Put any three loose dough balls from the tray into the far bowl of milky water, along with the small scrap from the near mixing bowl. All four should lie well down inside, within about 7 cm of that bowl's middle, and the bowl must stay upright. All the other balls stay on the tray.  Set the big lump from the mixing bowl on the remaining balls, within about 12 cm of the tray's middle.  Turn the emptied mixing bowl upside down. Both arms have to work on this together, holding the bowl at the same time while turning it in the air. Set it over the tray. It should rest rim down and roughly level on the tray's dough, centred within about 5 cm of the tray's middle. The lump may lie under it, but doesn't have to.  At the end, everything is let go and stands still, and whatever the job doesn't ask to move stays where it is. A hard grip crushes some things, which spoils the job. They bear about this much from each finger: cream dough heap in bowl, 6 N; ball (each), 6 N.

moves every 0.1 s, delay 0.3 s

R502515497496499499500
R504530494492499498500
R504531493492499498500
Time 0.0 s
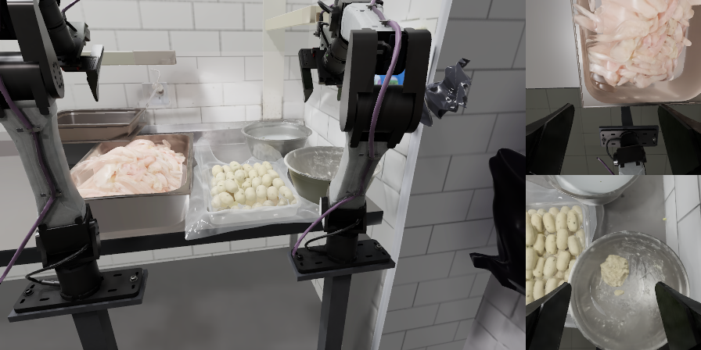C523 R537531455484557581598499520087 L395527426490586550599501517087

R505532492492498497500
R505533491492497497500
R506539489491497496500
R506541489491496496463
R506539490491495496463
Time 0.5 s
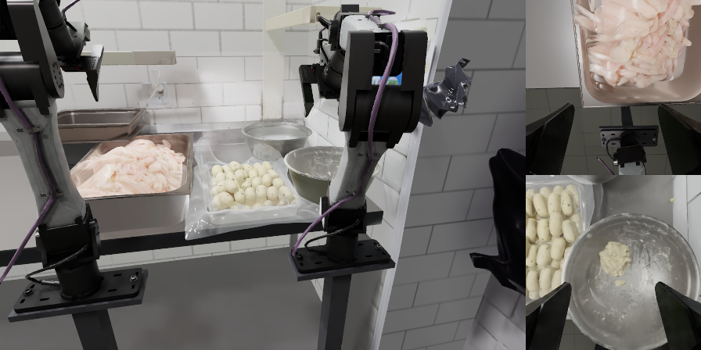C523 R539544452485566573598501519087 L395527426490586550599501517087

R506538492492495496477
R506538493493495496500
R506540495492495496500
R507540497492495496500
R507539499493495496500
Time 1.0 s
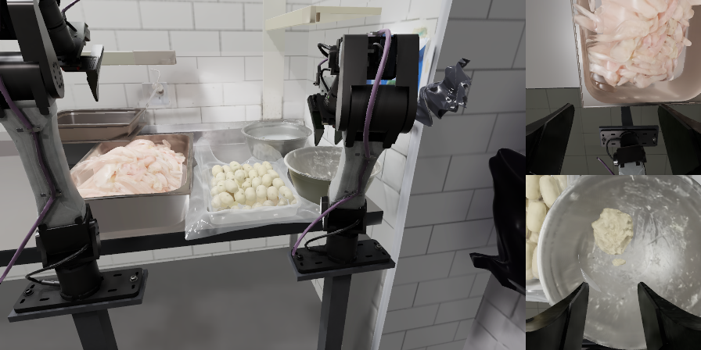C523 R541562446486579560598501522050 L395527426490586550599501517087

R508538499493496495500
R508534499494496495500
R508526501496497495500
R508521502498497496500
R507517502499498496500
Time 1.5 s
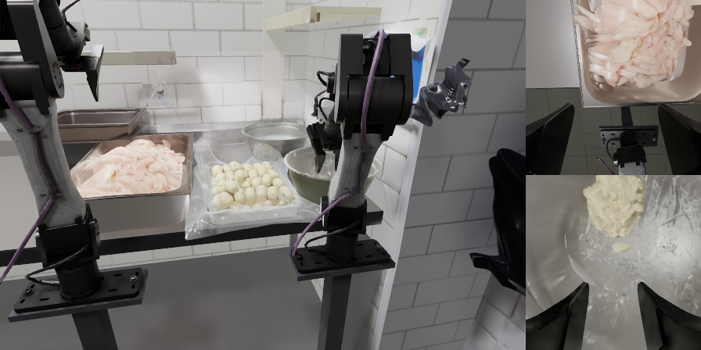C523 R542580442486588546597503525050 L395527426490586550599501517087

R507515502499498497500
R506513502499498497500
R506511502499498497500
R505510502499498497500
R505510501499498497500
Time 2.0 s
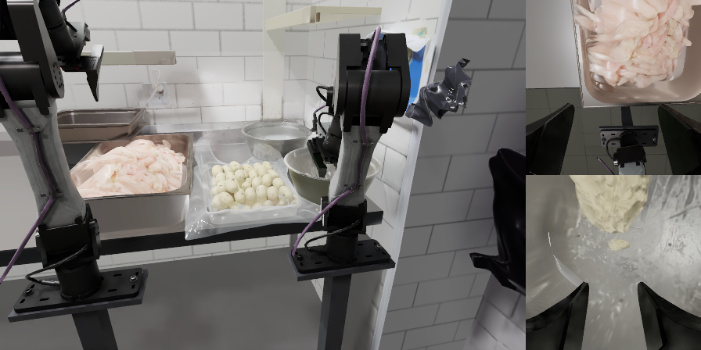C523 R543587441487590541596502526050 L395527426490586550599501517087

R505511500498498498500
R504510500498498498500
R504507501
R503503501
R503502501
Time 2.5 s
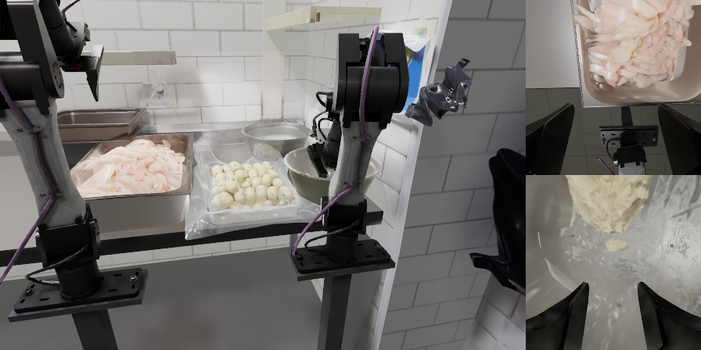C523 R544591440488591539596502527050 L395527426490586550599501517087

R503502501
R503502501
R502502501
R502501500
hold
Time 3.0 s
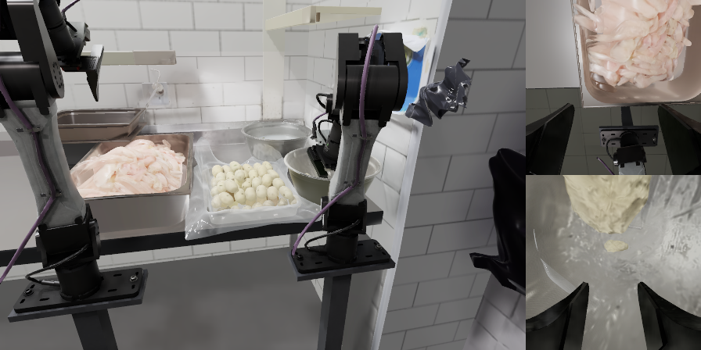C523 R544591441488591539596501528050 L395527426490586550599501517087

hold
hold
hold
R498511508500502500500
R496521516500504500500
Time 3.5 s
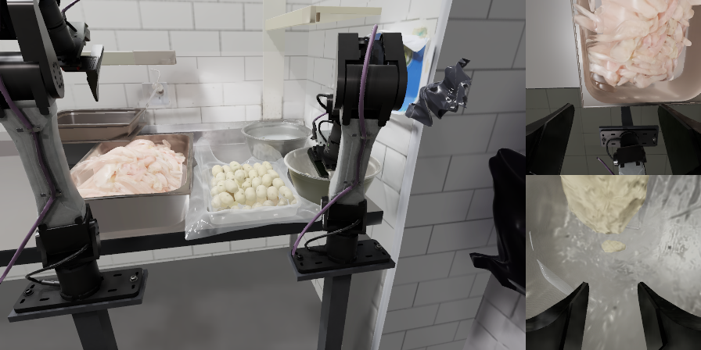C523 R545591441488592538596500529050 L395527426490586550599501517087

R495530519500504500500
R494530522502504501500
R496522519504503501500
R497516516505503501500
R497510512505503501500
R497508509504502501500
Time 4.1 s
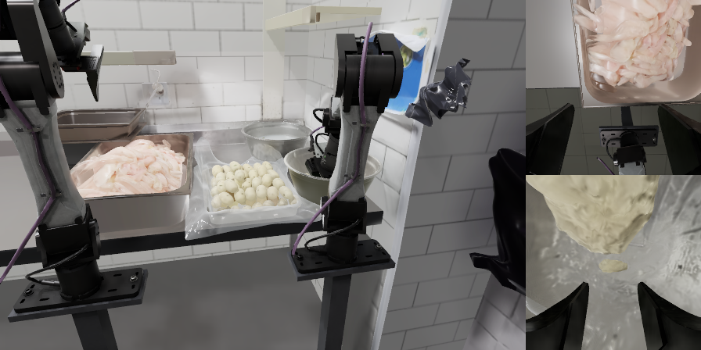C523 R544603444489593535596501527050 L395527426490586550599501517087

R496505506503502501500
R496505503
R496505501500502501494
R496505501500502501494
R496505501500501501488
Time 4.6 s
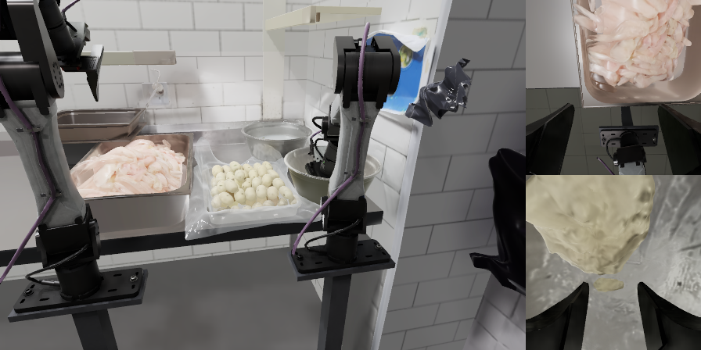C523 R545605447490592539596499527050 L395527426490586550599501517087

R495505499499501501488
R496505498499501501488
R496505497498501501488
R497505496498501501488
R497505495497501501488
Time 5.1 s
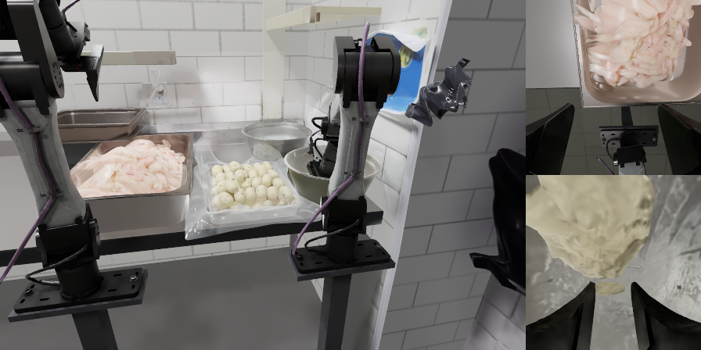C523 R544605448490591541596499527034 L395527426490586550599501517087

R497505495497501501494
R497505495497501501494
R497492494497501501494
R498478493497501501504
R497461494498501501500
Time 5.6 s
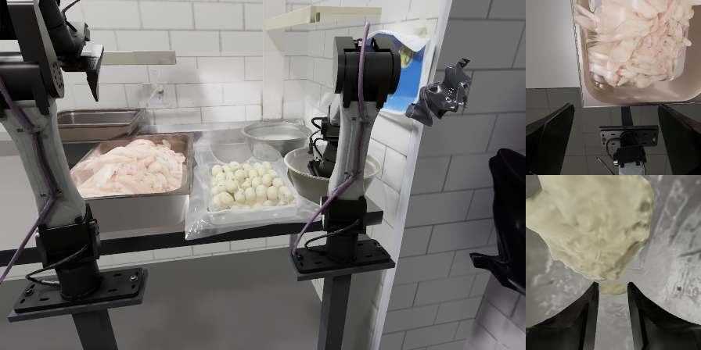C523 R544605448490590541596499526030 L395527426490586550599501517087

R497444498500501501500
R496431507505502502500
R494429508506503502500
R491432506505503503500
R489433507505503504500
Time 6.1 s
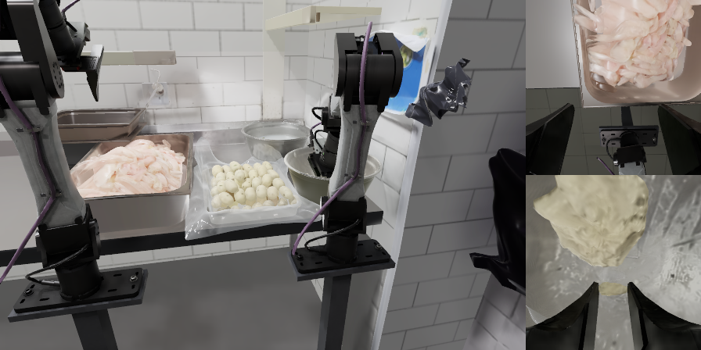C523 R544594450490590543597498526030 L395527426490586550599501517087

R490436507506504504500
R491440506506504504500
R493458499504503503500
R495472494501502502500
R496483490
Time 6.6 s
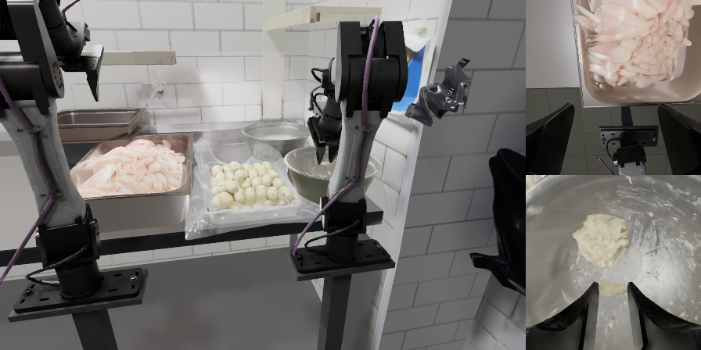C523 R542572458489585552597498523030 L395527426490586550599501517087

R497484492
R497482495
R497481496503501501500
R498483497503501501500
R499489497
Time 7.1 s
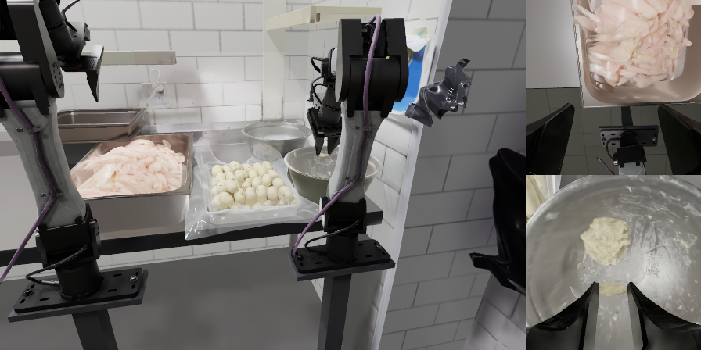C523 R541569457489586551598500522030 L395527426490586550599501517087

R499495498
hold
hold
hold
hold
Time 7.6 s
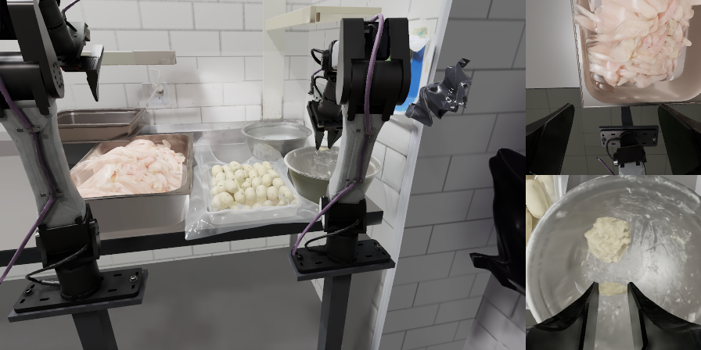C523 R541565456489584553598500521030 L395527426490586550599501517087

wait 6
R495499515
R489498529501500500500
R488498532
R488501537
R488500540502503500500
R485498548504503500500
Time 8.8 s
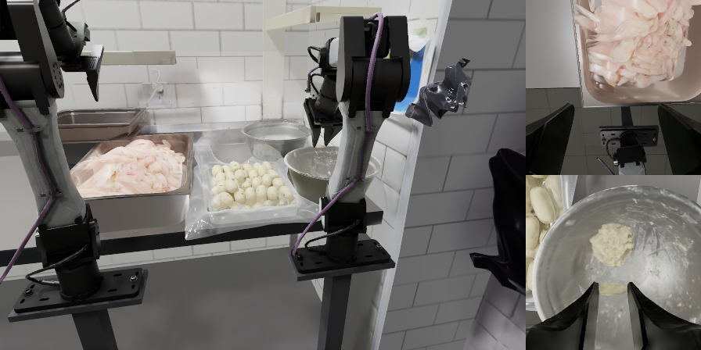C523 R537564461487584552597500523030 L395527426490586550599501517087

R490500538504502500500
R490500538504502500500
R490499541503503500500
R485498549503502500500
R489502538503502500500
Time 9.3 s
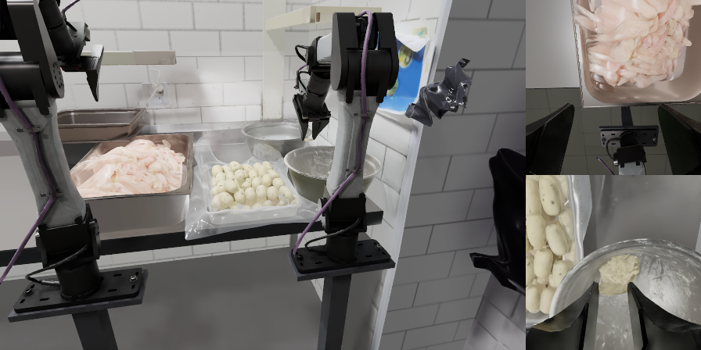C523 R532563473487584553597500523030 L395527426490586550599501517087

R489504536502502500500
R488503538502502500500
R485500548502502500500
R489505534
R490509531
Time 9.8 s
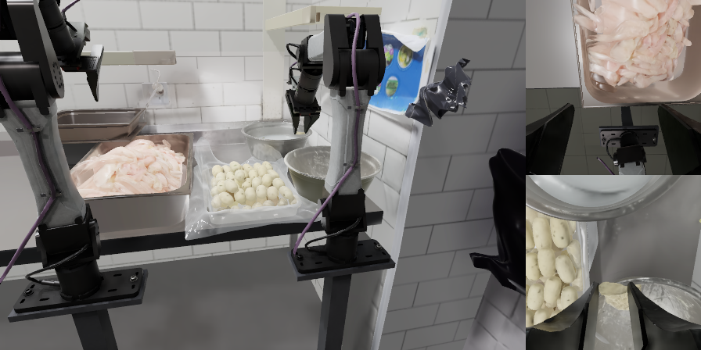C523 R526560488487582556597500522030 L395527426490586550599501517087

R489510531498502500500
R486509539
R490514527497502499500
R491522524495502499500
R491528525493502498500
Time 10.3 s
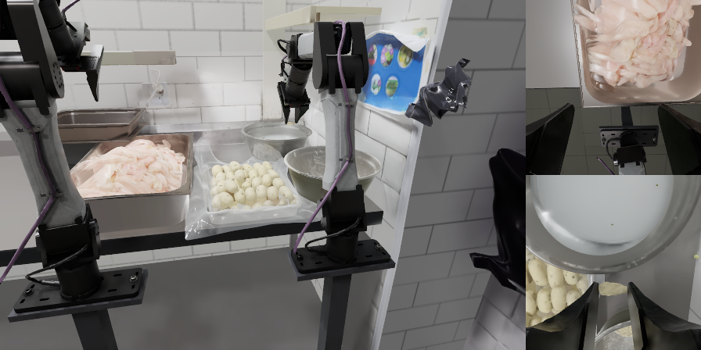C523 R520557504487578561598500522030 L395527426490586550599501517087

R488531535494502498500
R492531524493501498500
R495542514491501498500
R498548510490502498500
R497553516491502498500
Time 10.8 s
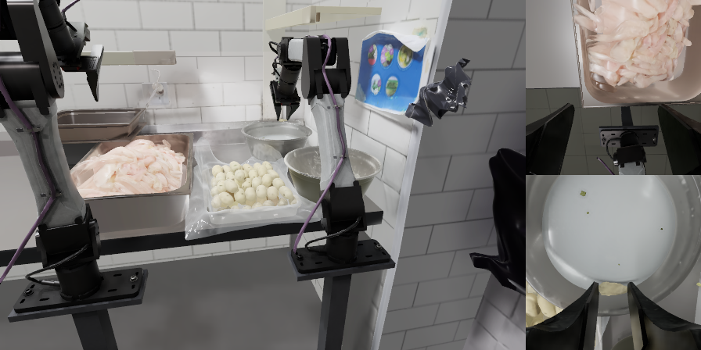C523 R514560517487578561598500522030 L395527426490586550599501517087

R498547512492501498500
R499551508491501498500
R500551506492501498500
R500556508492501498500
R500549508493501498500
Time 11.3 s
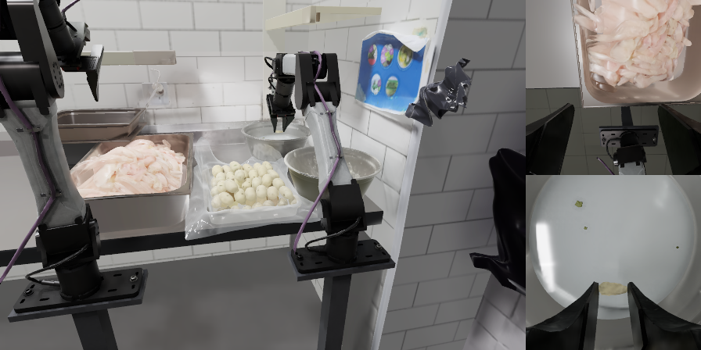C523 R513573522488583555598500521030 L395527426490586550599501517087

R500550510494501498500
R499550513496501498500
R499551513496501499500
R499554513497501499500
R499553512
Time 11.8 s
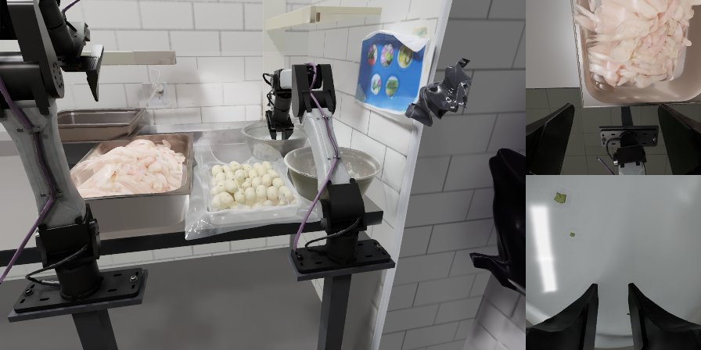C523 R513587523490587547598500521030 L395527426490586550599501517087

R500539510500500499517
R500529508500500499517
R501525504499500499512
R501526502
R501526501
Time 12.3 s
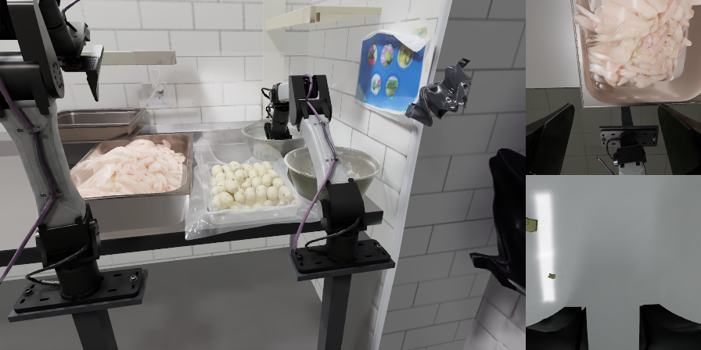C523 R512597526490588547598500520045 L395527426490586550599501517087

R502526501
R502506496499500499500
R503481492501500500500
R503450489505500501500
R503420489509500502500
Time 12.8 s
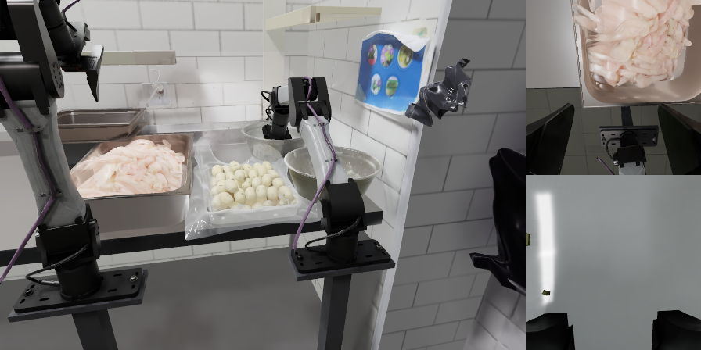C523 R512601526491588546598500520045 L395527426490586550599501517087

R502419493511500502500
R503409491511500502500
R504413483509500501500
R498419470505499501500
R497433473503499500500
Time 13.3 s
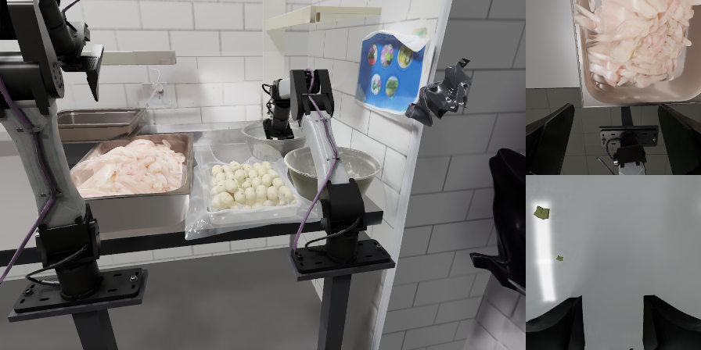C523 R512587525489585552598500520045 L395527426490586550599501517087

R491428467504499501500
R485442461502499500500
R481453453499498500500
R478462449498498500500
R486472459
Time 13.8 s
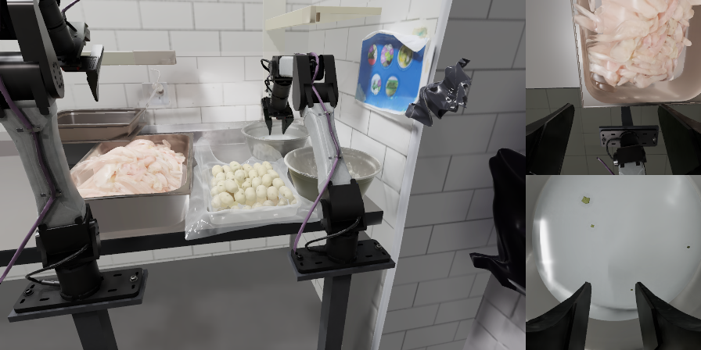C523 R509570519488583555597499522045 L395527426490586550599501517087

R487481460496500499500
R486485460496500499500
R483487453495500499500
R487483460497500499500
R486483461498500500500
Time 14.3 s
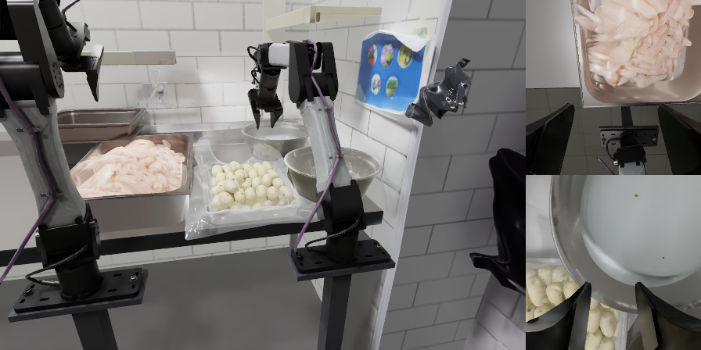C523 R499565507487585551596499527045 L395527426490586550599501517087

R488487462498501500500
R485493457497500499500
R488489467
R487492469500500501500
R488494471500501501500
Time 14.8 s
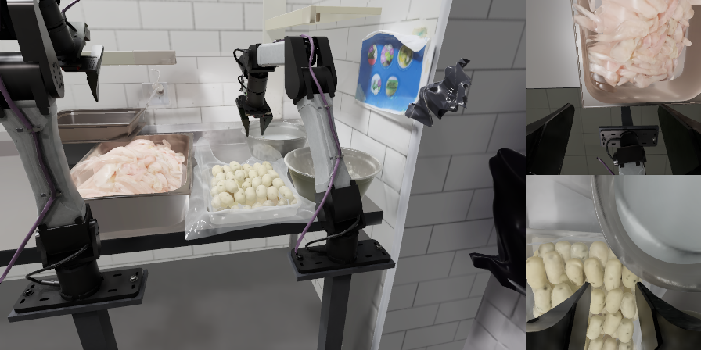C523 R490569493488589544595498530045 L395527426490586550599501517087

R488496471
R487493477502501502500
R488490481503501503500
R492487486504501503500
R495486488504502503500
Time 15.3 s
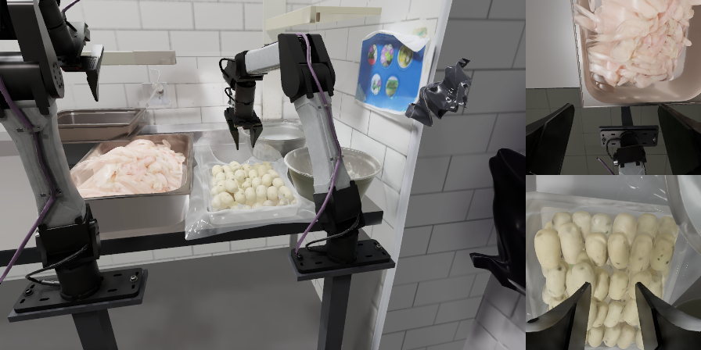C523 R483576481489592538594497534045 L395527426490586550599501517087

R496485490504502503500
R497483491504501503500
R498483492504501503500
R499483492504501503500
R499483492504501503500
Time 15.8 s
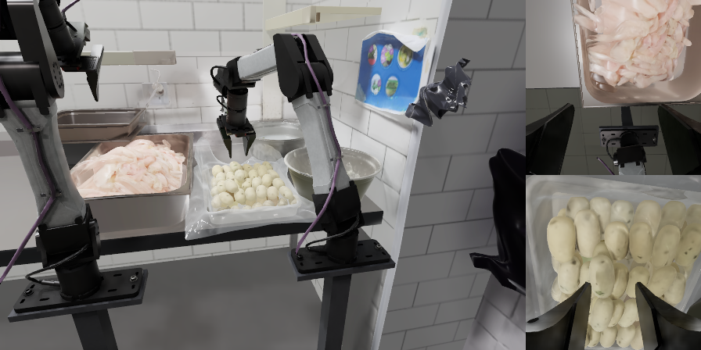C523 R479579477489592536594498534045 L395527426490586550599501517087

R499483492503501503500
R500481494504501503500
R501480496504501503500
R502480496504502502500
R503479497504502502500
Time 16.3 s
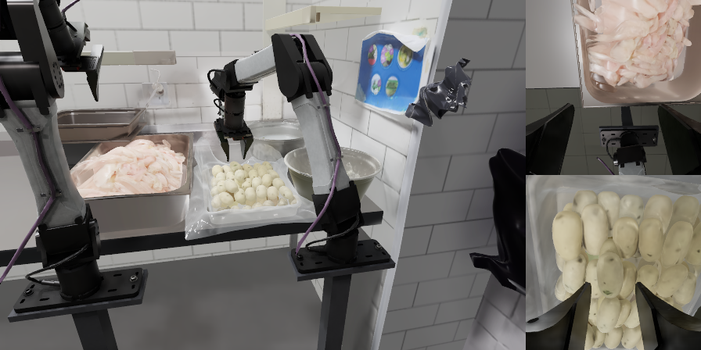C523 R477581475489593536594498535045 L395527426490586550599501517087

R503479497504501502500
R503479497504501502500
R504481497503501502500
R503488497
R503497497
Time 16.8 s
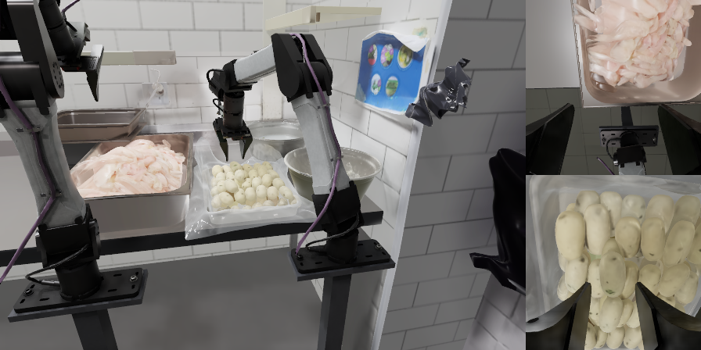C523 R477579474488592538594498534045 L395527426490586550599501517087

R503504497
R503506497
R502505497
R502504498
R502503498
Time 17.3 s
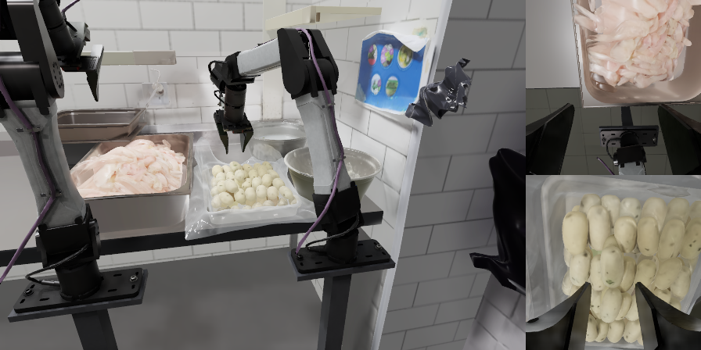C523 R477575474486590541594499533045 L395527426490586550599501517087

R501503498
R501503499
R501502499
R500502500
hold
hold
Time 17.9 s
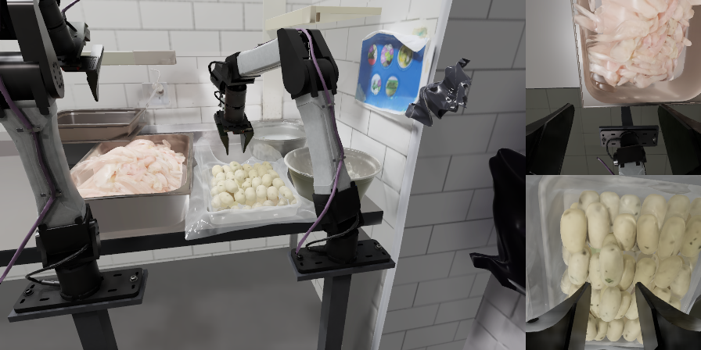C523 R478575474487591540594499533045 L395527426490586550599501517087

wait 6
R499513501
R498524501500498500500
R497534501
R495540503501497501500
R493532507503497503500
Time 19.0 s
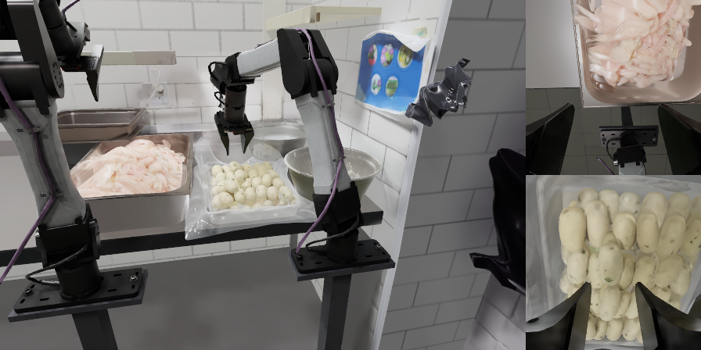C523 R478577473488591539594498533045 L395527426490586550599501517087

R491523509504497504500
R490511510505497504495
R491505509505497504495
R493504507503497503495
R494504504502497502495
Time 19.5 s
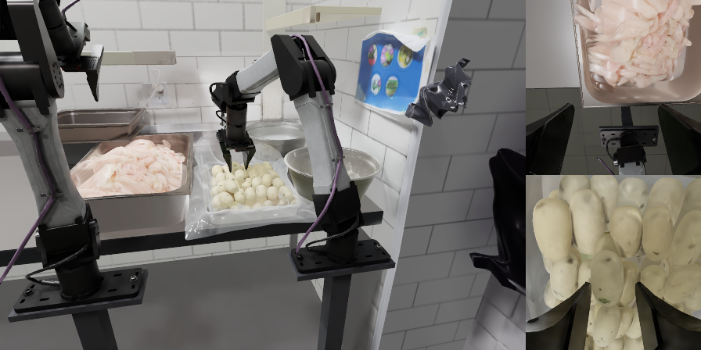C523 R479588472489592537594498533044 L395527426490586550599501517087

R495504503502497502495
R495503504502497502495
R496503503502497502495
R496503502501498501495
R497502502501499501495
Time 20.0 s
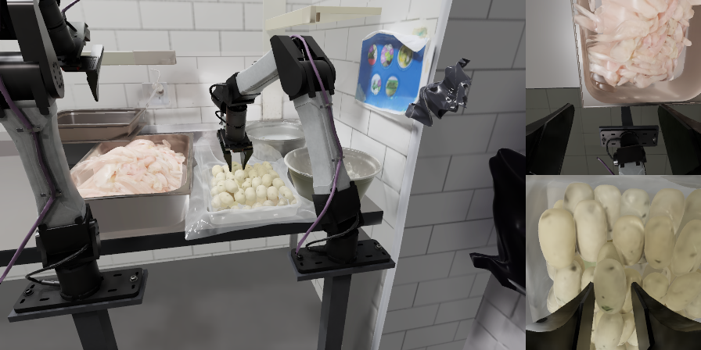C523 R478589473488592538594498534036 L395527426490586550599501517087

R497502501501499501495
R498502500500499501495
R499502499500500501495
R500501498499500500495
R501501498499500500495
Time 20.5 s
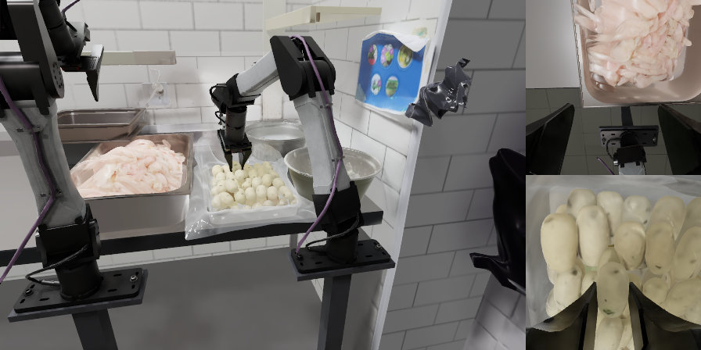C523 R477589474487591540593498536029 L395527426490586550599501517087

R501501498499500499495
R501501498499500499495
R501501498
R502485498499501499508
R502470499
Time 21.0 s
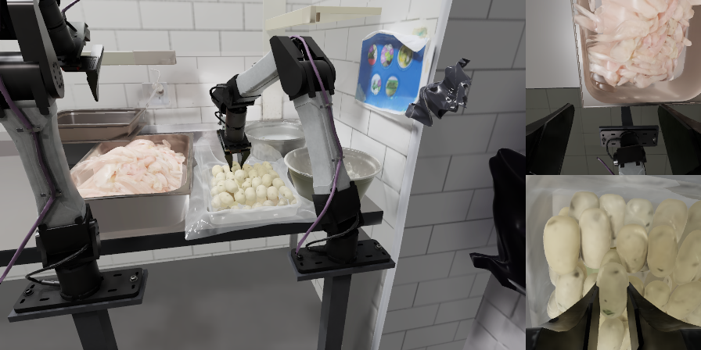C523 R477589474486590540593499536024 L395527426490586550599501517087

R506452505501502500500
R508434512504504501500
R512422518507505503500
R515419522510506504500
R520444511506506501500
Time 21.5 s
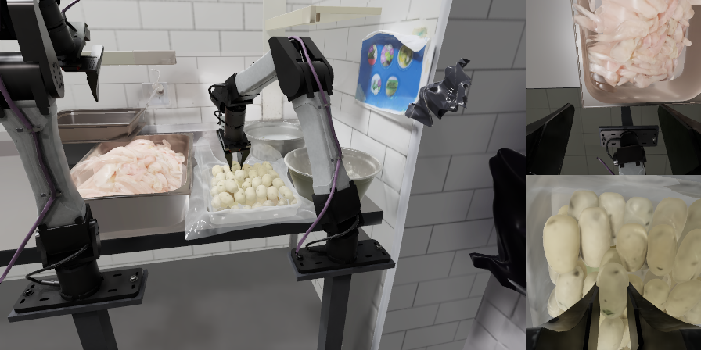C523 R477586474487592537593498536025 L395527426490586550599501517087

R519463500503504499500
R514472495502502498500
R511472496503502499500
R510471499504502500500
R509471500505502500500
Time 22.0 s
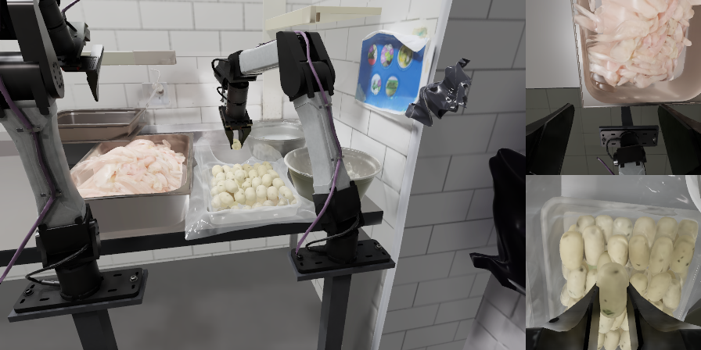C523 R478573480486589542595500532025 L395527426490586550599501517087

R508472501505502501500
R506477502505502501500
R504487502503501500500
R503498502
R501505500
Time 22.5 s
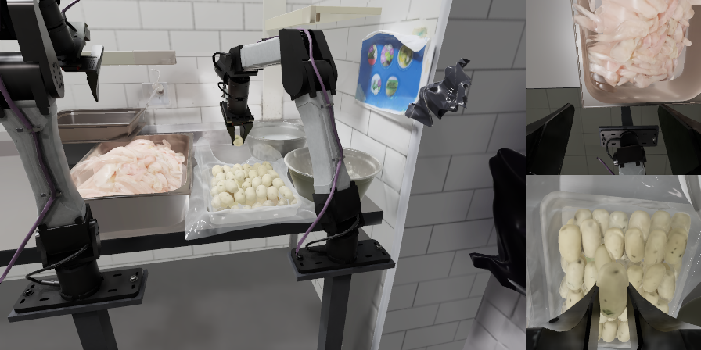C523 R480566480486588545595499531025 L395527426490586550599501517087

R500506500
R499505501
R499505501
R499505501
R499505501
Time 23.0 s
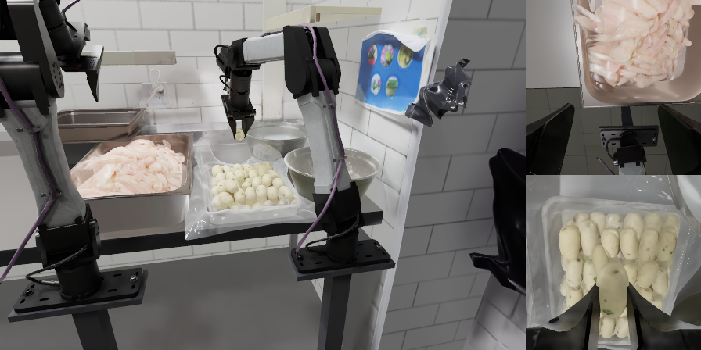C523 R480565480486588546595499531025 L395527426490586550599501517087

R499505501
R499505501
R499505501
R507503513501501500500
R515501526502501501500
R514500525
R515497530504501502500
R512494531505499503500
R511493536506498504500
R514493541506499505500
R515493543506499505500
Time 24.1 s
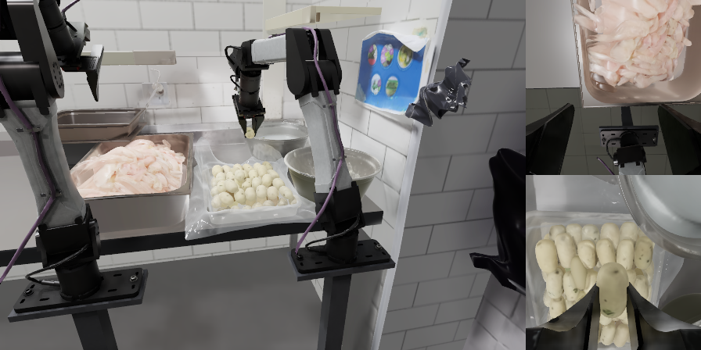C523 R489565488490587548596496527025 L395527426490586550599501517087

R512493541506498505500
R512494541506498505500
R512496540506498505500
R512498539506498504500
R510508538504497505500
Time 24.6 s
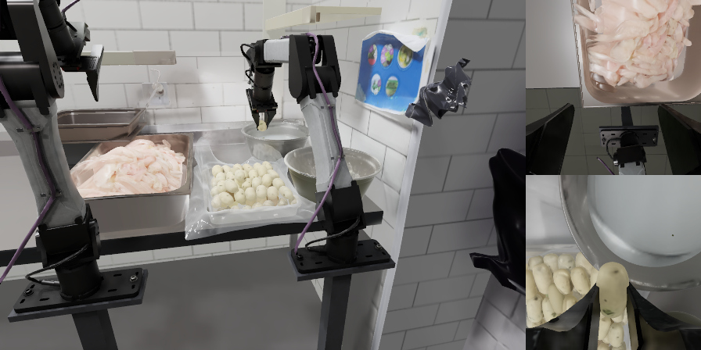C523 R499562504490584554597496523025 L395527426490586550599501517087

R507516538503497506500
R504520537503497506500
R498528532502497507500
R492532529502496507500
R487532526502496508500
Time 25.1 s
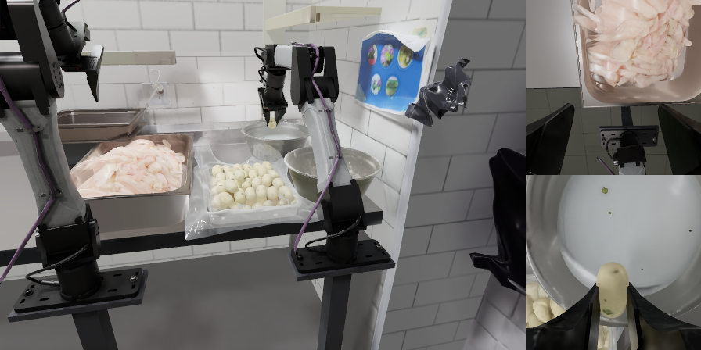C523 R508566517490582556598498521025 L395527426490586550599501517087

R484535525502496508500
R484537524502496508500
R485536523502497509500
R485538522502497509500
R485540521501498508500
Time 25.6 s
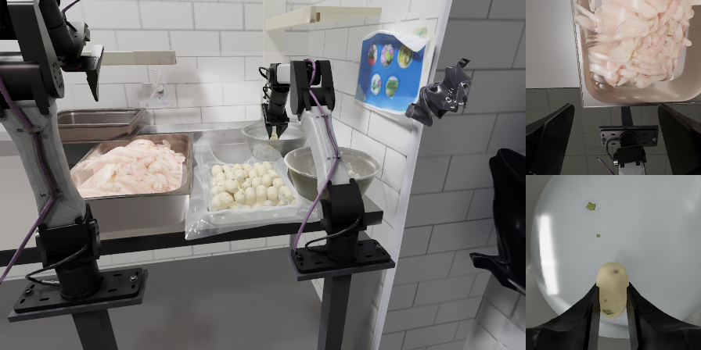C523 R507582524486584552597503522025 L395527426490586550599501517087

R485536518501498508500
R485532517502498507500
R486525517504499507500
R487513516505499506521
R489506513505499506521
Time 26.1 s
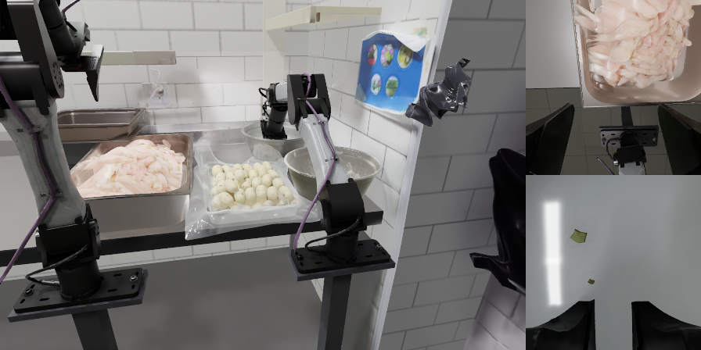C523 R505598527482586548597507524025 L395527426490586550599501517087

R490504509503499506514
R490504507502499505500
R491505506501500505500
R491505506502500505500
R494487501503500503500
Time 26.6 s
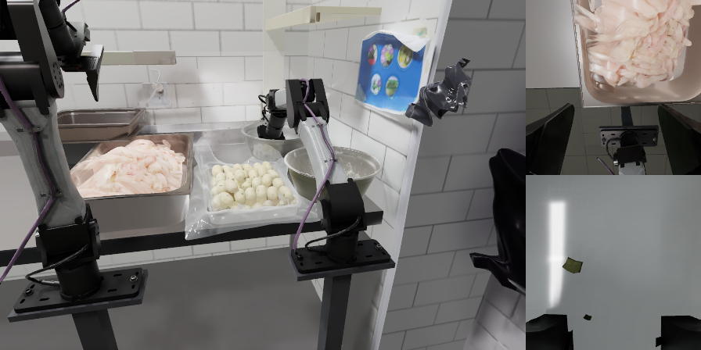C523 R504600530481584550597508524045 L395527426490586550599501517087

R498468495504501501500
R503447488504501499500
R506424483506501497500
R505424487507501497500
R507417482507502496500
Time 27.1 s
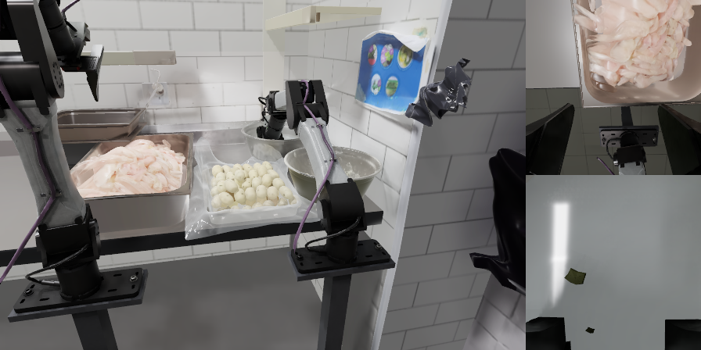C523 R504602530479584550596509525045 L395527426490586550599501517087

R510420477505502494500
R509423465502503493500
R506436469502502494500
R502432460502502494500
R496446454500503494500
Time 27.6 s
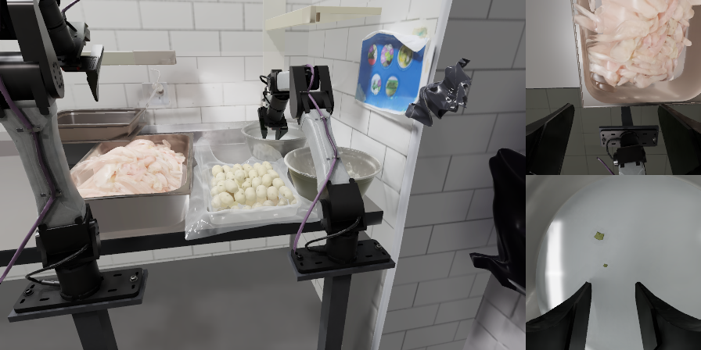C523 R505579528481580557597506524045 L395527426490586550599501517087

R493459445497504494500
R490470440495504495500
R495480453496504496500
R496486455496505496500
R496490454495507496500
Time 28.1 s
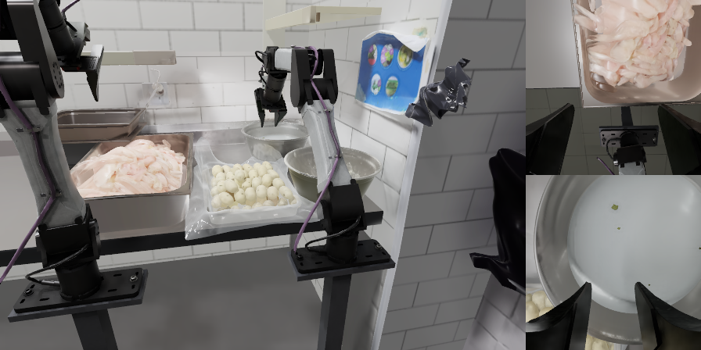C523 R502564515484580558597502524045 L395527426490586550599501517087

R494490447495507496500
R494484457498505497500
R495485456498505498500
R497489455498507498500
R495495449496507497500
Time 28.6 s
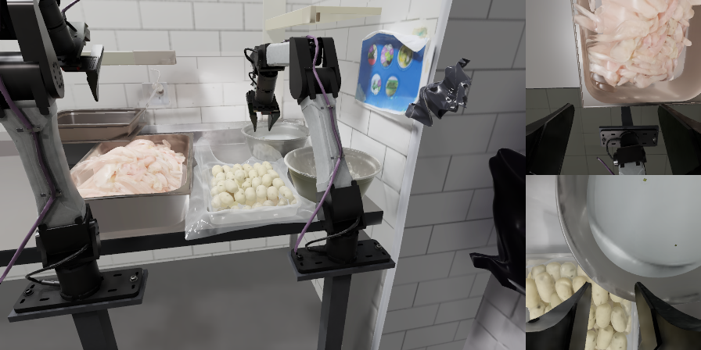C523 R496565501487584552598501522045 L395527426490586550599501517087

R496492460498506497500
R495493461499505497500
R498498458498506497500
R497503452498507497500
R497496463500506498500
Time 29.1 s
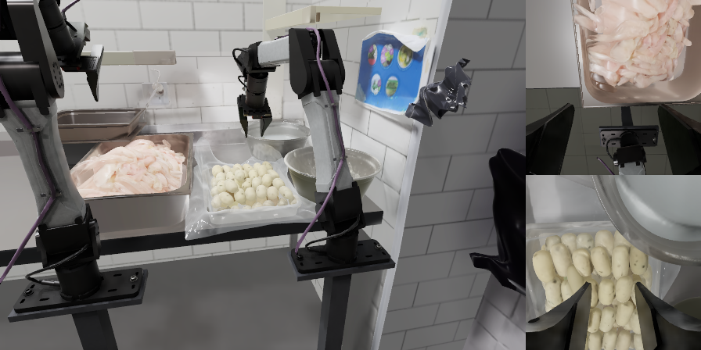C523 R490566488489587548598502519045 L395527426490586550599501517087

R496496466501506498500
R497497468501506499500
R498500464501506498500
R497498467501505498500
R498495474503506499500
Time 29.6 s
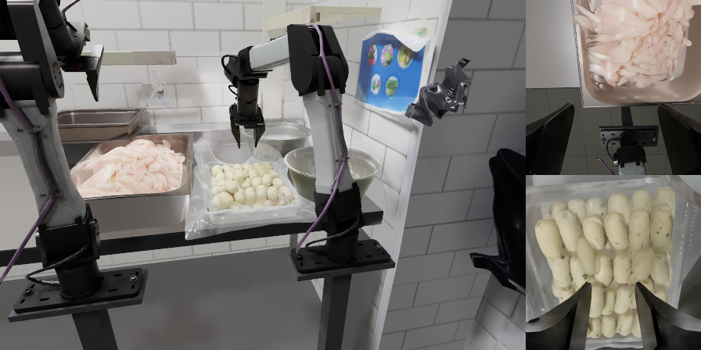C523 R487572474493590542599500516045 L395527426490586550599501517087

R500493479503506499500
R503493481503505499500
R504492484503504499500
R505492485503504499500
R505491486504504499500
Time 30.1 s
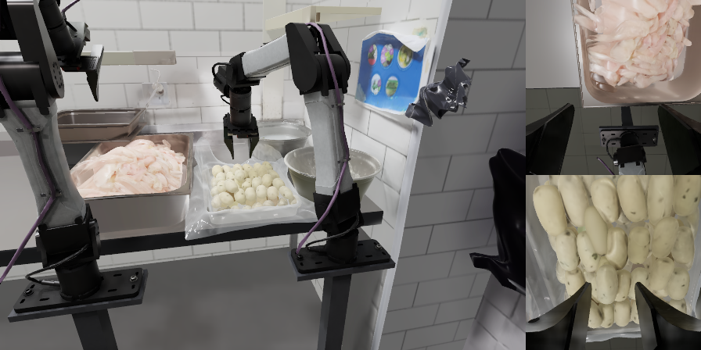C523 R483576465495592539599500513045 L395527426490586550599501517087

R505491486504503498500
R505490486503503498500
R506490488503503498500
R508490490503503498500
R509490491503502498500
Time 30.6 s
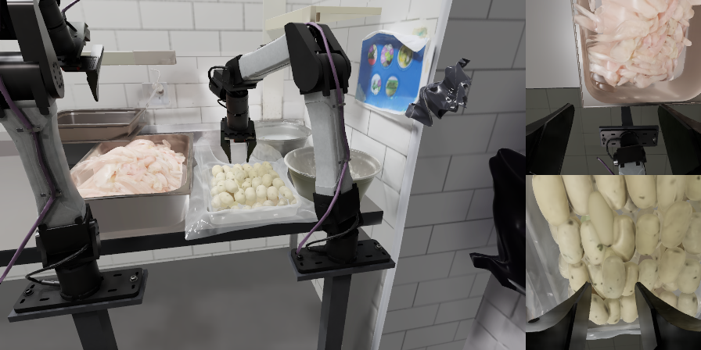C523 R481578461495592539599500512045 L395527426490586550599501517087

R510490492503502498500
R510489492504502498500
R509488493504502498500
R509488493504501498500
R507488495503501499500
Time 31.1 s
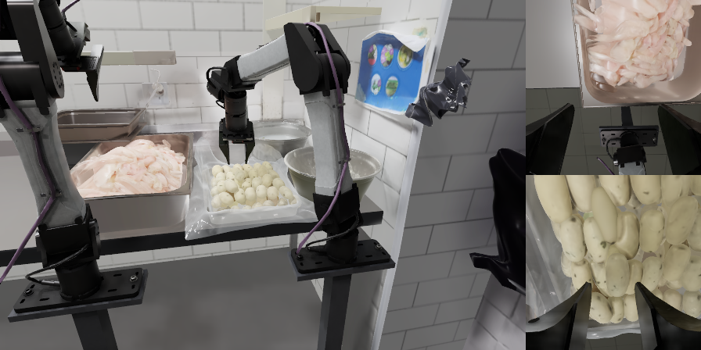C523 R481578460496592538599500511045 L395527426490586550599501517087

R507494496
R506500497
R505504496498500497500
R503503497
R502502497
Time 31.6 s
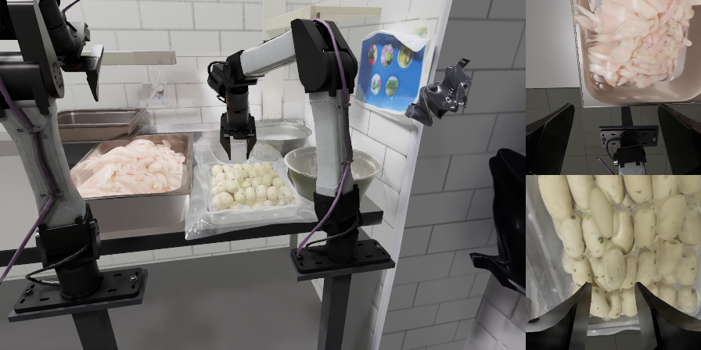C523 R482574460496590543600500510045 L395527426490586550599501517087

R501502497
R500502498
hold
hold
hold
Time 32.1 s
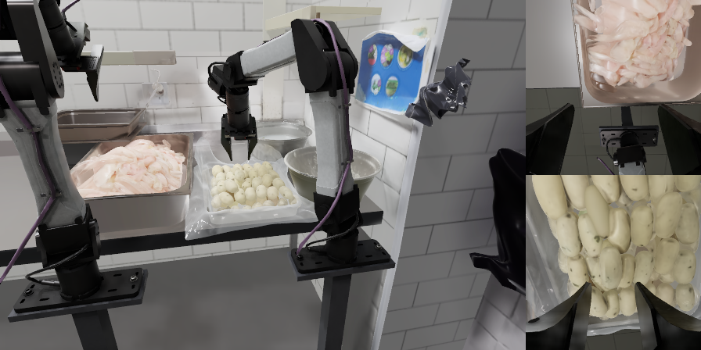C523 R483575459497591542600499509045 L395527426490586550599501517087

R499501501
R499501501
R499501501
R499501502
R499501501
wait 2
R498512500
R498524500500499500500
R498536499
R496544499500498501500
R494536503502498502500
R491526506503498503500
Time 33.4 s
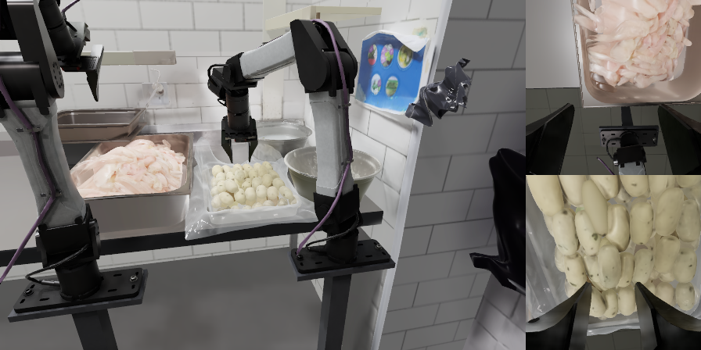C523 R484579457499592540599497510045 L395527426490586550599501517087

R491514507504498504495
R492508506504498504495
R495506504503498503495
R496505503502498502495
R496504502502498502495
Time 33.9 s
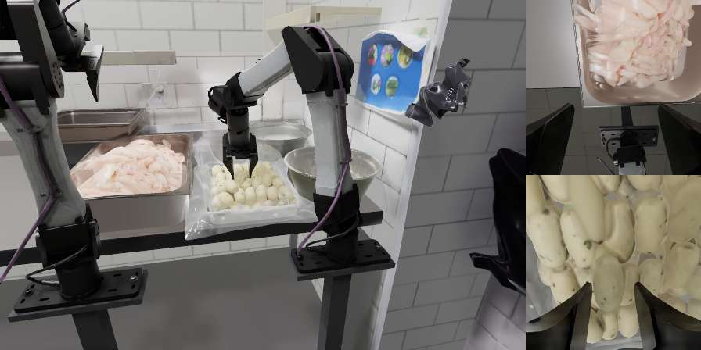C523 R483588457499592540599497510041 L395527426490586550599501517087

R496504502501498502495
R497504501501499501495
R497503501501499502495
R496502501501499502495
R496502501501500502495
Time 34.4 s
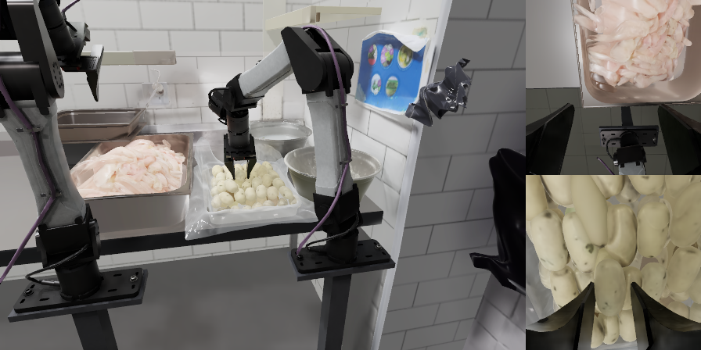C523 R483589458499591541599497511034 L395527426490586550599501517087

R496502501500500502495
R497502501500500502495
R497502500500501502495
R497502500500501502495
R498502500500501501495
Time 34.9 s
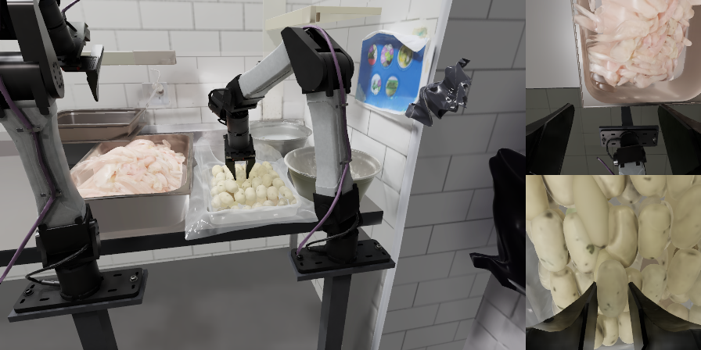C523 R483589458498591542599497512029 L395527426490586550599501517087

R500502499499501501495
R501501498499501500495
R501501498
R501501498
R501486499499501500508
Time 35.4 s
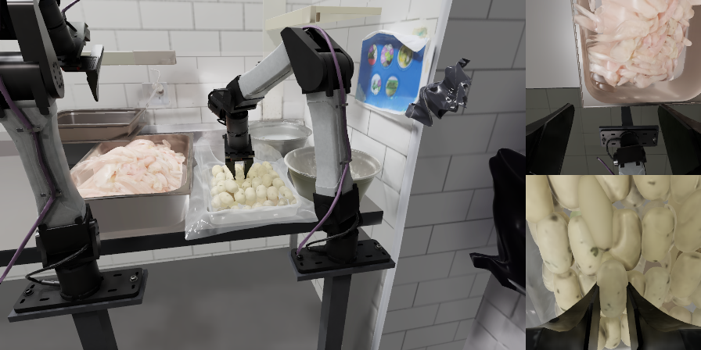C523 R482589458497590543599498512024 L395527426490586550599501517087

R501470500
R504452507501500500500
R505434514504499501500
R509426519507498501500
R517432518507497500500
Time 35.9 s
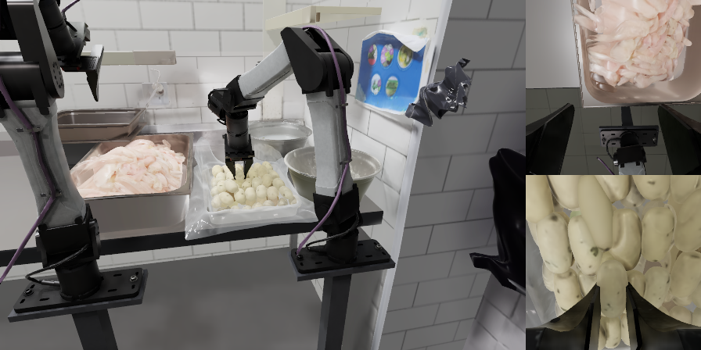C523 R482588458497591541599498513024 L395527426490586550599501517087

R519451508504496497500
R516465500502496497500
R512474495501496497500
R510476495501497498500
R509475497502498499500
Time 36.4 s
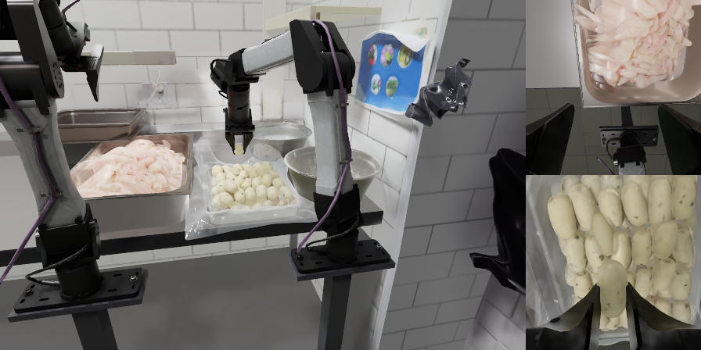C523 R482572466494588547599501512023 L395527426490586550599501517087

R508475499503498499500
R507477499503498500500
R506484499
R504494499
R502501500
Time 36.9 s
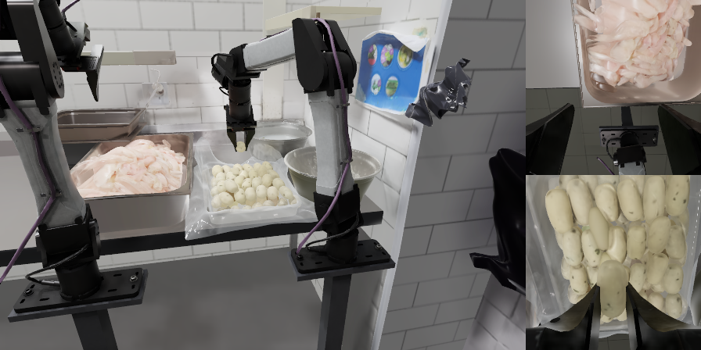C523 R483567465493588547599500515023 L395527426490586550599501517087

R501504500
R500503501
R499503502
R499503502
R499503502
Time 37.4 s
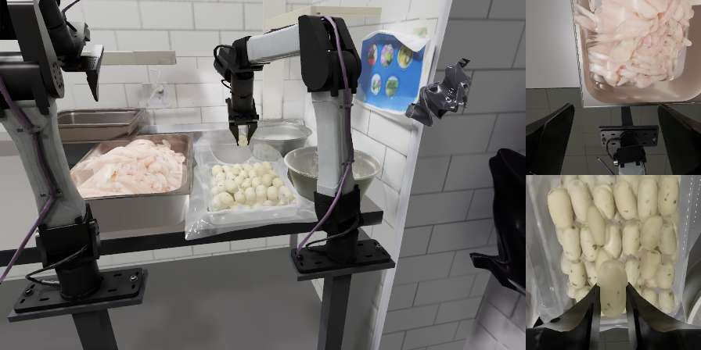C523 R484565465493588547599499516023 L395527426490586550599501517087

R499503502
R499503502
R499503502
R499503502
R507501515502501500500
R514500528
R514499530503500500500
R513498534504498501500
R510497535504496502500
R510495541505495503500
R505496533505496503500
R505497533505495503500
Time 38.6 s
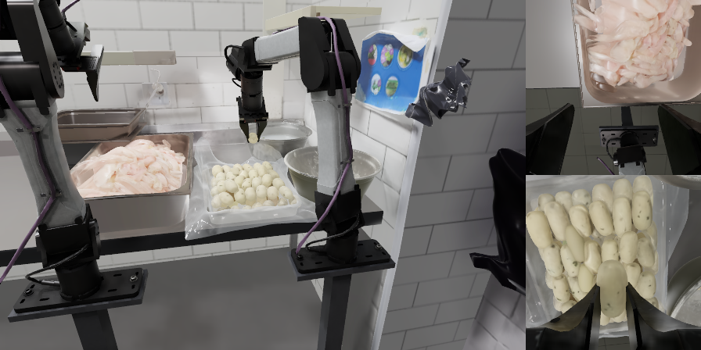C523 R493565474497587549599497512023 L395527426490586550599501517087

R505496534504494503500
R508495543505494503500
R506497535505496503500
R506497533505495502500
R506496535505495503500
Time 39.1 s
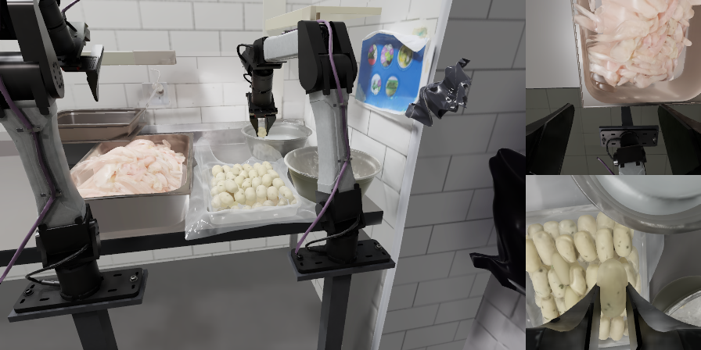C523 R500563487496585552599497512023 L395527426490586550599501517087

R508494543506495503500
R507498533504496503500
R508499533504496502500
R507499534504495502500
R510498541505495503500
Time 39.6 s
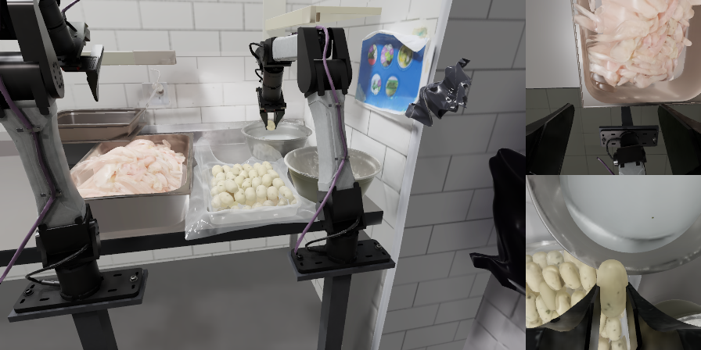C523 R508562500496583556599497511023 L395527426490586550599501517087

R508501530503495502500
R509509528501496501500
R506515530501495500500
R508519536501495500500
R508532532499496499500
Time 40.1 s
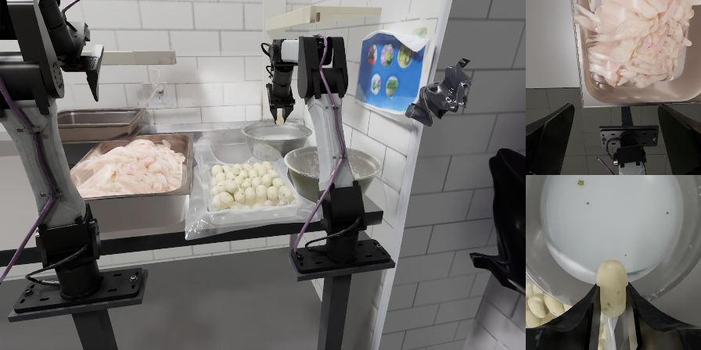C523 R514560513495580560599497512023 L395527426490586550599501517087

R507539527498497498500
R503543523498497497500
R497528519500496499500
R496527520502497498500
R496528522504498498500
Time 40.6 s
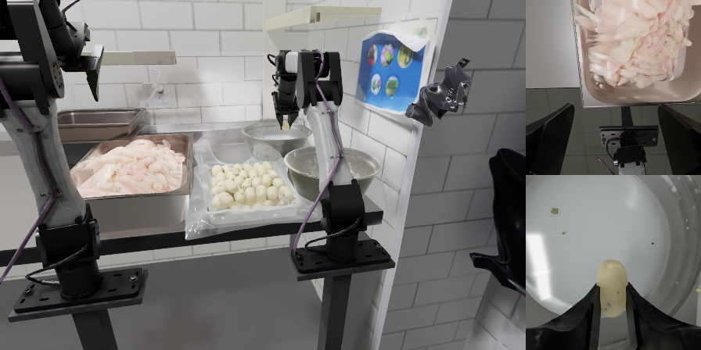C523 R519572523497582557599494513023 L395527426490586550599501517087

R496536524504498497500
R497532520503499497500
R498539518501499497500
R497542517501499496500
R497543519501499496500
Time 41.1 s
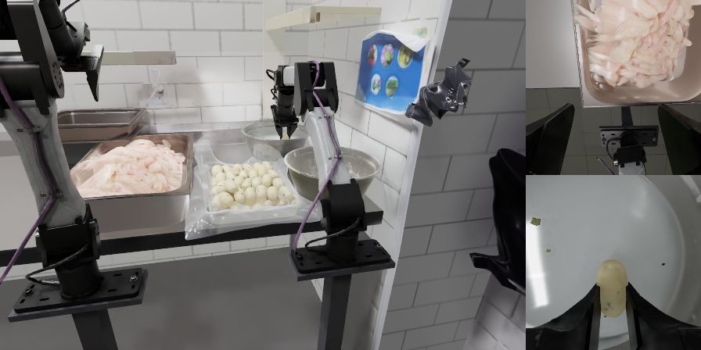C523 R519583528498583556599492515023 L395527426490586550599501517087

R497543519502499497500
R497539519503499498500
R496523517505499499522
R495511514505499499523
R495505511505499499515
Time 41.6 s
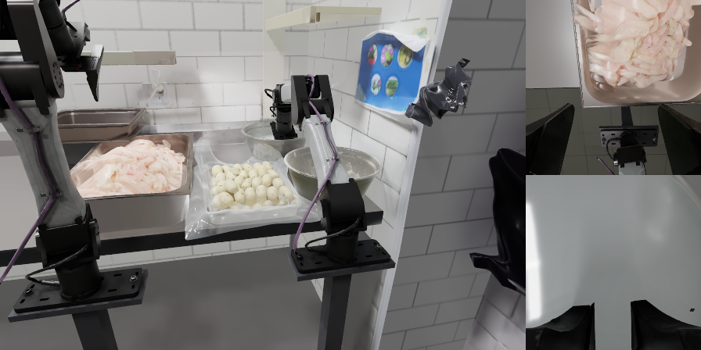C523 R520599531502585552598489515023 L395527426490586550599501517087

R495505508503499499500
R496506507503499500500
R496507506
R497506505
R497492498501499501500
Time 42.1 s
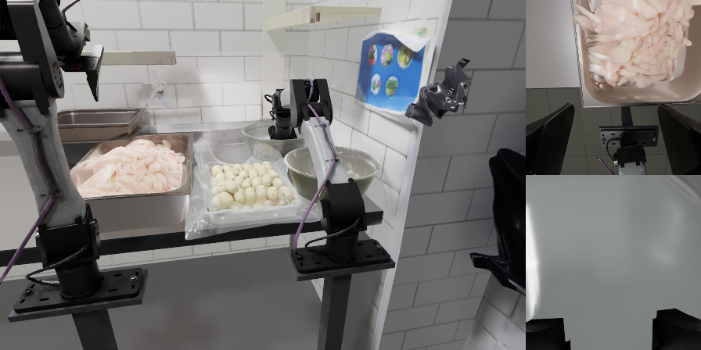C523 R520600533502584555598488514045 L395527426490586550599501517087

R497476490500498502500
R497455483500498504500
R496432478502498506500
R496430481503498506500
R495417479504498508500
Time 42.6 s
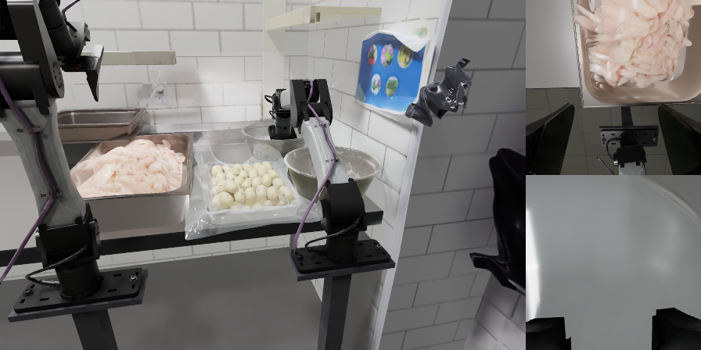C523 R520600534502583556598488514045 L395527426490586550599501517087

R494416474503498509500
R490419462500497509500
R491433467500498508500
R488429461500498508500
R484443455499497507500
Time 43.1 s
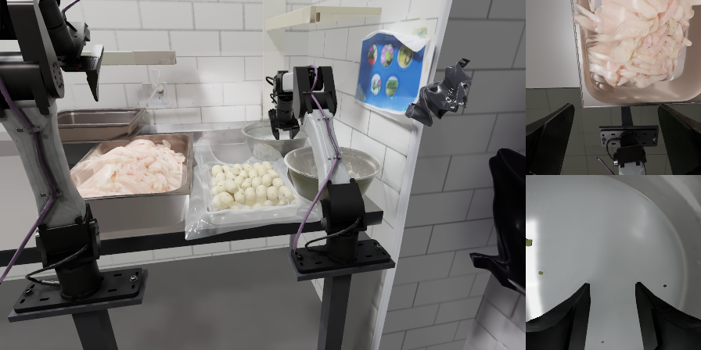C523 R518581530497580559598491516045 L395527426490586550599501517087

R479454447497497506500
R474461441497496506500
R478470454497497506500
R480478456497497505500
R481484455496498504500
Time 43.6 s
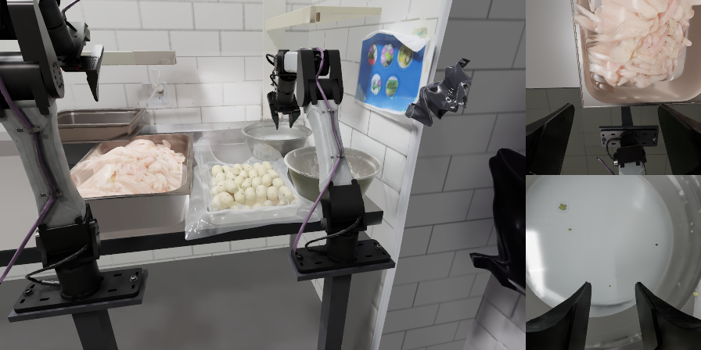C523 R515566518493580559598494520045 L395527426490586550599501517087

R478488447495498504500
R480480459498498504500
R480478460500499505500
R483481458500499504500
R482487450498499503500
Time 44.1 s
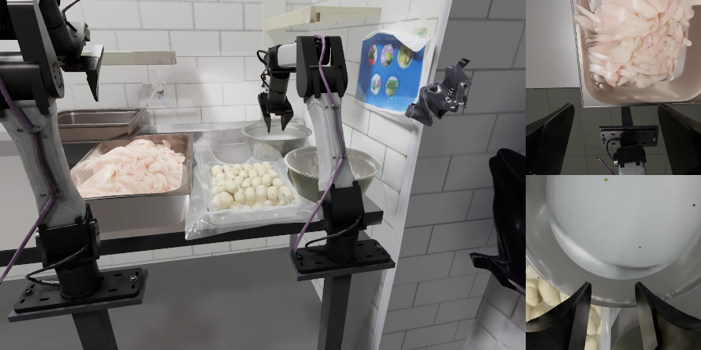C523 R507566504490584553596495526045 L395527426490586550599501517087

R484483464500500504500
R484483466501500504500
R486487463501501503500
R485492454499500502500
R486488465501500503500
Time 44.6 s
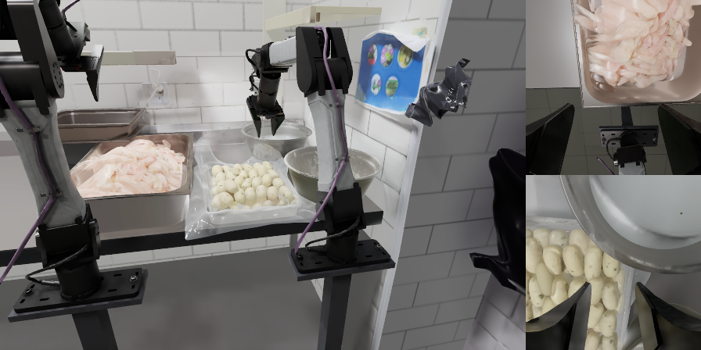C523 R499566491487586549595497532045 L395527426490586550599501517087

R485487467502501504500
R487490465501501504500
R485494457500501503500
R487491466501501503500
R487491467501501503500
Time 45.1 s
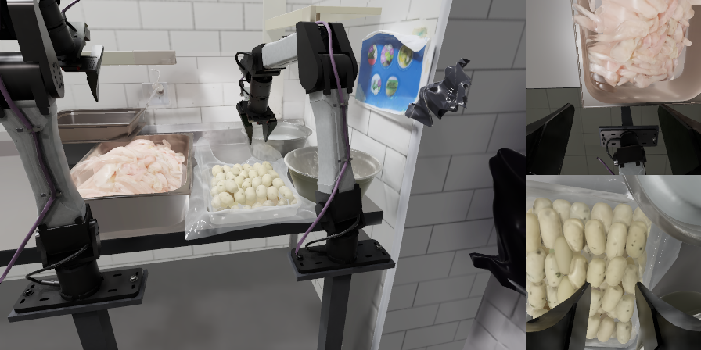C523 R494569478486588545593496535045 L395527426490586550599501517087

R488492466501502503500
R487496458499501503500
R489493466500502503500
R489493467500502503500
R490494467500502503500
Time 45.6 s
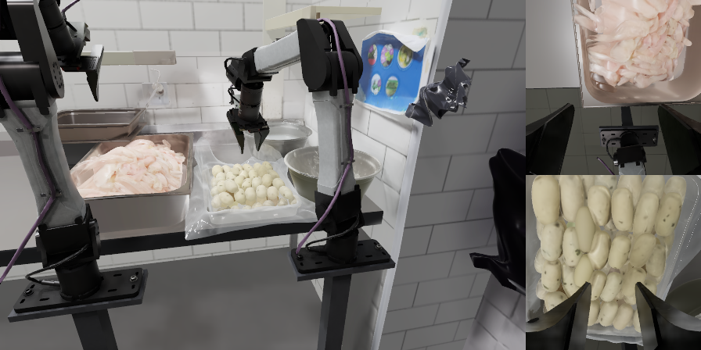C523 R487573465486590542591496540045 L395527426490586550599501517087

R490496463499502503500
R490495465499502503500
R494493472500503503500
R497493476500503503500
R499492479500503503500
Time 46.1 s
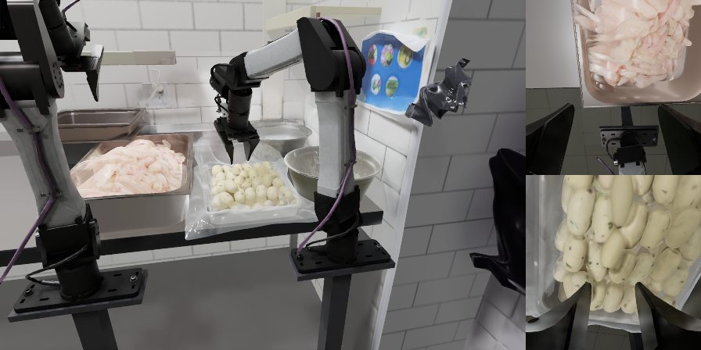C523 R480576453484591539590497544045 L395527426490586550599501517087

R499491481500503503500
R500490484501503503500
R501491484501503503500
R502491484500503503500
R502491485500503503500
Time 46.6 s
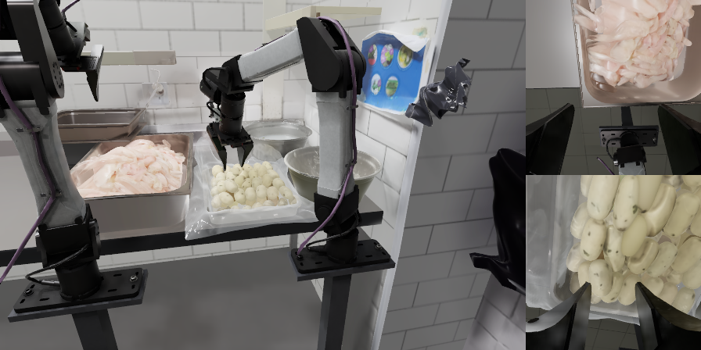C523 R477577448484591537589497545045 L395527426490586550599501517087

R502490486500503503500
R504490488501503503500
R505489490501503503500
R506489491501503503500
R505488492501503503500
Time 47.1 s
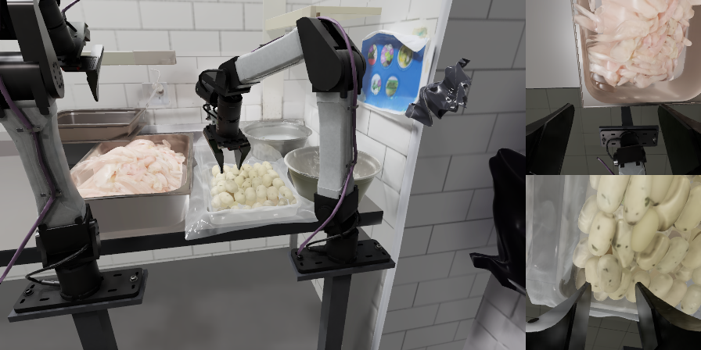C523 R476578445484592537589497546045 L395527426490586550599501517087

R505488492501503503500
R505488492501503503500
R505490493501503502500
R504494495
R504500496
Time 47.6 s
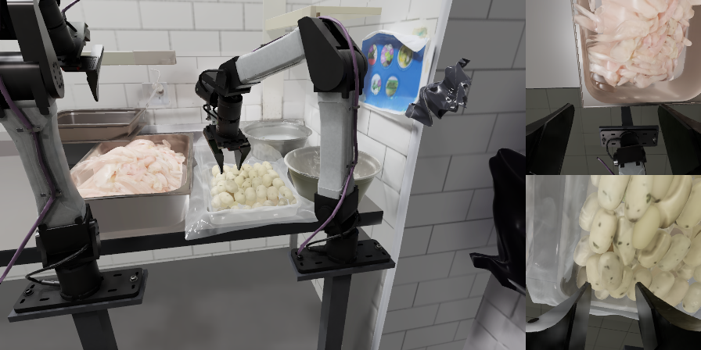C523 R476576444483591538589498545045 L395527426490586550599501517087

R504504497498500498500
R504504497498500498500
R504503497498500498500
R503502498
R502502499
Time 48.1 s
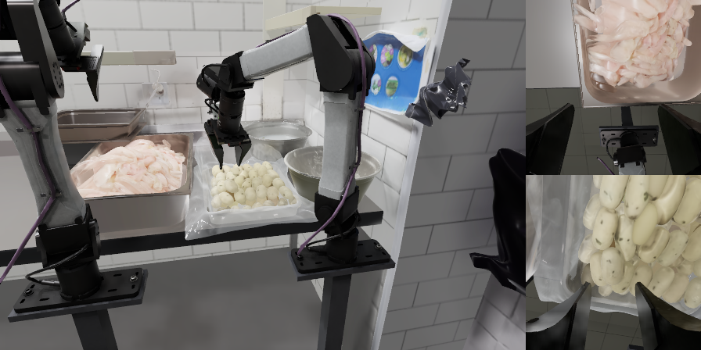C523 R476574443482590539590500543045 L395527426490586550599501517087

hold
hold
hold
R499513501
R498524501
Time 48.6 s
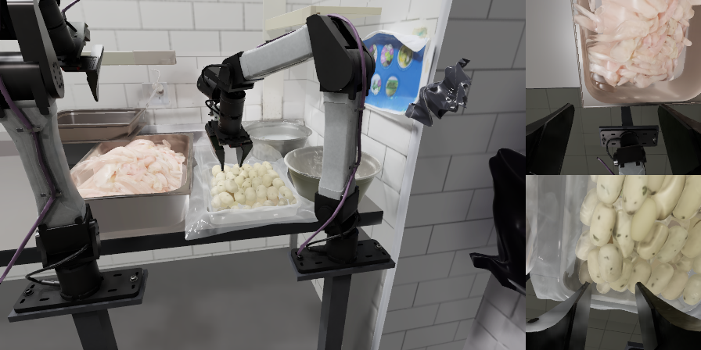C523 R477575443483591538590499543045 L395527426490586550599501517087

R496535502
R490537507
R486531511503501504500
R485525512503501504500
R485514511504501505495
R487507510504500505495
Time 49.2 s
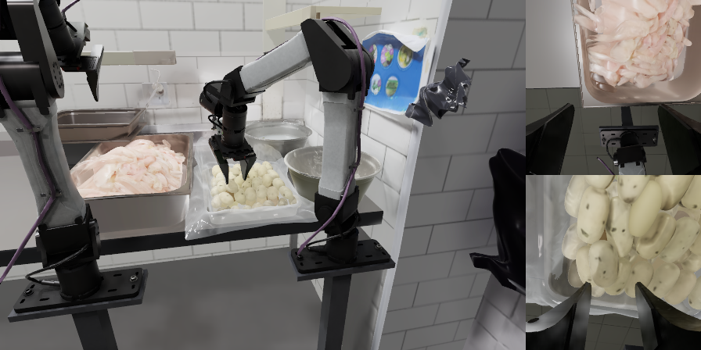C523 R480586440487593535590497543045 L395527426490586550599501517087

R489505509503500504495
R490504508503500503495
R491503507502500503495
R491504507502500502495
R493504505502500502495
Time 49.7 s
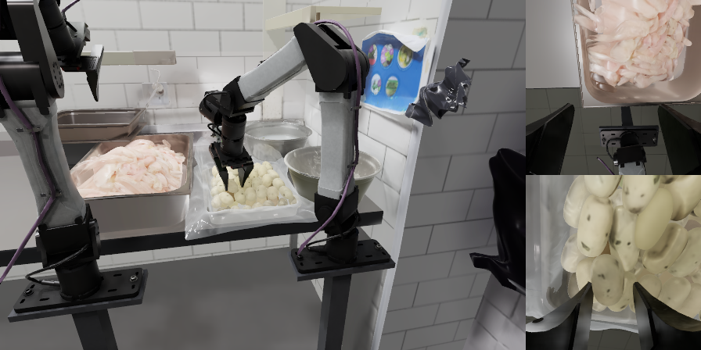C523 R479589441485592536591498542039 L395527426490586550599501517087

R495503504501500501495
R497501502501500501495
R498500501500500500495
R499500500500500500495
R499500500500500500495
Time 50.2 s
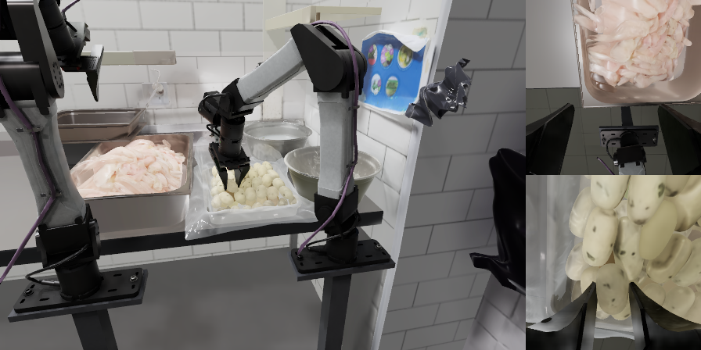C523 R477590443483591538591499542031 L395527426490586550599501517087

R499499500500500500495
R500499500500500500495
hold
hold
hold
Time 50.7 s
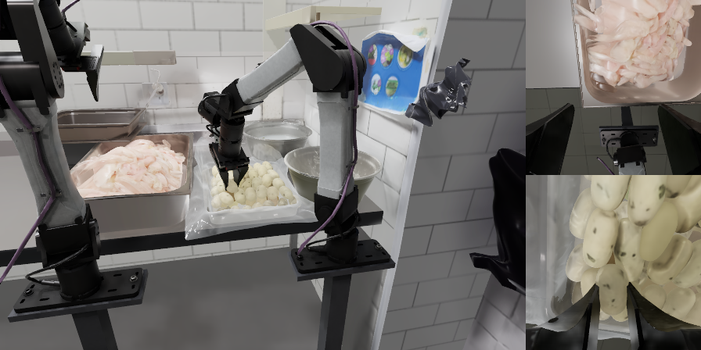C523 R477590443484591538591499542025 L395527426490586550599501517087

R500484501500500500508
R500468502
R503450508502503501500
R508439512504505501500
R516440513504507500500
R523442514504508499500
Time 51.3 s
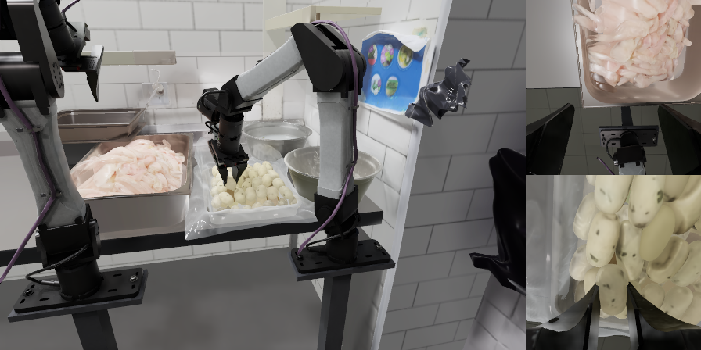C523 R474584445482590540591500542025 L395527426490586550599501517087

R523457509503507498500
R521472502502504498500
R517484495500502498500
R515486494
R513485496
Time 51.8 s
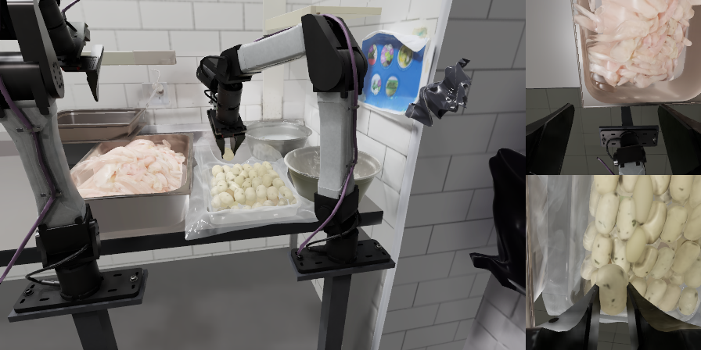C523 R475569452483588545593499536025 L395527426490586550599501517087

R512485497
R510486498
R506489500
R502495501
hold
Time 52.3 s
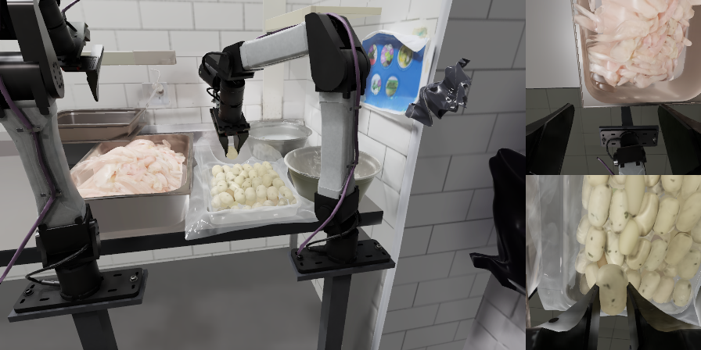C523 R478567450485588545594498535025 L395527426490586550599501517087

hold
hold
R506499514501501500500
R512498528502501500500
R512498529
R510501532502499500500
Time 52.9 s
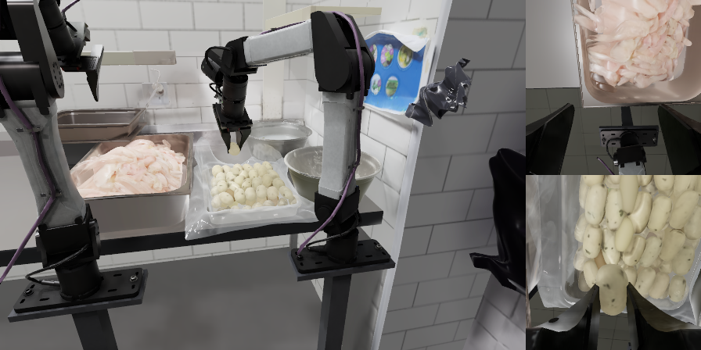C523 R479565451485588546594498534025 L395527426490586550599501517087

R507506534501497500500
R507507540501497501500
R502508532501497501500
R499506534502496502500
R498505537502495503500
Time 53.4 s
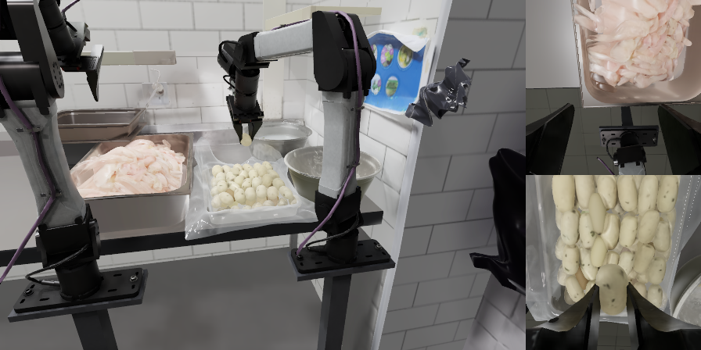C523 R489562463489586550596497527025 L395527426490586550599501517087

R501504546503496504500
R500507537502496503500
R500507536503496503500
R499506539503495503500
R502504547504496504500
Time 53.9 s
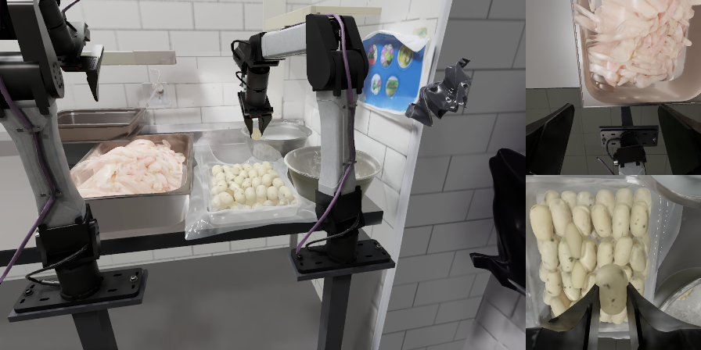C523 R496561476491585552597496523025 L395527426490586550599501517087

R500506540503496503500
R501507538503496503500
R500507540503495503500
R502506547503496503500
R501509538502496503500
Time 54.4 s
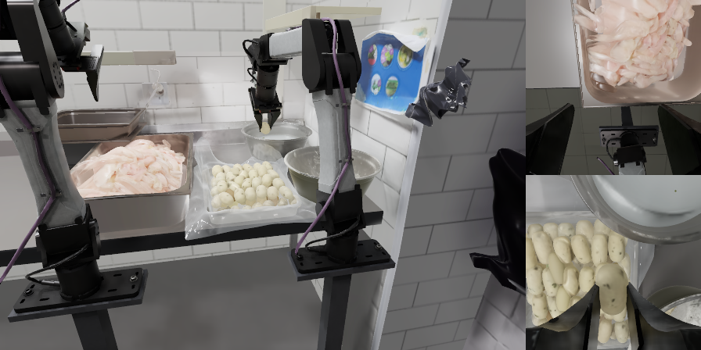C523 R501560487491584554598496521025 L395527426490586550599501517087

R502511536502496502500
R502511536501496502500
R505509545502496503500
R504513534500497502500
R505522530498496501500
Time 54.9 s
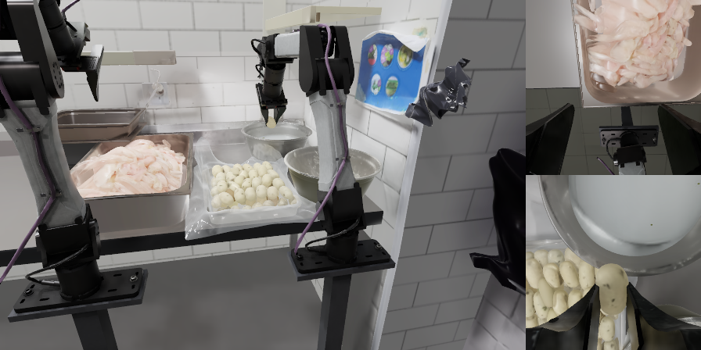C523 R505558501491581558598497520025 L395527426490586550599501517087

R503527531497496501500
R504528539498496502500
R504540538497496501500
R503549533496496501500
R498554529496496501500
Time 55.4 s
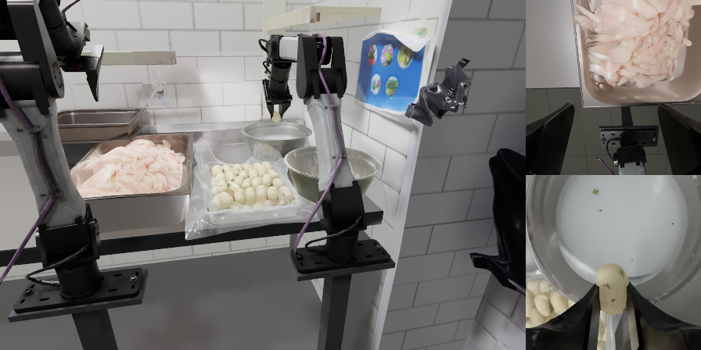C523 R510557516491577563598498517025 L395527426490586550599501517087

R492557527497495502500
R489556527499495502500
R488555528501495502500
R489543523502495502500
R489548522502495502500
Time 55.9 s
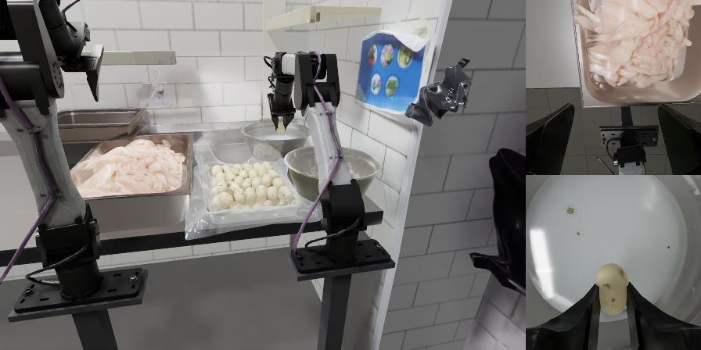C523 R514573524493581558599497516025 L395527426490586550599501517087

R489554521501495502500
R489561521500496502500
R489566519499496502500
R490564516499496502500
R490549513500496502521
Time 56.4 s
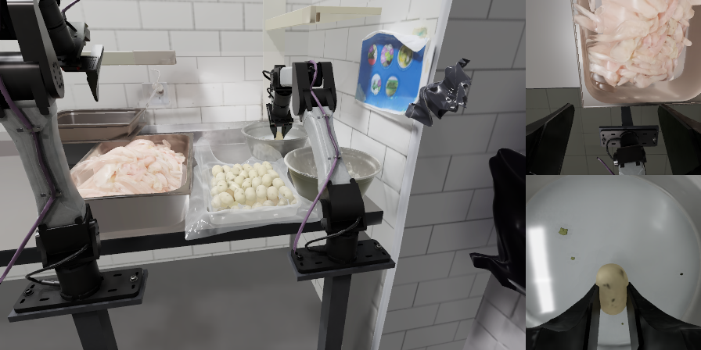C523 R513583530493580559599497516025 L395527426490586550599501517087

R491535511501496502521
R491526508501496503514
R491525506500496502500
R492526505499496502500
R492526504499496502500
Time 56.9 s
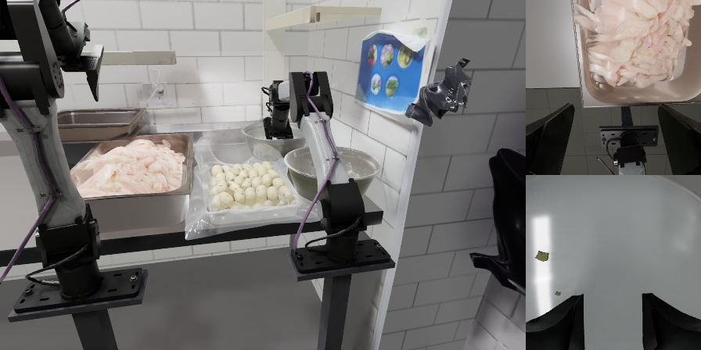C523 R512592533493580559599497516045 L395527426490586550599501517087

R494507498499496502500
R497484492500497501500
R500454487
R501431482503499501500
R501431483503499501500
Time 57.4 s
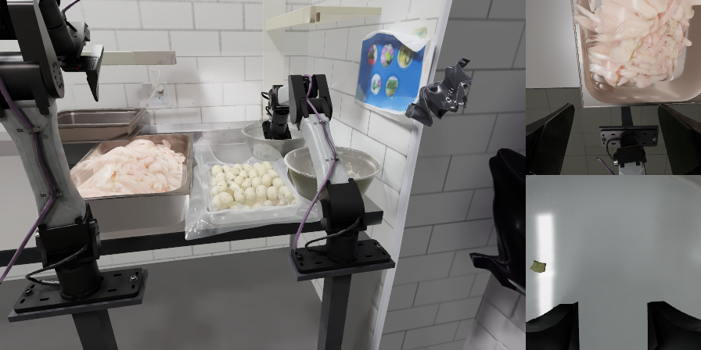C523 R511597533490581557598499519045 L395527426490586550599501517087

R502414481505499502500
R502430485505499501500
R503426479504499501500
R509428464503498501500
R508438468502498501500
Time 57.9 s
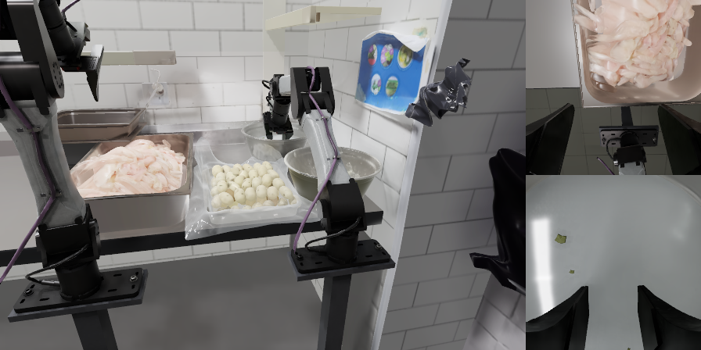C523 R511583530489580559598499519045 L395527426490586550599501517087

R513435457503498502500
R516450455502497503500
R519468446500496503500
R518473449501495503500
R511475467504496503500
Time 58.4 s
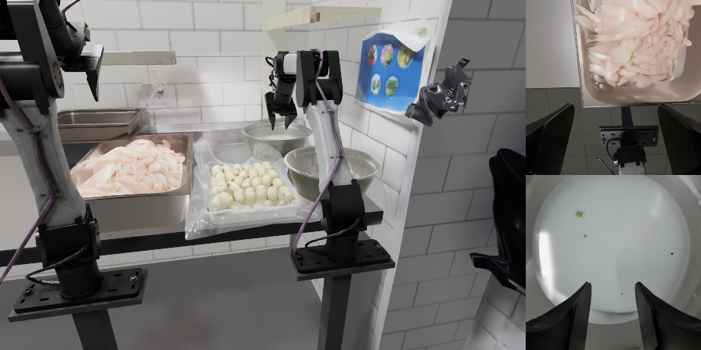C523 R514567519487579559598500521045 L395527426490586550599501517087

R508474473507495504500
R509476470508495504500
R513479461506495504500
R510474472508496503500
R509473474509495504540
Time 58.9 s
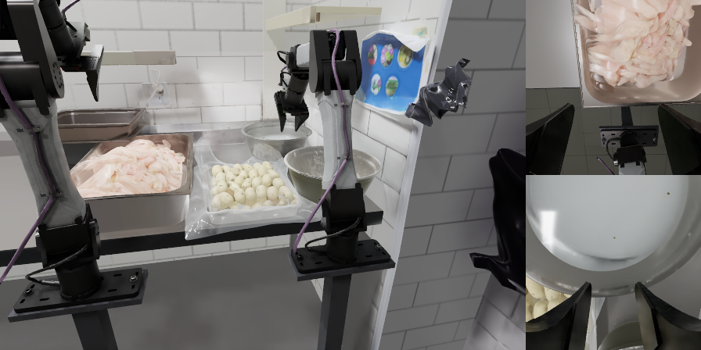C523 R521567502483582554597504524045 L395527426490586550599501517087

R509477470508495504540
R512482460506494504526
R509480471506495503500
R508480471507495503500
R508483468506494504500
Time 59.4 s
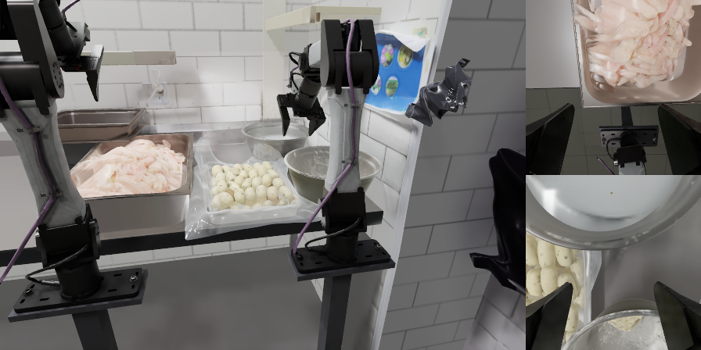C523 R527566488478581554596508527085 L395527426490586550599501517087

R512488457504494504500
R508485468505495503500
R507490467504494503500
R507500464503493503500
R511508456501493504500
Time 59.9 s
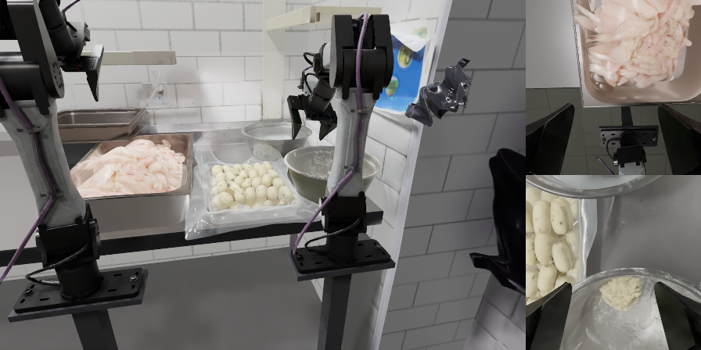C523 R534564477474578557595510530086 L395527426490586550599501517087

R506501467503494503500
R503506477504493503500
R501514481504493503500
R503522482503494503500
R503516487504495502500
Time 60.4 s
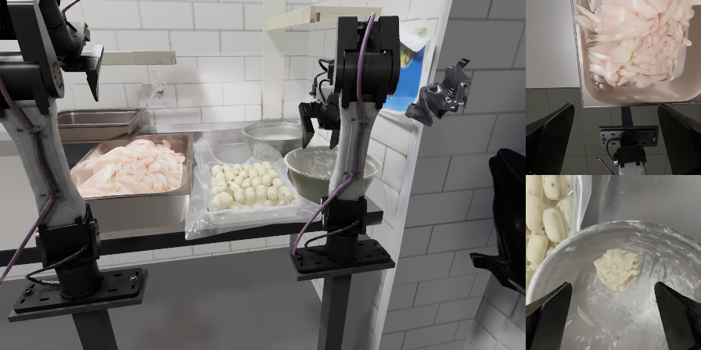C523 R538568466469577555593513534086 L395527426490586550599501517087

R501507495507495501500
R500503499508496501500
R499502500507496501500
R499501500507497501500
R498499501506497501500
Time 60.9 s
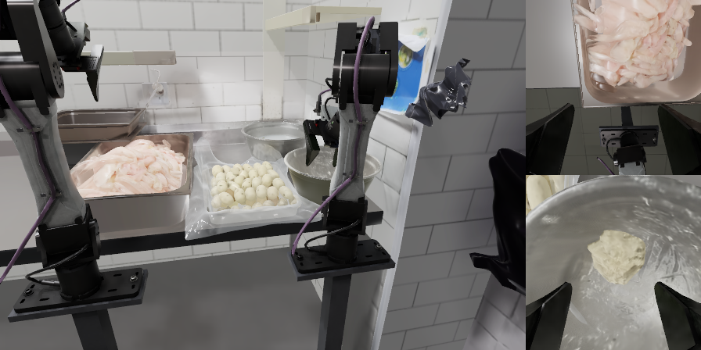C523 R541580460465578551592517536086 L395527426490586550599501517087

R498500500505497501500
R498500500505498501500
R498502499504498501500
R498502498503498501500
R498498499503498501500
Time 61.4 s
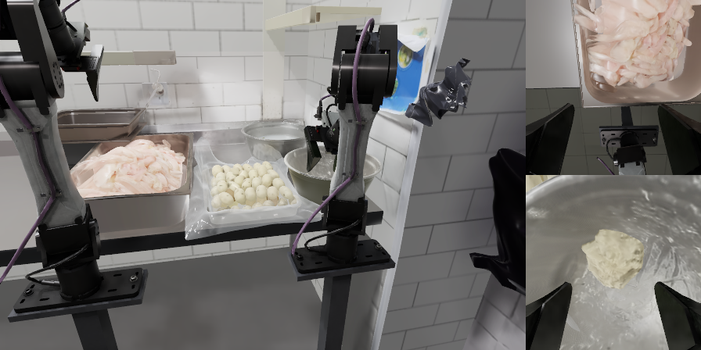C523 R541583460464577553591516538086 L395527426490586550599501517087

R498497500503498502500
R497497499502498502500
R496497498
R496498498
R496498498
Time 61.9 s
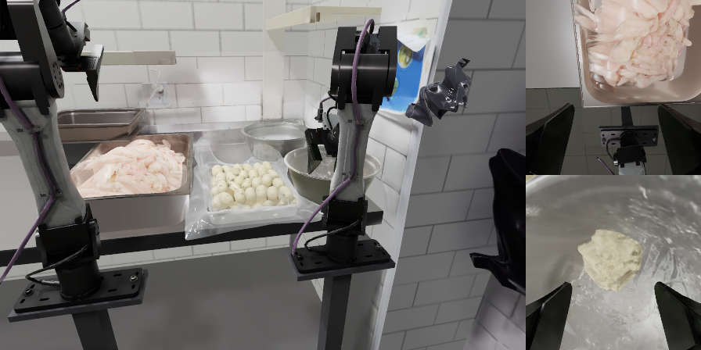C523 R542585460464576555591515539086 L395527426490586550599501517087

R497498498
R498498498
R499498498
R499498498
R500498499
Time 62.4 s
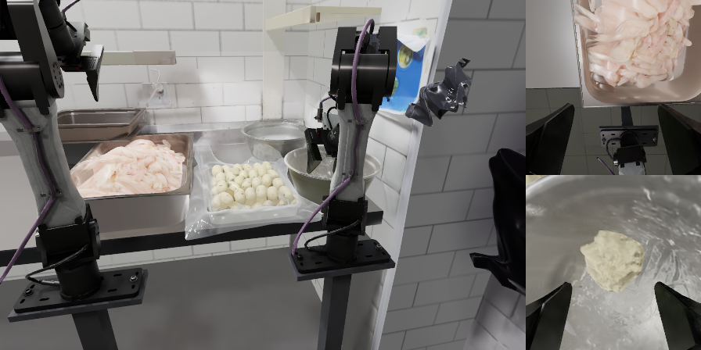C523 R541585460462575554590516540086 L395527426490586550599501517087

R500498499
R500497499
R500498499
R500498499
hold
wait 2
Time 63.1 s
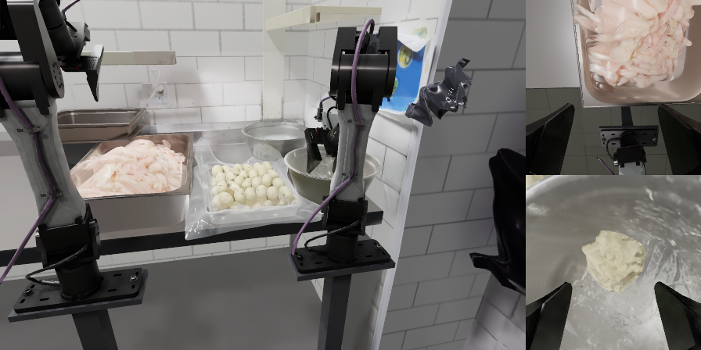C523 R541584460462574555590516541086 L395527426490586550599501517087

R499512502499498500500
R497523505499496500500
R495532507499496500500
R494535509500497500500
R495530511
R496519512503498500500
R496515513503499500500
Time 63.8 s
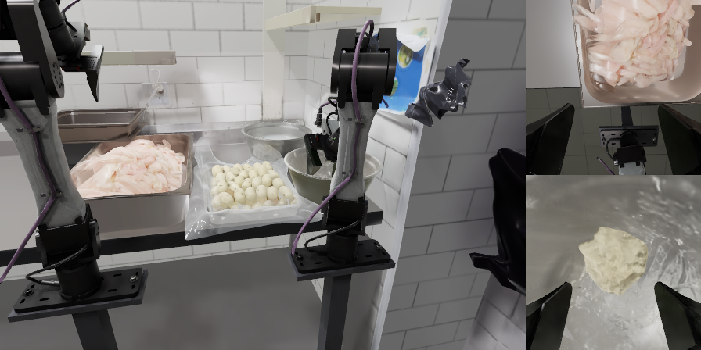C523 R540591459460576552589518542086 L395527426490586550599501517087

R496514512
R494515509
R495515507
R495515507
R495515507
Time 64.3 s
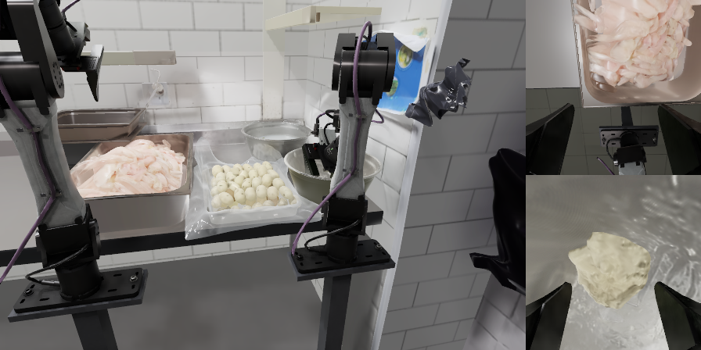C523 R540597461460575553588516544086 L395527426490586550599501517087

R495516506
R496513505
R497510505
R497508505
R497508504
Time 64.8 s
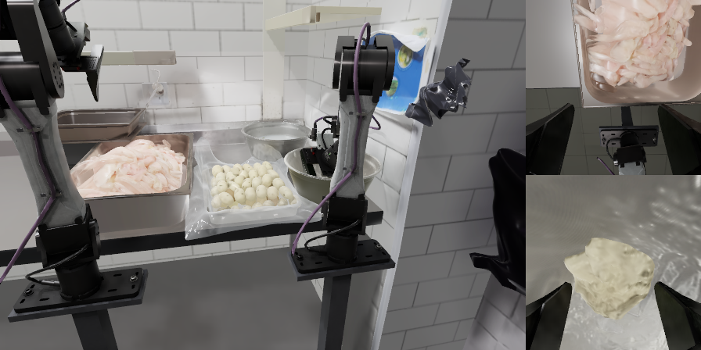C523 R539600461459574553588516545086 L395527426490586550599501517087

R497508503
R497508503
R498507502
R500504501
R500503501
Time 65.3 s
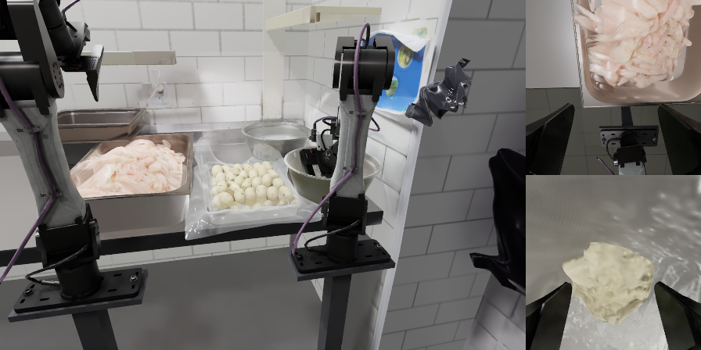C523 R538601462459574553588516545086 L395527426490586550599501517087

R500502500
R501502499
R501502499
R501502499
R501502499
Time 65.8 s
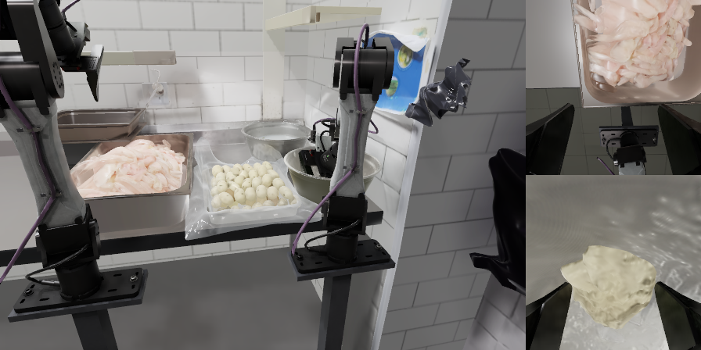C523 R538601463459574554588517544086 L395527426490586550599501517087

R501502499
R501502499
R501502498
R501502498
R501502498499500499495
R501502498499500499495
R501501498499500500495
R500501498499500500495
R500500498500500500495
R500500498500500500495
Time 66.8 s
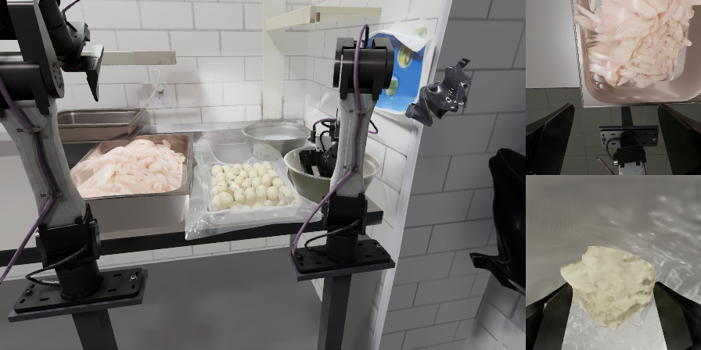C523 R538602463460574554588517544082 L395527426490586550599501517087

R500500498500500500495
hold
hold
R500490498500499500508
R500481498
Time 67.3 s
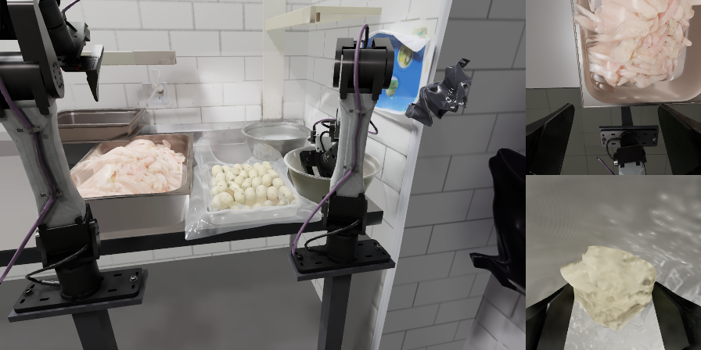C523 R538602463460574554588517544079 L395527426490586550599501517087

R500464499
R499447501
R499432506
R498423508505499500500
R495423504504499500500
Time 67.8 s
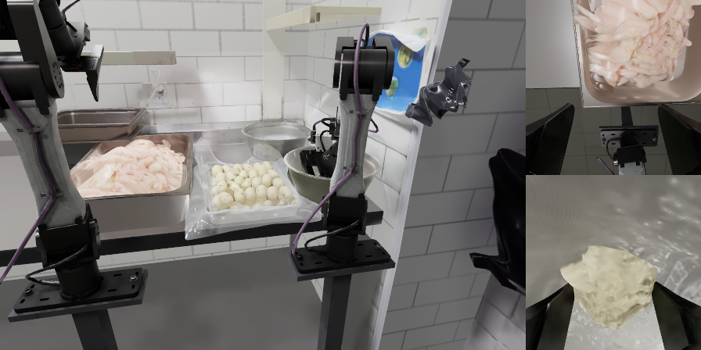C523 R538599460460577550589519542079 L395527426490586550599501517087

R491425499
R488430497
R487434496
R490452495
R492467494
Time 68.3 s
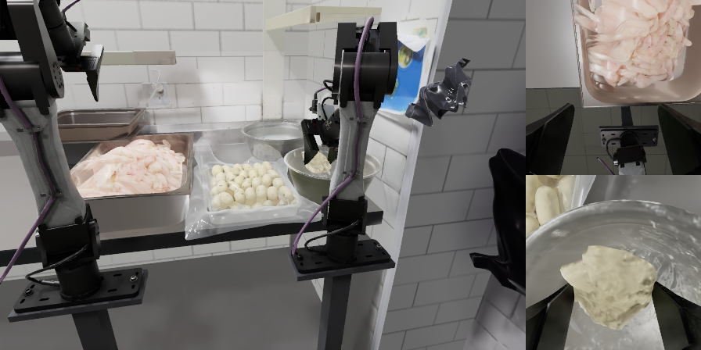C523 R538575464461576553588515544079 L395527426490586550599501517087

R494478495
R495479498503500502500
R495477502505500502500
R496476503506500502500
R496477504506500501500
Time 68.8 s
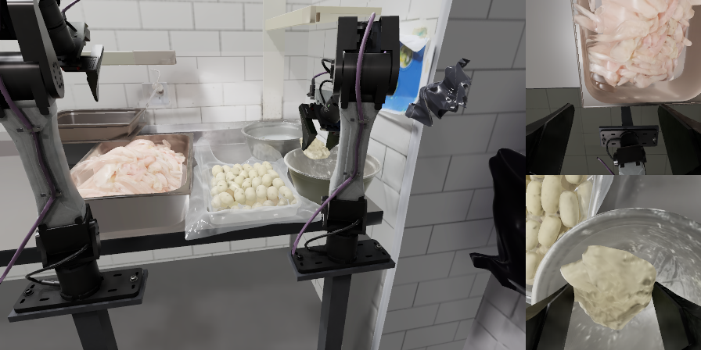C523 R536568462461578549588517543079 L395527426490586550599501517087

R496483504505500501500
R496492502
R498499500
hold
hold
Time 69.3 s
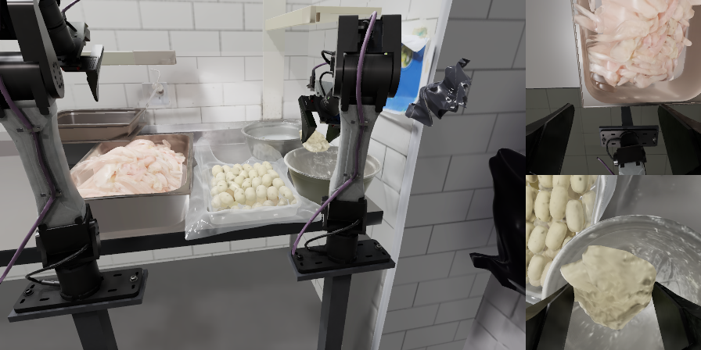C523 R535562463461575553589515543079 L395527426490586550599501517087

hold
hold
hold
hold
hold
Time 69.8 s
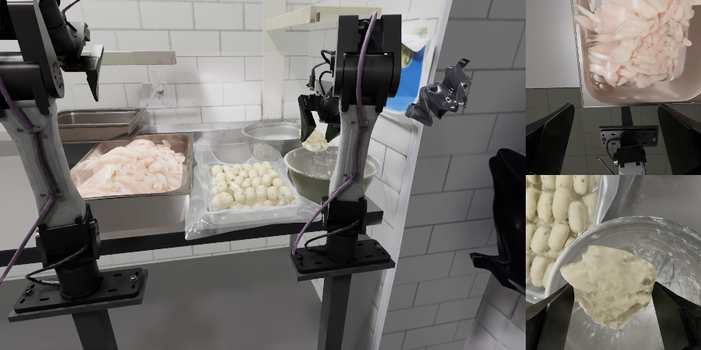C523 R535562463460575553588516544079 L395527426490586550599501517087

R485501500497499498500
R470501500494499496500
R472501500494500495500
R473502502493503493500
R475505502491506491500
R469507503490506490500
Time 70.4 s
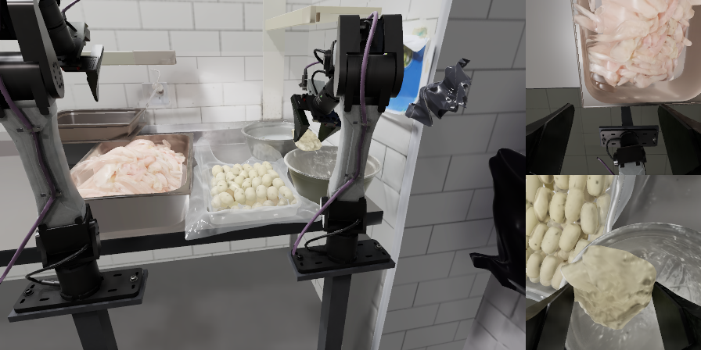C523 R525561462457576549585517549079 L395527426490586550599501517087

R466508502489506489500
R468509502489508488500
R470509502489508488500
R470514502488508487500
R472519502488508486500
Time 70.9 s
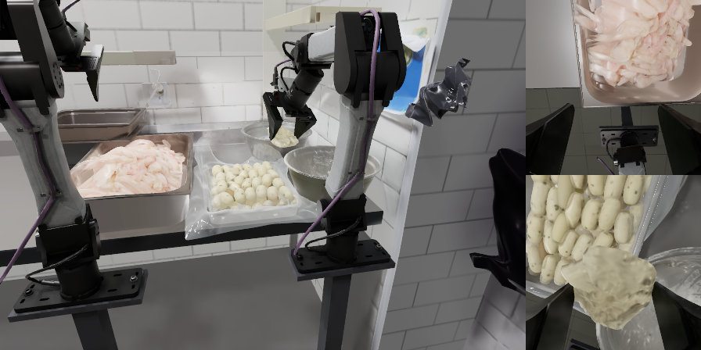C523 R509560462463583541586514549079 L395527426490586550599501517087

R472523501488508485500
R479533499487507484500 L511503498502498496500
R485540500487506484500 L521506496504497493500
R491544500487506483500 L529508494506496490500
R495545500489505484500 L539505495510495487500
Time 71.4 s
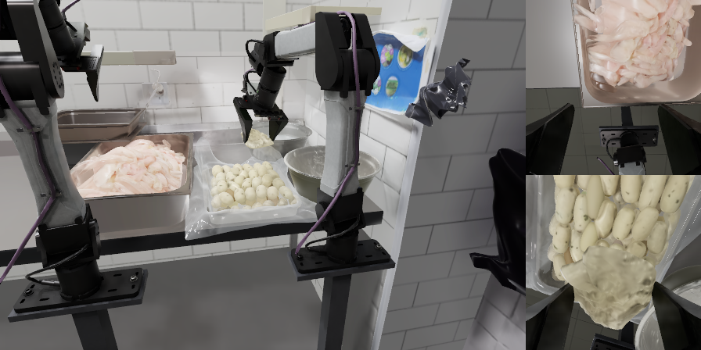C523 R492564462472591530588512547079 L395528425490586550599501517087

R497542500492504486500 L544503496513493485500
R500538500494503488500 L544503498513492484500
R503531502496503490500 L545503500513491483500
R505528502498502492500 L545504502514491482500
R507525503500502493500 L544505502513491482500
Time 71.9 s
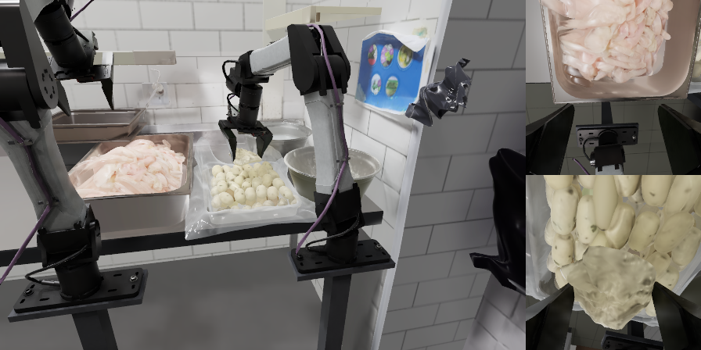C523 R486578461484597517590508543079 L408533420499585553597488522087

R507522503500502493500 L544503502514490481500
R507520502500501493500 L544501503514489481500
R506518503500501494500 L541501503513489482500
R506518503500501494514 L539501503513487482500
R506518502500501494508 L537502505513486482500
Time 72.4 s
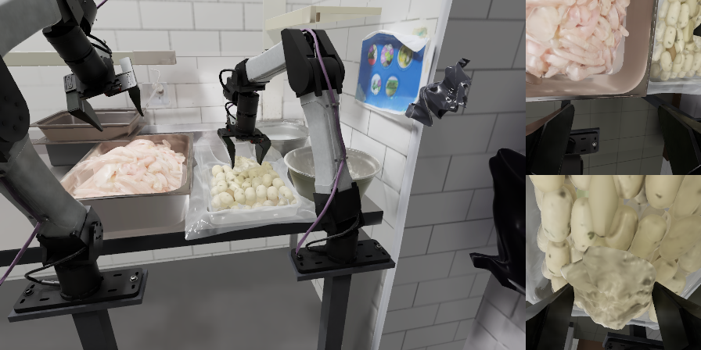C523 R486582461486598515591507542079 L426538417511577563591467525087

R507518502500501493506 L535502505513485483500
R506516501499501494500 L534500507514484482500
R505511500499501496500 L535498508514483482500
R503505500 L533497509514482481500
R504491500 L533496509514481480468
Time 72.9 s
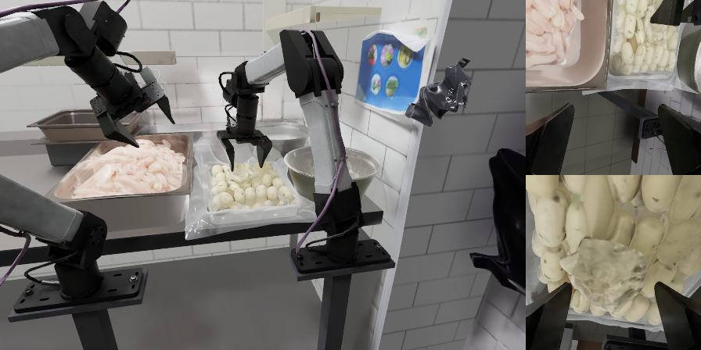C523 R487585461489598515591504541086 L444544412522568570582448526087

R504479499 L533496510515480479468
R503470499 L531495510515481479481
R504457497501500498500 L532494510515481478500
R508451492502501497500 L532492510515480477500
R511450486501501496500 L533492509514481477500
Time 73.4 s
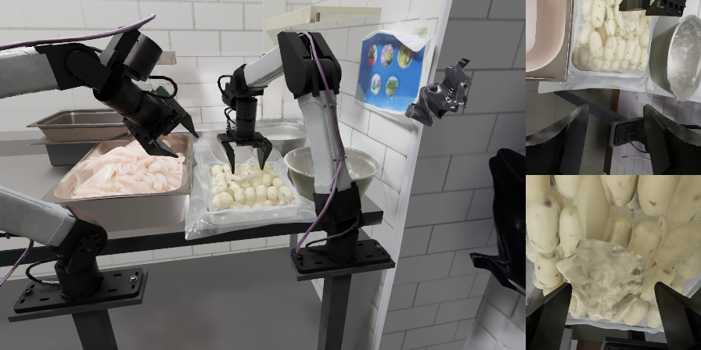C523 R487583463490598517591502541086 L461550409526558577570433526056

R517454480504503494500 L535494509514481477500
R522456476508504493500 L535497508513482477500
R526458474511505493500 L534497506513483477500
R530463473512506492500 L534495505513483476500
R532470473512506491500 L535494504513484475500
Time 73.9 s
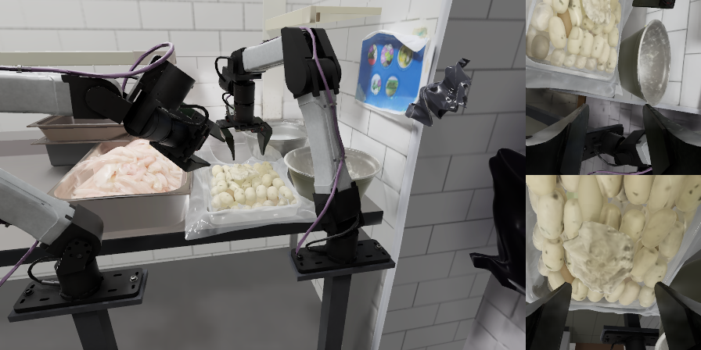C523 R489572462497597522592494539086 L477553407527542587553418524056

R532477475512507491500 L534493502513485475500
R533481475513507490495 L534494501513485475500
R532481477514507492495 L532494500512486476500
R530482480514506493495 L528494500511487478500
R525482485512505495495 L520490501510488480500
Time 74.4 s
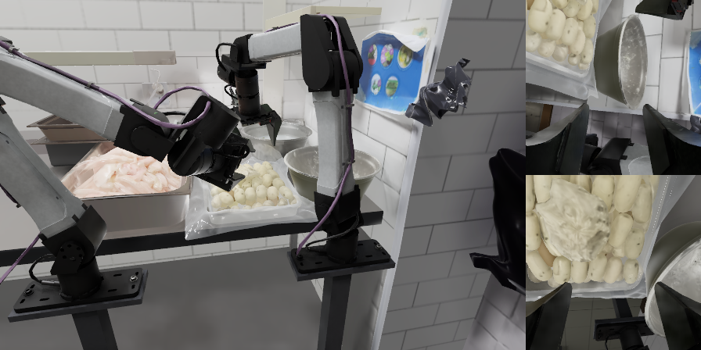C523 R498566453509593535592478532085 L493558406524527593534408518056

R521484489511505497495 L516486502509489481500
R518486491510504498495 L514485501508491483500
R516488491509503498495 L513486500506492485500
R512487493509503499495 L511487500505493487500
R510487495508503500495 L510487500505494489500
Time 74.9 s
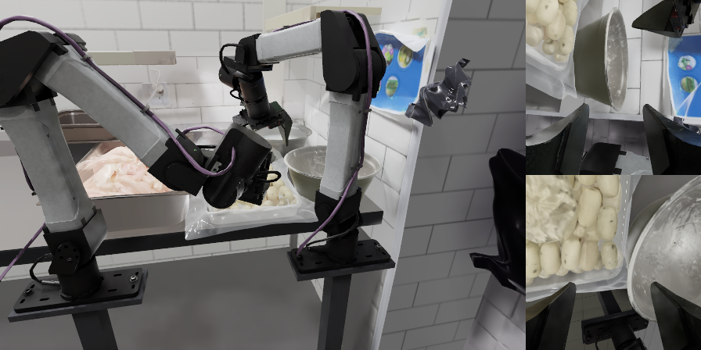C523 R507565446521588544591466525076 L503561405519515597518402512056

R509487495507502501495 L509489500504494490500
R510488495507502501495 L509492499504495492500
R510487494507502501495 L509492499504495493500
R508488495507502501495 L507493499504495494500
R506488497506501502495 L504492500503496496500
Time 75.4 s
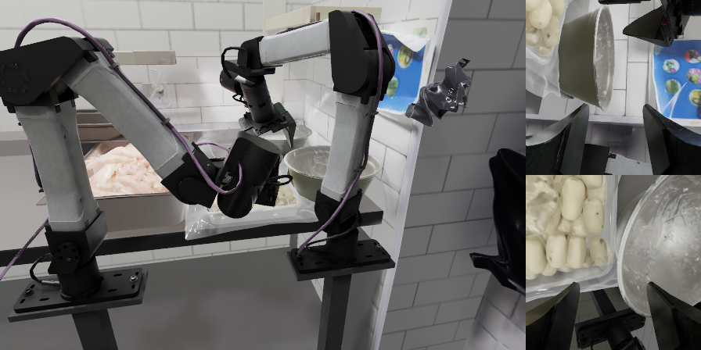C523 R510564444525585547590461522068 L507560404517510598508401509056

R504488498505501502495 L502492500502496497500
R503488499504501503495 L501492500502496498500
R503488499504501503495 L500494500502497499500
R503488499504500503495 L500496500502497499500
R503489499504500502495 L500498500
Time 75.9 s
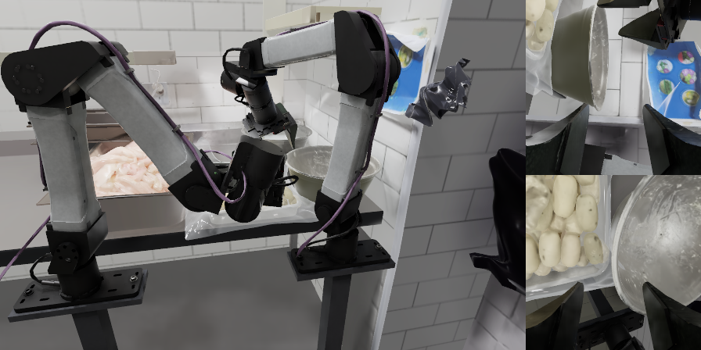C523 R511564443527583549589460520060 L509560404516508598504400507056

R502493500502500501495
R501497500501500500495
R500500500500500500495
R500500500499500500495
R500500500499500500495
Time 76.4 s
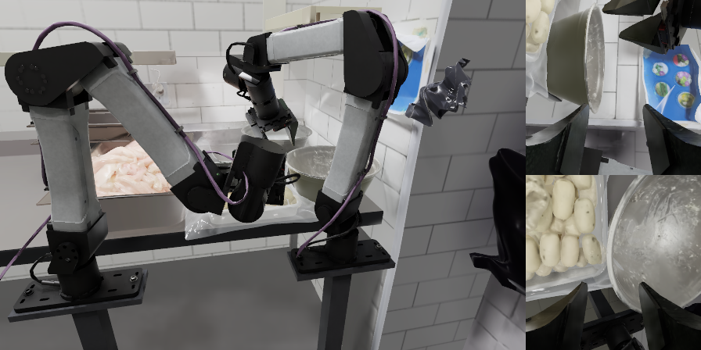C523 R512561442524582552590461518051 L509559404513506599503400505056

R500500500499500500495
R500500500500500500495
R500500500500500500495
hold
hold
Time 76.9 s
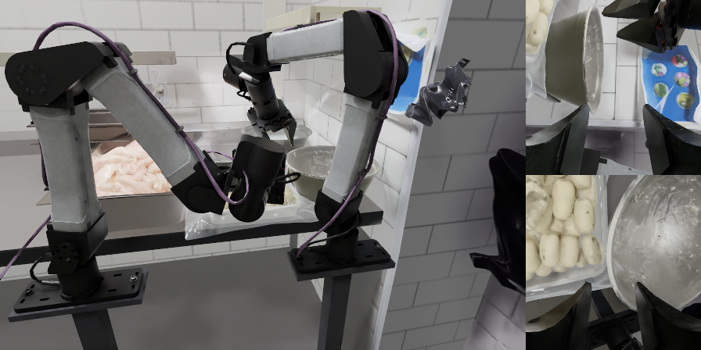C523 R512561442524582552590461518043 L509558404513505599502400505056

hold
hold
L508508508500506500500
L516515517500512500500
L523523525500518500500
L524526530500522500500
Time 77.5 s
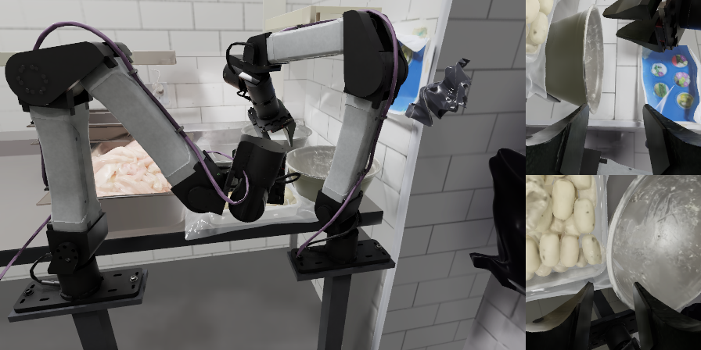C523 R512561442524582552590461518041 L509558404513505599502400505056

L524519523500522499500
L526515520500523498500
L528514520501522497500
L524513518501519498500
R503511501 L524507520501514497500
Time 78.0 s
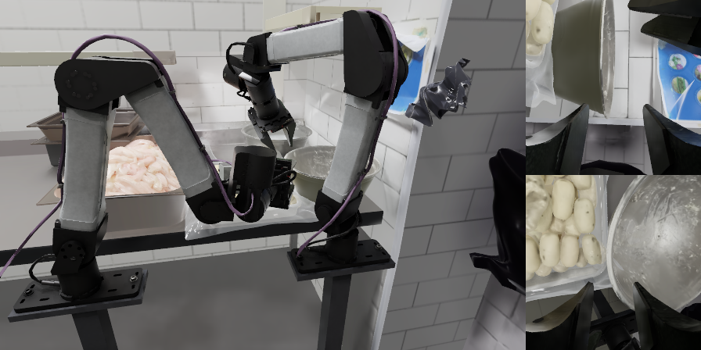C523 R512561442524582552590461518041 L517568416529507595505400506056

R506521503 L525496520501511495500
R509531504 L523491519501508494500
R510532506 L516494516501506496500
R504520507502498502500 L509497509501505498500
R501516507502497503500 L506498504501505499500
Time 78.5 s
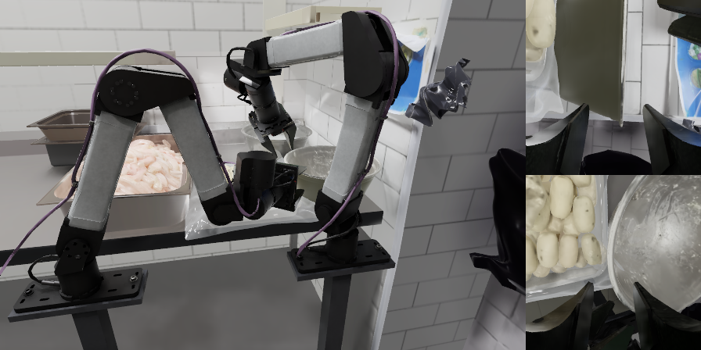C523 R514567442527582550590460518041 L524574425540508591505400506056

R500516507502497503500 L503497502501504498500
R503519505501497503500 L503496502500503498500
R501514504501497502500 L502496503500503498500
R499511504501497503500 L502496503500503498460
R498510504501497503500 L501496502500502498460
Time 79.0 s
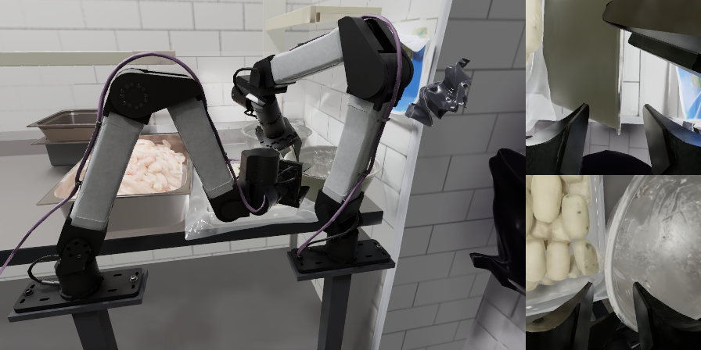C523 R518575443528582551590459517041 L526574427542508590505400506056

R500511503501497503500 L501496501501501498461
R501512502500497503500 L501496499501501498483
R501511502500497503500 L501497500501500498493
R500511502500498503500 L501497500500500498494
R499509502500497502500 L501497500500500499494
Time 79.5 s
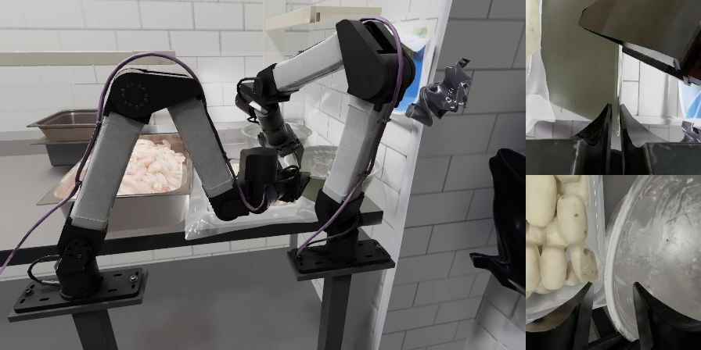C523 R519578443527581551590459517041 L526574428544507589505400506007

R498507502500497502500 L500497500
R497505501500497502500 L500497500
R498505501500498502500 L501497500
R498505500 L501497500
R498505500500498502460 L501497500
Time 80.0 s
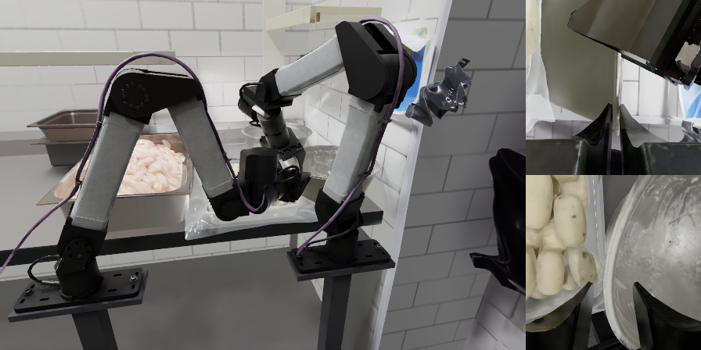C523 R520580444527581552590460517041 L526574428544507589505400506007

R498503500500498502460 L500498500
R498501501500498502479 L500498500
R495502500500500504489 L500497500
R495502500500501504490 L500497500
R496502500500502503490 L500498500
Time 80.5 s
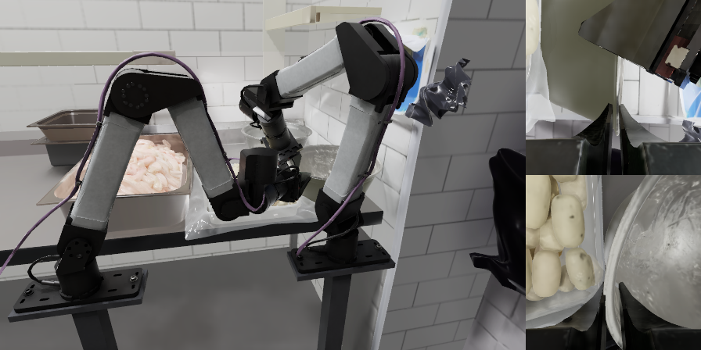C523 R520580444526581552589458520011 L526574428545507589505400505006

R496502500500502503490 L500498500
R496501500500502503490 L500498501
R496502500500502503490 L500498500
R496501500500502503490 L500498500
R496501500500502503490 L500498501
R496501500500502503490 L500498501
R496501500500502503490 L500498501
R496501500500502503490 L500498500
R496501500501502503490 L500498500
R496501500500501503490 L500498501
R497501500500501503490 L500498501
R497501500
R496501500
R496501500
R496501500
R497492500502501504490 L499492500502500502495
R497482501504500505490 L499486500505500506495
R494468502508500510490 L497475501508500511495
R492456503511499513490 L495466501512500514495
R489443503515499517490 L493456501515500517495
R489435503517498518490 L493449501518500518495
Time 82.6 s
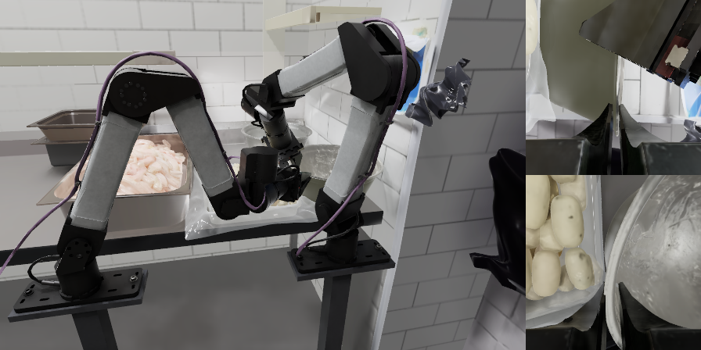C523 R521579444524581553591462518011 L526573427545508589510401504006

R489432501518498519490 L492446500519500519495
R490432500518498520490 L493446499519500520495
R489435498517497520490 L493448498519499520495
R489438496517497520490 L492450496518499521495
R488441493516496521490 L490452496518499521496
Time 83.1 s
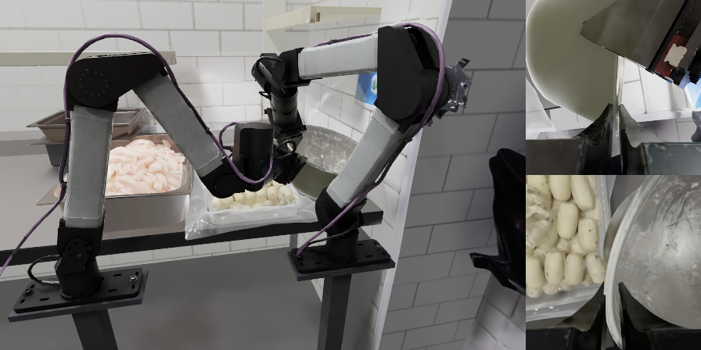C523 R516561445503573568598485513011 L523560428542505591537408488006

R487442493516496522490 L488454496518498522496
R485442493517495523490 L488454496518499522496
R484441494518495524490 L487453496518498522496
R484442493518495524490 L487453495518499523496
R484442492518494524490 L487453494518499523496
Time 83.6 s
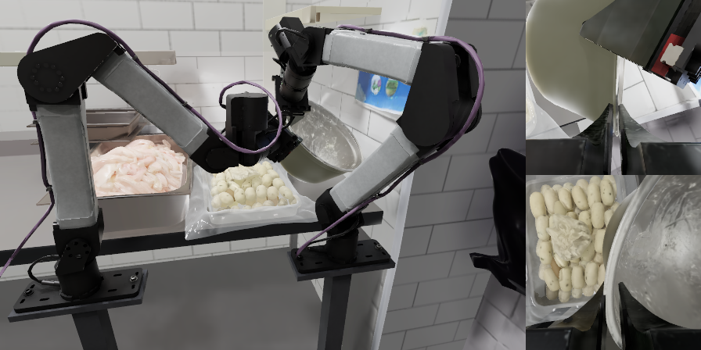C523 R512543443484559579599511512011 L519548425541501591562426473005

R484443491518493524490 L487453494517499522497
R484445490518493524490 L487454494517499522497
R485447489517493525490 L487455494516499523497
R486450488517493525490 L487457494516500523497
R486453488517493525490 L487459493515500524497
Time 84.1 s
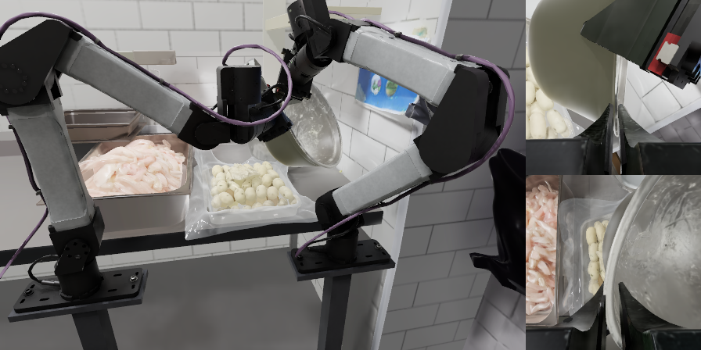C523 R508528440469537587591539516011 L513537424538500593583455466004

R487454488517493525490 L488459493515500523497
R489454488518493525490 L490459493515500523497
R490454488518493525490 L491459493514501523497
R492454487518493525490 L492459493514501523497
R493454486518493525490 L493458493514502522497
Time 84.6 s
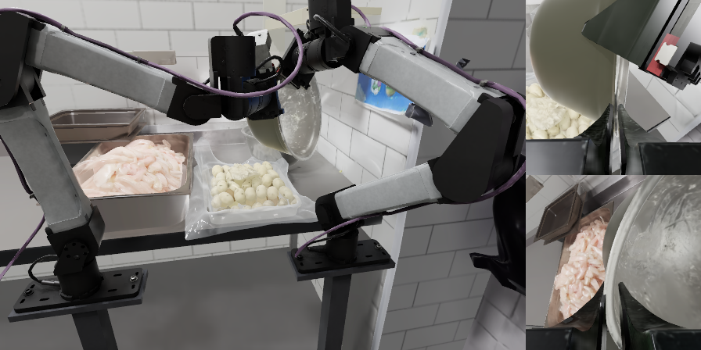C523 R505515437459512590573564525010 L507528422535500594593491465004

R495455485518493525491 L496460492514503522497
R497456484519493526491 L499460492514503522498
R500457484518494526492 L501461492513504523498
R502458484519494526492 L504462492513504523498
R505461485519495525492 L507464492512505523498
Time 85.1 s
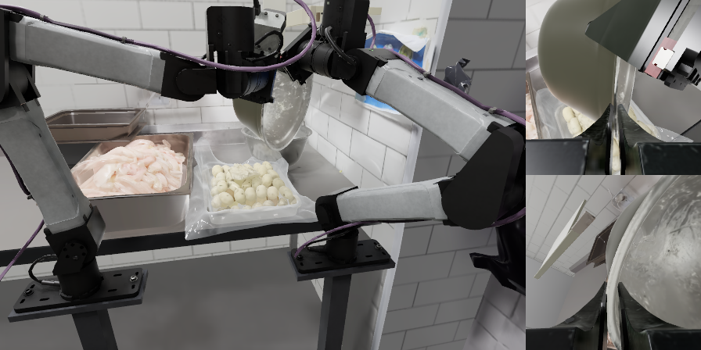C523 R505505435458486590549580535009 L501519421530501595592527471004

R508465485518496525491 L509467493512505523498
R510470487517498524491 L512471495511504524498
R513474490515499523491 L514474496511504525498
R516478492514500524491 L517476498510504526498
R517481493514501524491 L518479499510504526498
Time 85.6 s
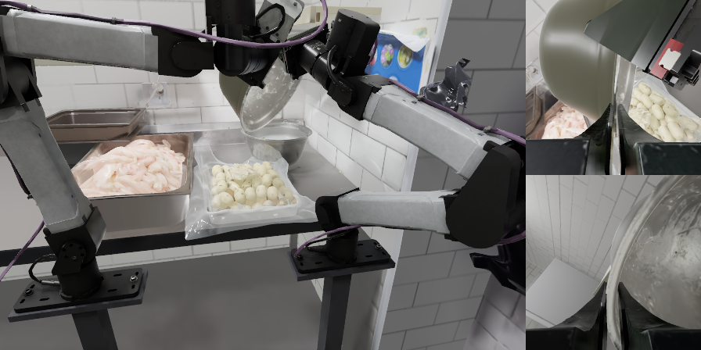C523 R505496432462459583515586549009 L498509419528501596578558477004

R519485496513501524491 L520482501508505527498
R519488498511502524491 L520484503508504527498
R518493504509502524491 L519488508506504527498
R517499508507502524491 L519493511505503528498
R515511517503503523491 L518504518501504528498
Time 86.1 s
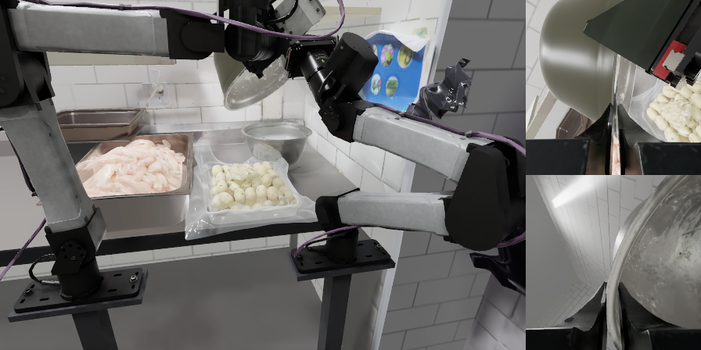C523 R510492431478440577482580557010 L499503420525503597555582484004

R514521524500503523491 L518512523497505527498
R512518519499505516491 L518513519497507520498
R509521519496506510491 L516518520494508514498
R506523519495507505491 L514521520492509510498
R503529524493507504491 L511526523490508509498
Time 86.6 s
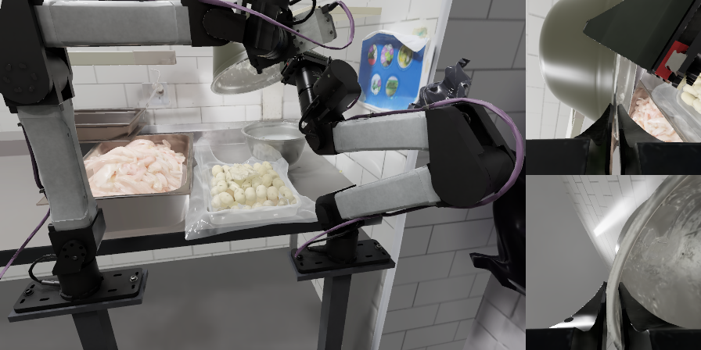C523 R513497439494436577454570555010 L500505427517511598527595485004

R502522518495507502491 L511522518492507506498
R499524517493506499491 L509525516491506503498
R498527517492506497491 L507527516490506501498
R495532521490506496491 L504531520488505501498
R498523516493506496491 L507526515490506501498
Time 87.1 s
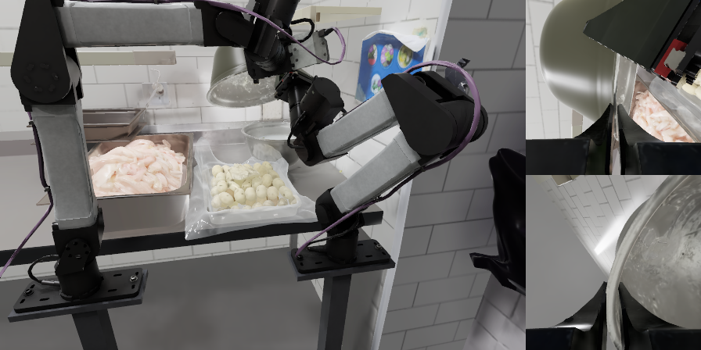C523 R512508448498444583448572547010 L498513434517523596519595474004

R496526516492506495491 L505528515489505500498
R495528515491506494491 L503529514489504499498
R491534519490505493491 L500534517487503498498
R494527515492506494491 L504528512490503499498
R494528514492505493491 L503530511490503499498
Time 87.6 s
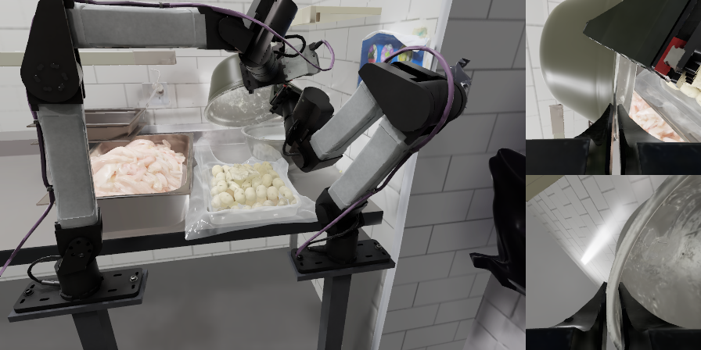C523 R508519455495455589448577536010 L495522440517535592521590462004

R494527511492505493491 L502529510491503498498
R493528512492505493491 L500530511491502498498
R493528512492505492491 L502530509491502498498
R495525510493505492491 L503528508492502499498
R498520508495506492491 L505524506494503499498
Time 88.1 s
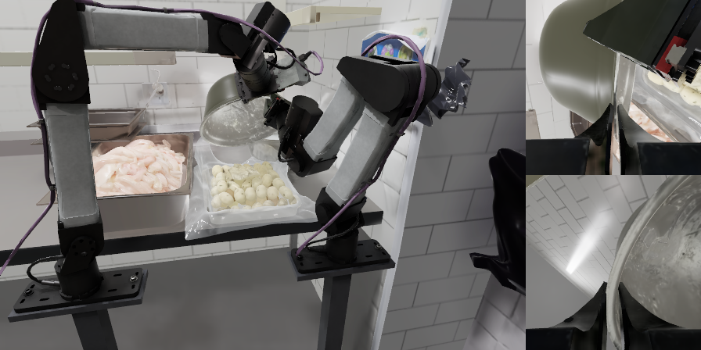C523 R504530460491467594448582524010 L491532445515547587524583450004

R498517506496506492491 L505521505495503499498
R499515505497506492491 L506520504496503499498
R500513505497506492491 L506518504497503500498
R501512504498506492491 L506517504497503500498
R500512504498506492491 L505517504497502500498
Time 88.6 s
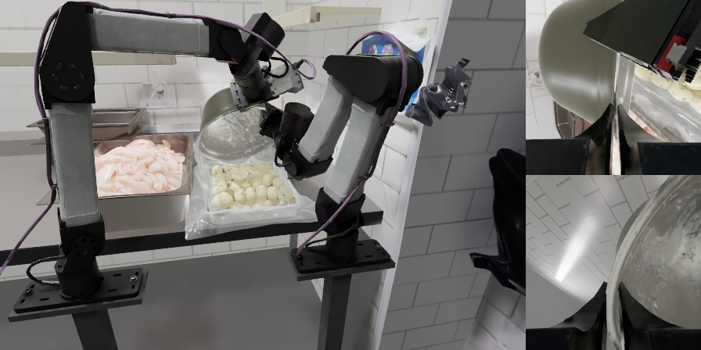C523 R501538463489475596448584516010 L488538447514554583527578444004

R499513505497506492491 L505518504497502500498
R500511504498506492491 L506516503497503500498
R501510504498506492491 L507515502498503500498
R501509503498506492491 L507515502498503500498
R501509503498506492491 L507514502498503500498
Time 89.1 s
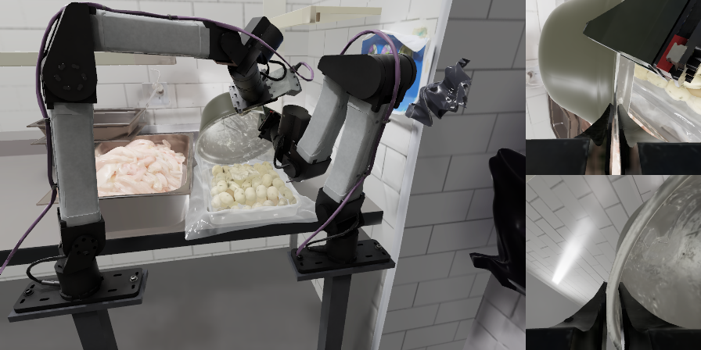C523 R500540463488477597448584514010 L488540448514556582527577442004

R501509503498507492491 L507514502498503500498
R501509503498507492491 L507514502498503500498
R501508503498506492491 L507514502498503500498
R501507503499506491491 L508513501
R501506503499505491491 L508511501
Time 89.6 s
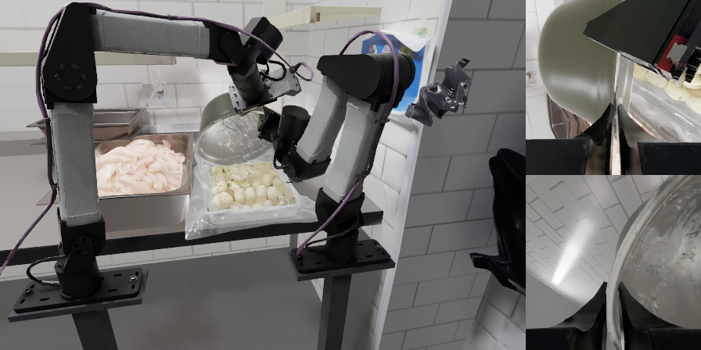C523 R500540464489477597448584514010 L488540448514557581527577442004

R500505502500504491491 L507510500
R499503502500503491491 L506509500
R499503501500502492491 L506508500
R498502501500501493491 L505507500
R498502501500501494491 L505506499
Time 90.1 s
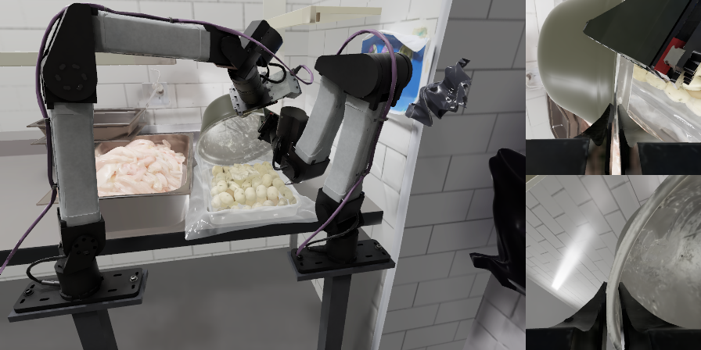C523 R501541464492479597449585514010 L488541449515556581526577442004

R497502501500500495491 L504506499
R497501500500499497491 L502505500
R497499500 L501503499
R497498499
R497497499501497501491
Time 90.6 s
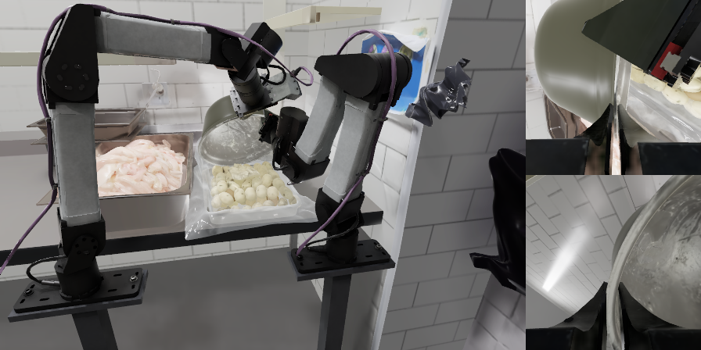C523 R501543465494480598455588515010 L488543449515557581526576441004

R497496499501497501491
R497496499501497502491
R497496499501497502491
R497496498501498502491
R497497498501498502491
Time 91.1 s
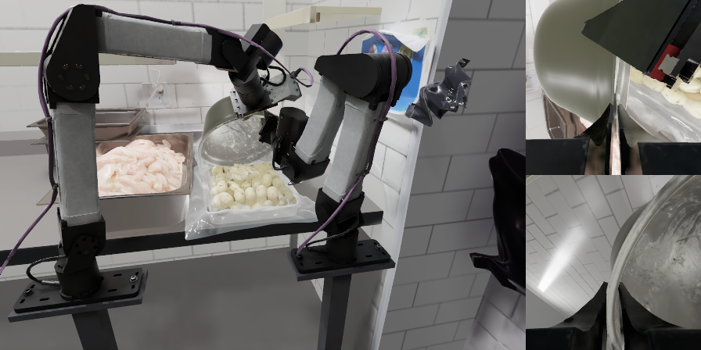C523 R501543465494480598456589515010 L488543449515557580527576441004

R497496498501498502491
R497496499
R497497499
R497497499501498502531
R498497499501498502531
R501497500501500502525
R513499504500506503500 L497498497
R516500505499508503500 L496497497
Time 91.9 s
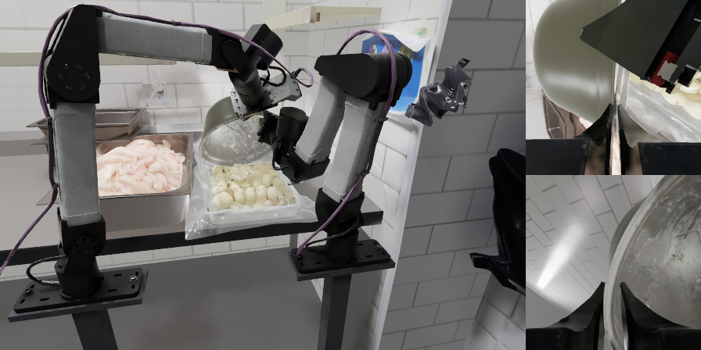C523 R497543463486479597456589513038 L489544450516557580527576441004

R515500505499508503500 L496497497
R515500505499508503500 L496497498
R518505493496507499500 L496497498
R521511480492505496500 L495497498
R527517470488502492500 L495497498
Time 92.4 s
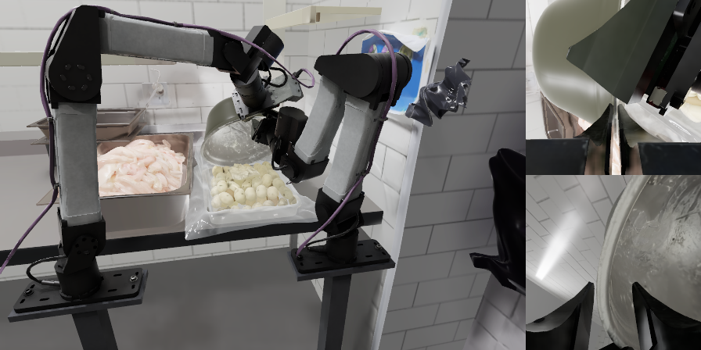C523 R497542463486479597456589513039 L490544450517557580527576440004

R530529469483500488500 L495497498
R524526476485499489500 L491495504501497501497
R500500500500500500500 L500500500500500500497
R500500500500500500500
R492504506 L498501501
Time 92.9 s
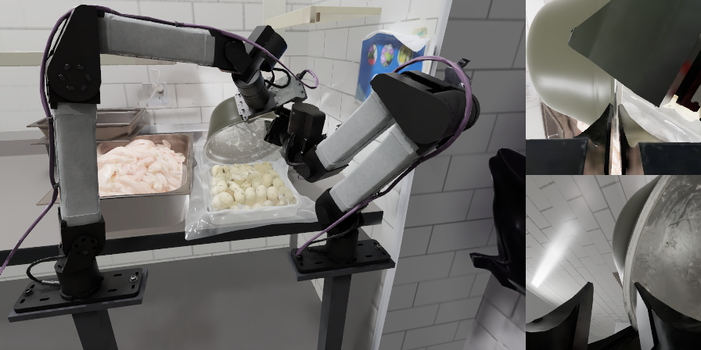C523 R505544457489487598461592508041 L492545447519558579525575438004

R496500502 L497501503
R499489497504499503540 L496501504500498501540
R498493497503499502540 L496501504500498501540
R498495498502499501531 L495500504501498501540
R498496498501499501507 L494499504502498502540
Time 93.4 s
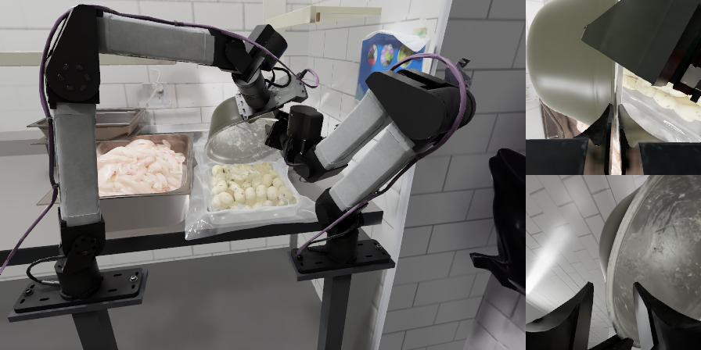C523 R506544457490488599462592508055 L493545446521559578525574437014

R498496498 L495499503502498502540
R499496498 L496499503501498502523
R499496499 L496500503501499502505
R500496499 L497500503
R500496499 L497500502
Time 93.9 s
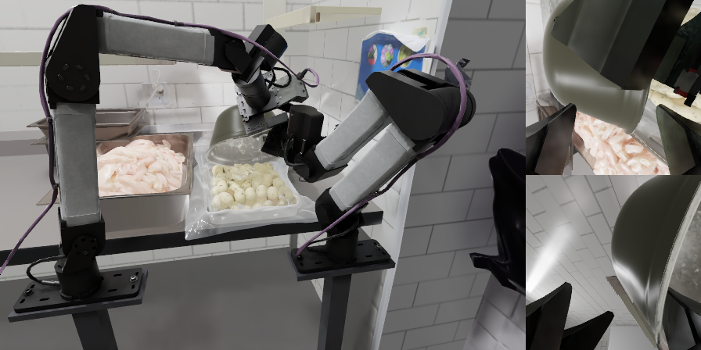C523 R505544457489487599462592508086 L494545446522559577525573437086

R500497499 L497500502
R500497500 L497500502
R500498500 L497500502
R500498500 L498500502
hold
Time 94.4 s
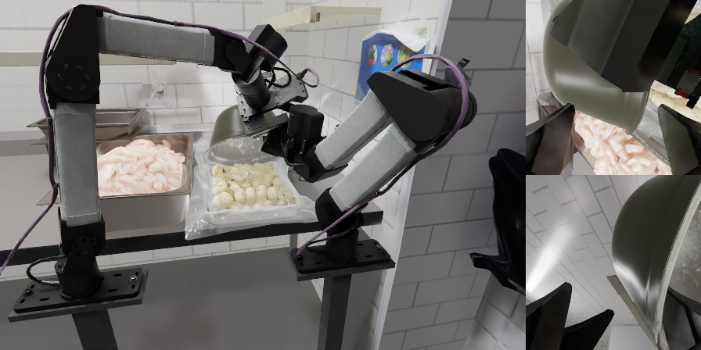C523 R505544457489487599461592508086 L493545446521559578525574437087

hold
hold
hold
L498501498502504498500
L495501496504509497500
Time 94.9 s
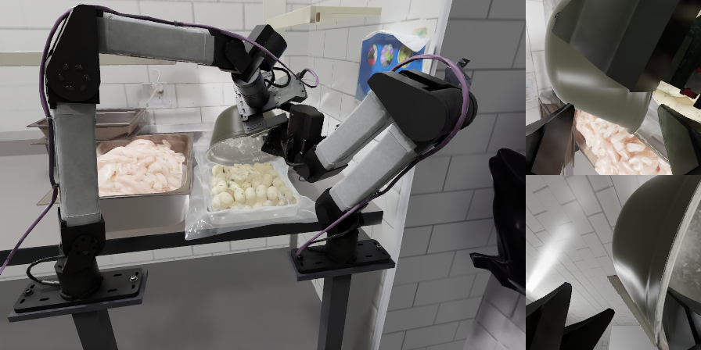C523 R505544457489487599461592508086 L493545447520559578525574438087

L494502493505513495500
L496491490507517490500
L504482489509517486464
L509482489509516486464
L512486490508515488477
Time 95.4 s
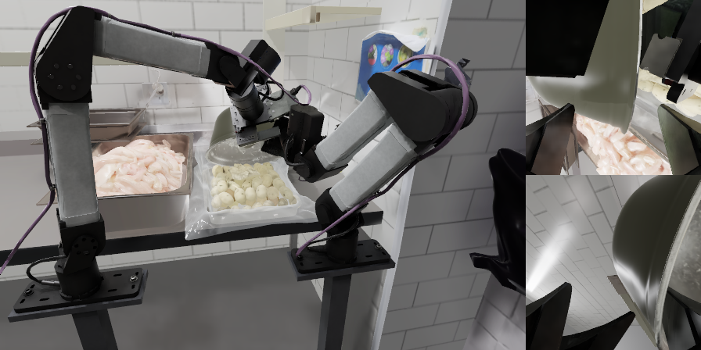C523 R505544457489487599461592508086 L487552446522560577517575436087

L513488492506512490500
L511488492505510491500
L510487492505509490500
L508488490504509490500
L508489489504509491500
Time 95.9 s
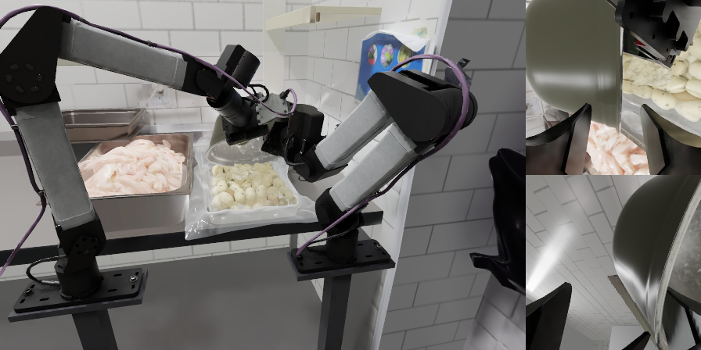C523 R505543457489487599461592508086 L487553443535554577514578439051

L509489490504509491500
L509488492504507492500
L509487493503506492500
L509485494503506492500
L509485494503506492500
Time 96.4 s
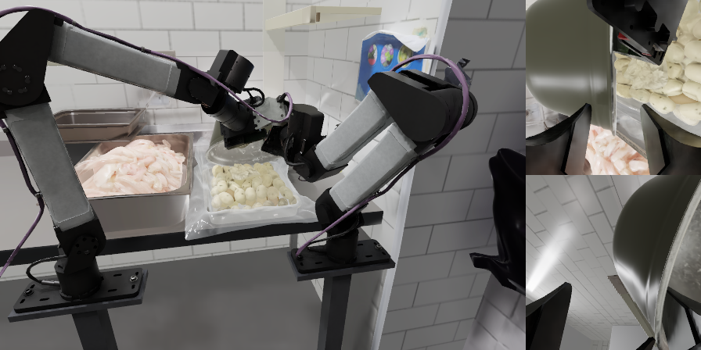C523 R505543457489487599461592508086 L487554441539552576513579440051

L509485494503506492500
L509485493502505493500
L508486495502504493500
L506491497501503496500
L503497498
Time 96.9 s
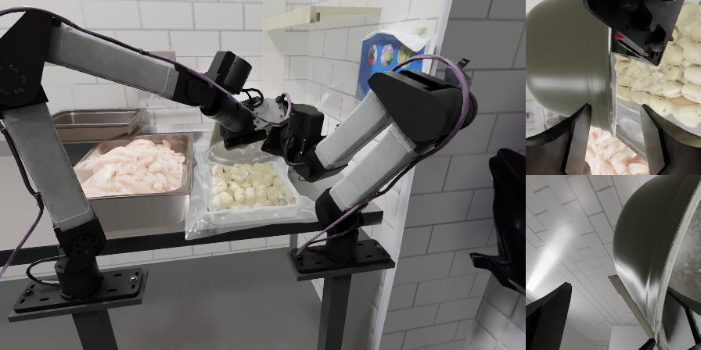C523 R505543457489487599461592508086 L488553441542550576514579441051

L501502498
L500503499
L499502500
hold
hold
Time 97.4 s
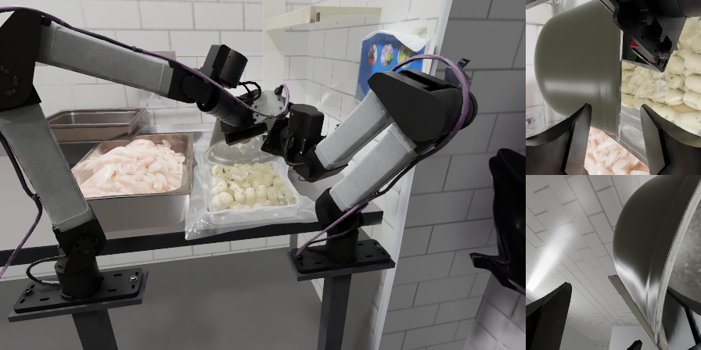C523 R505543457489487599461592508086 L489550440546547575515579441051

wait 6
L500504503
L501506505500498500500
L502507506
L504509507
L504511509500497501500
L504512508
L503511507
L503508506
L503508506
L503508505
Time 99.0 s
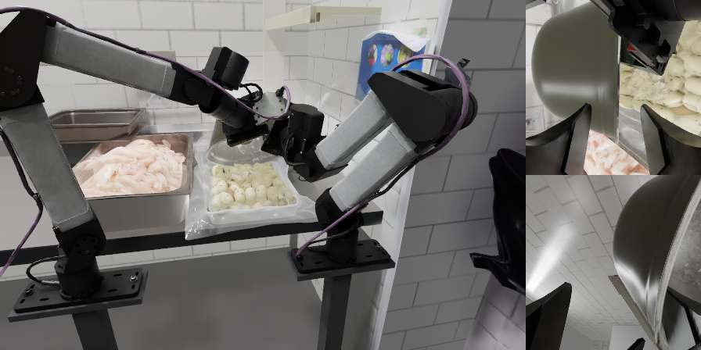C523 R505543457489487599461592508086 L490551441546547575516579441051

L503508505
L503507505
L502506504
L502504502
L503502501
L503501500
L503500500
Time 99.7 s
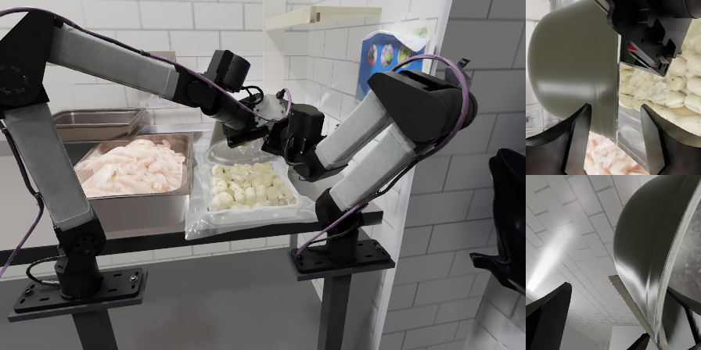C523 R505543457489486599461592508086 L489553443544547577517579442051

L502499499
L502498499
L502498499
L502498499
L502498499
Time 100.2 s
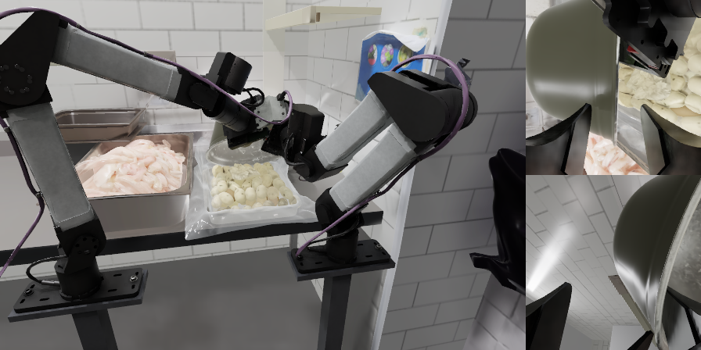C523 R505543457489486598461592508086 L489553443543547577517580442051

L502498499
L502498499
L502498499
L502498499501503497500
L503498500502505495500
L503499499502505495460
L502499499502504495460
L501498498501503497466
L499500497500503498488
L499501496499503498495
R501502501 L499501497499503498500
R501502501 L499501497499503498500
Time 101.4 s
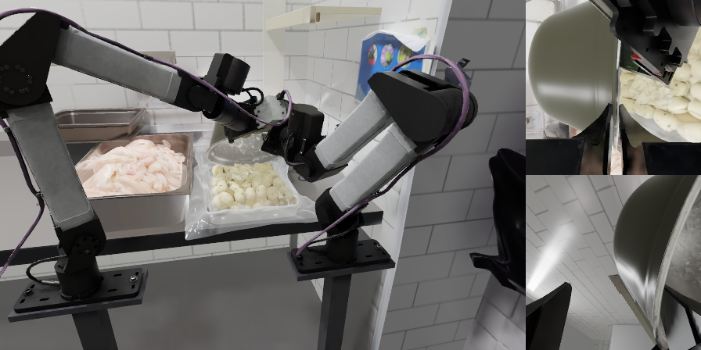C523 R505543456489486598460591509087 L490553444545544577518581444005

R501502501 L499501497499502498500
R501502501 L499501497
R501502501 L499501497
R501502501 L500501497
R501502501 L500501498
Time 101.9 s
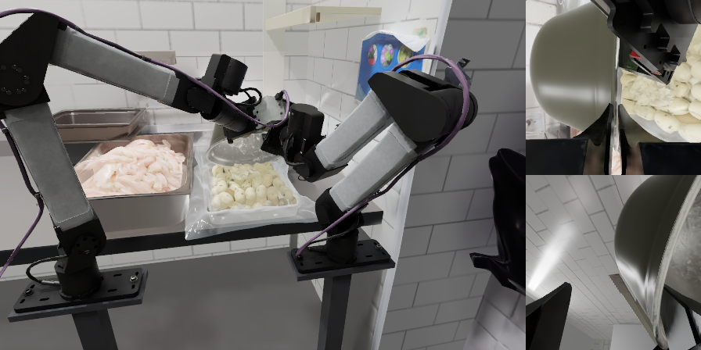C523 R505543456489486598460591509087 L490553444547543577518581444005

R501502501 L500501498
L500501498
L500501498
L500501498
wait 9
R504508503497500495500
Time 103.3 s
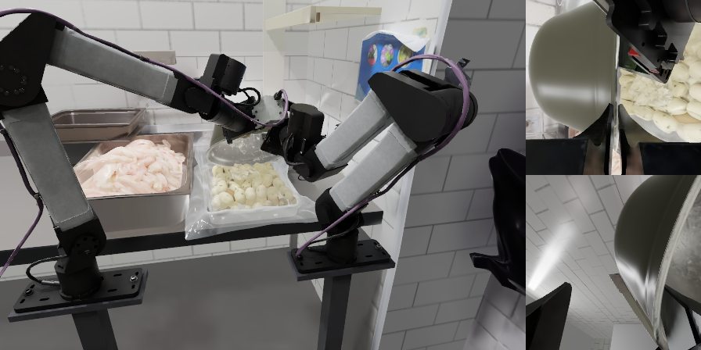C523 R505543456489486598460591509087 L490553443548543576518580443005

R507515506494500491500
R513524509489500486500
R513531509486498483500
R518538509482499481500
R523543508480500481500
R517537505483499485500
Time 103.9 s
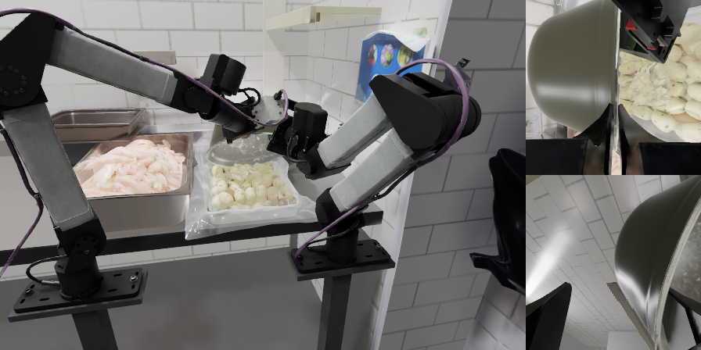C523 R511545459491491599466594506087 L490553443548544576518580443005

R519533502484500488500
R524528501485502490500 L499499502
R527521500487503491500 L499499502
R528508499492503493500 L501507496505500501497
R526499499495503494500 L503515490509500503497
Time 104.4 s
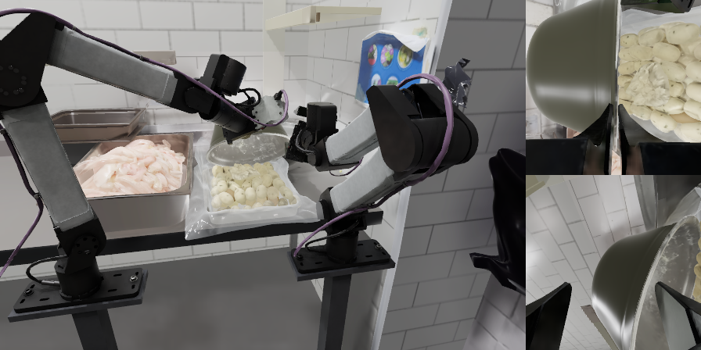C523 R524554463500509600478597491087 L490553443548544576518580442005

R523495498497503495500 L503518488511500503497
R517484498501501496500 L504519489514499503496
R514476499504500496500 L503516492517498502496
R511474500505499497500 L504513494517497501496
R506468501508497497500 L502517495517499502496
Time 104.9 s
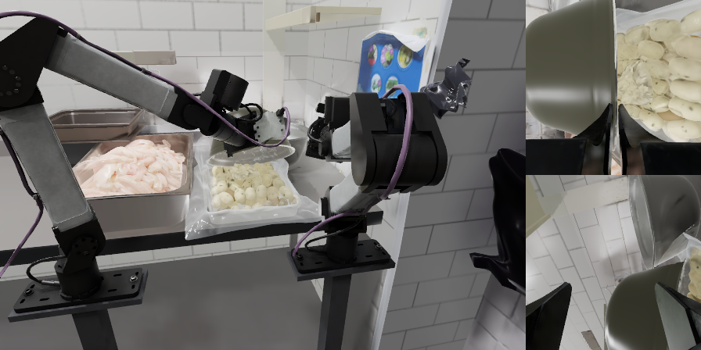C523 R538551464511511599480598491087 L491562437549543576513583445005

R502465502510495496500 L500521496518501502496
R498469502509494496500 L499518499516502501496
R495476501508495497500 L497519501514503502496
R493487500505495497500 L495517504513503501496
R494494500503497497500 L493517505512503501496
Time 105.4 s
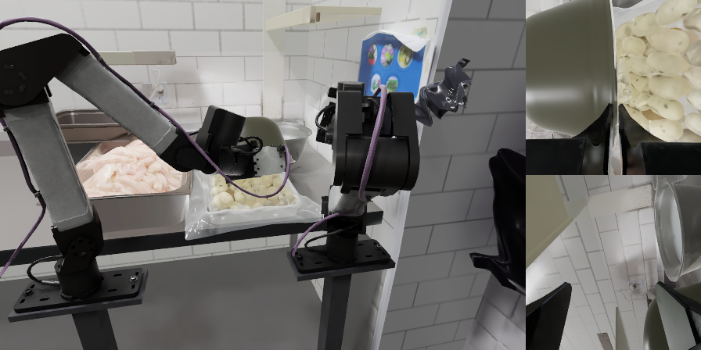C523 R544539465513500599481598502087 L490574431549535580507590457006

R496496500502497498500 L495510506509502501496
R497496500502498498500 L496508507508501500496
R497496500502498498500 L497508507507501500496
R497496500 L497510507506501501496
R498498500 L496509507505501501495
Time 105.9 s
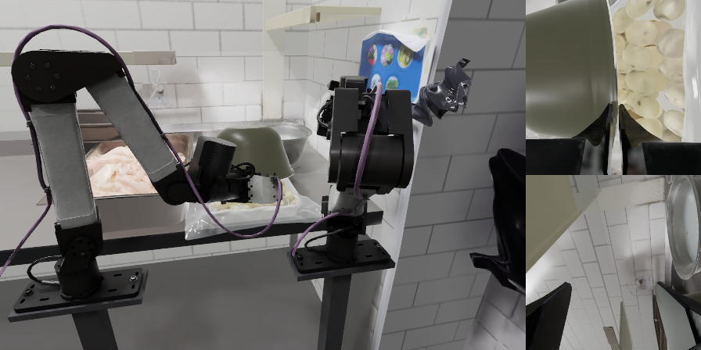C523 R543536465510498600482598504087 L489581429553530580502593464006

L496507507505501501495
L496508507504501501495
L496509507504500502495
L496510508503500502495
L496509508503499502495
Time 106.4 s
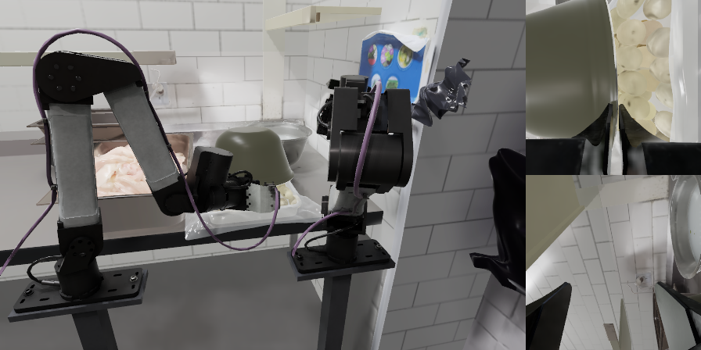C523 R542535465508495600483598506087 L489585429554528579501594466006

L495507507503499502495
L495505507503499502495
L494504507503499502495
L494503507502499502495
L494503507502499502495
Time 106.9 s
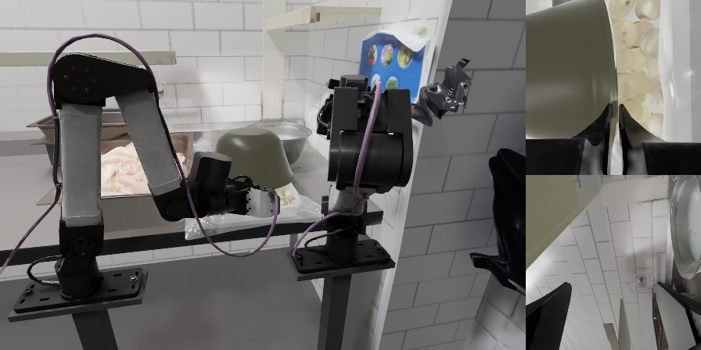C523 R542535465508495600484598506087 L489587429555527579500594467006

L494503508502498502495
L495503507502498501495
L496502505
L496500504
L496499503
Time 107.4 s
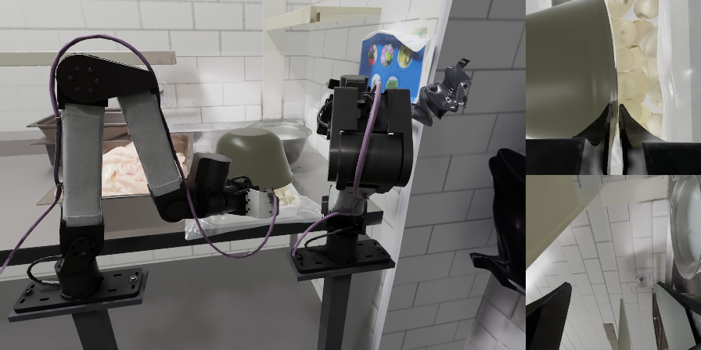C523 R542535465508495600484598506087 L489588429556527579499595468006

L496499503
L497499502
L497499502
L497499502
L498500501
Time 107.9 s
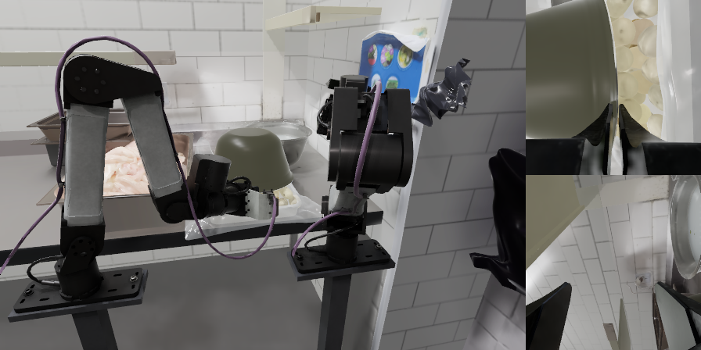C523 R542535465508495600484598506087 L488588430555527579499595468006

L498500501
hold
hold
hold
hold
hold
L499499501501499500514
L499499501501499500510
L499499500501500500508
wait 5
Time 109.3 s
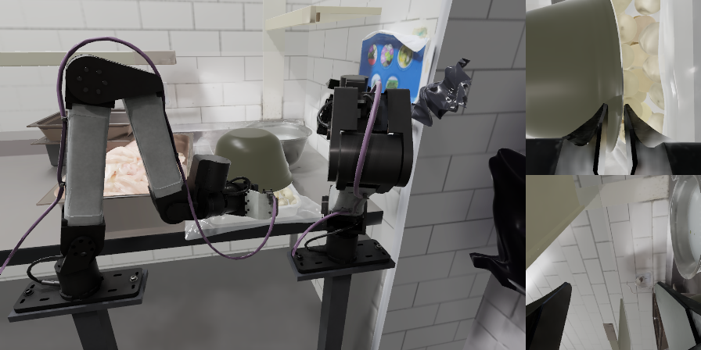C523 R542535465508495600484598506087 L488588430555526580500595469016

L498499490
L495498480
L486488472
L479476468
L472456473
L465452477
L460458483496500504500
L458468485493501510500
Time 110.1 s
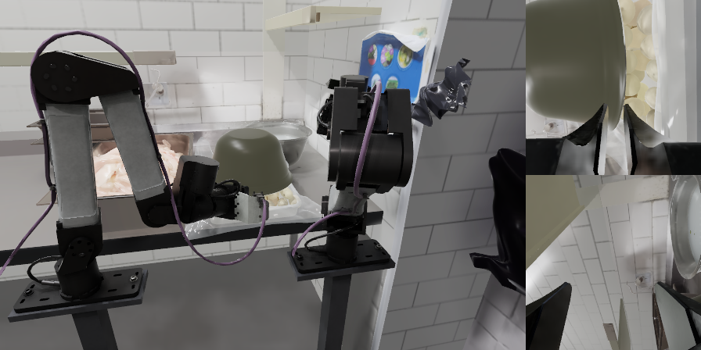C523 R542535465508495600484598506087 L481580423555522581503596472016

L459478490491502514540
L462475495490503515540
L471473495491506514540
L477474492491509513533
L490491489492510511526
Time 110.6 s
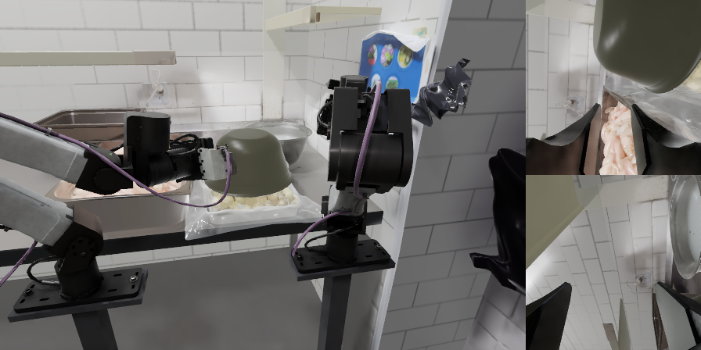C523 R542535465508495600483598506087 L463555420550514585512596477054

L500502487493511509511
L508509487494511508500
L508504489496509505500
L507498491498508502500
L507495491498507501500
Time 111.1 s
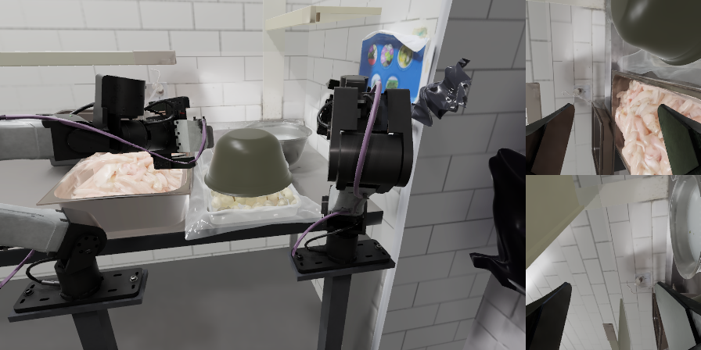C523 R542535465508495600483598506087 L455548421549523584505596472087

L506494493499506500500
L504494495500504500500
L502497497
hold
hold
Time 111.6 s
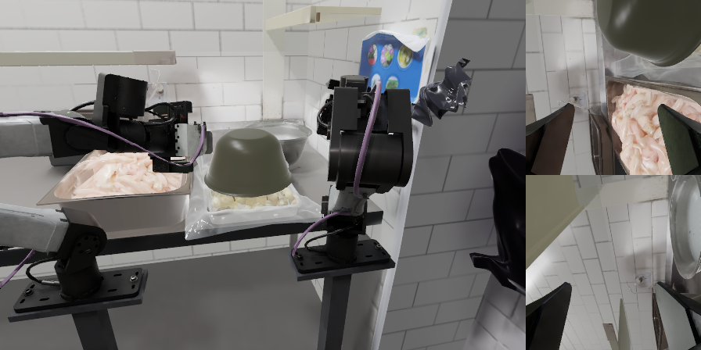C523 R542535465508495600483598506087 L456549419553526581500595469087

L500498500
L500498500
hold
hold
hold
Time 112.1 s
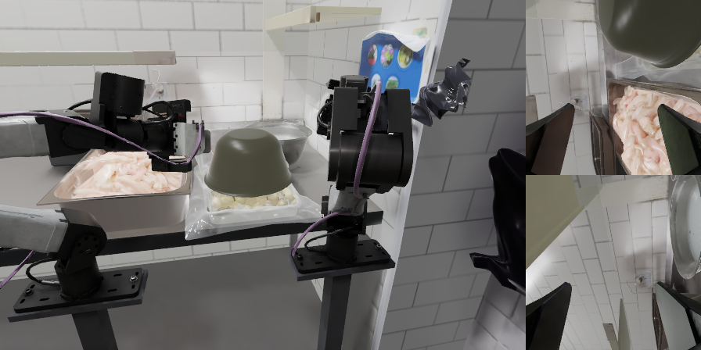C523 R542535465508495600483598506087 L456548418554526580500595469087

hold
hold
hold
hold
hold
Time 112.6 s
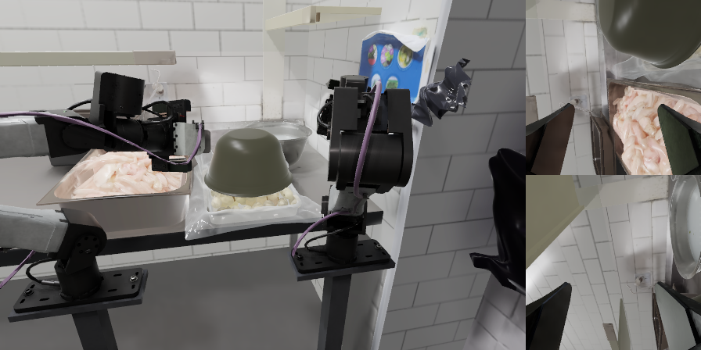C523 R542535465508495600483598506087 L456548418554526580500595469087

hold
hold
hold
hold
hold
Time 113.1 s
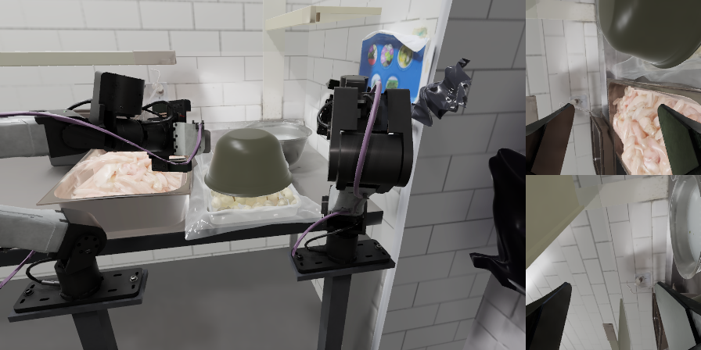C523 R542535465508495600483598506087 L456548418554526580500595469087

hold
hold
hold
hold
hold
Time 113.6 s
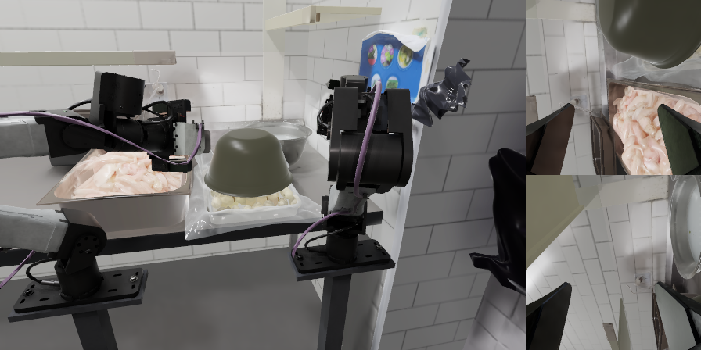C523 R542535465508495600483598506087 L456548418554526580500595469087

done
